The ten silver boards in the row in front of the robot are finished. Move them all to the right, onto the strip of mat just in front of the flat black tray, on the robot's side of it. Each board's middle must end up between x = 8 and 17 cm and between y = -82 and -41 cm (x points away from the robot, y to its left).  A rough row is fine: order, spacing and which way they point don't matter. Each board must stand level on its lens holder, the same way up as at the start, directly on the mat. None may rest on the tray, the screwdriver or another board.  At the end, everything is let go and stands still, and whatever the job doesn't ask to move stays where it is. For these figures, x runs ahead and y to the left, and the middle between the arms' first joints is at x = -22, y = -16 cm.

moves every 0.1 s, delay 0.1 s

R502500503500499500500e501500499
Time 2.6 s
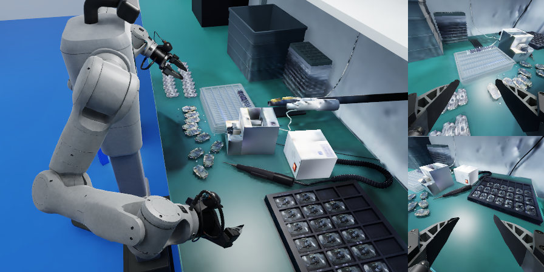C541 R521667361564559549560501420082e413648367 L479668553580558486484498401083e386650498

R506500511501496499500e505501497
R511499522502492497500e510503495
R516499534502488496500e515504492
R519499544502484496500e520505489
R519498552502481495500e525505487
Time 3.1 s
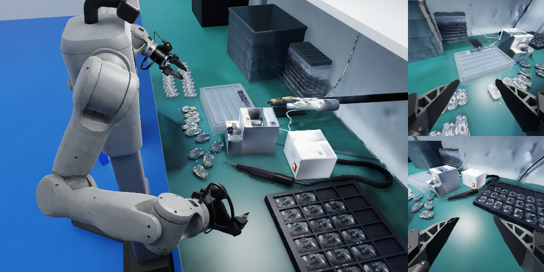C541 R526667372559556559570500429082e417649365 L479668553580558486484498401083e386650498

R516498559503478495500e528505486
R512499563502476495500e531503485
R506500565501474495500e533502485
R498502566501473496500e534500485
R491505563500472497500e535497484
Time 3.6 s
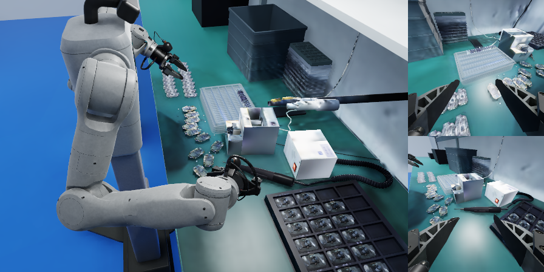C541 R532666403534549580593494464082e432651358 L479668553580558486484498401083e386650498

R484509557498472497500e535495484
R479513550497473498500e534492485
R474517542496474499500e532490485
R471520532495475499500e530488485
R469523522494477500500e528487486
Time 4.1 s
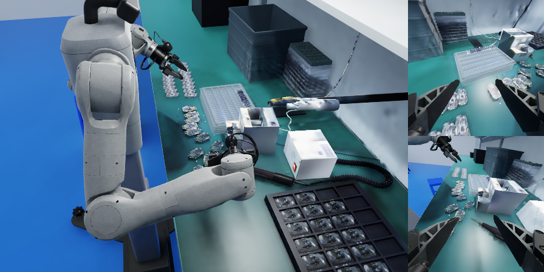C541 R522673429496552585599489511082e449647350 L479668553580558486484498401083e386650498

R469525512493480502500e525486487
R470525505493482502500e522485488
R472524498493483502500e520485489
R475523493494486502500e517486491
R479520490494489502500e513488492
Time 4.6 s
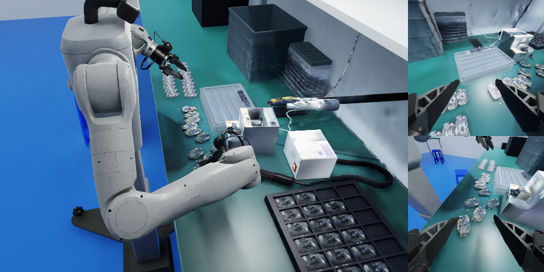C541 R507685433468561573589494544082e460640344 L479668553580558486484498401083e386650498

R483516490495492503500e510490494
R489511492496494502500e508492496
R493507494498496501500e505495497
R497503496e502498499
R499501498
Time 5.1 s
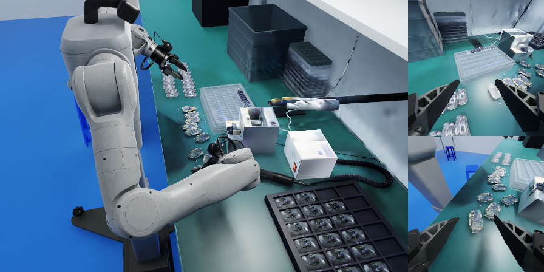C541 R500691430458564565584499555082e464636341 L479668553580558486484498401083e386650498

hold
hold
hold
R499502499499500500469
R500504499499500500469
R499509501499498500482
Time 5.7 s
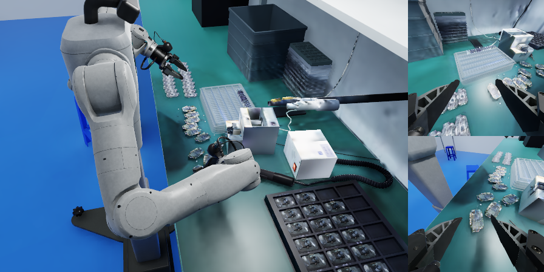C541 R500691429458564564584500555062e465636341 L479668553580558486484498401083e386650498

R499513503500496500500e515494500
R498514504500495500500e518492500
R501516501499495500500
R501513503499496500500
R500512501e509496501
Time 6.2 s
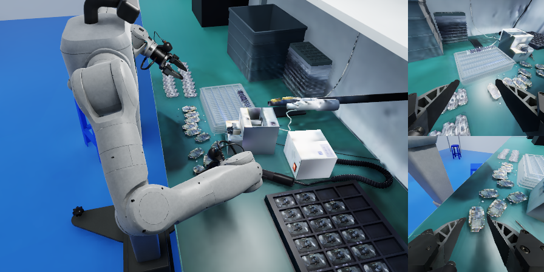C541 R500698431453565561579500561052e470635343 L479668553580558486484498401083e386650498

R500512500e509493498
R501512499
R501510500
R501506501501501500460
R501502501501501500460e503496498
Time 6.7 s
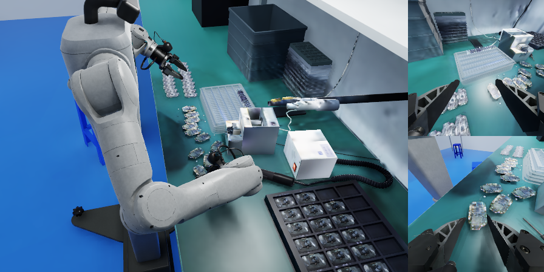C541 R499703430452565559578501562045e473635344 L479668553580558486484498401083e386650498

R500500502500501500463e503496498
R502500500500500499465
R501500501500500499465
R501501501500500499465
R501494501
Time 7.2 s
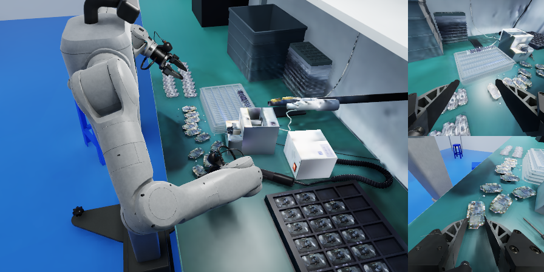C541 R499703431453565560579501562037e473634343 L479668553580558486484498401083e386650498

R500488500
R501485500
R500485500
R499484500e507485492
R499484499e508484492
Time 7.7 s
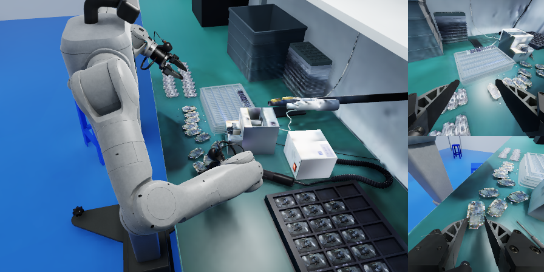C541 R499698431453565560579500561037e473632342 L479668553580558486484498401083e386650498

R501492499
R500498501
hold
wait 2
R507500497500503500490e499500499
R526501487500509500490e497500498
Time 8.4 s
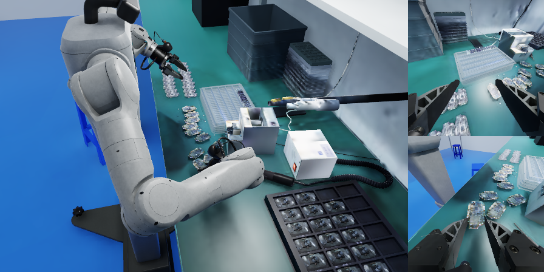C541 R500695431453565560579500561037e475628340 L479668553580558486484498401083e386650498

R549503471499517500490e494501497
R564504455499523500490e492501496
R567502442499526500490e490500496
R562500434499527500490e490500495
R552497434501525500490e491499495
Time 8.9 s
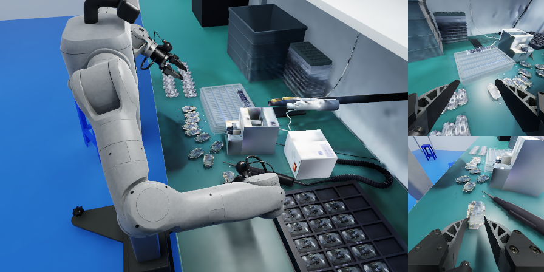C541 R528695412478565573596500529037e472628338 L479668553580558486484498401083e386650498

R537498443501520501490e493499497
R520499462500512501490e496500498
R506500484500504501490e498500499
R499500496
hold
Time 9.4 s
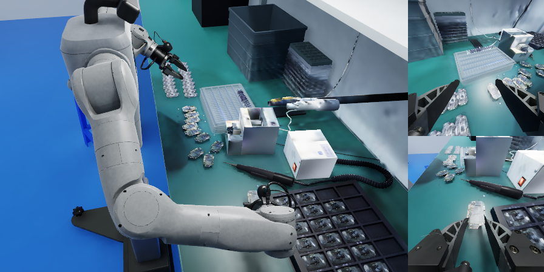C541 R542694393496565576600500505037e469628337 L479668553580558486484498401083e386650498

hold
hold
hold
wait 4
R500506500
R500512500
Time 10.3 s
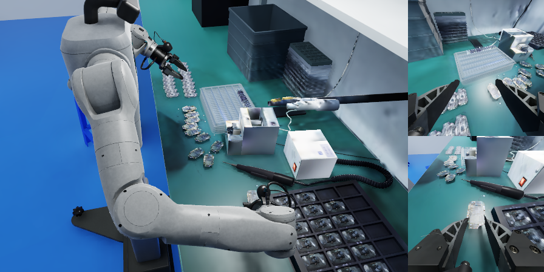C541 R542694393496565576600500506037e469628337 L479668553580558486484498401083e386650498

R499516500
R500515500
R501513500501501499490e505498501
R501510501e505495499
R500509498
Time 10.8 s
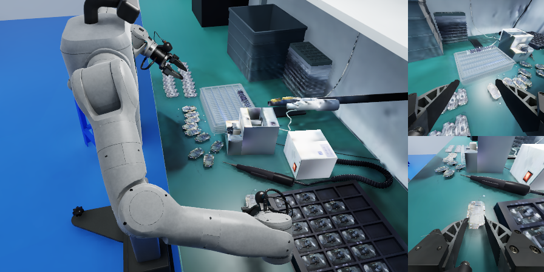C541 R541701393496564577600500506037e470630339 L479668553580558486484498401083e386650498

R502507500
R503504501500501500514
R502502501500500500512
R502501500500500500509
hold
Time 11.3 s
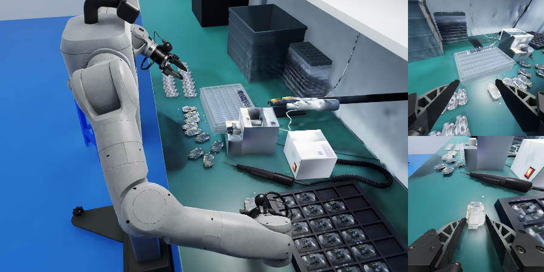C541 R541703392496564577600500506046e471630339 L479668553580558486484498401083e386650498

hold
hold
R500495500
R500488500
R500485500e499486490
R500485500500500500512e499485490
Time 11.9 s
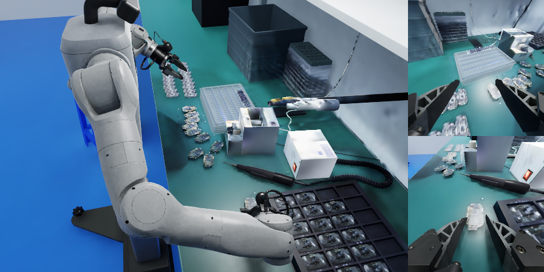C541 R541700393495564577600500506047e471628338 L479668553580558486484498401083e386650498

R501486499499501499512
R502485501500501499506
R501492500
R501497500
hold
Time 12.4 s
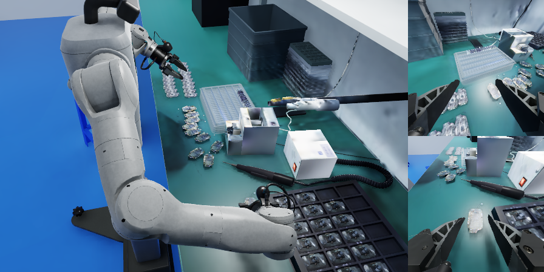C541 R541694393496564577600500506058e471624335 L479668553580558486484498401083e386650498

hold
R501499503e501499500
R502498510e502499500
R504497521501499498500e505498501
R505495532502499497500e508497501
R504494541503499497500e509496502
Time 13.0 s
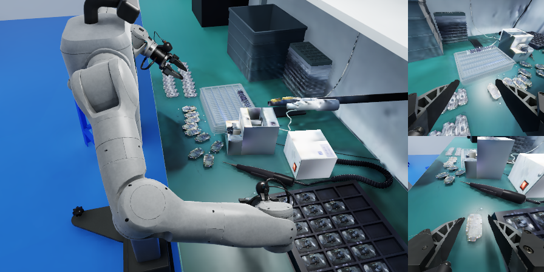C541 R542694399496563577600499506058e472623335 L479668553580558486484498401083e386650498

R500494547503498496500e511494502
R496494551502498497500e512493502
R491494552502498498500e512492502
R486495553503499498500e512491502
R480497550e512489501
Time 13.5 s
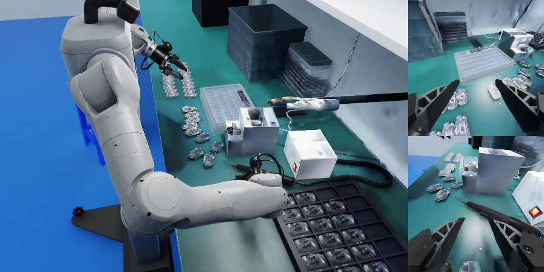C541 R540691424498559581599493508058e477620336 L479668553580558486484498401083e386650498

R474498545501500500500e511488501
R471499540e511488501
R468502533500501501500e510487501
R467503527499503502500e509487500
R466504520498503503500e507487500
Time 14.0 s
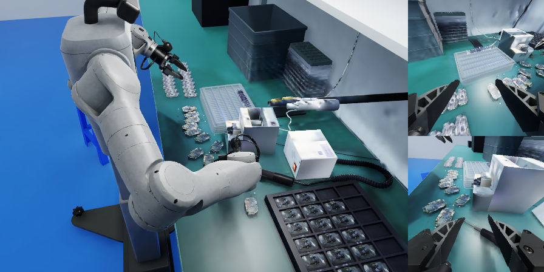C541 R527691444500558581600494505058e483614337 L479668553580558486484498401083e386650498

R467504514498503503500e506488500
R470505508497504502500e505488499
R472505504496503502500e504489499
R476504501497503502500e503491499
R482503500497503502500e502492499
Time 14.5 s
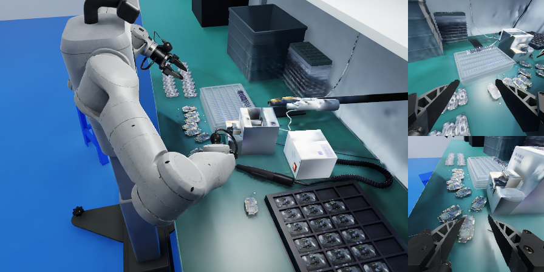C541 R511694450502562578600499499058e486608336 L479668553580558486484498401083e386650498

R486503498497502501500e501494499
R493500499e501496499
R498500499e500498500
hold
hold
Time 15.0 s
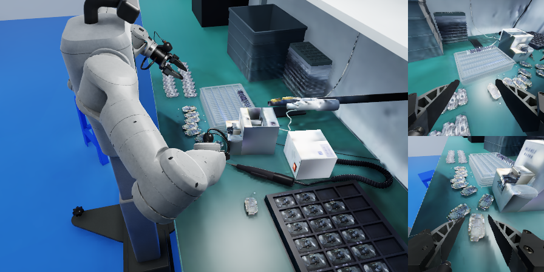C541 R506695449502564577600500497058e486606336 L479668553580558486484498401083e386650498

hold
hold
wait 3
R501506499500502501494
R501512499500503501494
R500514499
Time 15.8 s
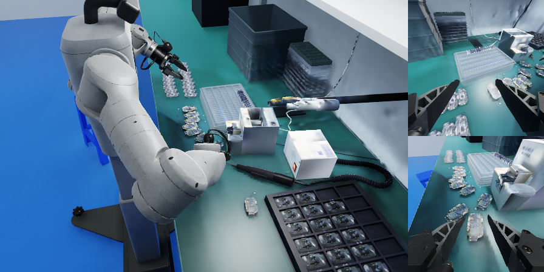C541 R507696449504564576600500494054e486607336 L479668553580558486484498401083e386650498

R500514499
R500514500
R499513500
R499511500
R500507500500501500460
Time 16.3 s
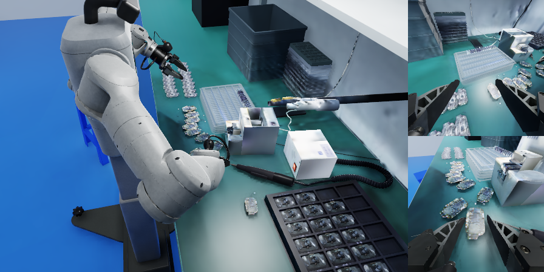C541 R507702449505564576600501493053e488609338 L479668553580558486484498401083e386650498

R500503500500501500460
R499501500500500500463
R499501500500500500465
R499501500500500500465
R499500500500500500465
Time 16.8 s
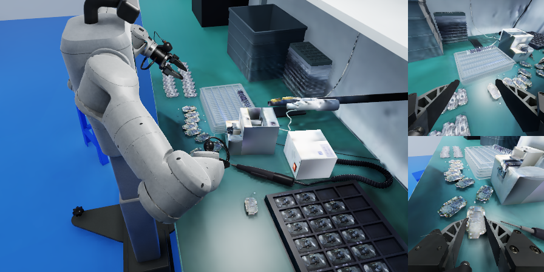C541 R507703449506564576600500492037e488610338 L479668553580558486484498401083e386650498

R499494500
R499489500
R501484501
R501483501
R500482501
R500483501
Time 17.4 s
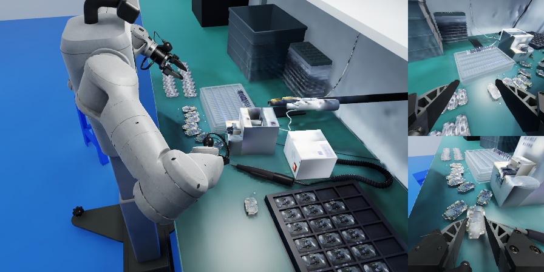C541 R507698449506565576600500492037e487608337 L479668553580558486484498401083e386650498

R501489502
R501495501
hold
hold
hold
hold
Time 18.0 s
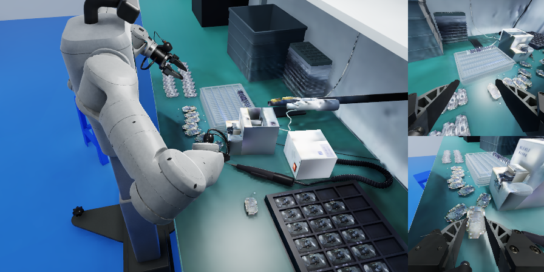C541 R507695449506565576600500492037e486606336 L479668553580558486484498401083e386650498

hold
hold
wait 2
Re500501500
R502499501501499500490e499502500
R504499501503499500490e497504499
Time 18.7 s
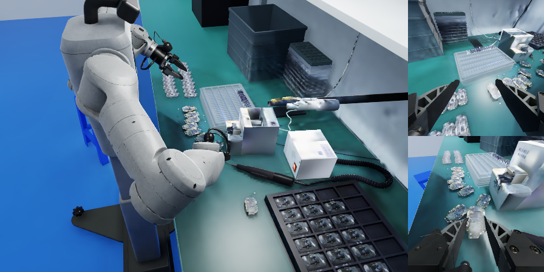C541 R507694449505564576600500493037e485606335 L479668553580558486484498401083e386650498

R509499499503499500490e495506498
R511499497503499500490e493507498
R515497496504500500490e491508497
R516498492504500500490e489509496
R518499488504500500490e488509496
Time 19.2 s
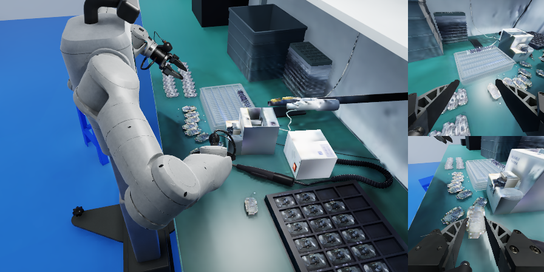C541 R511692449503559581600501495037e482609334 L479668553580558486484498401083e386650498

R518500483503499500490e487508496
R519501478502499499490e486507495
R520502473502500499490e485506495
R519503468e484505494
R517505462499500499490e484504494
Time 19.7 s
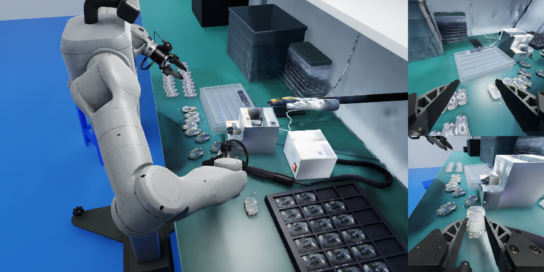C541 R520691439501554584600501498037e476613332 L479668553580558486484498401083e386650498

R515505458498499498490e484502494
R513506455e485501494
R510506454497500499490e485500495
R507506453495499500490e486499495
R505504454496499500490e488497495
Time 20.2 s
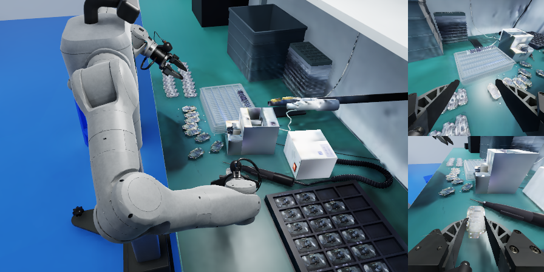C541 R526693418499557582600499501037e468614329 L479668553580558486484498401083e386650498

R504504456496500500490e489496496
R501505459495499500490e490497496
R500503464496499500490e492497497
R500502470497500500490e494497497
R499502478497500500490e495497498
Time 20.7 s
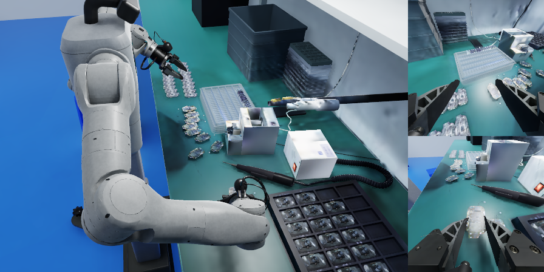C541 R527693398498562578600500503037e463612327 L479668553580558486484498401083e386650498

R499502487e497499499
R499502494e499500500
R500502497
R500502498
R500501498
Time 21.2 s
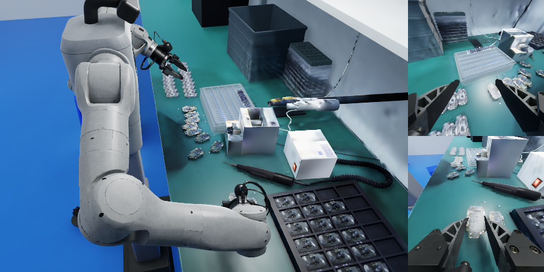C541 R527694394497564577600500503037e462612327 L479668553580558486484498401083e386650498

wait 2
R500507499
R500513499
R499515500
R500514500
R500512500
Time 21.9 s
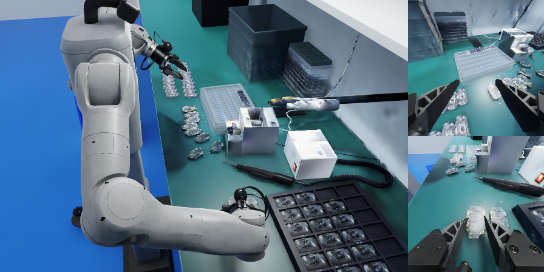C541 R527699393498564577600500503037e462615328 L479668553580558486484498401083e386650498

R500509500
R500507500
R500507501
R500504501500499500514
R500501501500499500512
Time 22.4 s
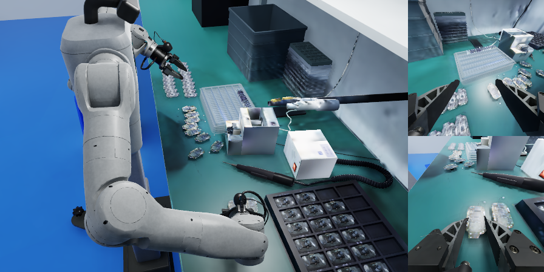C541 R527703393497564577600500504037e462619330 L479668553580558486484498401083e386650498

R501500500500500500509
hold
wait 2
R500494500
R500488500
R500485500
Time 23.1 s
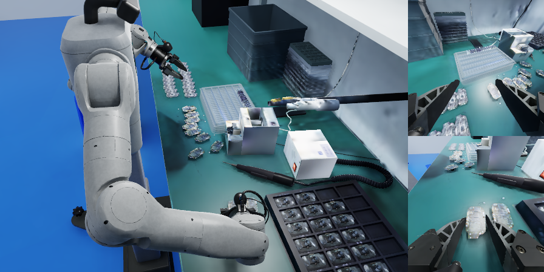C541 R527702393497564577600500504047e462619329 L479668553580558486484498401083e386650498

R500485500500500500536
R501485500500501500536
R501486500500501500522
R501492501500500500505
R502497501
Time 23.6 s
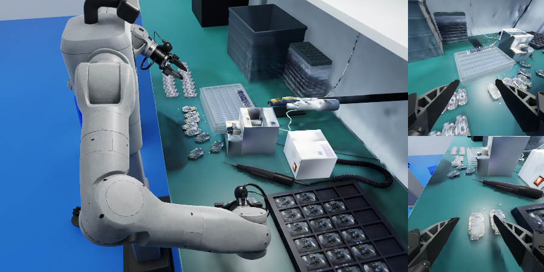C541 R527695393496564577600501504082e462613327 L479668553580558486484498401083e386650498

hold
hold
hold
R495503507500499500500e500503501
R483510527501494503500e502516506
R469516555503487506500e507532515
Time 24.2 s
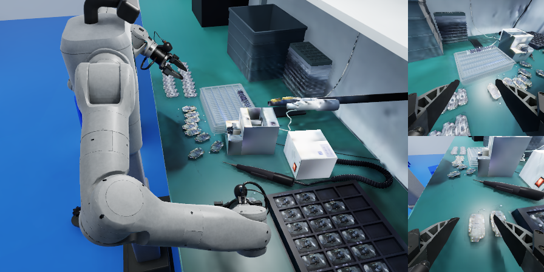C541 R525696395494564576600501506082e463615328 L479668553580558486484498401083e386650498

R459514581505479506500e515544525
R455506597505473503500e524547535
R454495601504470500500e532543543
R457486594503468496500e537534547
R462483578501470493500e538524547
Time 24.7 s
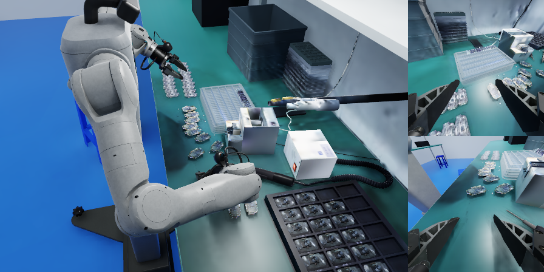C541 R502700438458560568588507548082e472634343 L479668553580558486484498401083e386650498

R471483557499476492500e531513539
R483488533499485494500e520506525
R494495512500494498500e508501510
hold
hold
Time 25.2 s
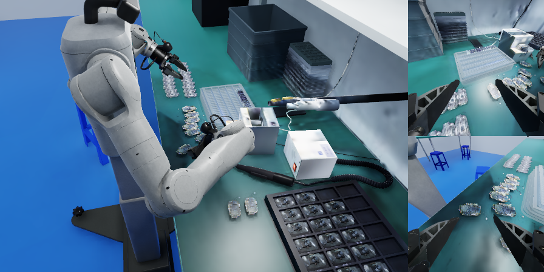C541 R492695458446564554570500571082e483640358 L479668553580558486484498401083e386650498

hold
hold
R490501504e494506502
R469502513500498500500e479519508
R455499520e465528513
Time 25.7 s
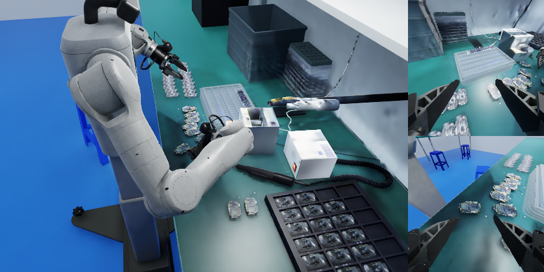C541 R489696459446565553570500571082e482642358 L479668553580558486484498401083e386650498

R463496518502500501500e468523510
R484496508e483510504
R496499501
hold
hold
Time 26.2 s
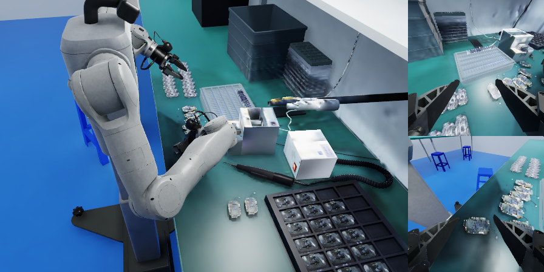C541 R478695464445564553570500572082e472649362 L479668553580558486484498401083e386650498

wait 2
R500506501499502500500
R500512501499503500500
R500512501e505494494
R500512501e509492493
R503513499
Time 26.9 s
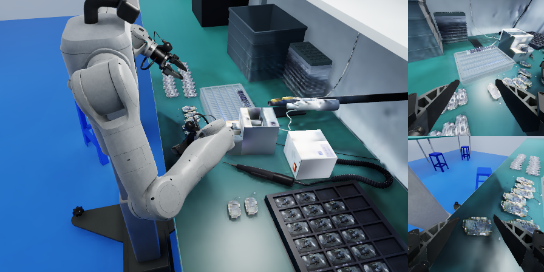C541 R477698465446564554571500570082e472649361 L479668553580558486484498401083e386650498

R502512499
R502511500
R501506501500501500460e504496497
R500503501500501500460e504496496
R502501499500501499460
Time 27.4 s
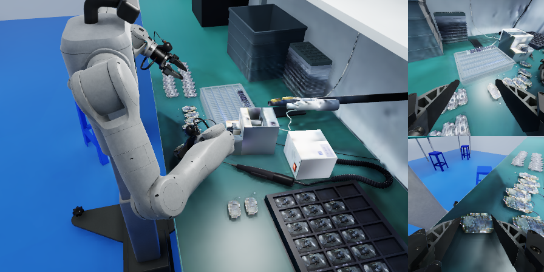C541 R477703465446564554571501570067e474648361 L479668553580558486484498401083e386650498

R502501500500501499460
R501501500500501500460
R501501500500501500460
R501495500
R501489499
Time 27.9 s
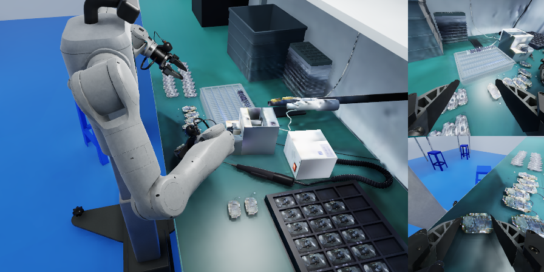C541 R478703464447564555572500570066e474647360 L479668553580558486484498401083e386650498

R500485500
R500484500
R500483500e511490494
R500484500e513489494
R502492500
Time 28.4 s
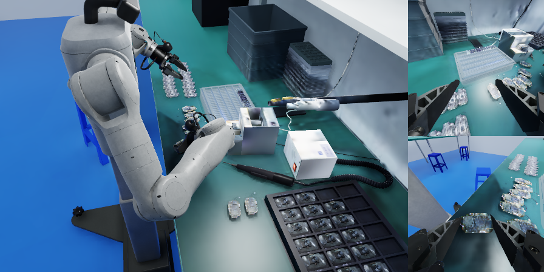C541 R478696464447564555572501569066e476645358 L479668553580558486484498401083e386650498

R500497501
R500498500
hold
hold
hold
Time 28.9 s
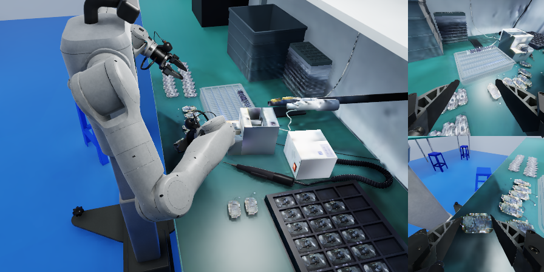C541 R478694464447564555572501570066e477644357 L479668553580558486484498401083e386650498

R503499500e500500500
R509499497501503500490e496501498
R516498493501506501490e491502495
R522499486501509503490e486502492
R527499480501511504490e482502490
R532501472501513503490e478501488
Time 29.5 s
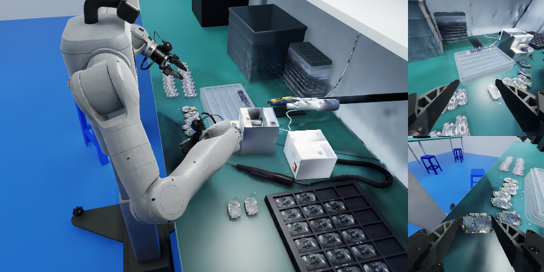C541 R486693461452562561579500562066e473644355 L479668553580558486484498401083e386650498

R535501464501514503490e476500486
R535503456500515503490e474498485
R535504449499516503490e473496485
R532504442498516502490e473494484
R529503438497516501490e473492484
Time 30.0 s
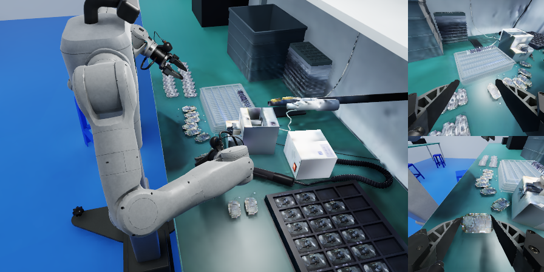C541 R505693441468560573592503538066e462643348 L479668553580558486484498401083e386650498

R524501437497515501490e475491485
R520500437497513500490e477490487
R516499440496511500490e480490488
R511498447496510500490e483490490
R507497456497508499490e485491491
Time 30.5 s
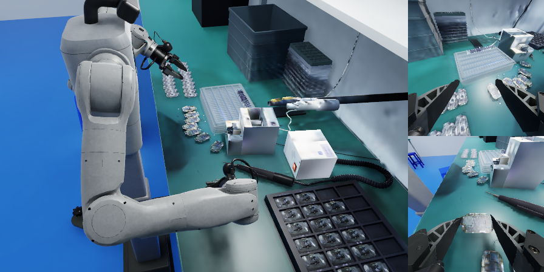C541 R517693410486564575599504515066e450639341 L479668553580558486484498401083e386650498

R503498466497505500490e489493494
R501499479498503500490e494496496
R499500491e497498498
R498501497
hold
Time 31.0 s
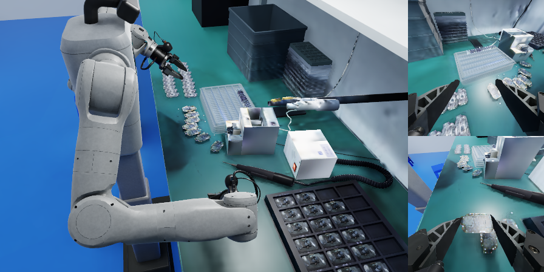C541 R519692398493567574600503507066e446636338 L479668553580558486484498401083e386650498

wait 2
R512499492500505499490e501501501
R546498470499520497490e502504504
R585495437499540494490e504508507
R601492399499554492490e505511510
R591492366501562494490e505513512
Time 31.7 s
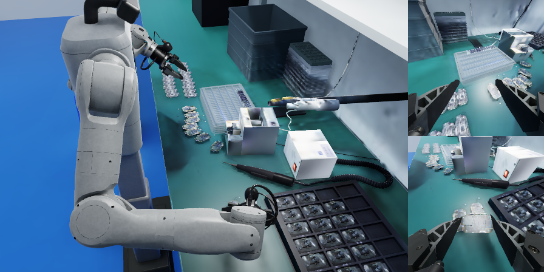C541 R543690380526567569594497467066e447638340 L479668553580558486484498401083e386650498

R563498351503562497490e507513513
R529508357505556499490e506512512
R503515386506545501490e504510510
R492515431505528502490e502506507
R495507475502511501490e501503503
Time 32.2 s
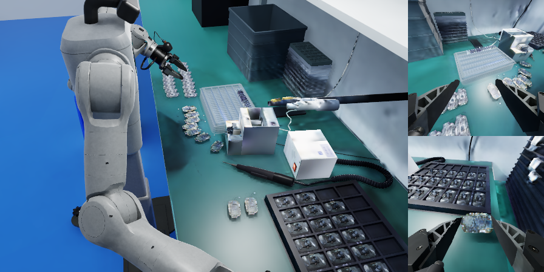C541 R565693314574564521528499404066e450643345 L479668553580558486484498401083e386650498

R499502495
hold
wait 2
R500506500
R500512500
R499516500
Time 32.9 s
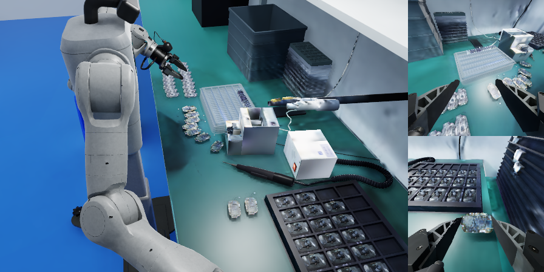C541 R564695310575564517522500402066e450644346 L479668553580558486484498401083e386650498

R499516500
R500514501
R500511501
R500508500
R500508500
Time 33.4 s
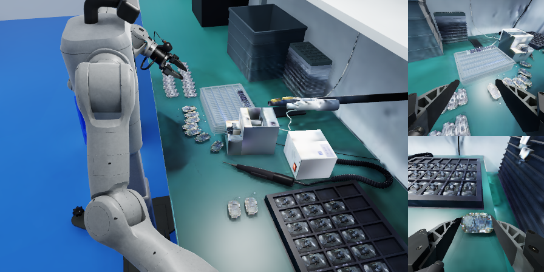C541 R564701310575564517522500402066e452645347 L479668553580558486484498401083e386650498

R500505501500500500514
R499503501500500500511
R500501500500500500508
R500501500
hold
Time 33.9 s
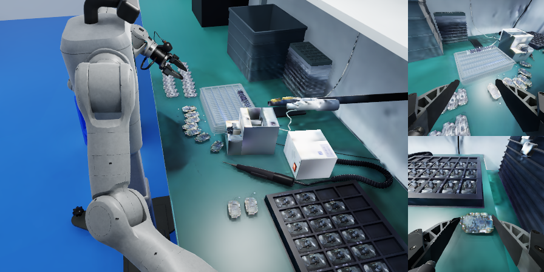C541 R564703310575564517522500402075e452645347 L479668553580558486484498401083e386650498

hold
R500495500
R499489500
R499484500
R500484501500500500483
R500484502500499500483
R500484502500499500491
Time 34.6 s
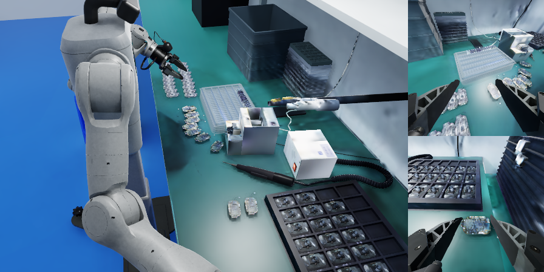C541 R564697310575565516521500402064e451645347 L479668553580558486484498401083e386650498

R500490501
R500496502
R499499502
R499499502
R499499502
R499499502
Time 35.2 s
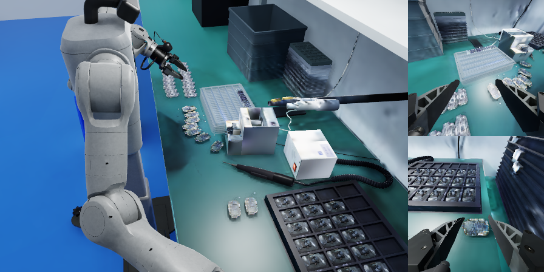C541 R564694310575565516521499402059e450644346 L479668553580558486484498401083e386650498

hold
hold
hold
R501498504500499500500e499499499
R503496514497495500500e496499498
R504495531494490500500e492497497
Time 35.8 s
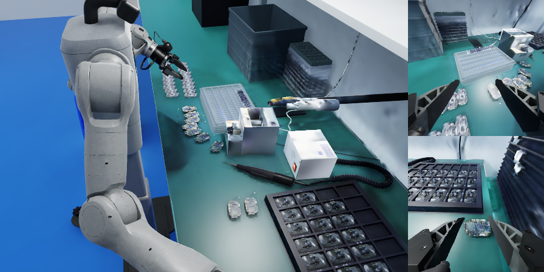C541 R564693312574565517523499403059e449644346 L479668553580558486484498401083e386650498

R504495549492485501500e488496495
R500497567492481501500e486494494
R493499585493477501500e483493493
R481505602494474502500e481492493
R467507615497472502500e481490492
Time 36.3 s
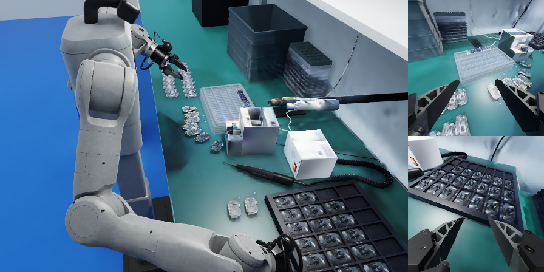C541 R563691345565568533554489416059e442641343 L479668553580558486484498401083e386650498

R450508622501471503500e480489492
R434505621504472504500e481488492
R424499616507474505500e482487493
R418493604508477506500e484488494
R420487588509480506500e486489494
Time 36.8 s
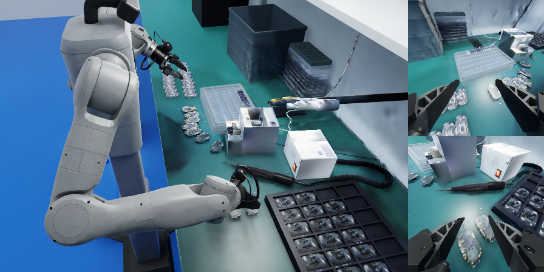C541 R532692406537568563587498451059e433636339 L479668553580558486484498401083e386650498

R430484570509484505500e489490495
R446485549507489504500e492492496
R467489528505494502500e495495498
R488496510e498498499
R499499502
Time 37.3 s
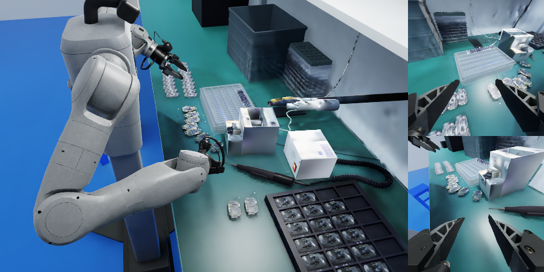C541 R504686433517561577595510472059e428631337 L479668553580558486484498401083e386650498

hold
hold
hold
hold
hold
hold
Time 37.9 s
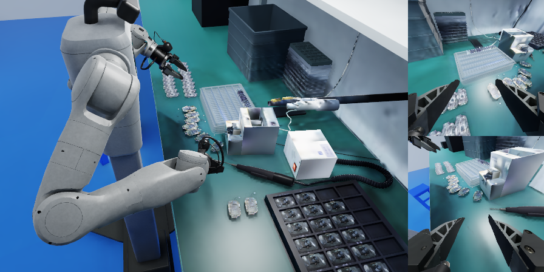C541 R504686433517561577595509472059e428632337 L479668553580558486484498401083e386650498

R502501502e502502501
R506505509500503500500e504507504
R511510516500508500500e505514509
R511514525500510501500e505519514
R511515532499510501500e509524518
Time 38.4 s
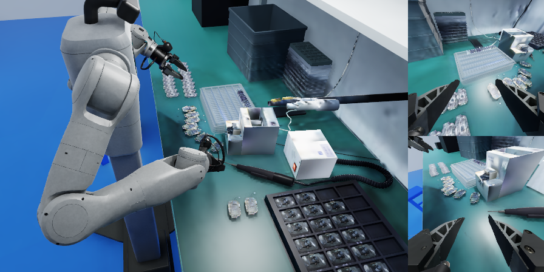C541 R507688438523561576593509464059e430635340 L479668553580558486484498401083e386650498

R510514537499509499500e512525521
R507512540498508498500e514525522
R503510540497506499500e516523523
R501505539497504498500e516521522
R500502533497502496500e515517520
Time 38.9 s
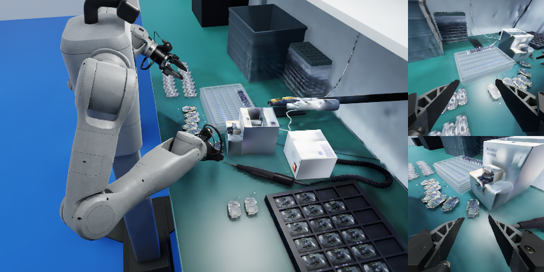C541 R512694456536564568586505450059e436646350 L479668553580558486484498401083e386650498

R498500526497501497500e512512515
R498501516e508507510
R499500507e503503504
hold
hold
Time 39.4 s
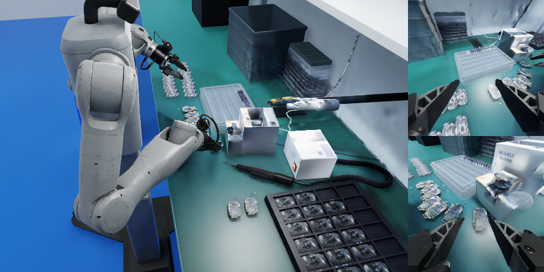C541 R511694465539564566586501448059e441651356 L479668553580558486484498401083e386650498

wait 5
R504505501500500499492
R508509502500500499492
R509511502
R508511503
R504507502
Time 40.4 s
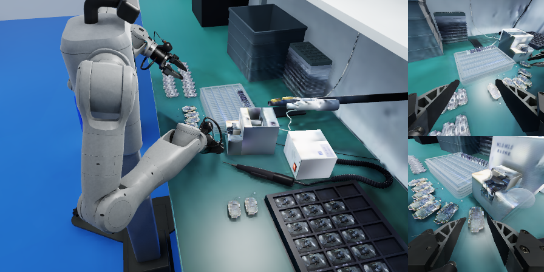C541 R515698465540564565585500448052e442652357 L479668553580558486484498401083e386650498

R500507502
R498510502
R498512501
R498510501
R498505502500499500460
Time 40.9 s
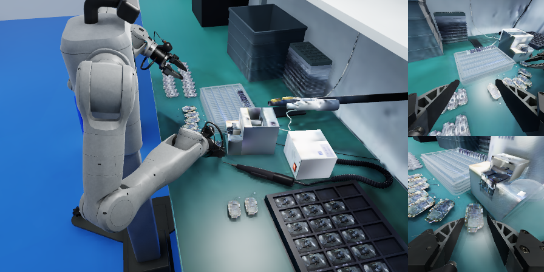C541 R516703465540564565585500448052e443653358 L479668553580558486484498401083e386650498

R498501502500499500460
R498499502500499500463
R498499502500499500465
R498499502500499500465
R498499502500499500465
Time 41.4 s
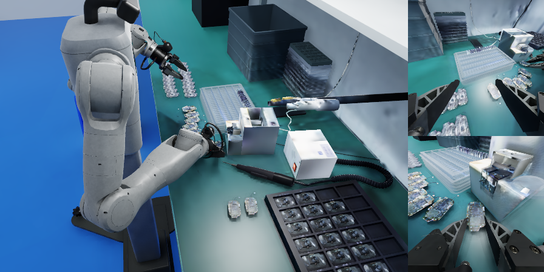C541 R515704466540565565585499448037e443653358 L479668553580558486484498401083e386650498

R498493501
R498487500
R498485500
R498492499
R498492499
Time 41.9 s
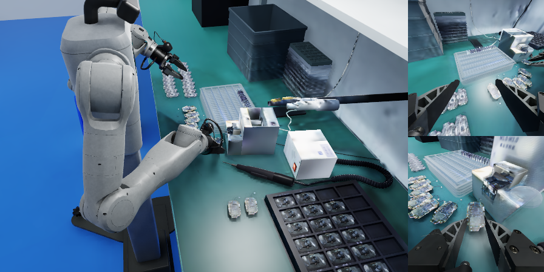C541 R515699466540564565586499449037e443652358 L479668553580558486484498401083e386650498

R496489497
R496486498
R498492498
R500497498
R500500498
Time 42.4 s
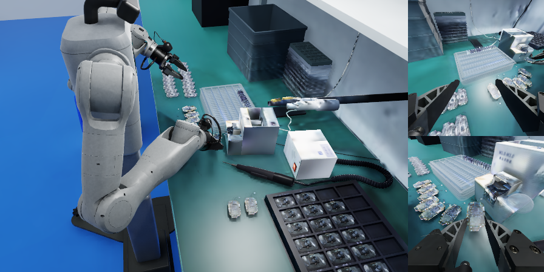C541 R513694466539564566586500449037e442652357 L479668553580558486484498401083e386650498

R501501498
R501501498
R501501498
hold
hold
hold
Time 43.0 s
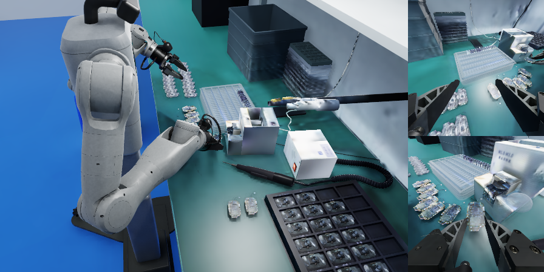C541 R513695466539565565586499449037e443651356 L479668553580558486484498401083e386650498

hold
R500501498501499500490e501498496
R500503493502494500490e509491486
R499505485502487500490e518482474
R502503475501483499490e526473466
R504499465501480499490e529464462
R505493457500479499490e529457463
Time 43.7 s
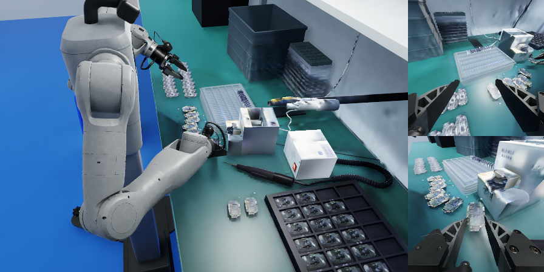C541 R512695459525561575594501467037e450643345 L479668553580558486484498401083e386650498

R507488451499480498490e526454467
R506484454498482498490e521456474
R505485461497486498490e515464482
R504489475498491499490e509477490
R502496489499496500490e504491496
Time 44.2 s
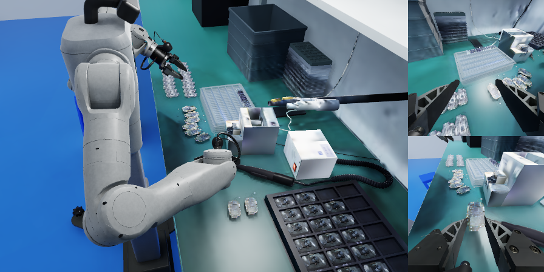C541 R514688438502562578600499498037e460623331 L479668553580558486484498401083e386650498

R500499498
hold
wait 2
R503501497e500500500
R514505486500501500490e501501501
R529509472499502499490e501502501
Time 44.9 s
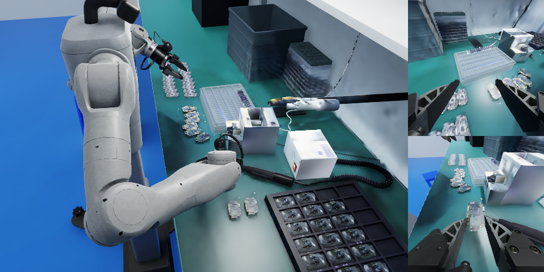C541 R515688435501563578600499500037e462621330 L479668553580558486484498401083e386650498

R540511458498503500490e502503502
R548510446498505499490e503504503
R549508435499506499490e503504503
R544506428499505500490e504505504
R538504426499506500490e505505504
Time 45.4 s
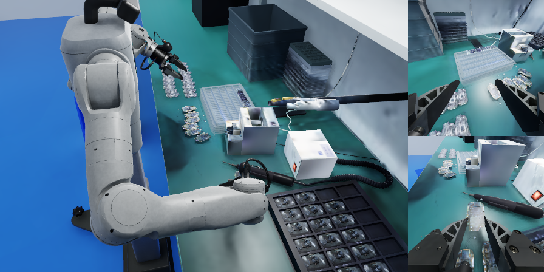C541 R535693409505564577600499495037e463622331 L479668553580558486484498401083e386650498

R530502428499506500490e505504503
R519502433500506501490e505504503
R512501444500505501490e504503503
R506501458500504501490e503503502
R503500476e502502502
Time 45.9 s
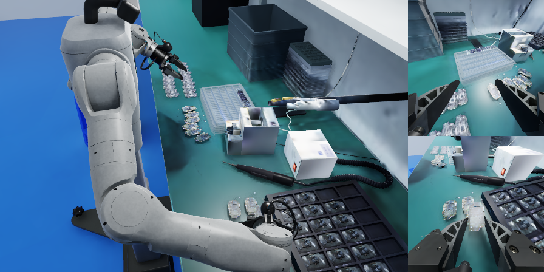C541 R546694377510565576599500487036e465624333 L479668553580558486484498401083e386650498

R501501491e501501501
hold
hold
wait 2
R499506500
R499512500
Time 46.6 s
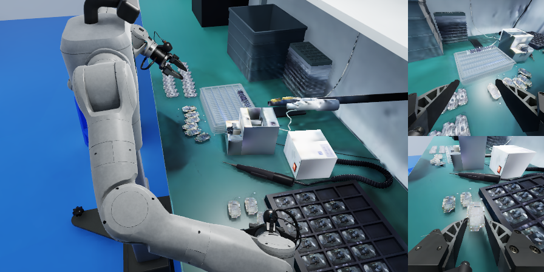C541 R546694373511565576599500486036e466625334 L479668553580558486484498401083e386650498

R499515500
R499514500
R500513500501500500490
R500509500e506498501
R500507500e505495498
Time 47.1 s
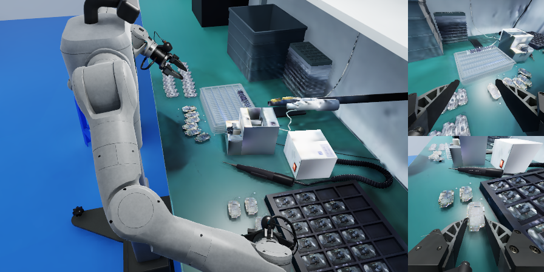C541 R546701373511564576599500486036e467628336 L479668553580558486484498401083e386650498

R501507497
R502504499500501500514
R502501500500501500512
R502500500500501500509
hold
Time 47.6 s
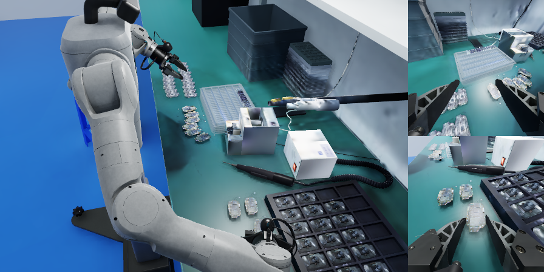C541 R546703373510564576599500486046e468627336 L479668553580558486484498401083e386650498

hold
hold
R501494500
R501488500
R500485499
R500485499500500500531
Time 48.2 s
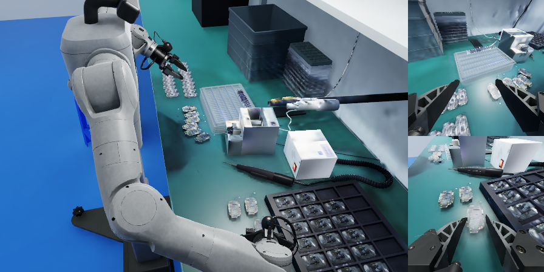C541 R546700373511564576599501485046e468625335 L479668553580558486484498401083e386650498

R500486499499500500531e498484491
R500486500499500500518e499483491
R498493500
R498498501
hold
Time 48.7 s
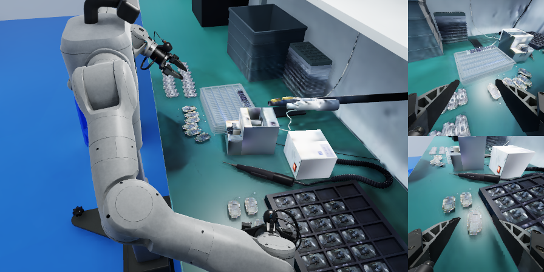C541 R546694373511564576599500485077e467620332 L479668553580558486484498401083e386650498

hold
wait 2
R497501507500498500500e501502501
R489504528500492502500e504506504
R477507554500484505500e508511508
R465504576499477506500e512514512
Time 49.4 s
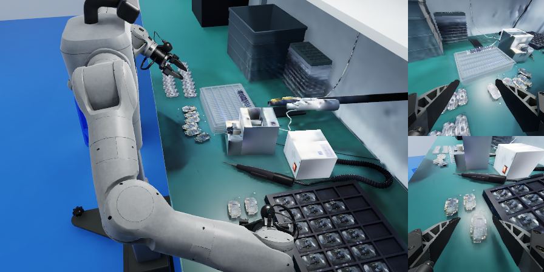C541 R543695380504565576600503493077e468621333 L479668553580558486484498401083e386650498

R456499587497472504500e515515515
R450492590497469502500e518516517
R447486585496468499500e520515520
R447481575495469496500e521512520
R450479563496472493500e521509519
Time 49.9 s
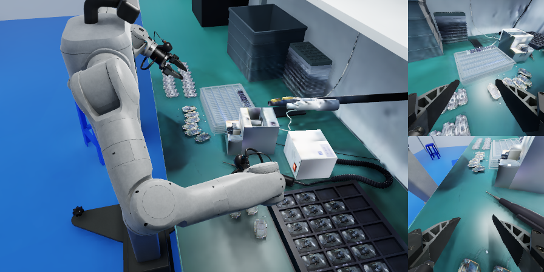C541 R519694422465571562591509541077e476629340 L479668553580558486484498401083e386650498

R458480548496476492500e518506517
R467483533497482494500e515504514
R480488519499489496500e509502508
R492496506499495498500e503501503
R498499500
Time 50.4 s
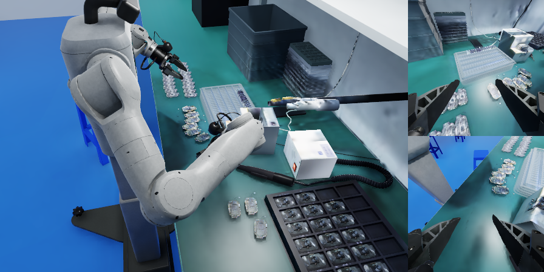C541 R502687440456577546575503566077e483631347 L479668553580558486484498401083e386650498

hold
hold
hold
R499501506500501500500e501502503
R498506523500504500500e504509512
R498511544499508500500e509516524
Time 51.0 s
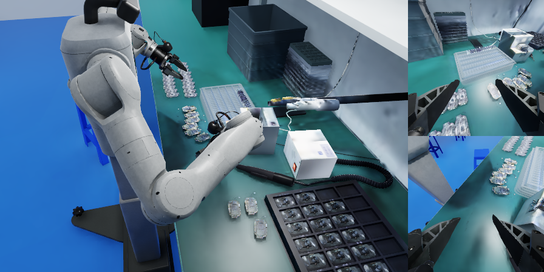C541 R502687442457578545576504565077e484633350 L479668553580558486484498401083e386650498

R496514559498510499500e512519534
R495514565498510497500e513520540
R494512564497509496500e512518542
R494510557497508495500e510514540
R495506545498507495500e507509533
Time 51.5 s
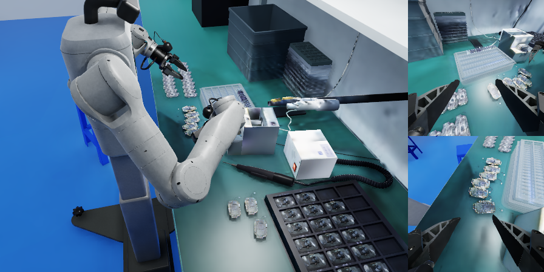C541 R500694472469582548586503550077e489641366 L479668553580558486484498401083e386650498

R496504527498504496500e504505520
R500502510e502502508
R502501502
R503501500
R502501500
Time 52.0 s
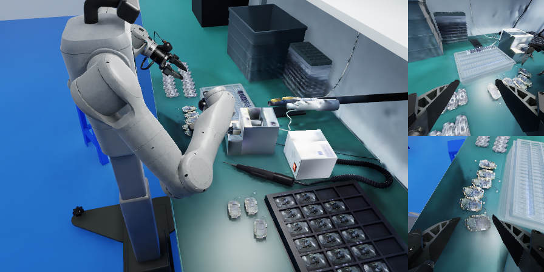C541 R498695482475584548589500546077e490644375 L479668553580558486484498401083e386650498

R502501500
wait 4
R501506501501501500500
R502511501
R500514500500501501500
R499514500
R498514500
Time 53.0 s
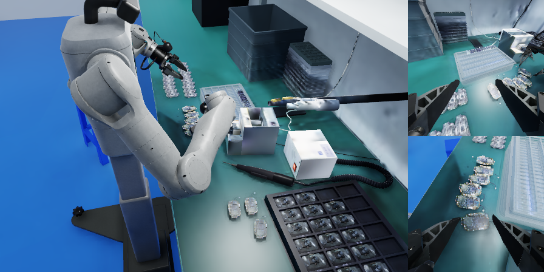C541 R499699482476584549589499545077e489645375 L479668553580558486484498401083e386650498

R498512500
R498510500
R497506500500500500460
R497503500500500501460
R498501500500500501460
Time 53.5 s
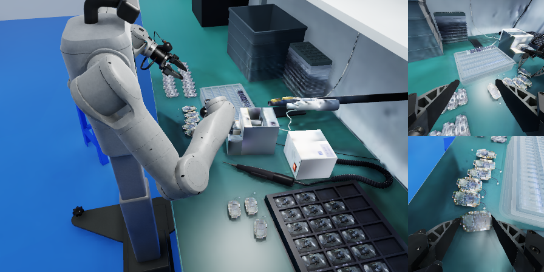C541 R499704482476584549590499544067e488646375 L479668553580558486484498401083e386650498

R498501500500500501460
R498501500500500500460
R498495500
R498489499
R499484499
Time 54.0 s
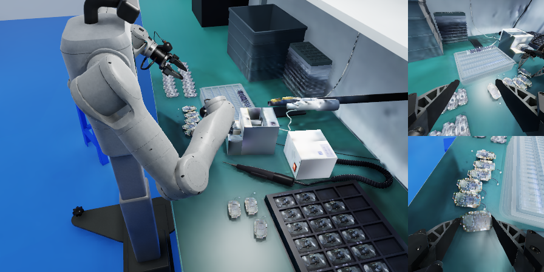C541 R499703482476584549590500544067e488646375 L479668553580558486484498401083e386650498

R500483500
R499483500
R499484499
R500490500
R500495500
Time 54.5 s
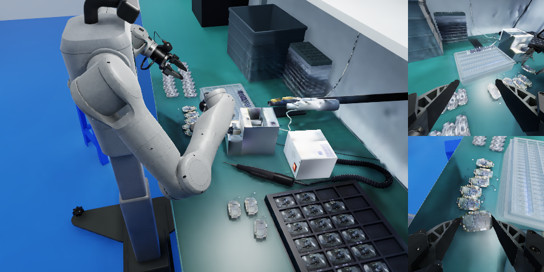C541 R499696482477584549590499544067e489644374 L479668553580558486484498401083e386650498

R499498499
R499498499
R499498500
R499498500
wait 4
R500499498500501501490e498501499
R501496495501503502490e493503494
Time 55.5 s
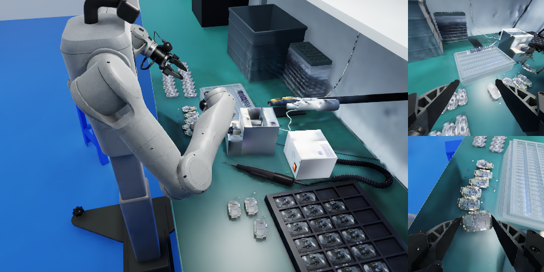C541 R499695482476584549590500544067e489644373 L479668553580558486484498401083e386650498

R503495488503506503490e485507487
R506494481503509503490e476509481
R509494472503512503490e470509477
R511493465502514503490e465508473
R513496456500514502490e462505471
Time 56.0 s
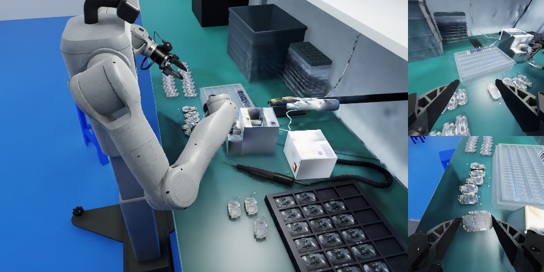C541 R503691473480580557595502530067e479647365 L479668553580558486484498401083e386650498

R513496450499514501490e461501470
R511497445497514500490e460496469
R509497444496513499490e462492471
R506497446495511498490e465489473
R504497450493510497490e470488477
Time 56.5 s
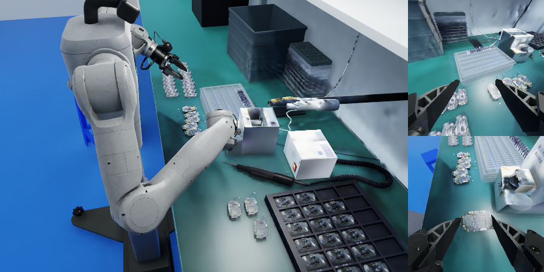C541 R509688446494582557600503506067e461646351 L479668553580558486484498401083e386650498

R501497458493507497490e476488481
R500497469495504498490e483490486
R500499482497503499490e490493492
R500500493e495497496
R500501498
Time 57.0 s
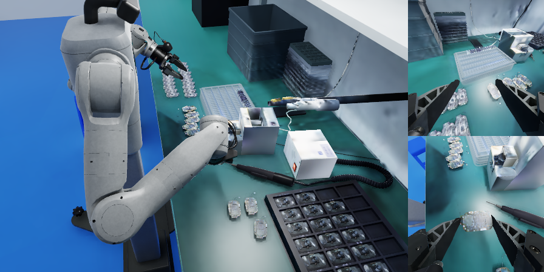C541 R510687431502587550600499497067e452642343 L479668553580558486484498401083e386650498

hold
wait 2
R506502495500502499490e499499499
R520505483499508499490e498499499
R539510466498515500490e497499499
R555513447498522500490e497499499
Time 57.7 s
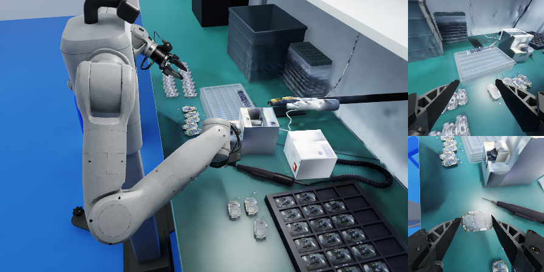C541 R516688426507587549599499489067e451641343 L479668553580558486484498401083e386650498

R565513428499529499490e494499498
R566512408499534499490e492499498
R560511390499537499490e492498498
R550509378500539499490e492498498
R535507371501540499490e491498498
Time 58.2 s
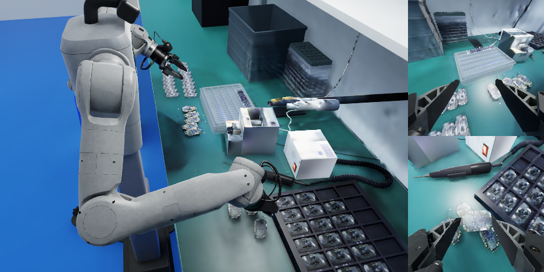C541 R547693382533587536578496438067e448640342 L479668553580558486484498401083e386650498

R519505370502539498490e491498498
R503504376503536498490e491497498
R490503390503533498490e492497498
R484503409503528499490e493498499
R482504433503520499490e495499499
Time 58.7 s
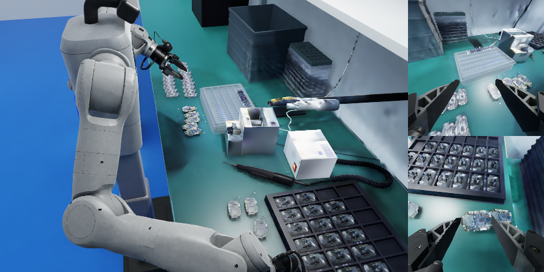C541 R553694321552584512525498403067e444639341 L479668553580558486484498401083e386650498

R487503460501512499490e496499500
R493502484500505500490e498500500
R498502497
R499502499
R499502499
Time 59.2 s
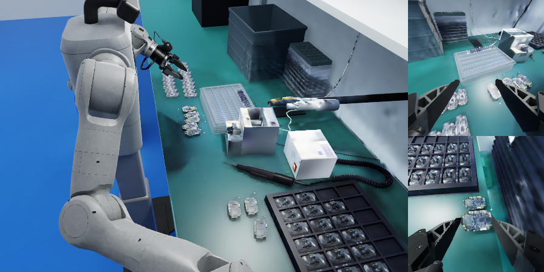C541 R549694307554584506511500401067e443639340 L479668553580558486484498401083e386650498

R499502500
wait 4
R500507500
R500513500
R499515500
R500513499
R500512499
R500510499
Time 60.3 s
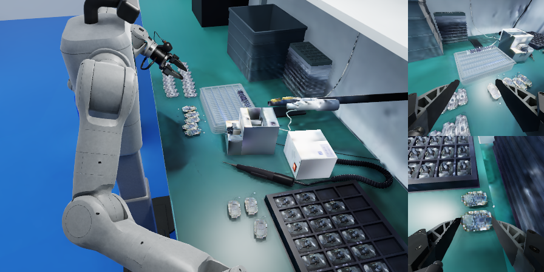C541 R549700307554584506511500401067e444640342 L479668553580558486484498401083e386650498

R500508500
R501506499
R501503499500501500514
R500501499500501500510
R500501500500500500507
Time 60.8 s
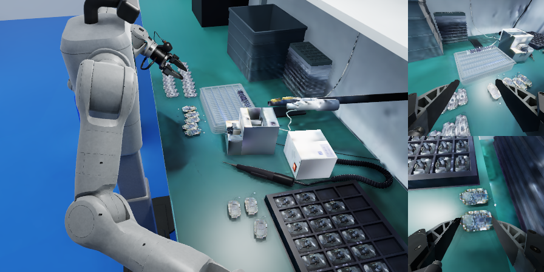C541 R549703307554584506510501401072e444641342 L479668553580558486484498401083e386650498

hold
hold
hold
R501493499
R500488499
R500484500
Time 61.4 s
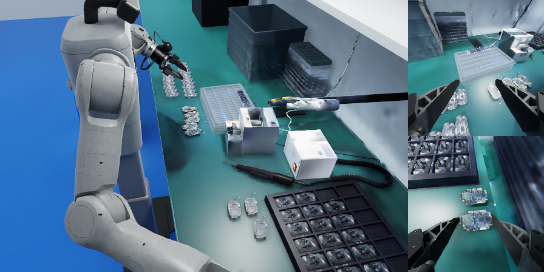C541 R549702307554584505510500400076e444641342 L479668553580558486484498401083e386650498

R500484502500500500507
R500484502500500500507
R500485502
R500491501
R500496501
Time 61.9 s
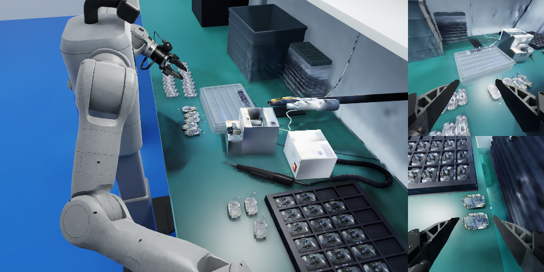C541 R549695306554584505509499400082e443639341 L479668553580558486484498401083e386650498

R499499502
R500499502
R500499502
hold
hold
hold
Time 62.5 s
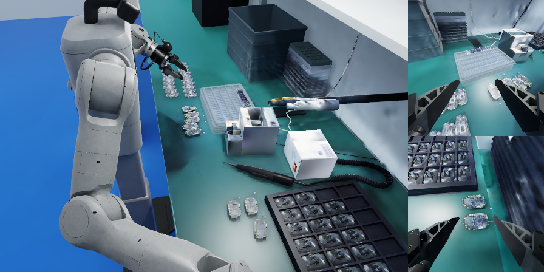C541 R549695307554584505510500400082e443639341 L479668553580558486484498401083e386650498

hold
R504499511500496500500e501499499
R513497541499485499500e501500500
R519496582498470497500e502501501
R515496621498457496500e503503502
R497496649500448496500e504503503
R470496664501442497500e505503503
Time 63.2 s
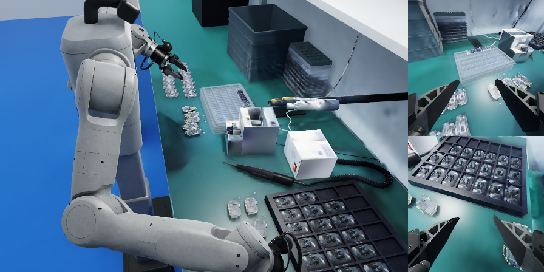C541 R554693346549582530556497417082e444639341 L479668553580558486484498401083e386650498

R440495661502439498500e504503503
R457496593502464498500e503502502
R446494578502466498500e502501501
R417491592503454498500e502502502
R404488587504452499500e503503503
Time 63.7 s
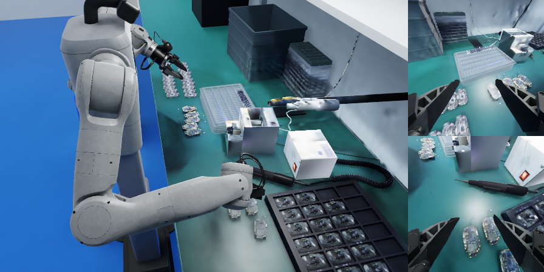C541 R526690408510579560599496489082e445640342 L479668553580558486484498401083e386650498

R423488556503464499500e503502502
R453492530502478499500e502501501
R483496511501491499500e501500500
R498499502
hold
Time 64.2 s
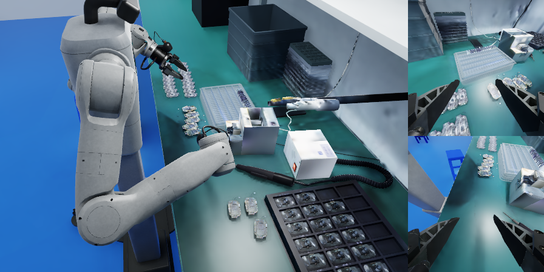C541 R499687429482577562594495533082e446641343 L479668553580558486484498401083e386650498

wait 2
R501502506501501500500e500503503
R501508522503503502500e502512512
R502515545506506505500e505522525
R500518566508506506500e510529537
R495517581508504506500e515531546
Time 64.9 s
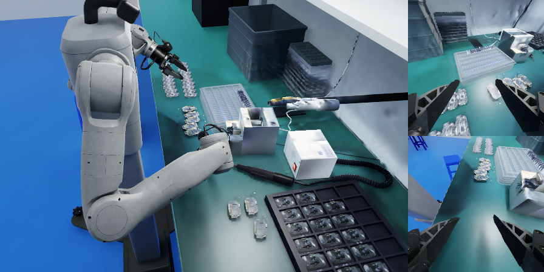C541 R499691442482573566596498528082e448647350 L479668553580558486484498401083e386650498

R488513591507501506500e519528551
R483507591506498503500e521523553
R480502582504496500500e520516548
R481499564502496499500e518510539
R488498540501497499500e512505525
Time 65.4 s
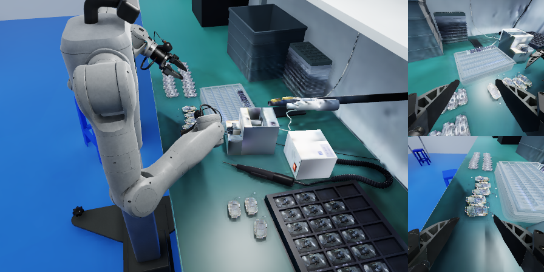C541 R491695484477564573596501530082e456658373 L479668553580558486484498401083e386650498

R497500516e506502511
R502501504
R503501501
R502501501
R502501501
R502501501
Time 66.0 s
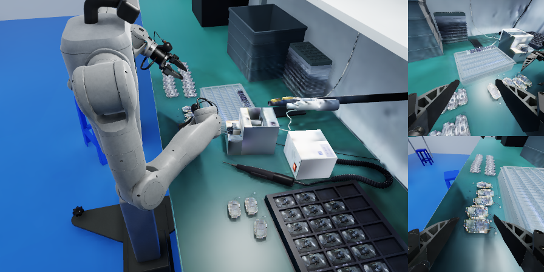C541 R488694491475564573595500532082e458659378 L479668553580558486484498401083e386650498

hold
hold
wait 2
R500506500
R501512501
R500514501499501500500
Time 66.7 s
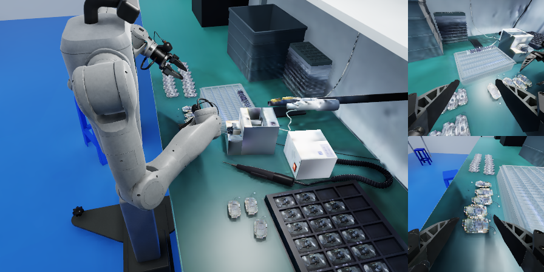C541 R489696491476564573595500531082e458660379 L479668553580558486484498401083e386650498

R499514500
R498513500
R499512500
R499510500
R499505500500500501460
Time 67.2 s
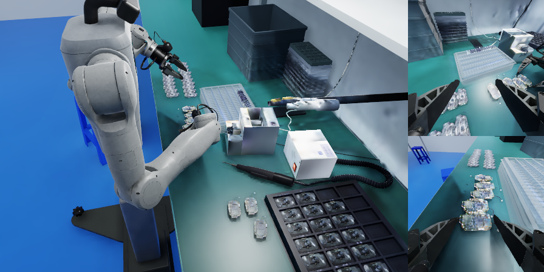C541 R489703491477565573595500530082e457660379 L479668553580558486484498401083e386650498

R499501500500500501460
R499500500501499500460
R499500500501499500460
R500500500500500500460
R500499499500500500460
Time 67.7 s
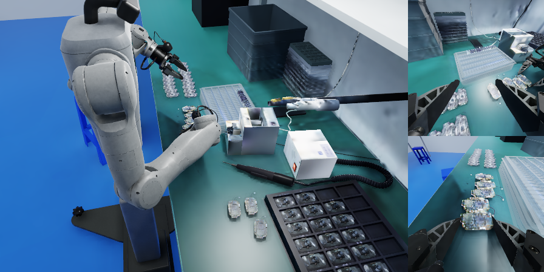C541 R489704492477565573595500530066e457660379 L479668553580558486484498401083e386650498

R500493499
R500488500
R499485500
R500484500
R500484500
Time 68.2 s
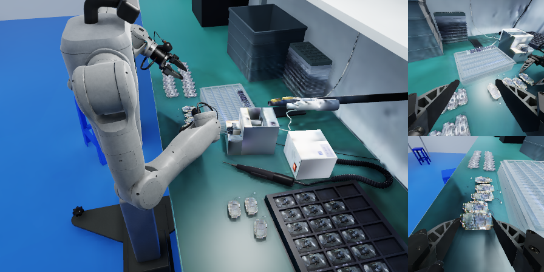C541 R489699492477565573595500530066e457660379 L479668553580558486484498401083e386650498

R500484500
R500491500
R500496500
R500499499
hold
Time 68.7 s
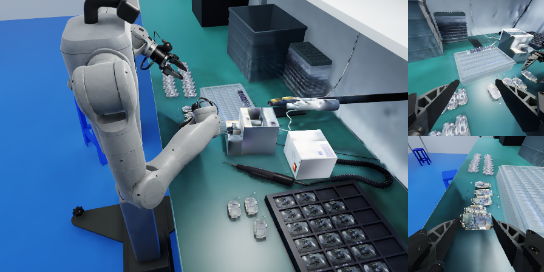C541 R489695492477565573595500530066e458660378 L479668553580558486484498401083e386650498

R502499496500501501490e499500497
R509500485501504502490e493499491
R518501471502509503490e485498482
R526501456502513504490e478495474
R532501443502515503490e474492469
R535499433501517501490e472488465
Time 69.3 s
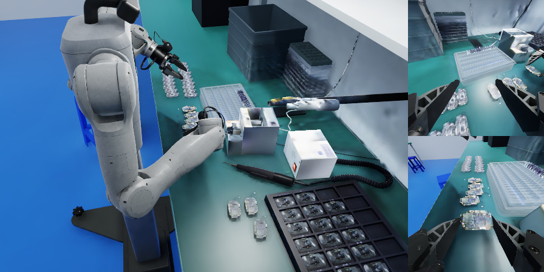C541 R498695478484561577599505517066e452658370 L479668553580558486484498401083e386650498

R533497427499517499490e471484463
R530492425498515497490e472480464
R525488428497513496490e475478466
R521486436497510495490e479477470
R515485448497507494490e483479475
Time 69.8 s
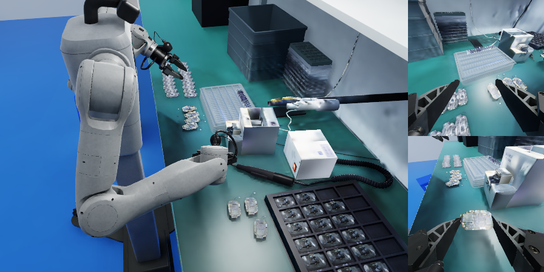C541 R513691442506563578600502491066e439649353 L479668553580558486484498401083e386650498

R511487462497505495490e488483481
R506491478498503497490e493489489
R503496491e497495496
R501499498
R500499500
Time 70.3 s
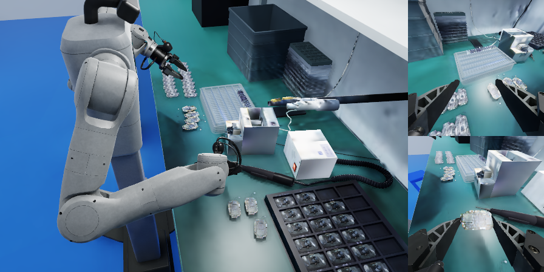C541 R517686428514565575599496484066e435643346 L479668553580558486484498401083e386650498

hold
hold
R512501492500505499490e500500500
R541505466500517499490e500501501
R571510427500533500490e500503503
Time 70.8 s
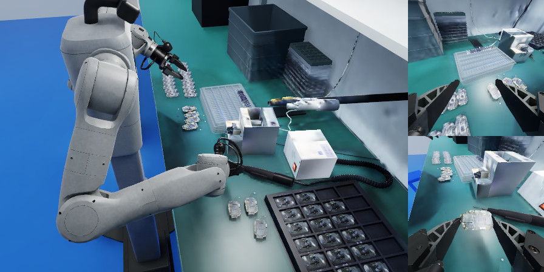C541 R521686425520564574597495478066e434643346 L479668553580558486484498401083e386650498

R588512387500546501490e499504505
R581512355501553501490e498504505
R543507407501532500490e498502503
R525508402501532501490e498502503
R520510372503542502490e497503505
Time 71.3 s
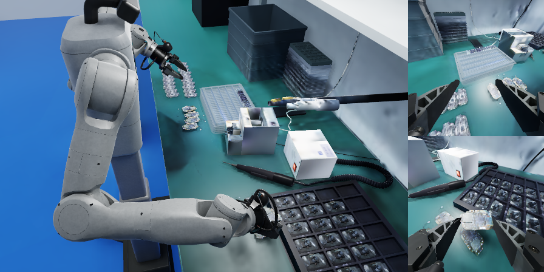C541 R555690373563564544560496420066e434644347 L479668553580558486484498401083e386650498

R506512369502541502490e498503504
R496508419502525501490e498502503
R495505468501510501490e500501502
R498502493
hold
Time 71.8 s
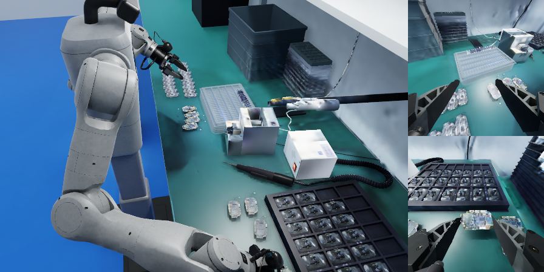C541 R558694331575564514518500402066e433645349 L479668553580558486484498401083e386650498

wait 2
R500506500
R501512500
R500517500
R499516500
R499515500
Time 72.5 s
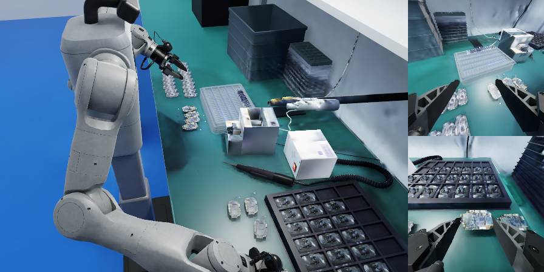C541 R558698331576564514518500402066e434646350 L479668553580558486484498401083e386650498

R500511500
R500509500
R500508500
R499506500500500501514
R499503500500500501511
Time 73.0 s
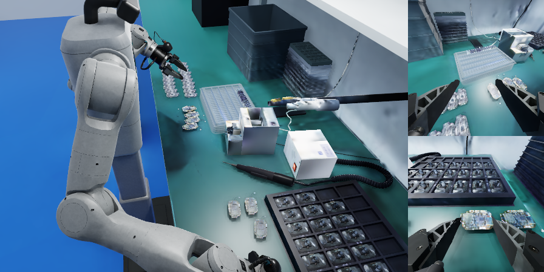C541 R558702331576564514518500402066e435647350 L479668553580558486484498401083e386650498

R499502500500500500508
hold
hold
hold
R500495500
R500489500
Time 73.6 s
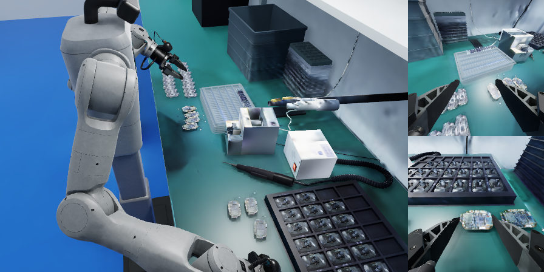C541 R558703331575564514518500402075e434647350 L479668553580558486484498401083e386650498

R500484500
R500483500500500500508
R500483501501499500508
R501483501
R501490501
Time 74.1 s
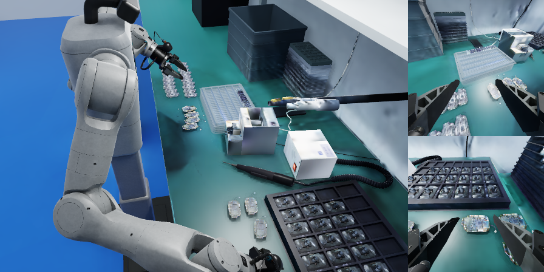C541 R558696331575565513517500402082e433646349 L479668553580558486484498401083e386650498

R500496502
R499499502
R500499502
R500498502
R500498503
R500499502
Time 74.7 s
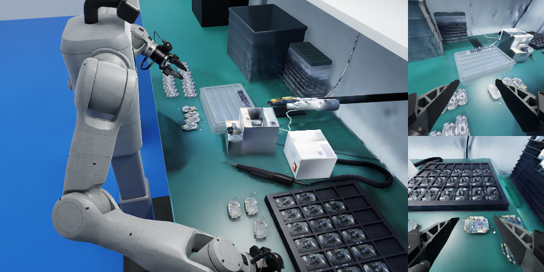C541 R558694331575564514518500402082e433645349 L479668553580558486484498401083e386650498

hold
hold
R502498515499495500500e500500500
R504494556497482499500e501499499
R500490609496465498500e503498497
R481490649495451499500e505497495
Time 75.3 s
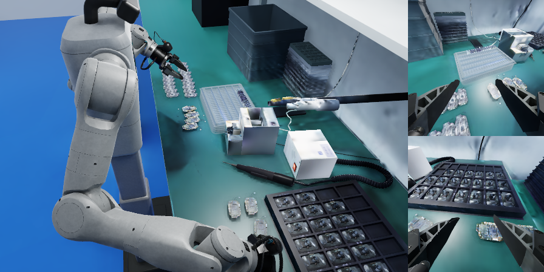C541 R558693347572564526536498407082e434645348 L479668553580558486484498401083e386650498

R450491665494443500500e506497494
R462493599497465499500e504498497
R445493590497465500500e503498497
R409494606495451501500e505497495
R392488603497448500500e504497495
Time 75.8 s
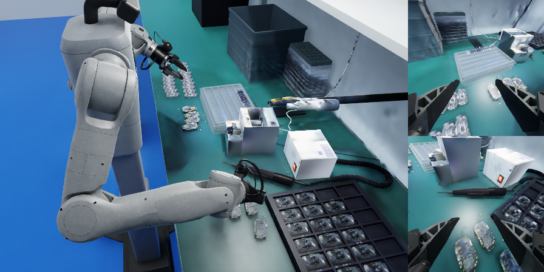C541 R533690411531569565593493463082e436643346 L479668553580558486484498401083e386650498

R409490565497460500500e503497496
R442493534498476500500e502498497
R478496513500491499500e501499499
R496499503
hold
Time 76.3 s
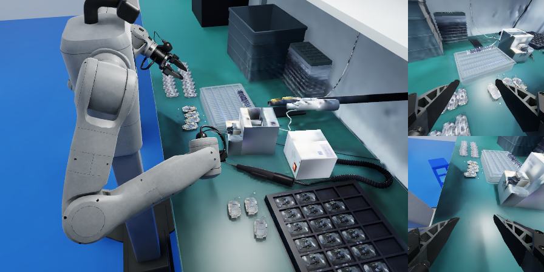C541 R501686435497571570599493512082e437642345 L479668553580558486484498401083e386650498

hold
hold
R501502504e502502502
R502506514501501502500e506509509
R503511529502502505500e511518519
R501515545503502506500e516524529
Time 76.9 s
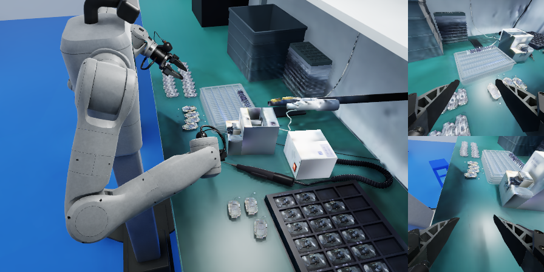C541 R500688439495571570599495511082e439645348 L479668553580558486484498401083e386650498

R497515559503499506500e522527536
R493513571503496506500e529527543
R489508579501494504500e534523548
R484504580499491502500e537518550
R480500576498489499500e538512549
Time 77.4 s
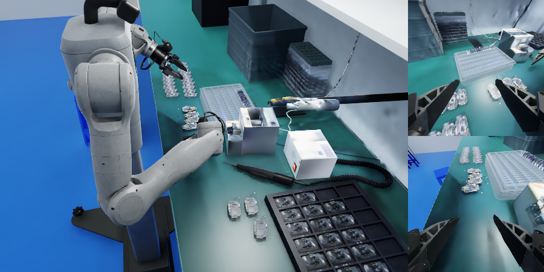C541 R496695472484568571598506517082e451657367 L479668553580558486484498401083e386650498

R480500566496488496500e536506545
R481499553496489494500e531501539
R485499538496492494500e523498529
R492500522497495496500e514498518
R499500509499498498500e507499508
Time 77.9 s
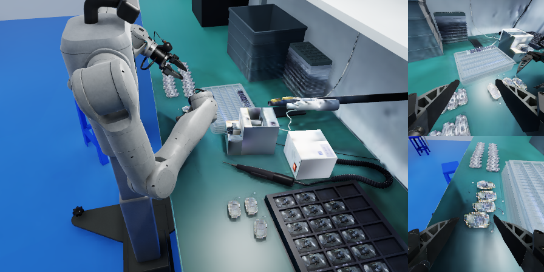C541 R486695499476574564594501534082e465659386 L479668553580558486484498401083e386650498

R502500502
hold
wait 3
R501506501500502499500
R501512501
R498516500499502500500
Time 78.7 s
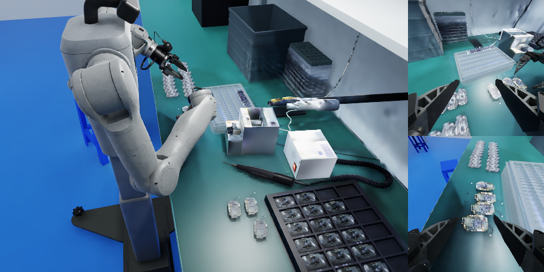C541 R486696500478574563594500533082e466659388 L479668553580558486484498401083e386650498

R499515500
R498513500
R499511500
R499510501
R499505501501500500460
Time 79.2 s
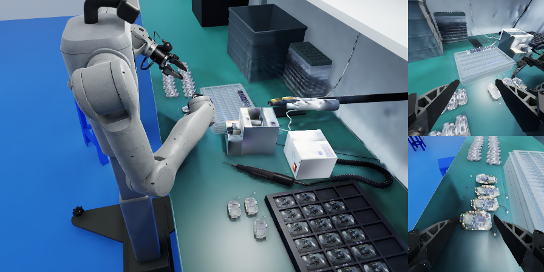C541 R486703500479575563595500532082e464660388 L479668553580558486484498401083e386650498

R499502501501500500460
R500500500500500500460
R500500500500500500460
R500500500500500500460
R500500500500500500460
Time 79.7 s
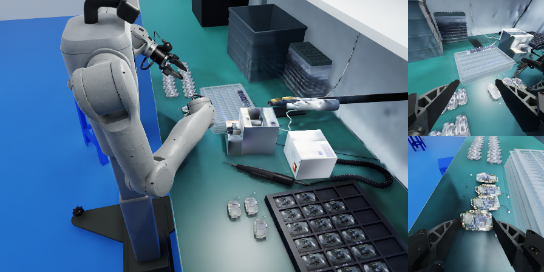C541 R486704500479575563595500532066e463660388 L479668553580558486484498401083e386650498

R500494500
R500488500
R500484500
R500484500
R500484500
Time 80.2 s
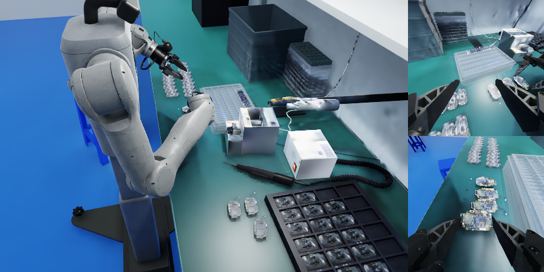C541 R486699501479575563595500531066e464660388 L479668553580558486484498401083e386650498

R500485500
R500491499
R499497499
hold
hold
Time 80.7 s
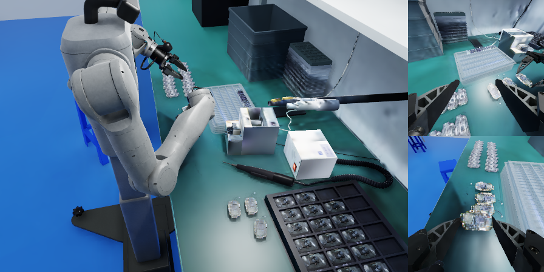C541 R486695501479575563595499531066e465659388 L479668553580558486484498401083e386650498

hold
R501499497500500501490e499500498
R507498490501503502490e494501493
R515497480502507503490e488502486
R521496469502509504490e483502480
R526496459502511504490e479501476
R530496449502513504490e475499472
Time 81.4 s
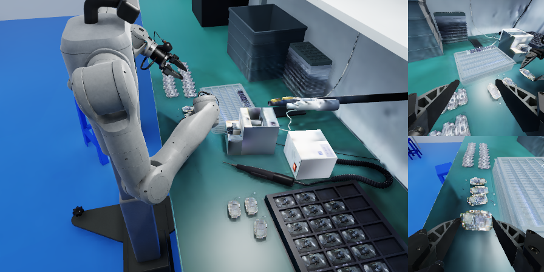C541 R493694491483572567598503522066e460660382 L479668553580558486484498401083e386650498

R530496439501513502490e472496469
R529496433500513500490e471493467
R525495430498512499490e471490468
R521494430496511498490e473488469
R516491434496509496490e475487471
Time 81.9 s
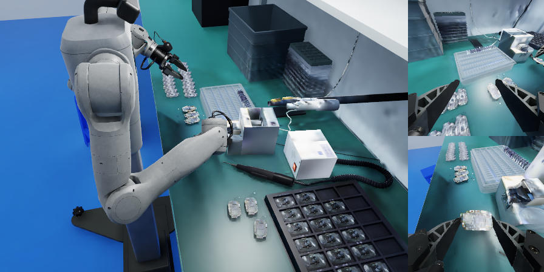C541 R508692458497573568600504499066e447657366 L479668553580558486484498401083e386650498

R511491441495507496490e478486475
R507491451495505497490e483487480
R504492464496503497490e488490485
R502495479498501498490e492493491
R499498493e497497496
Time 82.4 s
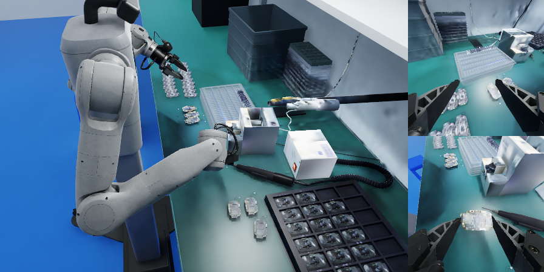C541 R513688433508578562599498489066e439651356 L479668553580558486484498401083e386650498

hold
hold
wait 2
R506501495500503500490e499500499
R521504479500510500490e498499499
R540510456500520500490e495498499
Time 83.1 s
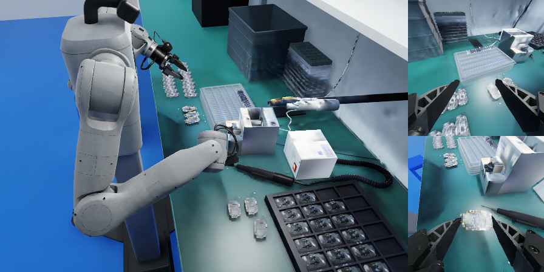C541 R515687431510578562599498487066e438650355 L479668553580558486484498401083e386650498

R553514431500529501490e493498499
R557515408501535501490e492498499
R554514388501539501490e491497498
R543512373501542500490e490497498
R528508367501542499490e489496499
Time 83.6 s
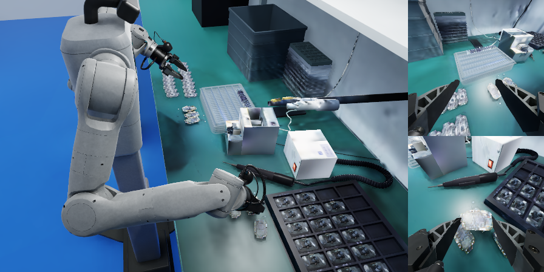C541 R541693388543576549576499435066e434649353 L479668553580558486484498401083e386650498

R510506371502539500490e489496499
R498504385502534499490e491497499
R491503410501527499490e492497500
R490502446500516500490e495498500
R494502478500507500490e498500500
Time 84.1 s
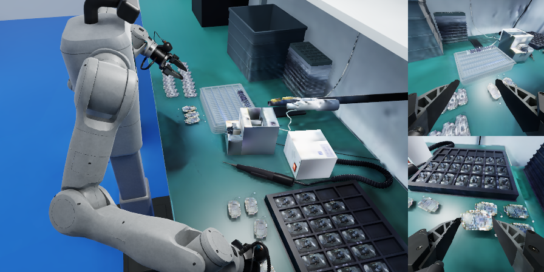C541 R545694333564574519528500404066e430647353 L479668553580558486484498401083e386650498

R498502494
R499502498
R499502498
R499502498
R499502498
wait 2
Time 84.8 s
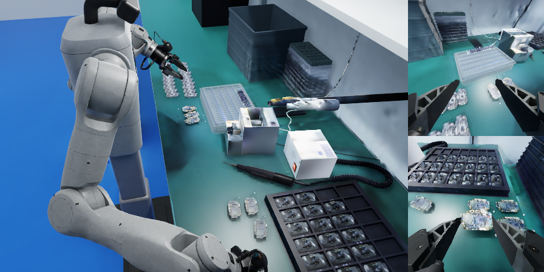C541 R544694330565574516525500403066e429647353 L479668553580558486484498401083e386650498

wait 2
R500506500
R500512500
R500515501
R501514501
R501512501500499501490
R501509501
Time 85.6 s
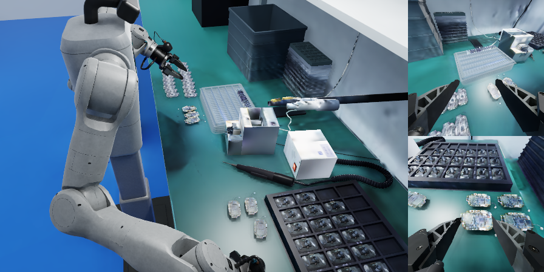C541 R544700329565574516524500403066e429648354 L479668553580558486484498401083e386650498

R501506500
R502506500
R502503500500500499514
R501501501500500499511
R501500501500500500508
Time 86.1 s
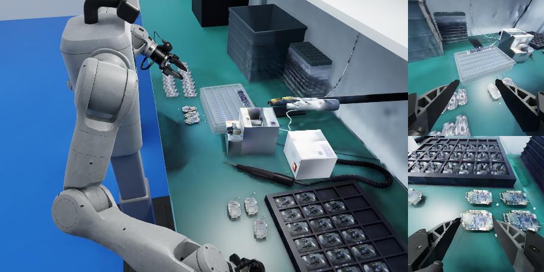C541 R544704329564575517524501403071e430648354 L479668553580558486484498401083e386650498

hold
R502498500
R502498500
R501493501
R500488501
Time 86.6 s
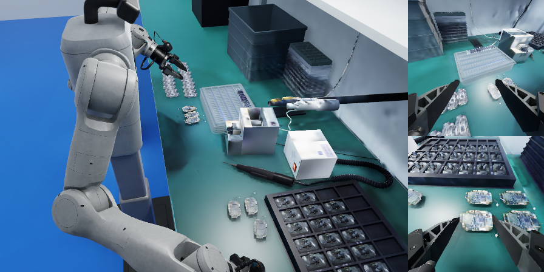C541 R544703329564575516524501403075e430648354 L479668553580558486484498401083e386650498

R500484500
R500484501500499500508
R500484502500499500508
R500485502
R500491501
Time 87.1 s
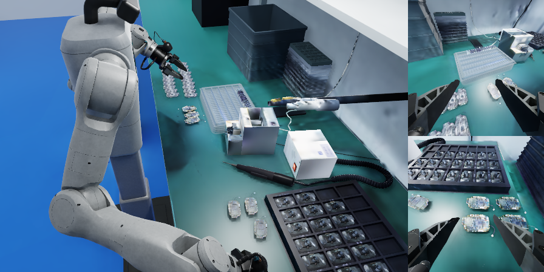C541 R544696329564575516524500403082e429647353 L479668553580558486484498401083e386650498

R499496501
R499499502
R499499502
R499499502
R500499502
hold
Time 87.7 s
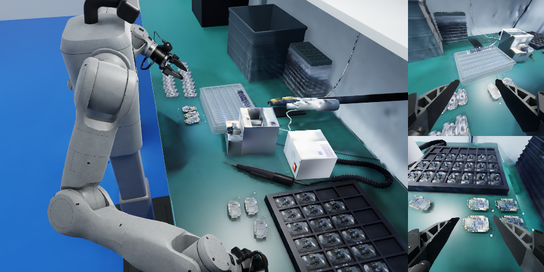C541 R544695329564575516524500403082e429647352 L479668553580558486484498401083e386650498

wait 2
R501500507500498500500e500500500
R505500526500492500500e502501500
R509500553499484501500e506502500
R511499577498476501500e509502500
R506498596498470500500e511502499
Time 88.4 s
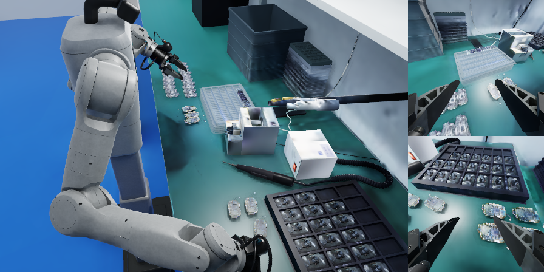C541 R546695344560576526540500408082e431647352 L479668553580558486484498401083e386650498

R496497608498466500500e512503500
R482495616497463500500e513503500
R469493616497462500500e514502500
R455492611498461500500e514502500
R444490599498461499500e514502500
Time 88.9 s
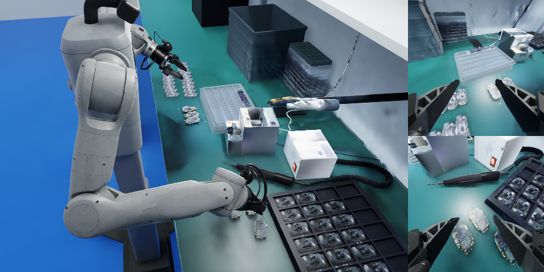C541 R536693401532578553587498450082e437648352 L479668553580558486484498401083e386650498

R437489585498463499500e513501499
R436489570498467499500e512501499
R439489554498471499500e510501500
R447490538498476499500e508501500
R460492525499482498500e506500499
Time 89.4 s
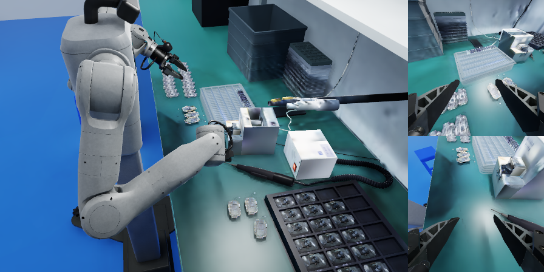C541 R504688437498581559600497507082e442649352 L479668553580558486484498401083e386650498

R477495514500489499500e503500499
R491498505500496499500e502500500
hold
hold
R503501500
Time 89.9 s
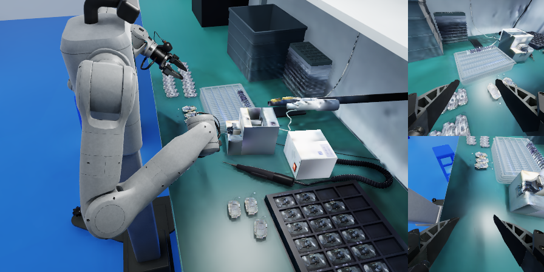C541 R495686442491581558598496521082e444649352 L479668553580558486484498401083e386650498

R503501500
hold
hold
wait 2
R501502505501500501500e503502503
R503505517502501503500e508508512
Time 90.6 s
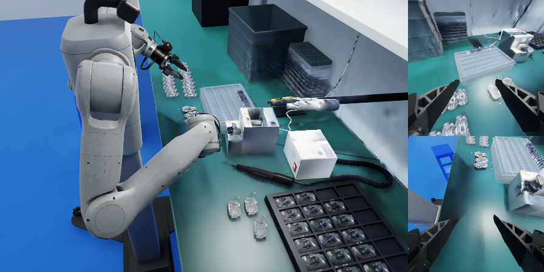C541 R496687442492581558598496520082e445649353 L479668553580558486484498401083e386650498

R504508535504502505500e515515524
R504510553505501507500e522519535
R501511567505498507500e530520545
R497509578504496506500e536517552
R491506583501493504500e540511556
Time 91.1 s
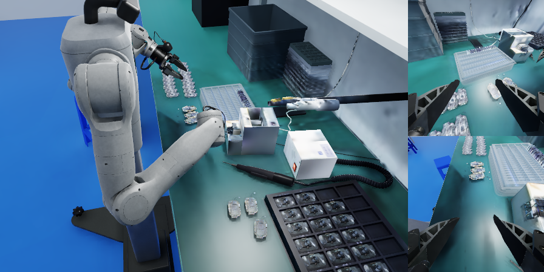C541 R497692467484576563598504520082e454656368 L479668553580558486484498401083e386650498

R486504581498490501500e543504558
R483503574496489498500e541496556
R484503562494489495500e537491551
R487503548493490492500e531488544
R491503533494492492500e523488533
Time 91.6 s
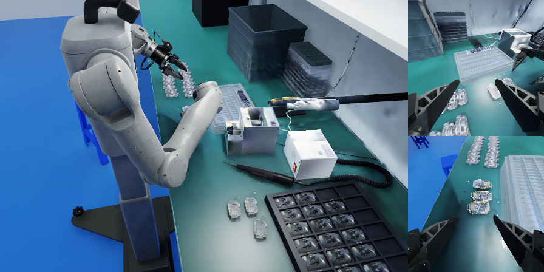C541 R489694503476580555593504536082e473657395 L479668553580558486484498401083e386650498

R495502519496495495500e513492520
R499501507e505496509
hold
hold
hold
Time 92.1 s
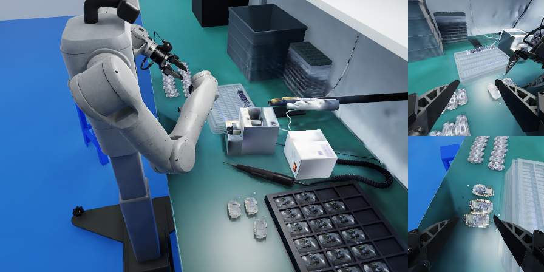C541 R488695510478584550591500541082e478654403 L479668553580558486484498401083e386650498

hold
R499505502500502501500
R498511503
R498513502500503501500
R499512501
R499512501
R499512501
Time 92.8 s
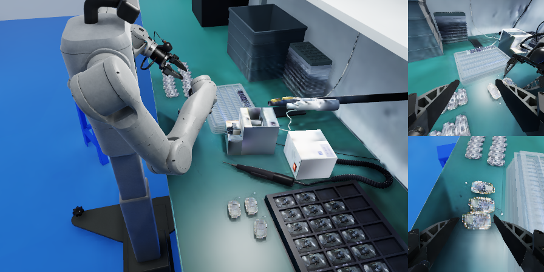C541 R487700511479584550592500538082e475655403 L479668553580558486484498401083e386650498

R499510500
R499505500500500500460
R499501500500500500460
R499500501500500500460
R499500501500500500460
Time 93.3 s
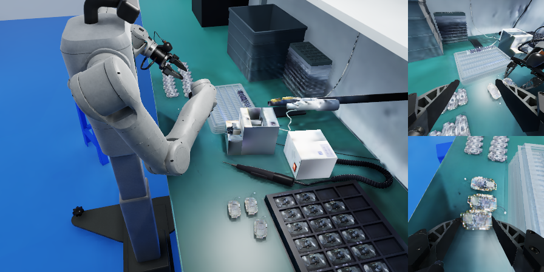C541 R487704511479584550592500538066e474656403 L479668553580558486484498401083e386650498

R499500501500500500460
R500500500500500500460
R500494500
R500488500
R499484500
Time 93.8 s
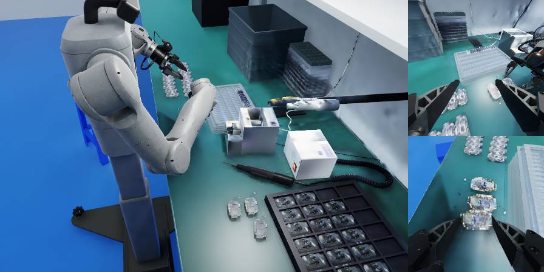C541 R487702511479584550593500538066e475655404 L479668553580558486484498401083e386650498

R500484499
R500484499
R500485499
R499491499
R499497499
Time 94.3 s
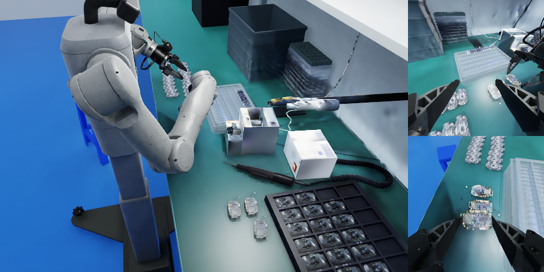C541 R488695511479584550593500538066e477654404 L479668553580558486484498401083e386650498

hold
hold
hold
hold
hold
hold
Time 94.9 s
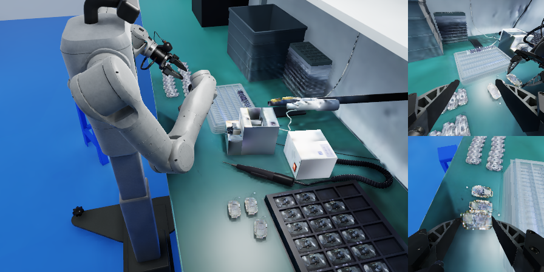C541 R487695511479584550592500538066e477655402 L479668553580558486484498401083e386650498

R501501497501502502490e497502495
R506503486504507505490e491506481
R514506469506513509490e481511462
R521508451507519511490e472511446
R527507436508524510490e463506434
R529506421506526507490e458497425
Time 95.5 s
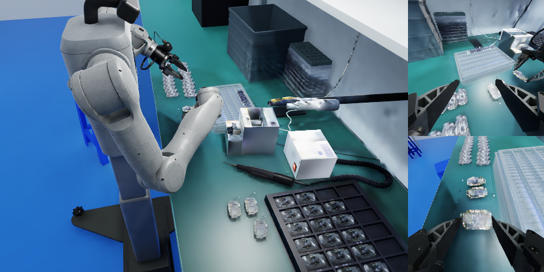C541 R494697496480576562598511518066e469657386 L479668553580558486484498401083e386650498

R527500412504525504490e456486423
R521492411502521501490e459474426
R514484419499517498490e465464433
R507478432497512496490e473460443
R500477450497507496490e482461455
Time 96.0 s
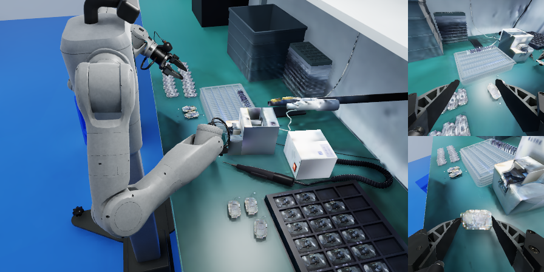C541 R505693453502573569597515482066e451647350 L479668553580558486484498401083e386650498

R497481468498504496490e489467468
R497488483498502497490e494479482
R499495494e498492494
R501499498
hold
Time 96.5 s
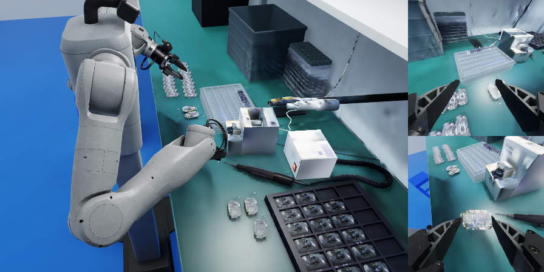C541 R504686442508574566597510477066e446635337 L479668553580558486484498401083e386650498

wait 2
R510502494500504500490e499499499
R532509475498513501490e497498498
R560518446495525501490e494495497
R578522416493536501490e491493495
R581521388492542502490e490491494
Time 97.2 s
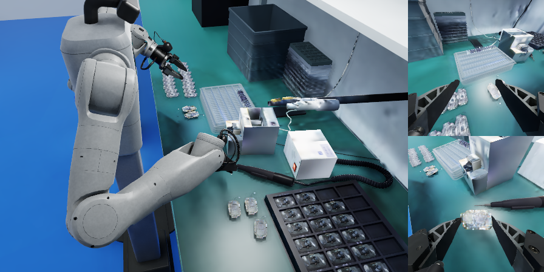C541 R521690427524577560587510452066e445634336 L479668553580558486484498401083e386650498

R573517368491544502490e490490494
R558510361491543501490e490490494
R537503370492538502490e491491495
R520499393494530502490e493493496
R509498433497519500490e495495498
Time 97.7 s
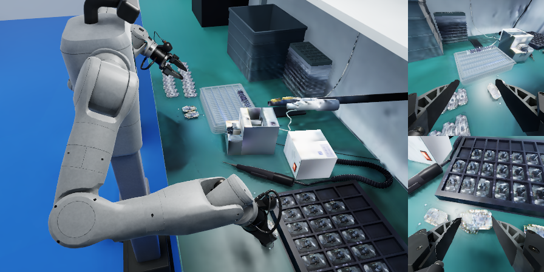C541 R551695364552583520533502406066e440629333 L479668553580558486484498401083e386650498

R502500472499508500490e497498499
R499501493
R500500498
R500501499
hold
R500507499
R499513499
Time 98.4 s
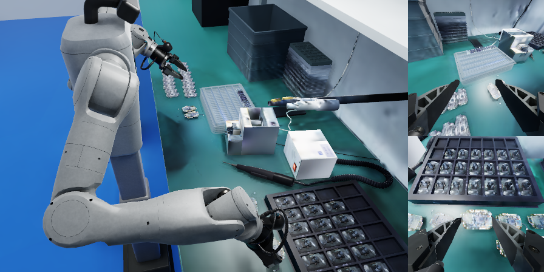C541 R553695352553584512522500402066e439628333 L479668553580558486484498401083e386650498

R499515499e505492495
R500514499e507490493
R498515497
R498512498499500501490
R500508499
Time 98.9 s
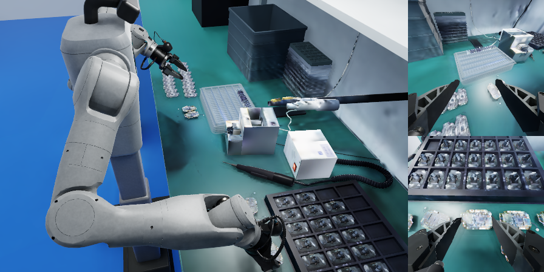C541 R552701352553584512521501402066e441626331 L479668553580558486484498401083e386650498

R501506499e506493496
R501504499499500500514e505493496
R499503498499500501511
R499501499500500500508
hold
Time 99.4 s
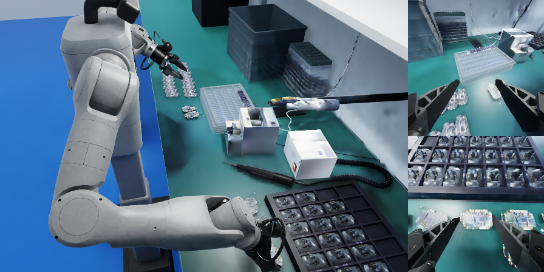C541 R553703352553584512522500402075e442625330 L479668553580558486484498401083e386650498

hold
hold
R500494500
R500488500
R500485501
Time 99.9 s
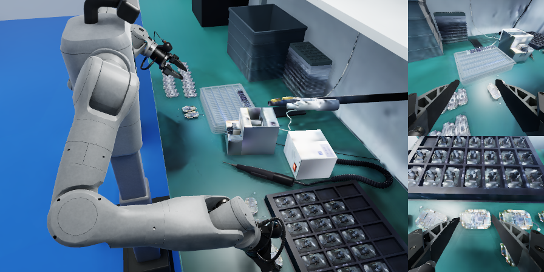C541 R553702352553584511521500402075e442624330 L479668553580558486484498401083e386650498

R500485501500500500508e502487494
R500485501500500500508e503485492
R500486499
R499492499
R500497500
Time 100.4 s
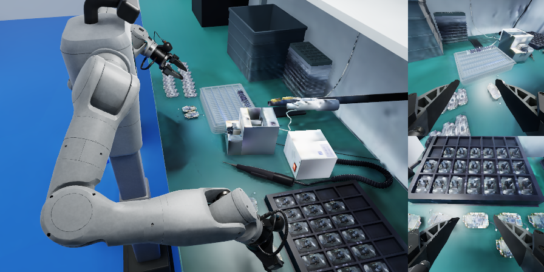C541 R553695352553584512521500402082e442620328 L479668553580558486484498401083e386650498

hold
hold
R499501507500498501500e502500500
R498501527500492501500e505502501
R495501553501483500500e508505502
R488501577502476500500e511507503
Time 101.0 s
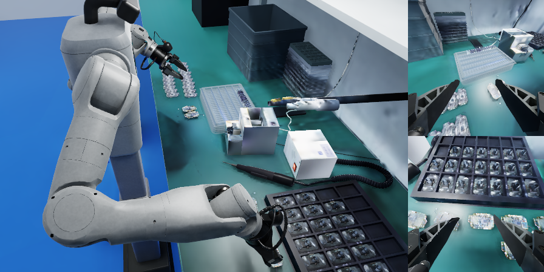C541 R552695359552584516529500404082e443620328 L479668553580558486484498401083e386650498

R479499591502471501500e515508503
R468495600502466501500e518508504
R458492601502464500500e519507505
R448490595501463500500e520507505
R441488584500464500500e521505505
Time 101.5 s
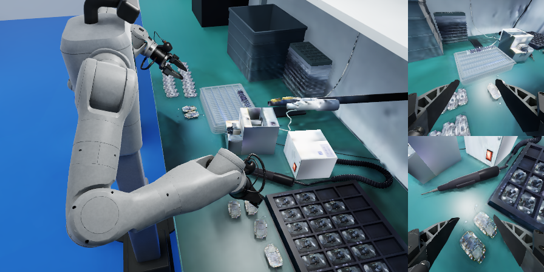C541 R536694406534584542577502436082e451624330 L479668553580558486484498401083e386650498

R438486571499466499500e521503505
R438486555498468499500e519502504
R443488541498472499500e517501504
R453490529498478499500e514500503
R464492518498484499500e510499502
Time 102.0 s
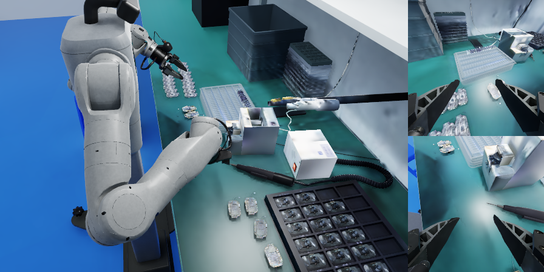C541 R506688435508586551599499487082e460626332 L479668553580558486484498401083e386650498

R478495509499490499500e506499501
R490498504500496500500e502499500
R497499501
hold
hold
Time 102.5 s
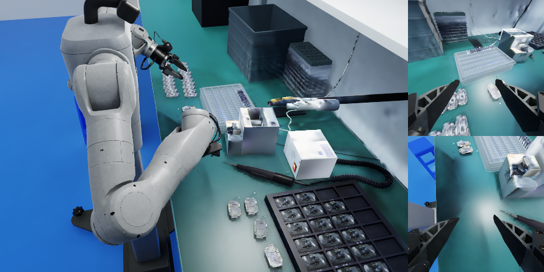C541 R498687439503586550600498498082e463626333 L479668553580558486484498401083e386650498

hold
R501500505501500501500e502503502
R503502516504502502500e505511508
R505504532508504505500e510522517
R506505549511504507500e517530528
R505504565512502508500e526534539
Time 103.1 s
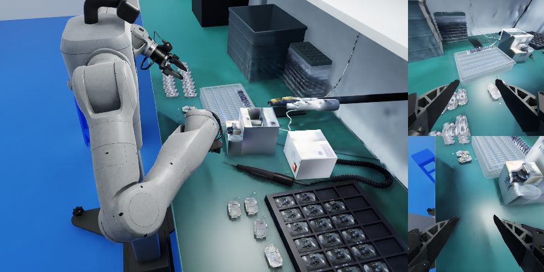C541 R499687448500582558600503495082e467631339 L479668553580558486484498401083e386650498

R500503577511500509500e535532549
R494501586509497508500e543526559
R486500588506493506500e548516566
R480501585502490502500e550504571
R478504576498489498500e548491573
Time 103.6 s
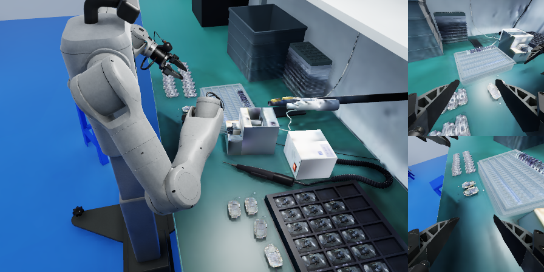C541 R494688490486570570598519502082e485643367 L479668553580558486484498401083e386650498

R479509564494489494500e543480572
R485514550491489490500e536473568
R493516537490491488500e527469560
R502515525491494487500e519470548
R507512515493496488500e512475535
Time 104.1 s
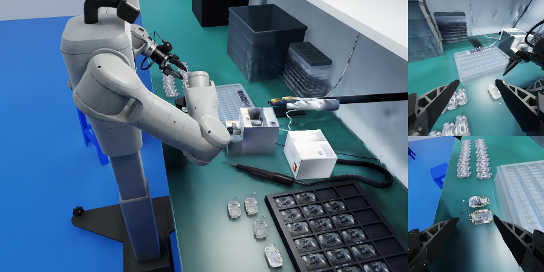C541 R485692518483580558598508517082e503634399 L479668553580558486484498401083e386650498

R507508508496497492500e506484521
R504504503498499497500e502494509
R502502501
hold
hold
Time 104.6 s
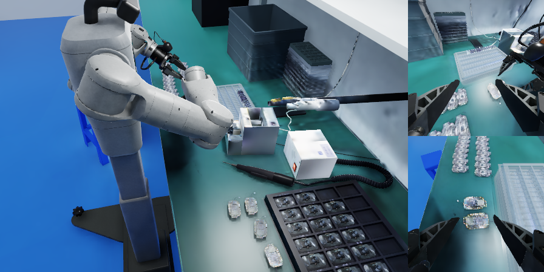C541 R487695521489584554598500520082e506628408 L479668553580558486484498401083e386650498

hold
R500506500
R500512499
R499514499
R498514499e502495504
R497513500e503493506
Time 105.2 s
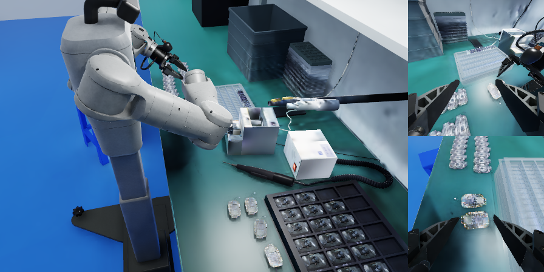C541 R487699521489584553598501520082e505628408 L479668553580558486484498401083e386650498

R503512500
R502510500
R500505500500501499460
R498502500500500500460
R498501500500500500460e501497502
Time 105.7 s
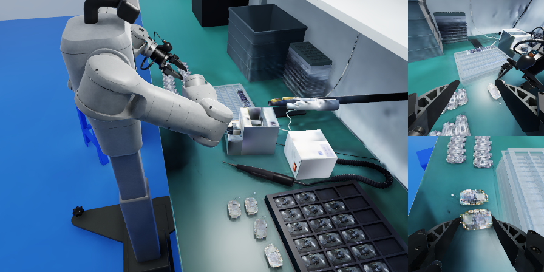C541 R487704521490584553598500519068e506627410 L479668553580558486484498401083e386650498

R498500500500500500460
R500500500500500500460
R500500500500500500460
R500494500
R499488500
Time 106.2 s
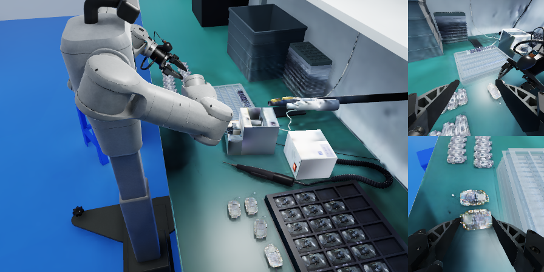C541 R487703521490584553598500519067e506626410 L479668553580558486484498401083e386650498

R500484501
R502484501
R502484500e509483502
R502485500e509481502
R503491500
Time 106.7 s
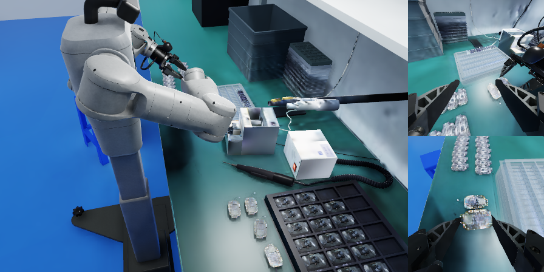C541 R486696521489584553598501519067e508623410 L479668553580558486484498401083e386650498

R500497501
hold
hold
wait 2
R500499499501500501490e500502497
R498496495503502504490e498510486
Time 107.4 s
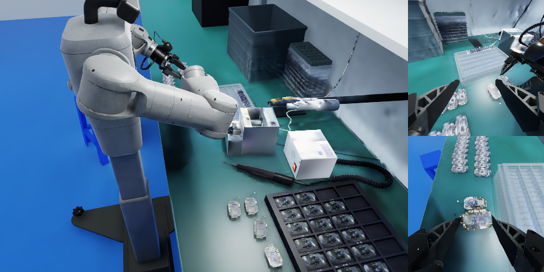C541 R487695521490584553598500519067e509622409 L479668553580558486484498401083e386650498

R496491490505505509490e494521472
R498487483508507512490e488530459
R506485475509510512490e481535446
R516487463509514511490e472535437
R525489450508516508490e463531430
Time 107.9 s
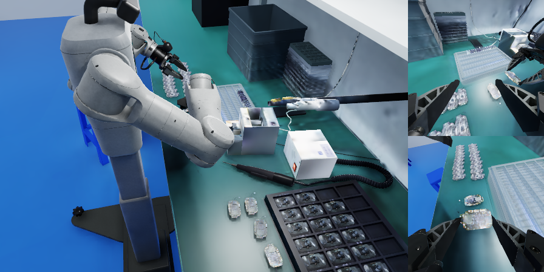C541 R490689513486575564599513507067e503632390 L479668553580558486484498401083e386650498

R532494434505517504490e456522426
R533498423502516500490e451510426
R530501415497514496490e450498430
R524502413493512493490e452487437
R516499418491509492490e458478445
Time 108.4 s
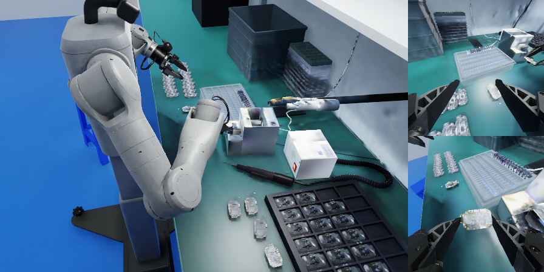C541 R508688475506573568597511479067e482639355 L479668553580558486484498401083e386650498

R508496428490505492490e465473455
R503494442491502492490e474472466
R500495459492500494490e482476476
R498496477495499496490e491485487
R498498491e496494495
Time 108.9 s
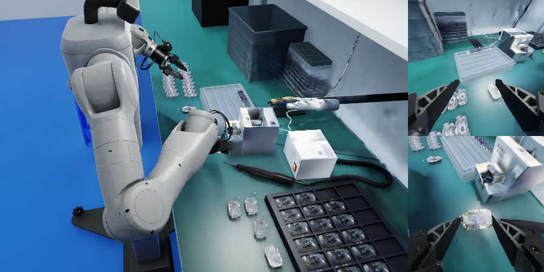C541 R513686445522581554596494472067e468627336 L479668553580558486484498401083e386650498

R498500498
hold
hold
hold
R501499499501501500490e498500500
R506499497502504501490e495501499
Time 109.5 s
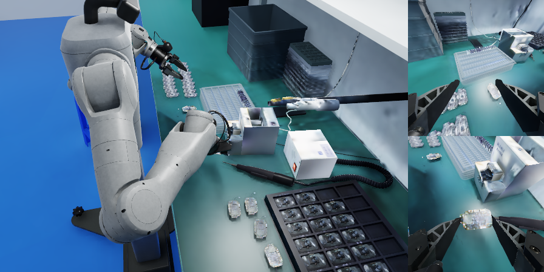C541 R512686443522581554596493472067e466626334 L479668553580558486484498401083e386650498

R512500493503509502490e492501498
R522501487505515502490e488500496
R527503480506519502490e483499495
R532505469505522502490e480498494
R535507459505526503490e478496493
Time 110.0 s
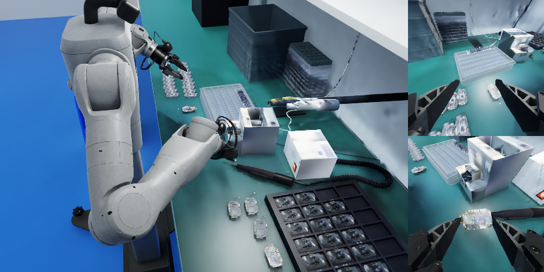C541 R521685438532577555587500450067e460626333 L479668553580558486484498401083e386650498

R537509447504530504490e477494493
R535512435502532504490e476491492
R532513424501533504490e476489492
R525514415499534504490e476486492
R518514409497535504490e479485493
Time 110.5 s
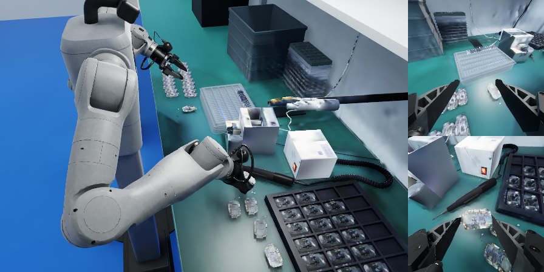C541 R539689407553576536547509412067e449622329 L479668553580558486484498401083e386650498

R509512409496533505490e481484493
R502510411495531505490e484484494
R496507417494528505490e486484495
R490505427495524505490e489485496
R489502441495520504490e491487497
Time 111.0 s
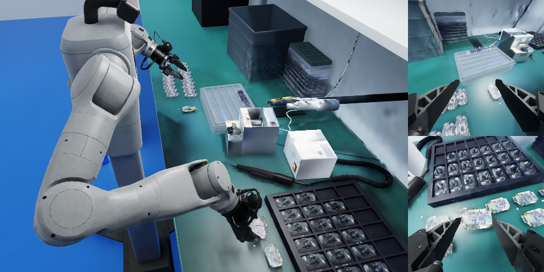C541 R542694364557582500492505400067e440614326 L479668553580558486484498401083e386650498

R490501456496515503490e494490498
R494500474498508502490e497494499
R497501487498503501490e499497499
R499501495
R499501497
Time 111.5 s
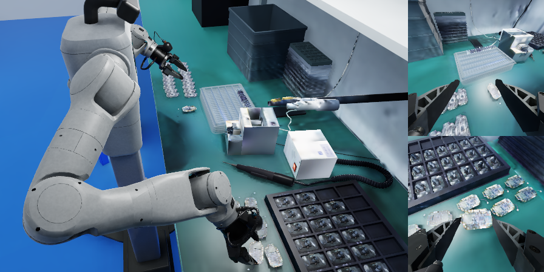C541 R539694349553584487474501403067e438611325 L479668553580558486484498401083e386650498

R499501497
R499501497
R499501497
R499501498
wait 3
R500506499 L499497505
R500512499 L498495509
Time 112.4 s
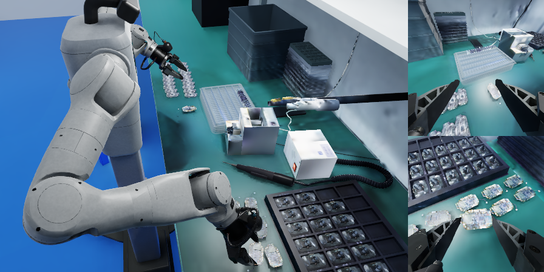C541 R539695348552584485474500404067e438611325 L479668553580558485484497401083e386650498

R501514501 L498493512e487488516
R501513502 L498493511e483485517
R501512502 L495498509
R501509502 L497499507
R502506502 L498497506e488487511
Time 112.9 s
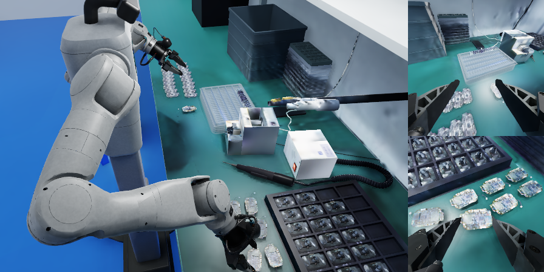C541 R538701347552584485473499404067e441611325 L478665558580558486484498401083e382646504

R502505503 L499497505e485484512
R502503503501500500514 L497502503
R502501503501500500510 L498502501
R501499502501500499507
hold
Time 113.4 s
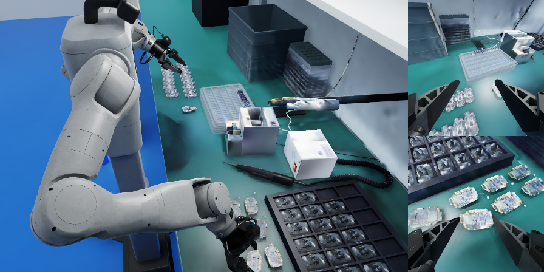C541 R539703348552584485473499404076e442611325 L477664560580558486484498401083e378642507

R500500502
R501500504
R501496503 L500498503
R501493502 L499497505
R499493500 L499496506
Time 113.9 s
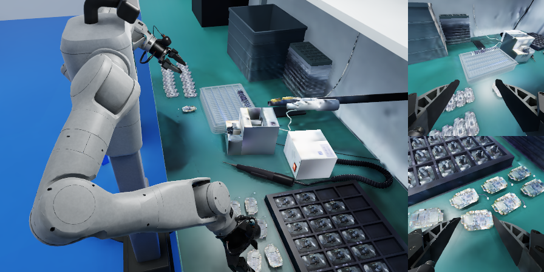C541 R539702348553584485473500404076e442611325 L477664561580558486484498401083e378641508

R498494499 L499496505e491488509
R498494499 L499496505e489486510
R499495499 L497501504
R499496499 L498500503
R498496499500500501507 L499498503
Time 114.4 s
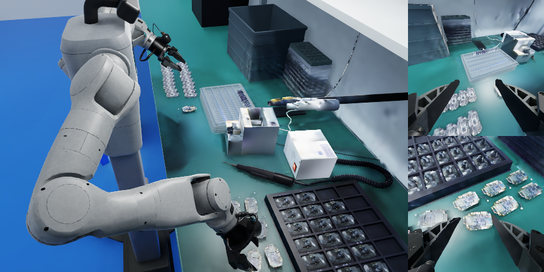C541 R539699348553584486474501404076e440611325 L477663563580558485484497401083e375638512

R498497499500500501507 L499498503e494491506
R499497499 L499498503e494490506
R499497499 L498501503
R498497499 L499499503
R498497498 L499498503
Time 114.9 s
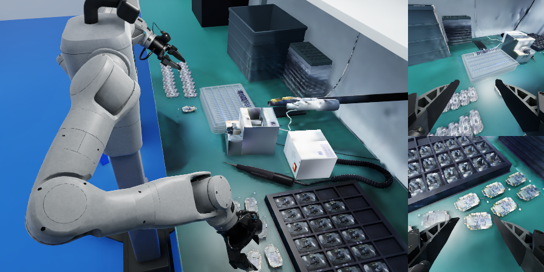C541 R539697349553584486474501403082e439610325 L476662564580558485484497401083e374635513

R498497498 L499498503
R499497499 L499498503e496493505
R499497499 L499498503e495492505
R499497499 L498500503
R498497498 L499499503
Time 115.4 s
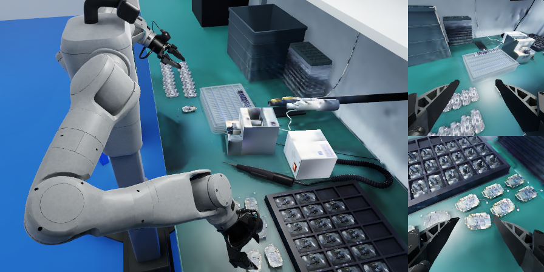C541 R539695348553584486474501403082e438610325 L476661566580558485484497401083e373633515

R498497499 L500498503
R498499499 L500498502
hold
R498501498
R499500498
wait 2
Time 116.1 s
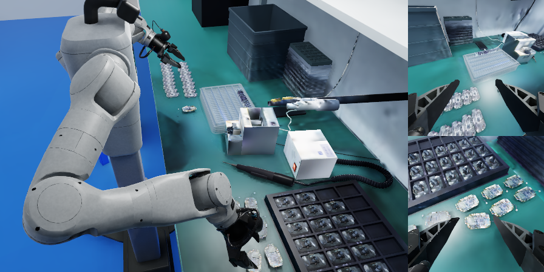C541 R539694348553584486474501404082e438611325 L476661567580558486484498401083e373633516

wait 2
R501501504e501501500
R504501514501495498500e501504501
R509500531504489496500e501508502
R511500547506484496500e503513504
R512499562507480495500e506517505
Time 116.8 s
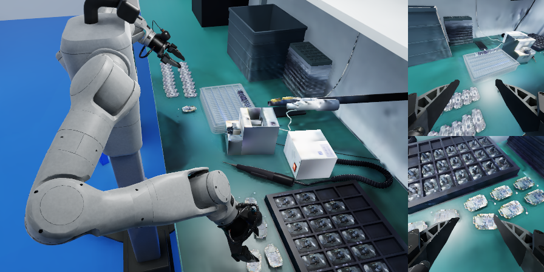C541 R541695356556583494484503401082e438613326 L476661567580558486484498401083e373633516

R511497575508476494500e509520507
R505495586508472494500e512522508
R498491594508469494500e515523509
R489488600508466495500e518523511
R480486600507465495500e521523512
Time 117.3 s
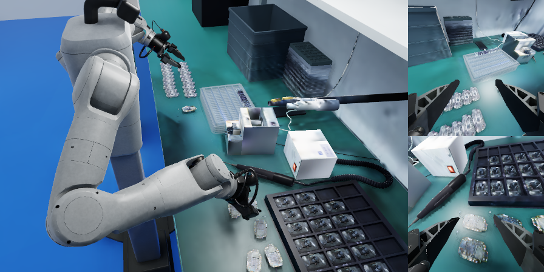C541 R542693398557576533534515407082e444623330 L476661567580558486484498401083e373633516

R471485596506464495500e524522513
R463485589503463496500e527520514
R458486578501465496500e529517515
R455487566499466496500e530513514
R453491553497468497500e529510514
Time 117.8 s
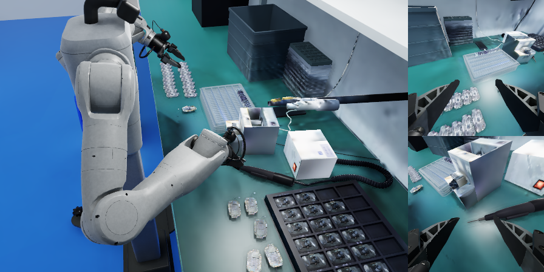C541 R524687442529570565584514448082e456633337 L476661567580558486484498401083e373633516

R457493540496472497500e528507513
R462496529495475497500e526504512
R468497520494479497500e523502511
R475499513495484497500e519500509
R482499508496488498500e514499506
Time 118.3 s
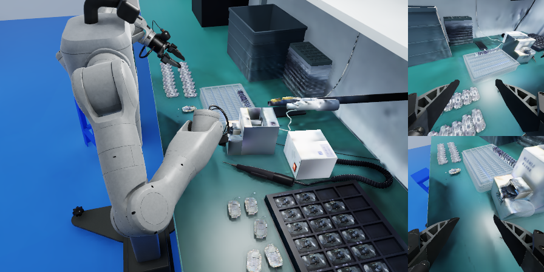C541 R504685458503576565599506489082e468636343 L476661567580558486484498401083e373633516

R489500503497493499500e508499504
R495499502499497499500e503499501
R497500500
hold
hold
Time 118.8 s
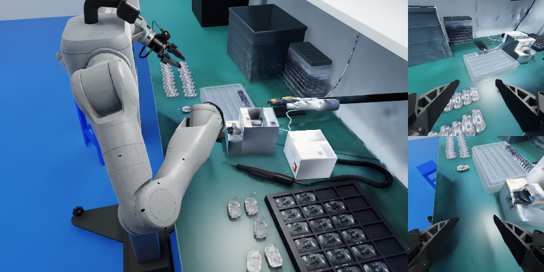C541 R500685460499578563600504497082e472636345 L476661567580558486484498401083e373633516

hold
R500500504501499501500e502501502
R499501516503499503500e507507510
R498503533505500505500e514513522
R496503549506499506500e521517534
R492503562507496507500e529517545
R488503571506494507500e534513555
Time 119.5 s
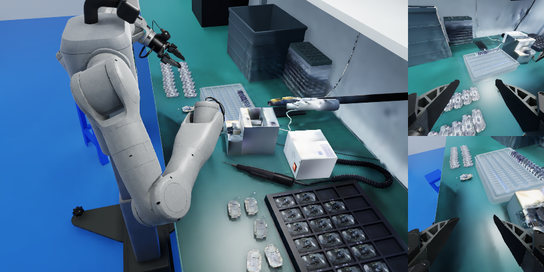C541 R498686476490572568599513500082e479641356 L476661567580558486484498401083e373633516

R483504575503493506500e538506563
R478504575500491503500e539497570
R476507570497490499500e537487573
R478511562494490495500e533477572
R484514551492490491500e526470569
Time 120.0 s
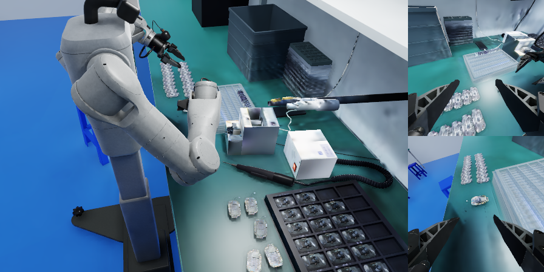C541 R485688513475570567597520515082e496641389 L476661567580558486484498401083e373633516

R492516541492492488500e519467563
R501515532492494486500e512466554
R508513524493496486500e506470545
R511509517495498489500e503476532
R509505509497499493500e501485519
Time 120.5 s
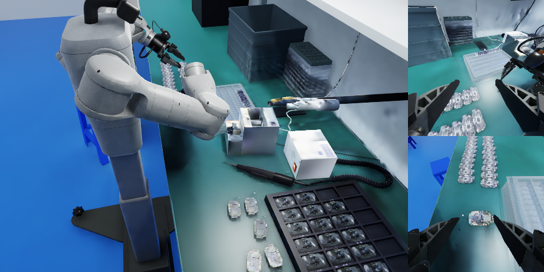C541 R481694531482582554597504525082e504626417 L476661567580558486484498401083e373633516

R506502504499500496500e500494507
R504501501
R502500501
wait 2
R502500501
hold
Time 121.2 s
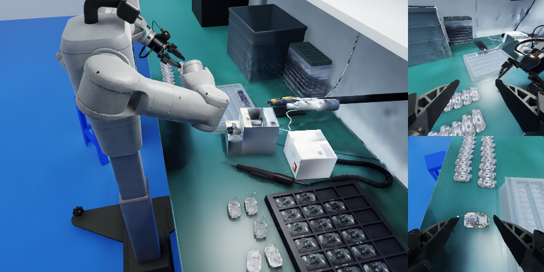C541 R483695533486584553597500526082e504623421 L476661567580558486484498401083e373633516

hold
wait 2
R501506500
R501512500500499501500
R500514499
R499514499
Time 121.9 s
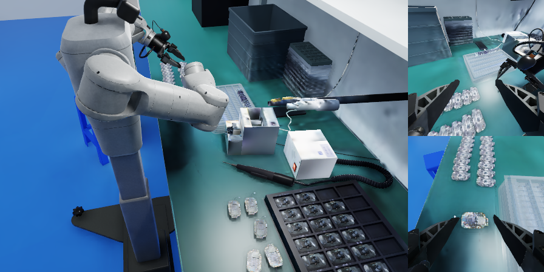C541 R484698534486584553597500526082e503623422 L476661567580558486484498401083e373633516

R497514499
R497513499e499498504
R497511499e500497504
R501506499500500499460
R501502499500500500460
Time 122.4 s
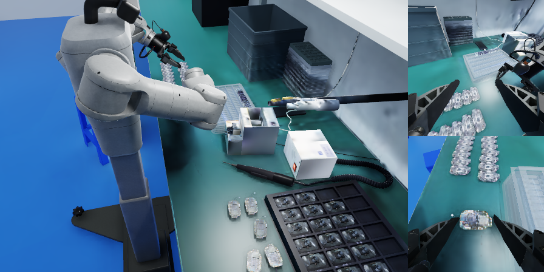C541 R484703534485584553596500526075e502623423 L476661567580558486484498401083e373633516

R499501499500500500460
R498501499499500500460
R498501499499500500460
R498501499500500501460
R499495499
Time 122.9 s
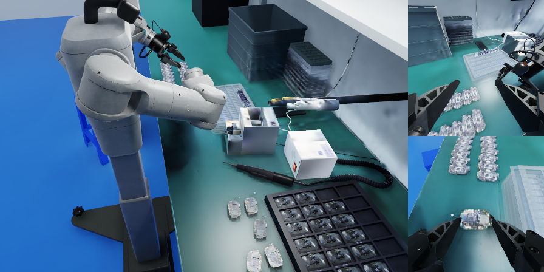C541 R484704534486584553596500526066e503623423 L476661567580558486484498401083e373633516

R500489499
R500484501
R501483501
R501484500
R502485500
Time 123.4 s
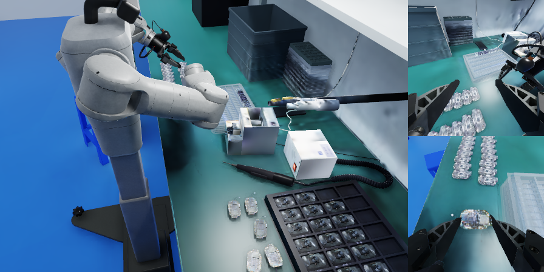C541 R483698533485584553596501526066e504622422 L476661567580558486484498401083e373633516

R502491501e505489502
R501496501e503491503
hold
hold
hold
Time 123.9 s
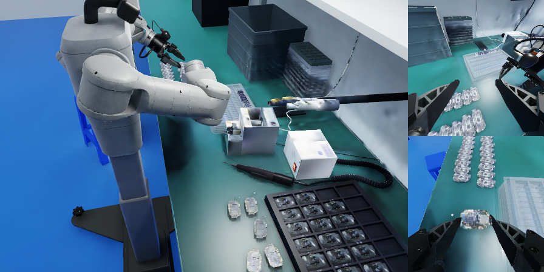C541 R484695533485584553597501526066e505620421 L476661567580558486484498401083e373633516

R498498499e500501498
R494496496502501504490e500509490
R491494491504503509490e499521477
R491492485506504513490e496531464
R492488479508506515490e491537454
R502486470509510514490e484540443
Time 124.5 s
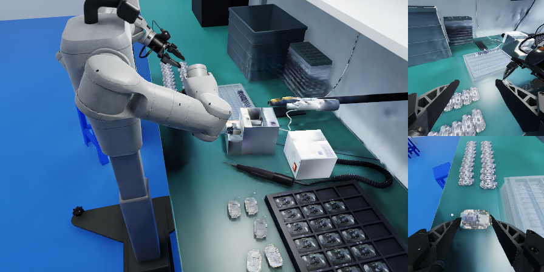C541 R482692529478577559597511522066e504628411 L476661567580558486484498401083e373633516

R511486461509512512490e476540435
R522490449508514509490e467536430
R530495437505515505490e459528426
R533500425502516501490e454517426
R531502418499515497490e452505427
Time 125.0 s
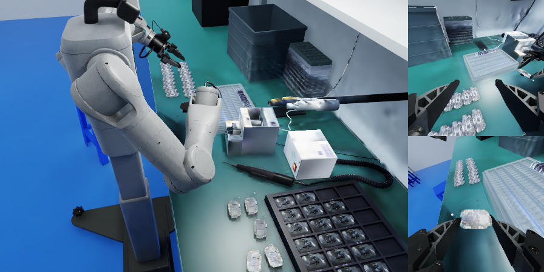C541 R494687503485566573598521500066e490644377 L476661567580558486484498401083e373633516

R525504413494513494490e453493433
R518502415491510492490e457484440
R511499423490506491490e463477449
R505497434490503491490e470474458
R501495447491501492490e478474467
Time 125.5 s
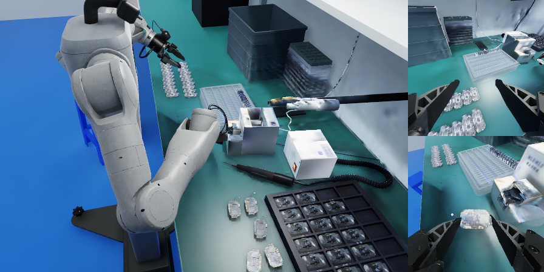C541 R506688461509576565598505480066e469639346 L476661567580558486484498401083e373633516

R498495462492500494490e485479477
R497497479495499496490e492487488
R497499493e497495495
R498500498
hold
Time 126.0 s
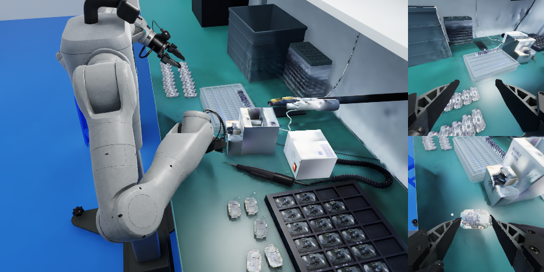C541 R507687448516580558598495480066e463631337 L476661567580558486484498401083e373633516

hold
hold
hold
hold
R502500499501501500490e498500500
R508499497502506501490e494501499
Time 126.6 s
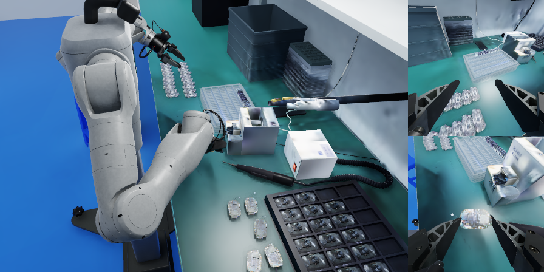C541 R507687448516580558598495480066e463631337 L476661567580558486484498401083e373633516

R516499492504512502490e489501498
R526500485505517502490e483500496
R532502475505522502490e478499495
R537504464505527503490e474498494
R538507451504530504490e472495494
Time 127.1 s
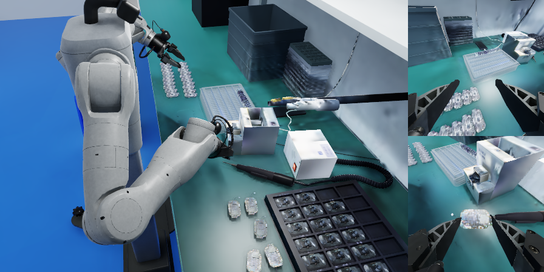C541 R518685440530575559588502453066e455630335 L476661567580558486484498401083e373633516

R538510437501533504490e471492493
R533513426499535504490e471490493
R525515418497534505490e471487493
R515516412495533505490e473485493
R508513413494531505490e476484494
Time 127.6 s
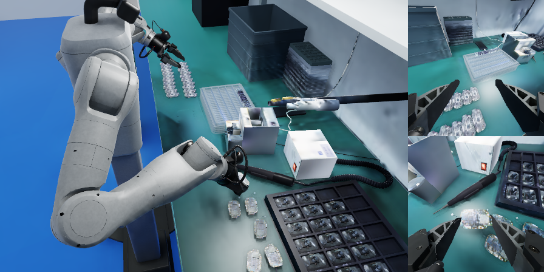C541 R535690406553578534546507411066e442626331 L476661567580558486484498401083e373633516

R499511420494527506490e479484495
R496508431494523504490e484486496
R494506447495517503490e488489497
R494504467497510503490e493494499
R498502485498504501490e497498500
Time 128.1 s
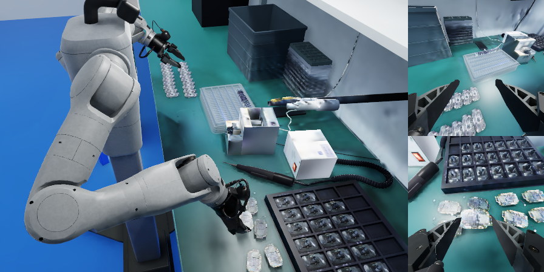C541 R535694373555583505507501400066e433619329 L476661567580558486484498401083e373633516

R499501494
R499502497
R499501498
R500501498
R500501497
R500501498
hold
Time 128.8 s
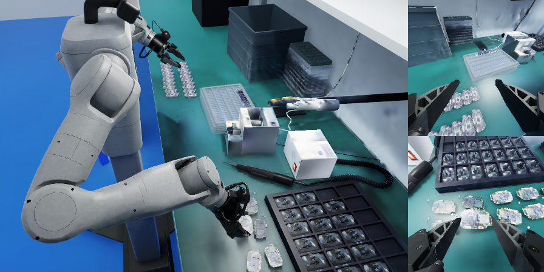C541 R534694370555584503506500400066e432618329 L476661567580558486484498401083e373633516

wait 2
R500506499
R500512499
R500515501501500501490
R500514502
R500512502
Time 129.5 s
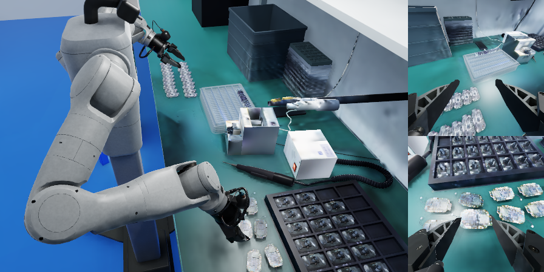C541 R534699369554584502504500400066e433619329 L476661567580558486484498401083e373633516

R500509502
R500506502
R501506502
R500504502500500500514
R500501502500500500511
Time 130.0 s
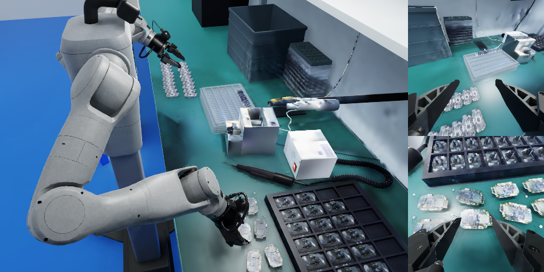C541 R534703369554584502504500400066e434620329 L476661567580558486484498401083e373633516

R500500501500500500508
hold
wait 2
R500493501
R500487501
R500486500
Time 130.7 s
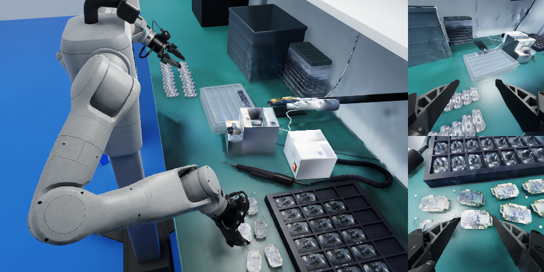C541 R534702370554584502504500400075e434620329 L476661567580558486484498401083e373633516

R499486500500500500507
R499486500500500500507
R499486500
R499492500
R500497500
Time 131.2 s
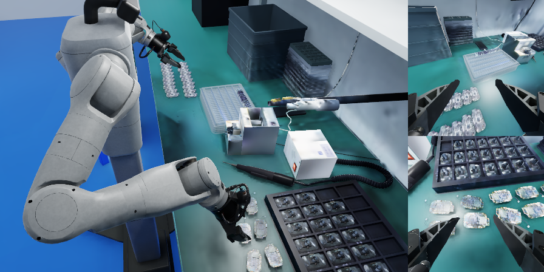C541 R534695370554584502504500400081e433619329 L476661567580558486484498401083e373633516

hold
hold
hold
R501488500501501501500e497501501
R502460501e492504504
R503437501e488506506
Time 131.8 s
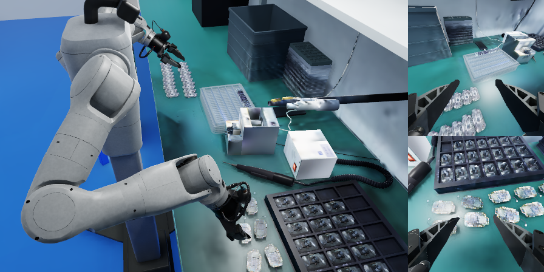C541 R534691370552585502503501400081e432619329 L476661567580558486484498401083e373633516

R503445500499499497500e490505505
R503473499499499497500e495503503
R501493500
hold
hold
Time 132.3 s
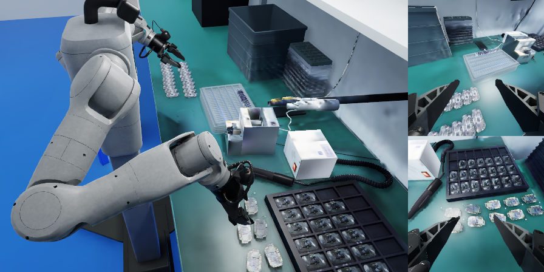C541 R534675370554584502504500400081e429621331 L476661567580558486484498401083e373633516

hold
hold
hold
hold
hold
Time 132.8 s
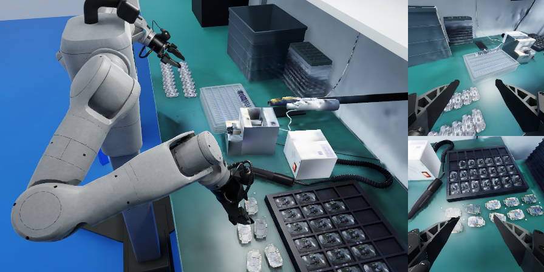C541 R534674370554584502504500400081e429621331 L476661567580558486484498401083e373633516

hold
hold
hold
hold
hold
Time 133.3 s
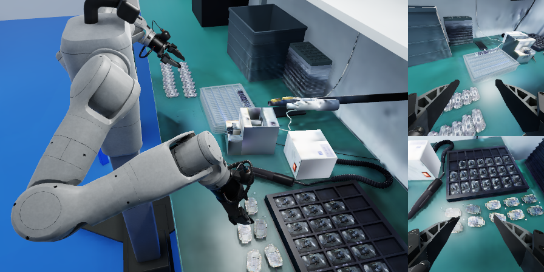C541 R534674370554584502504500400081e429621331 L476661567580558486484498401083e373633516

hold
hold
hold
hold
hold
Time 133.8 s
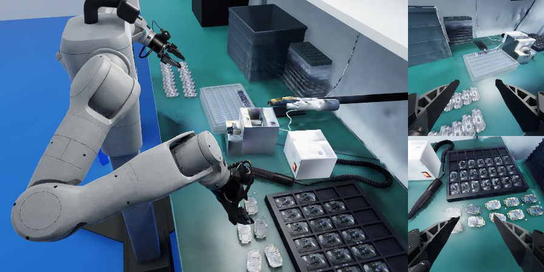C541 R534674370554584502504500400081e429621331 L476661567580558486484498401083e373633516

done
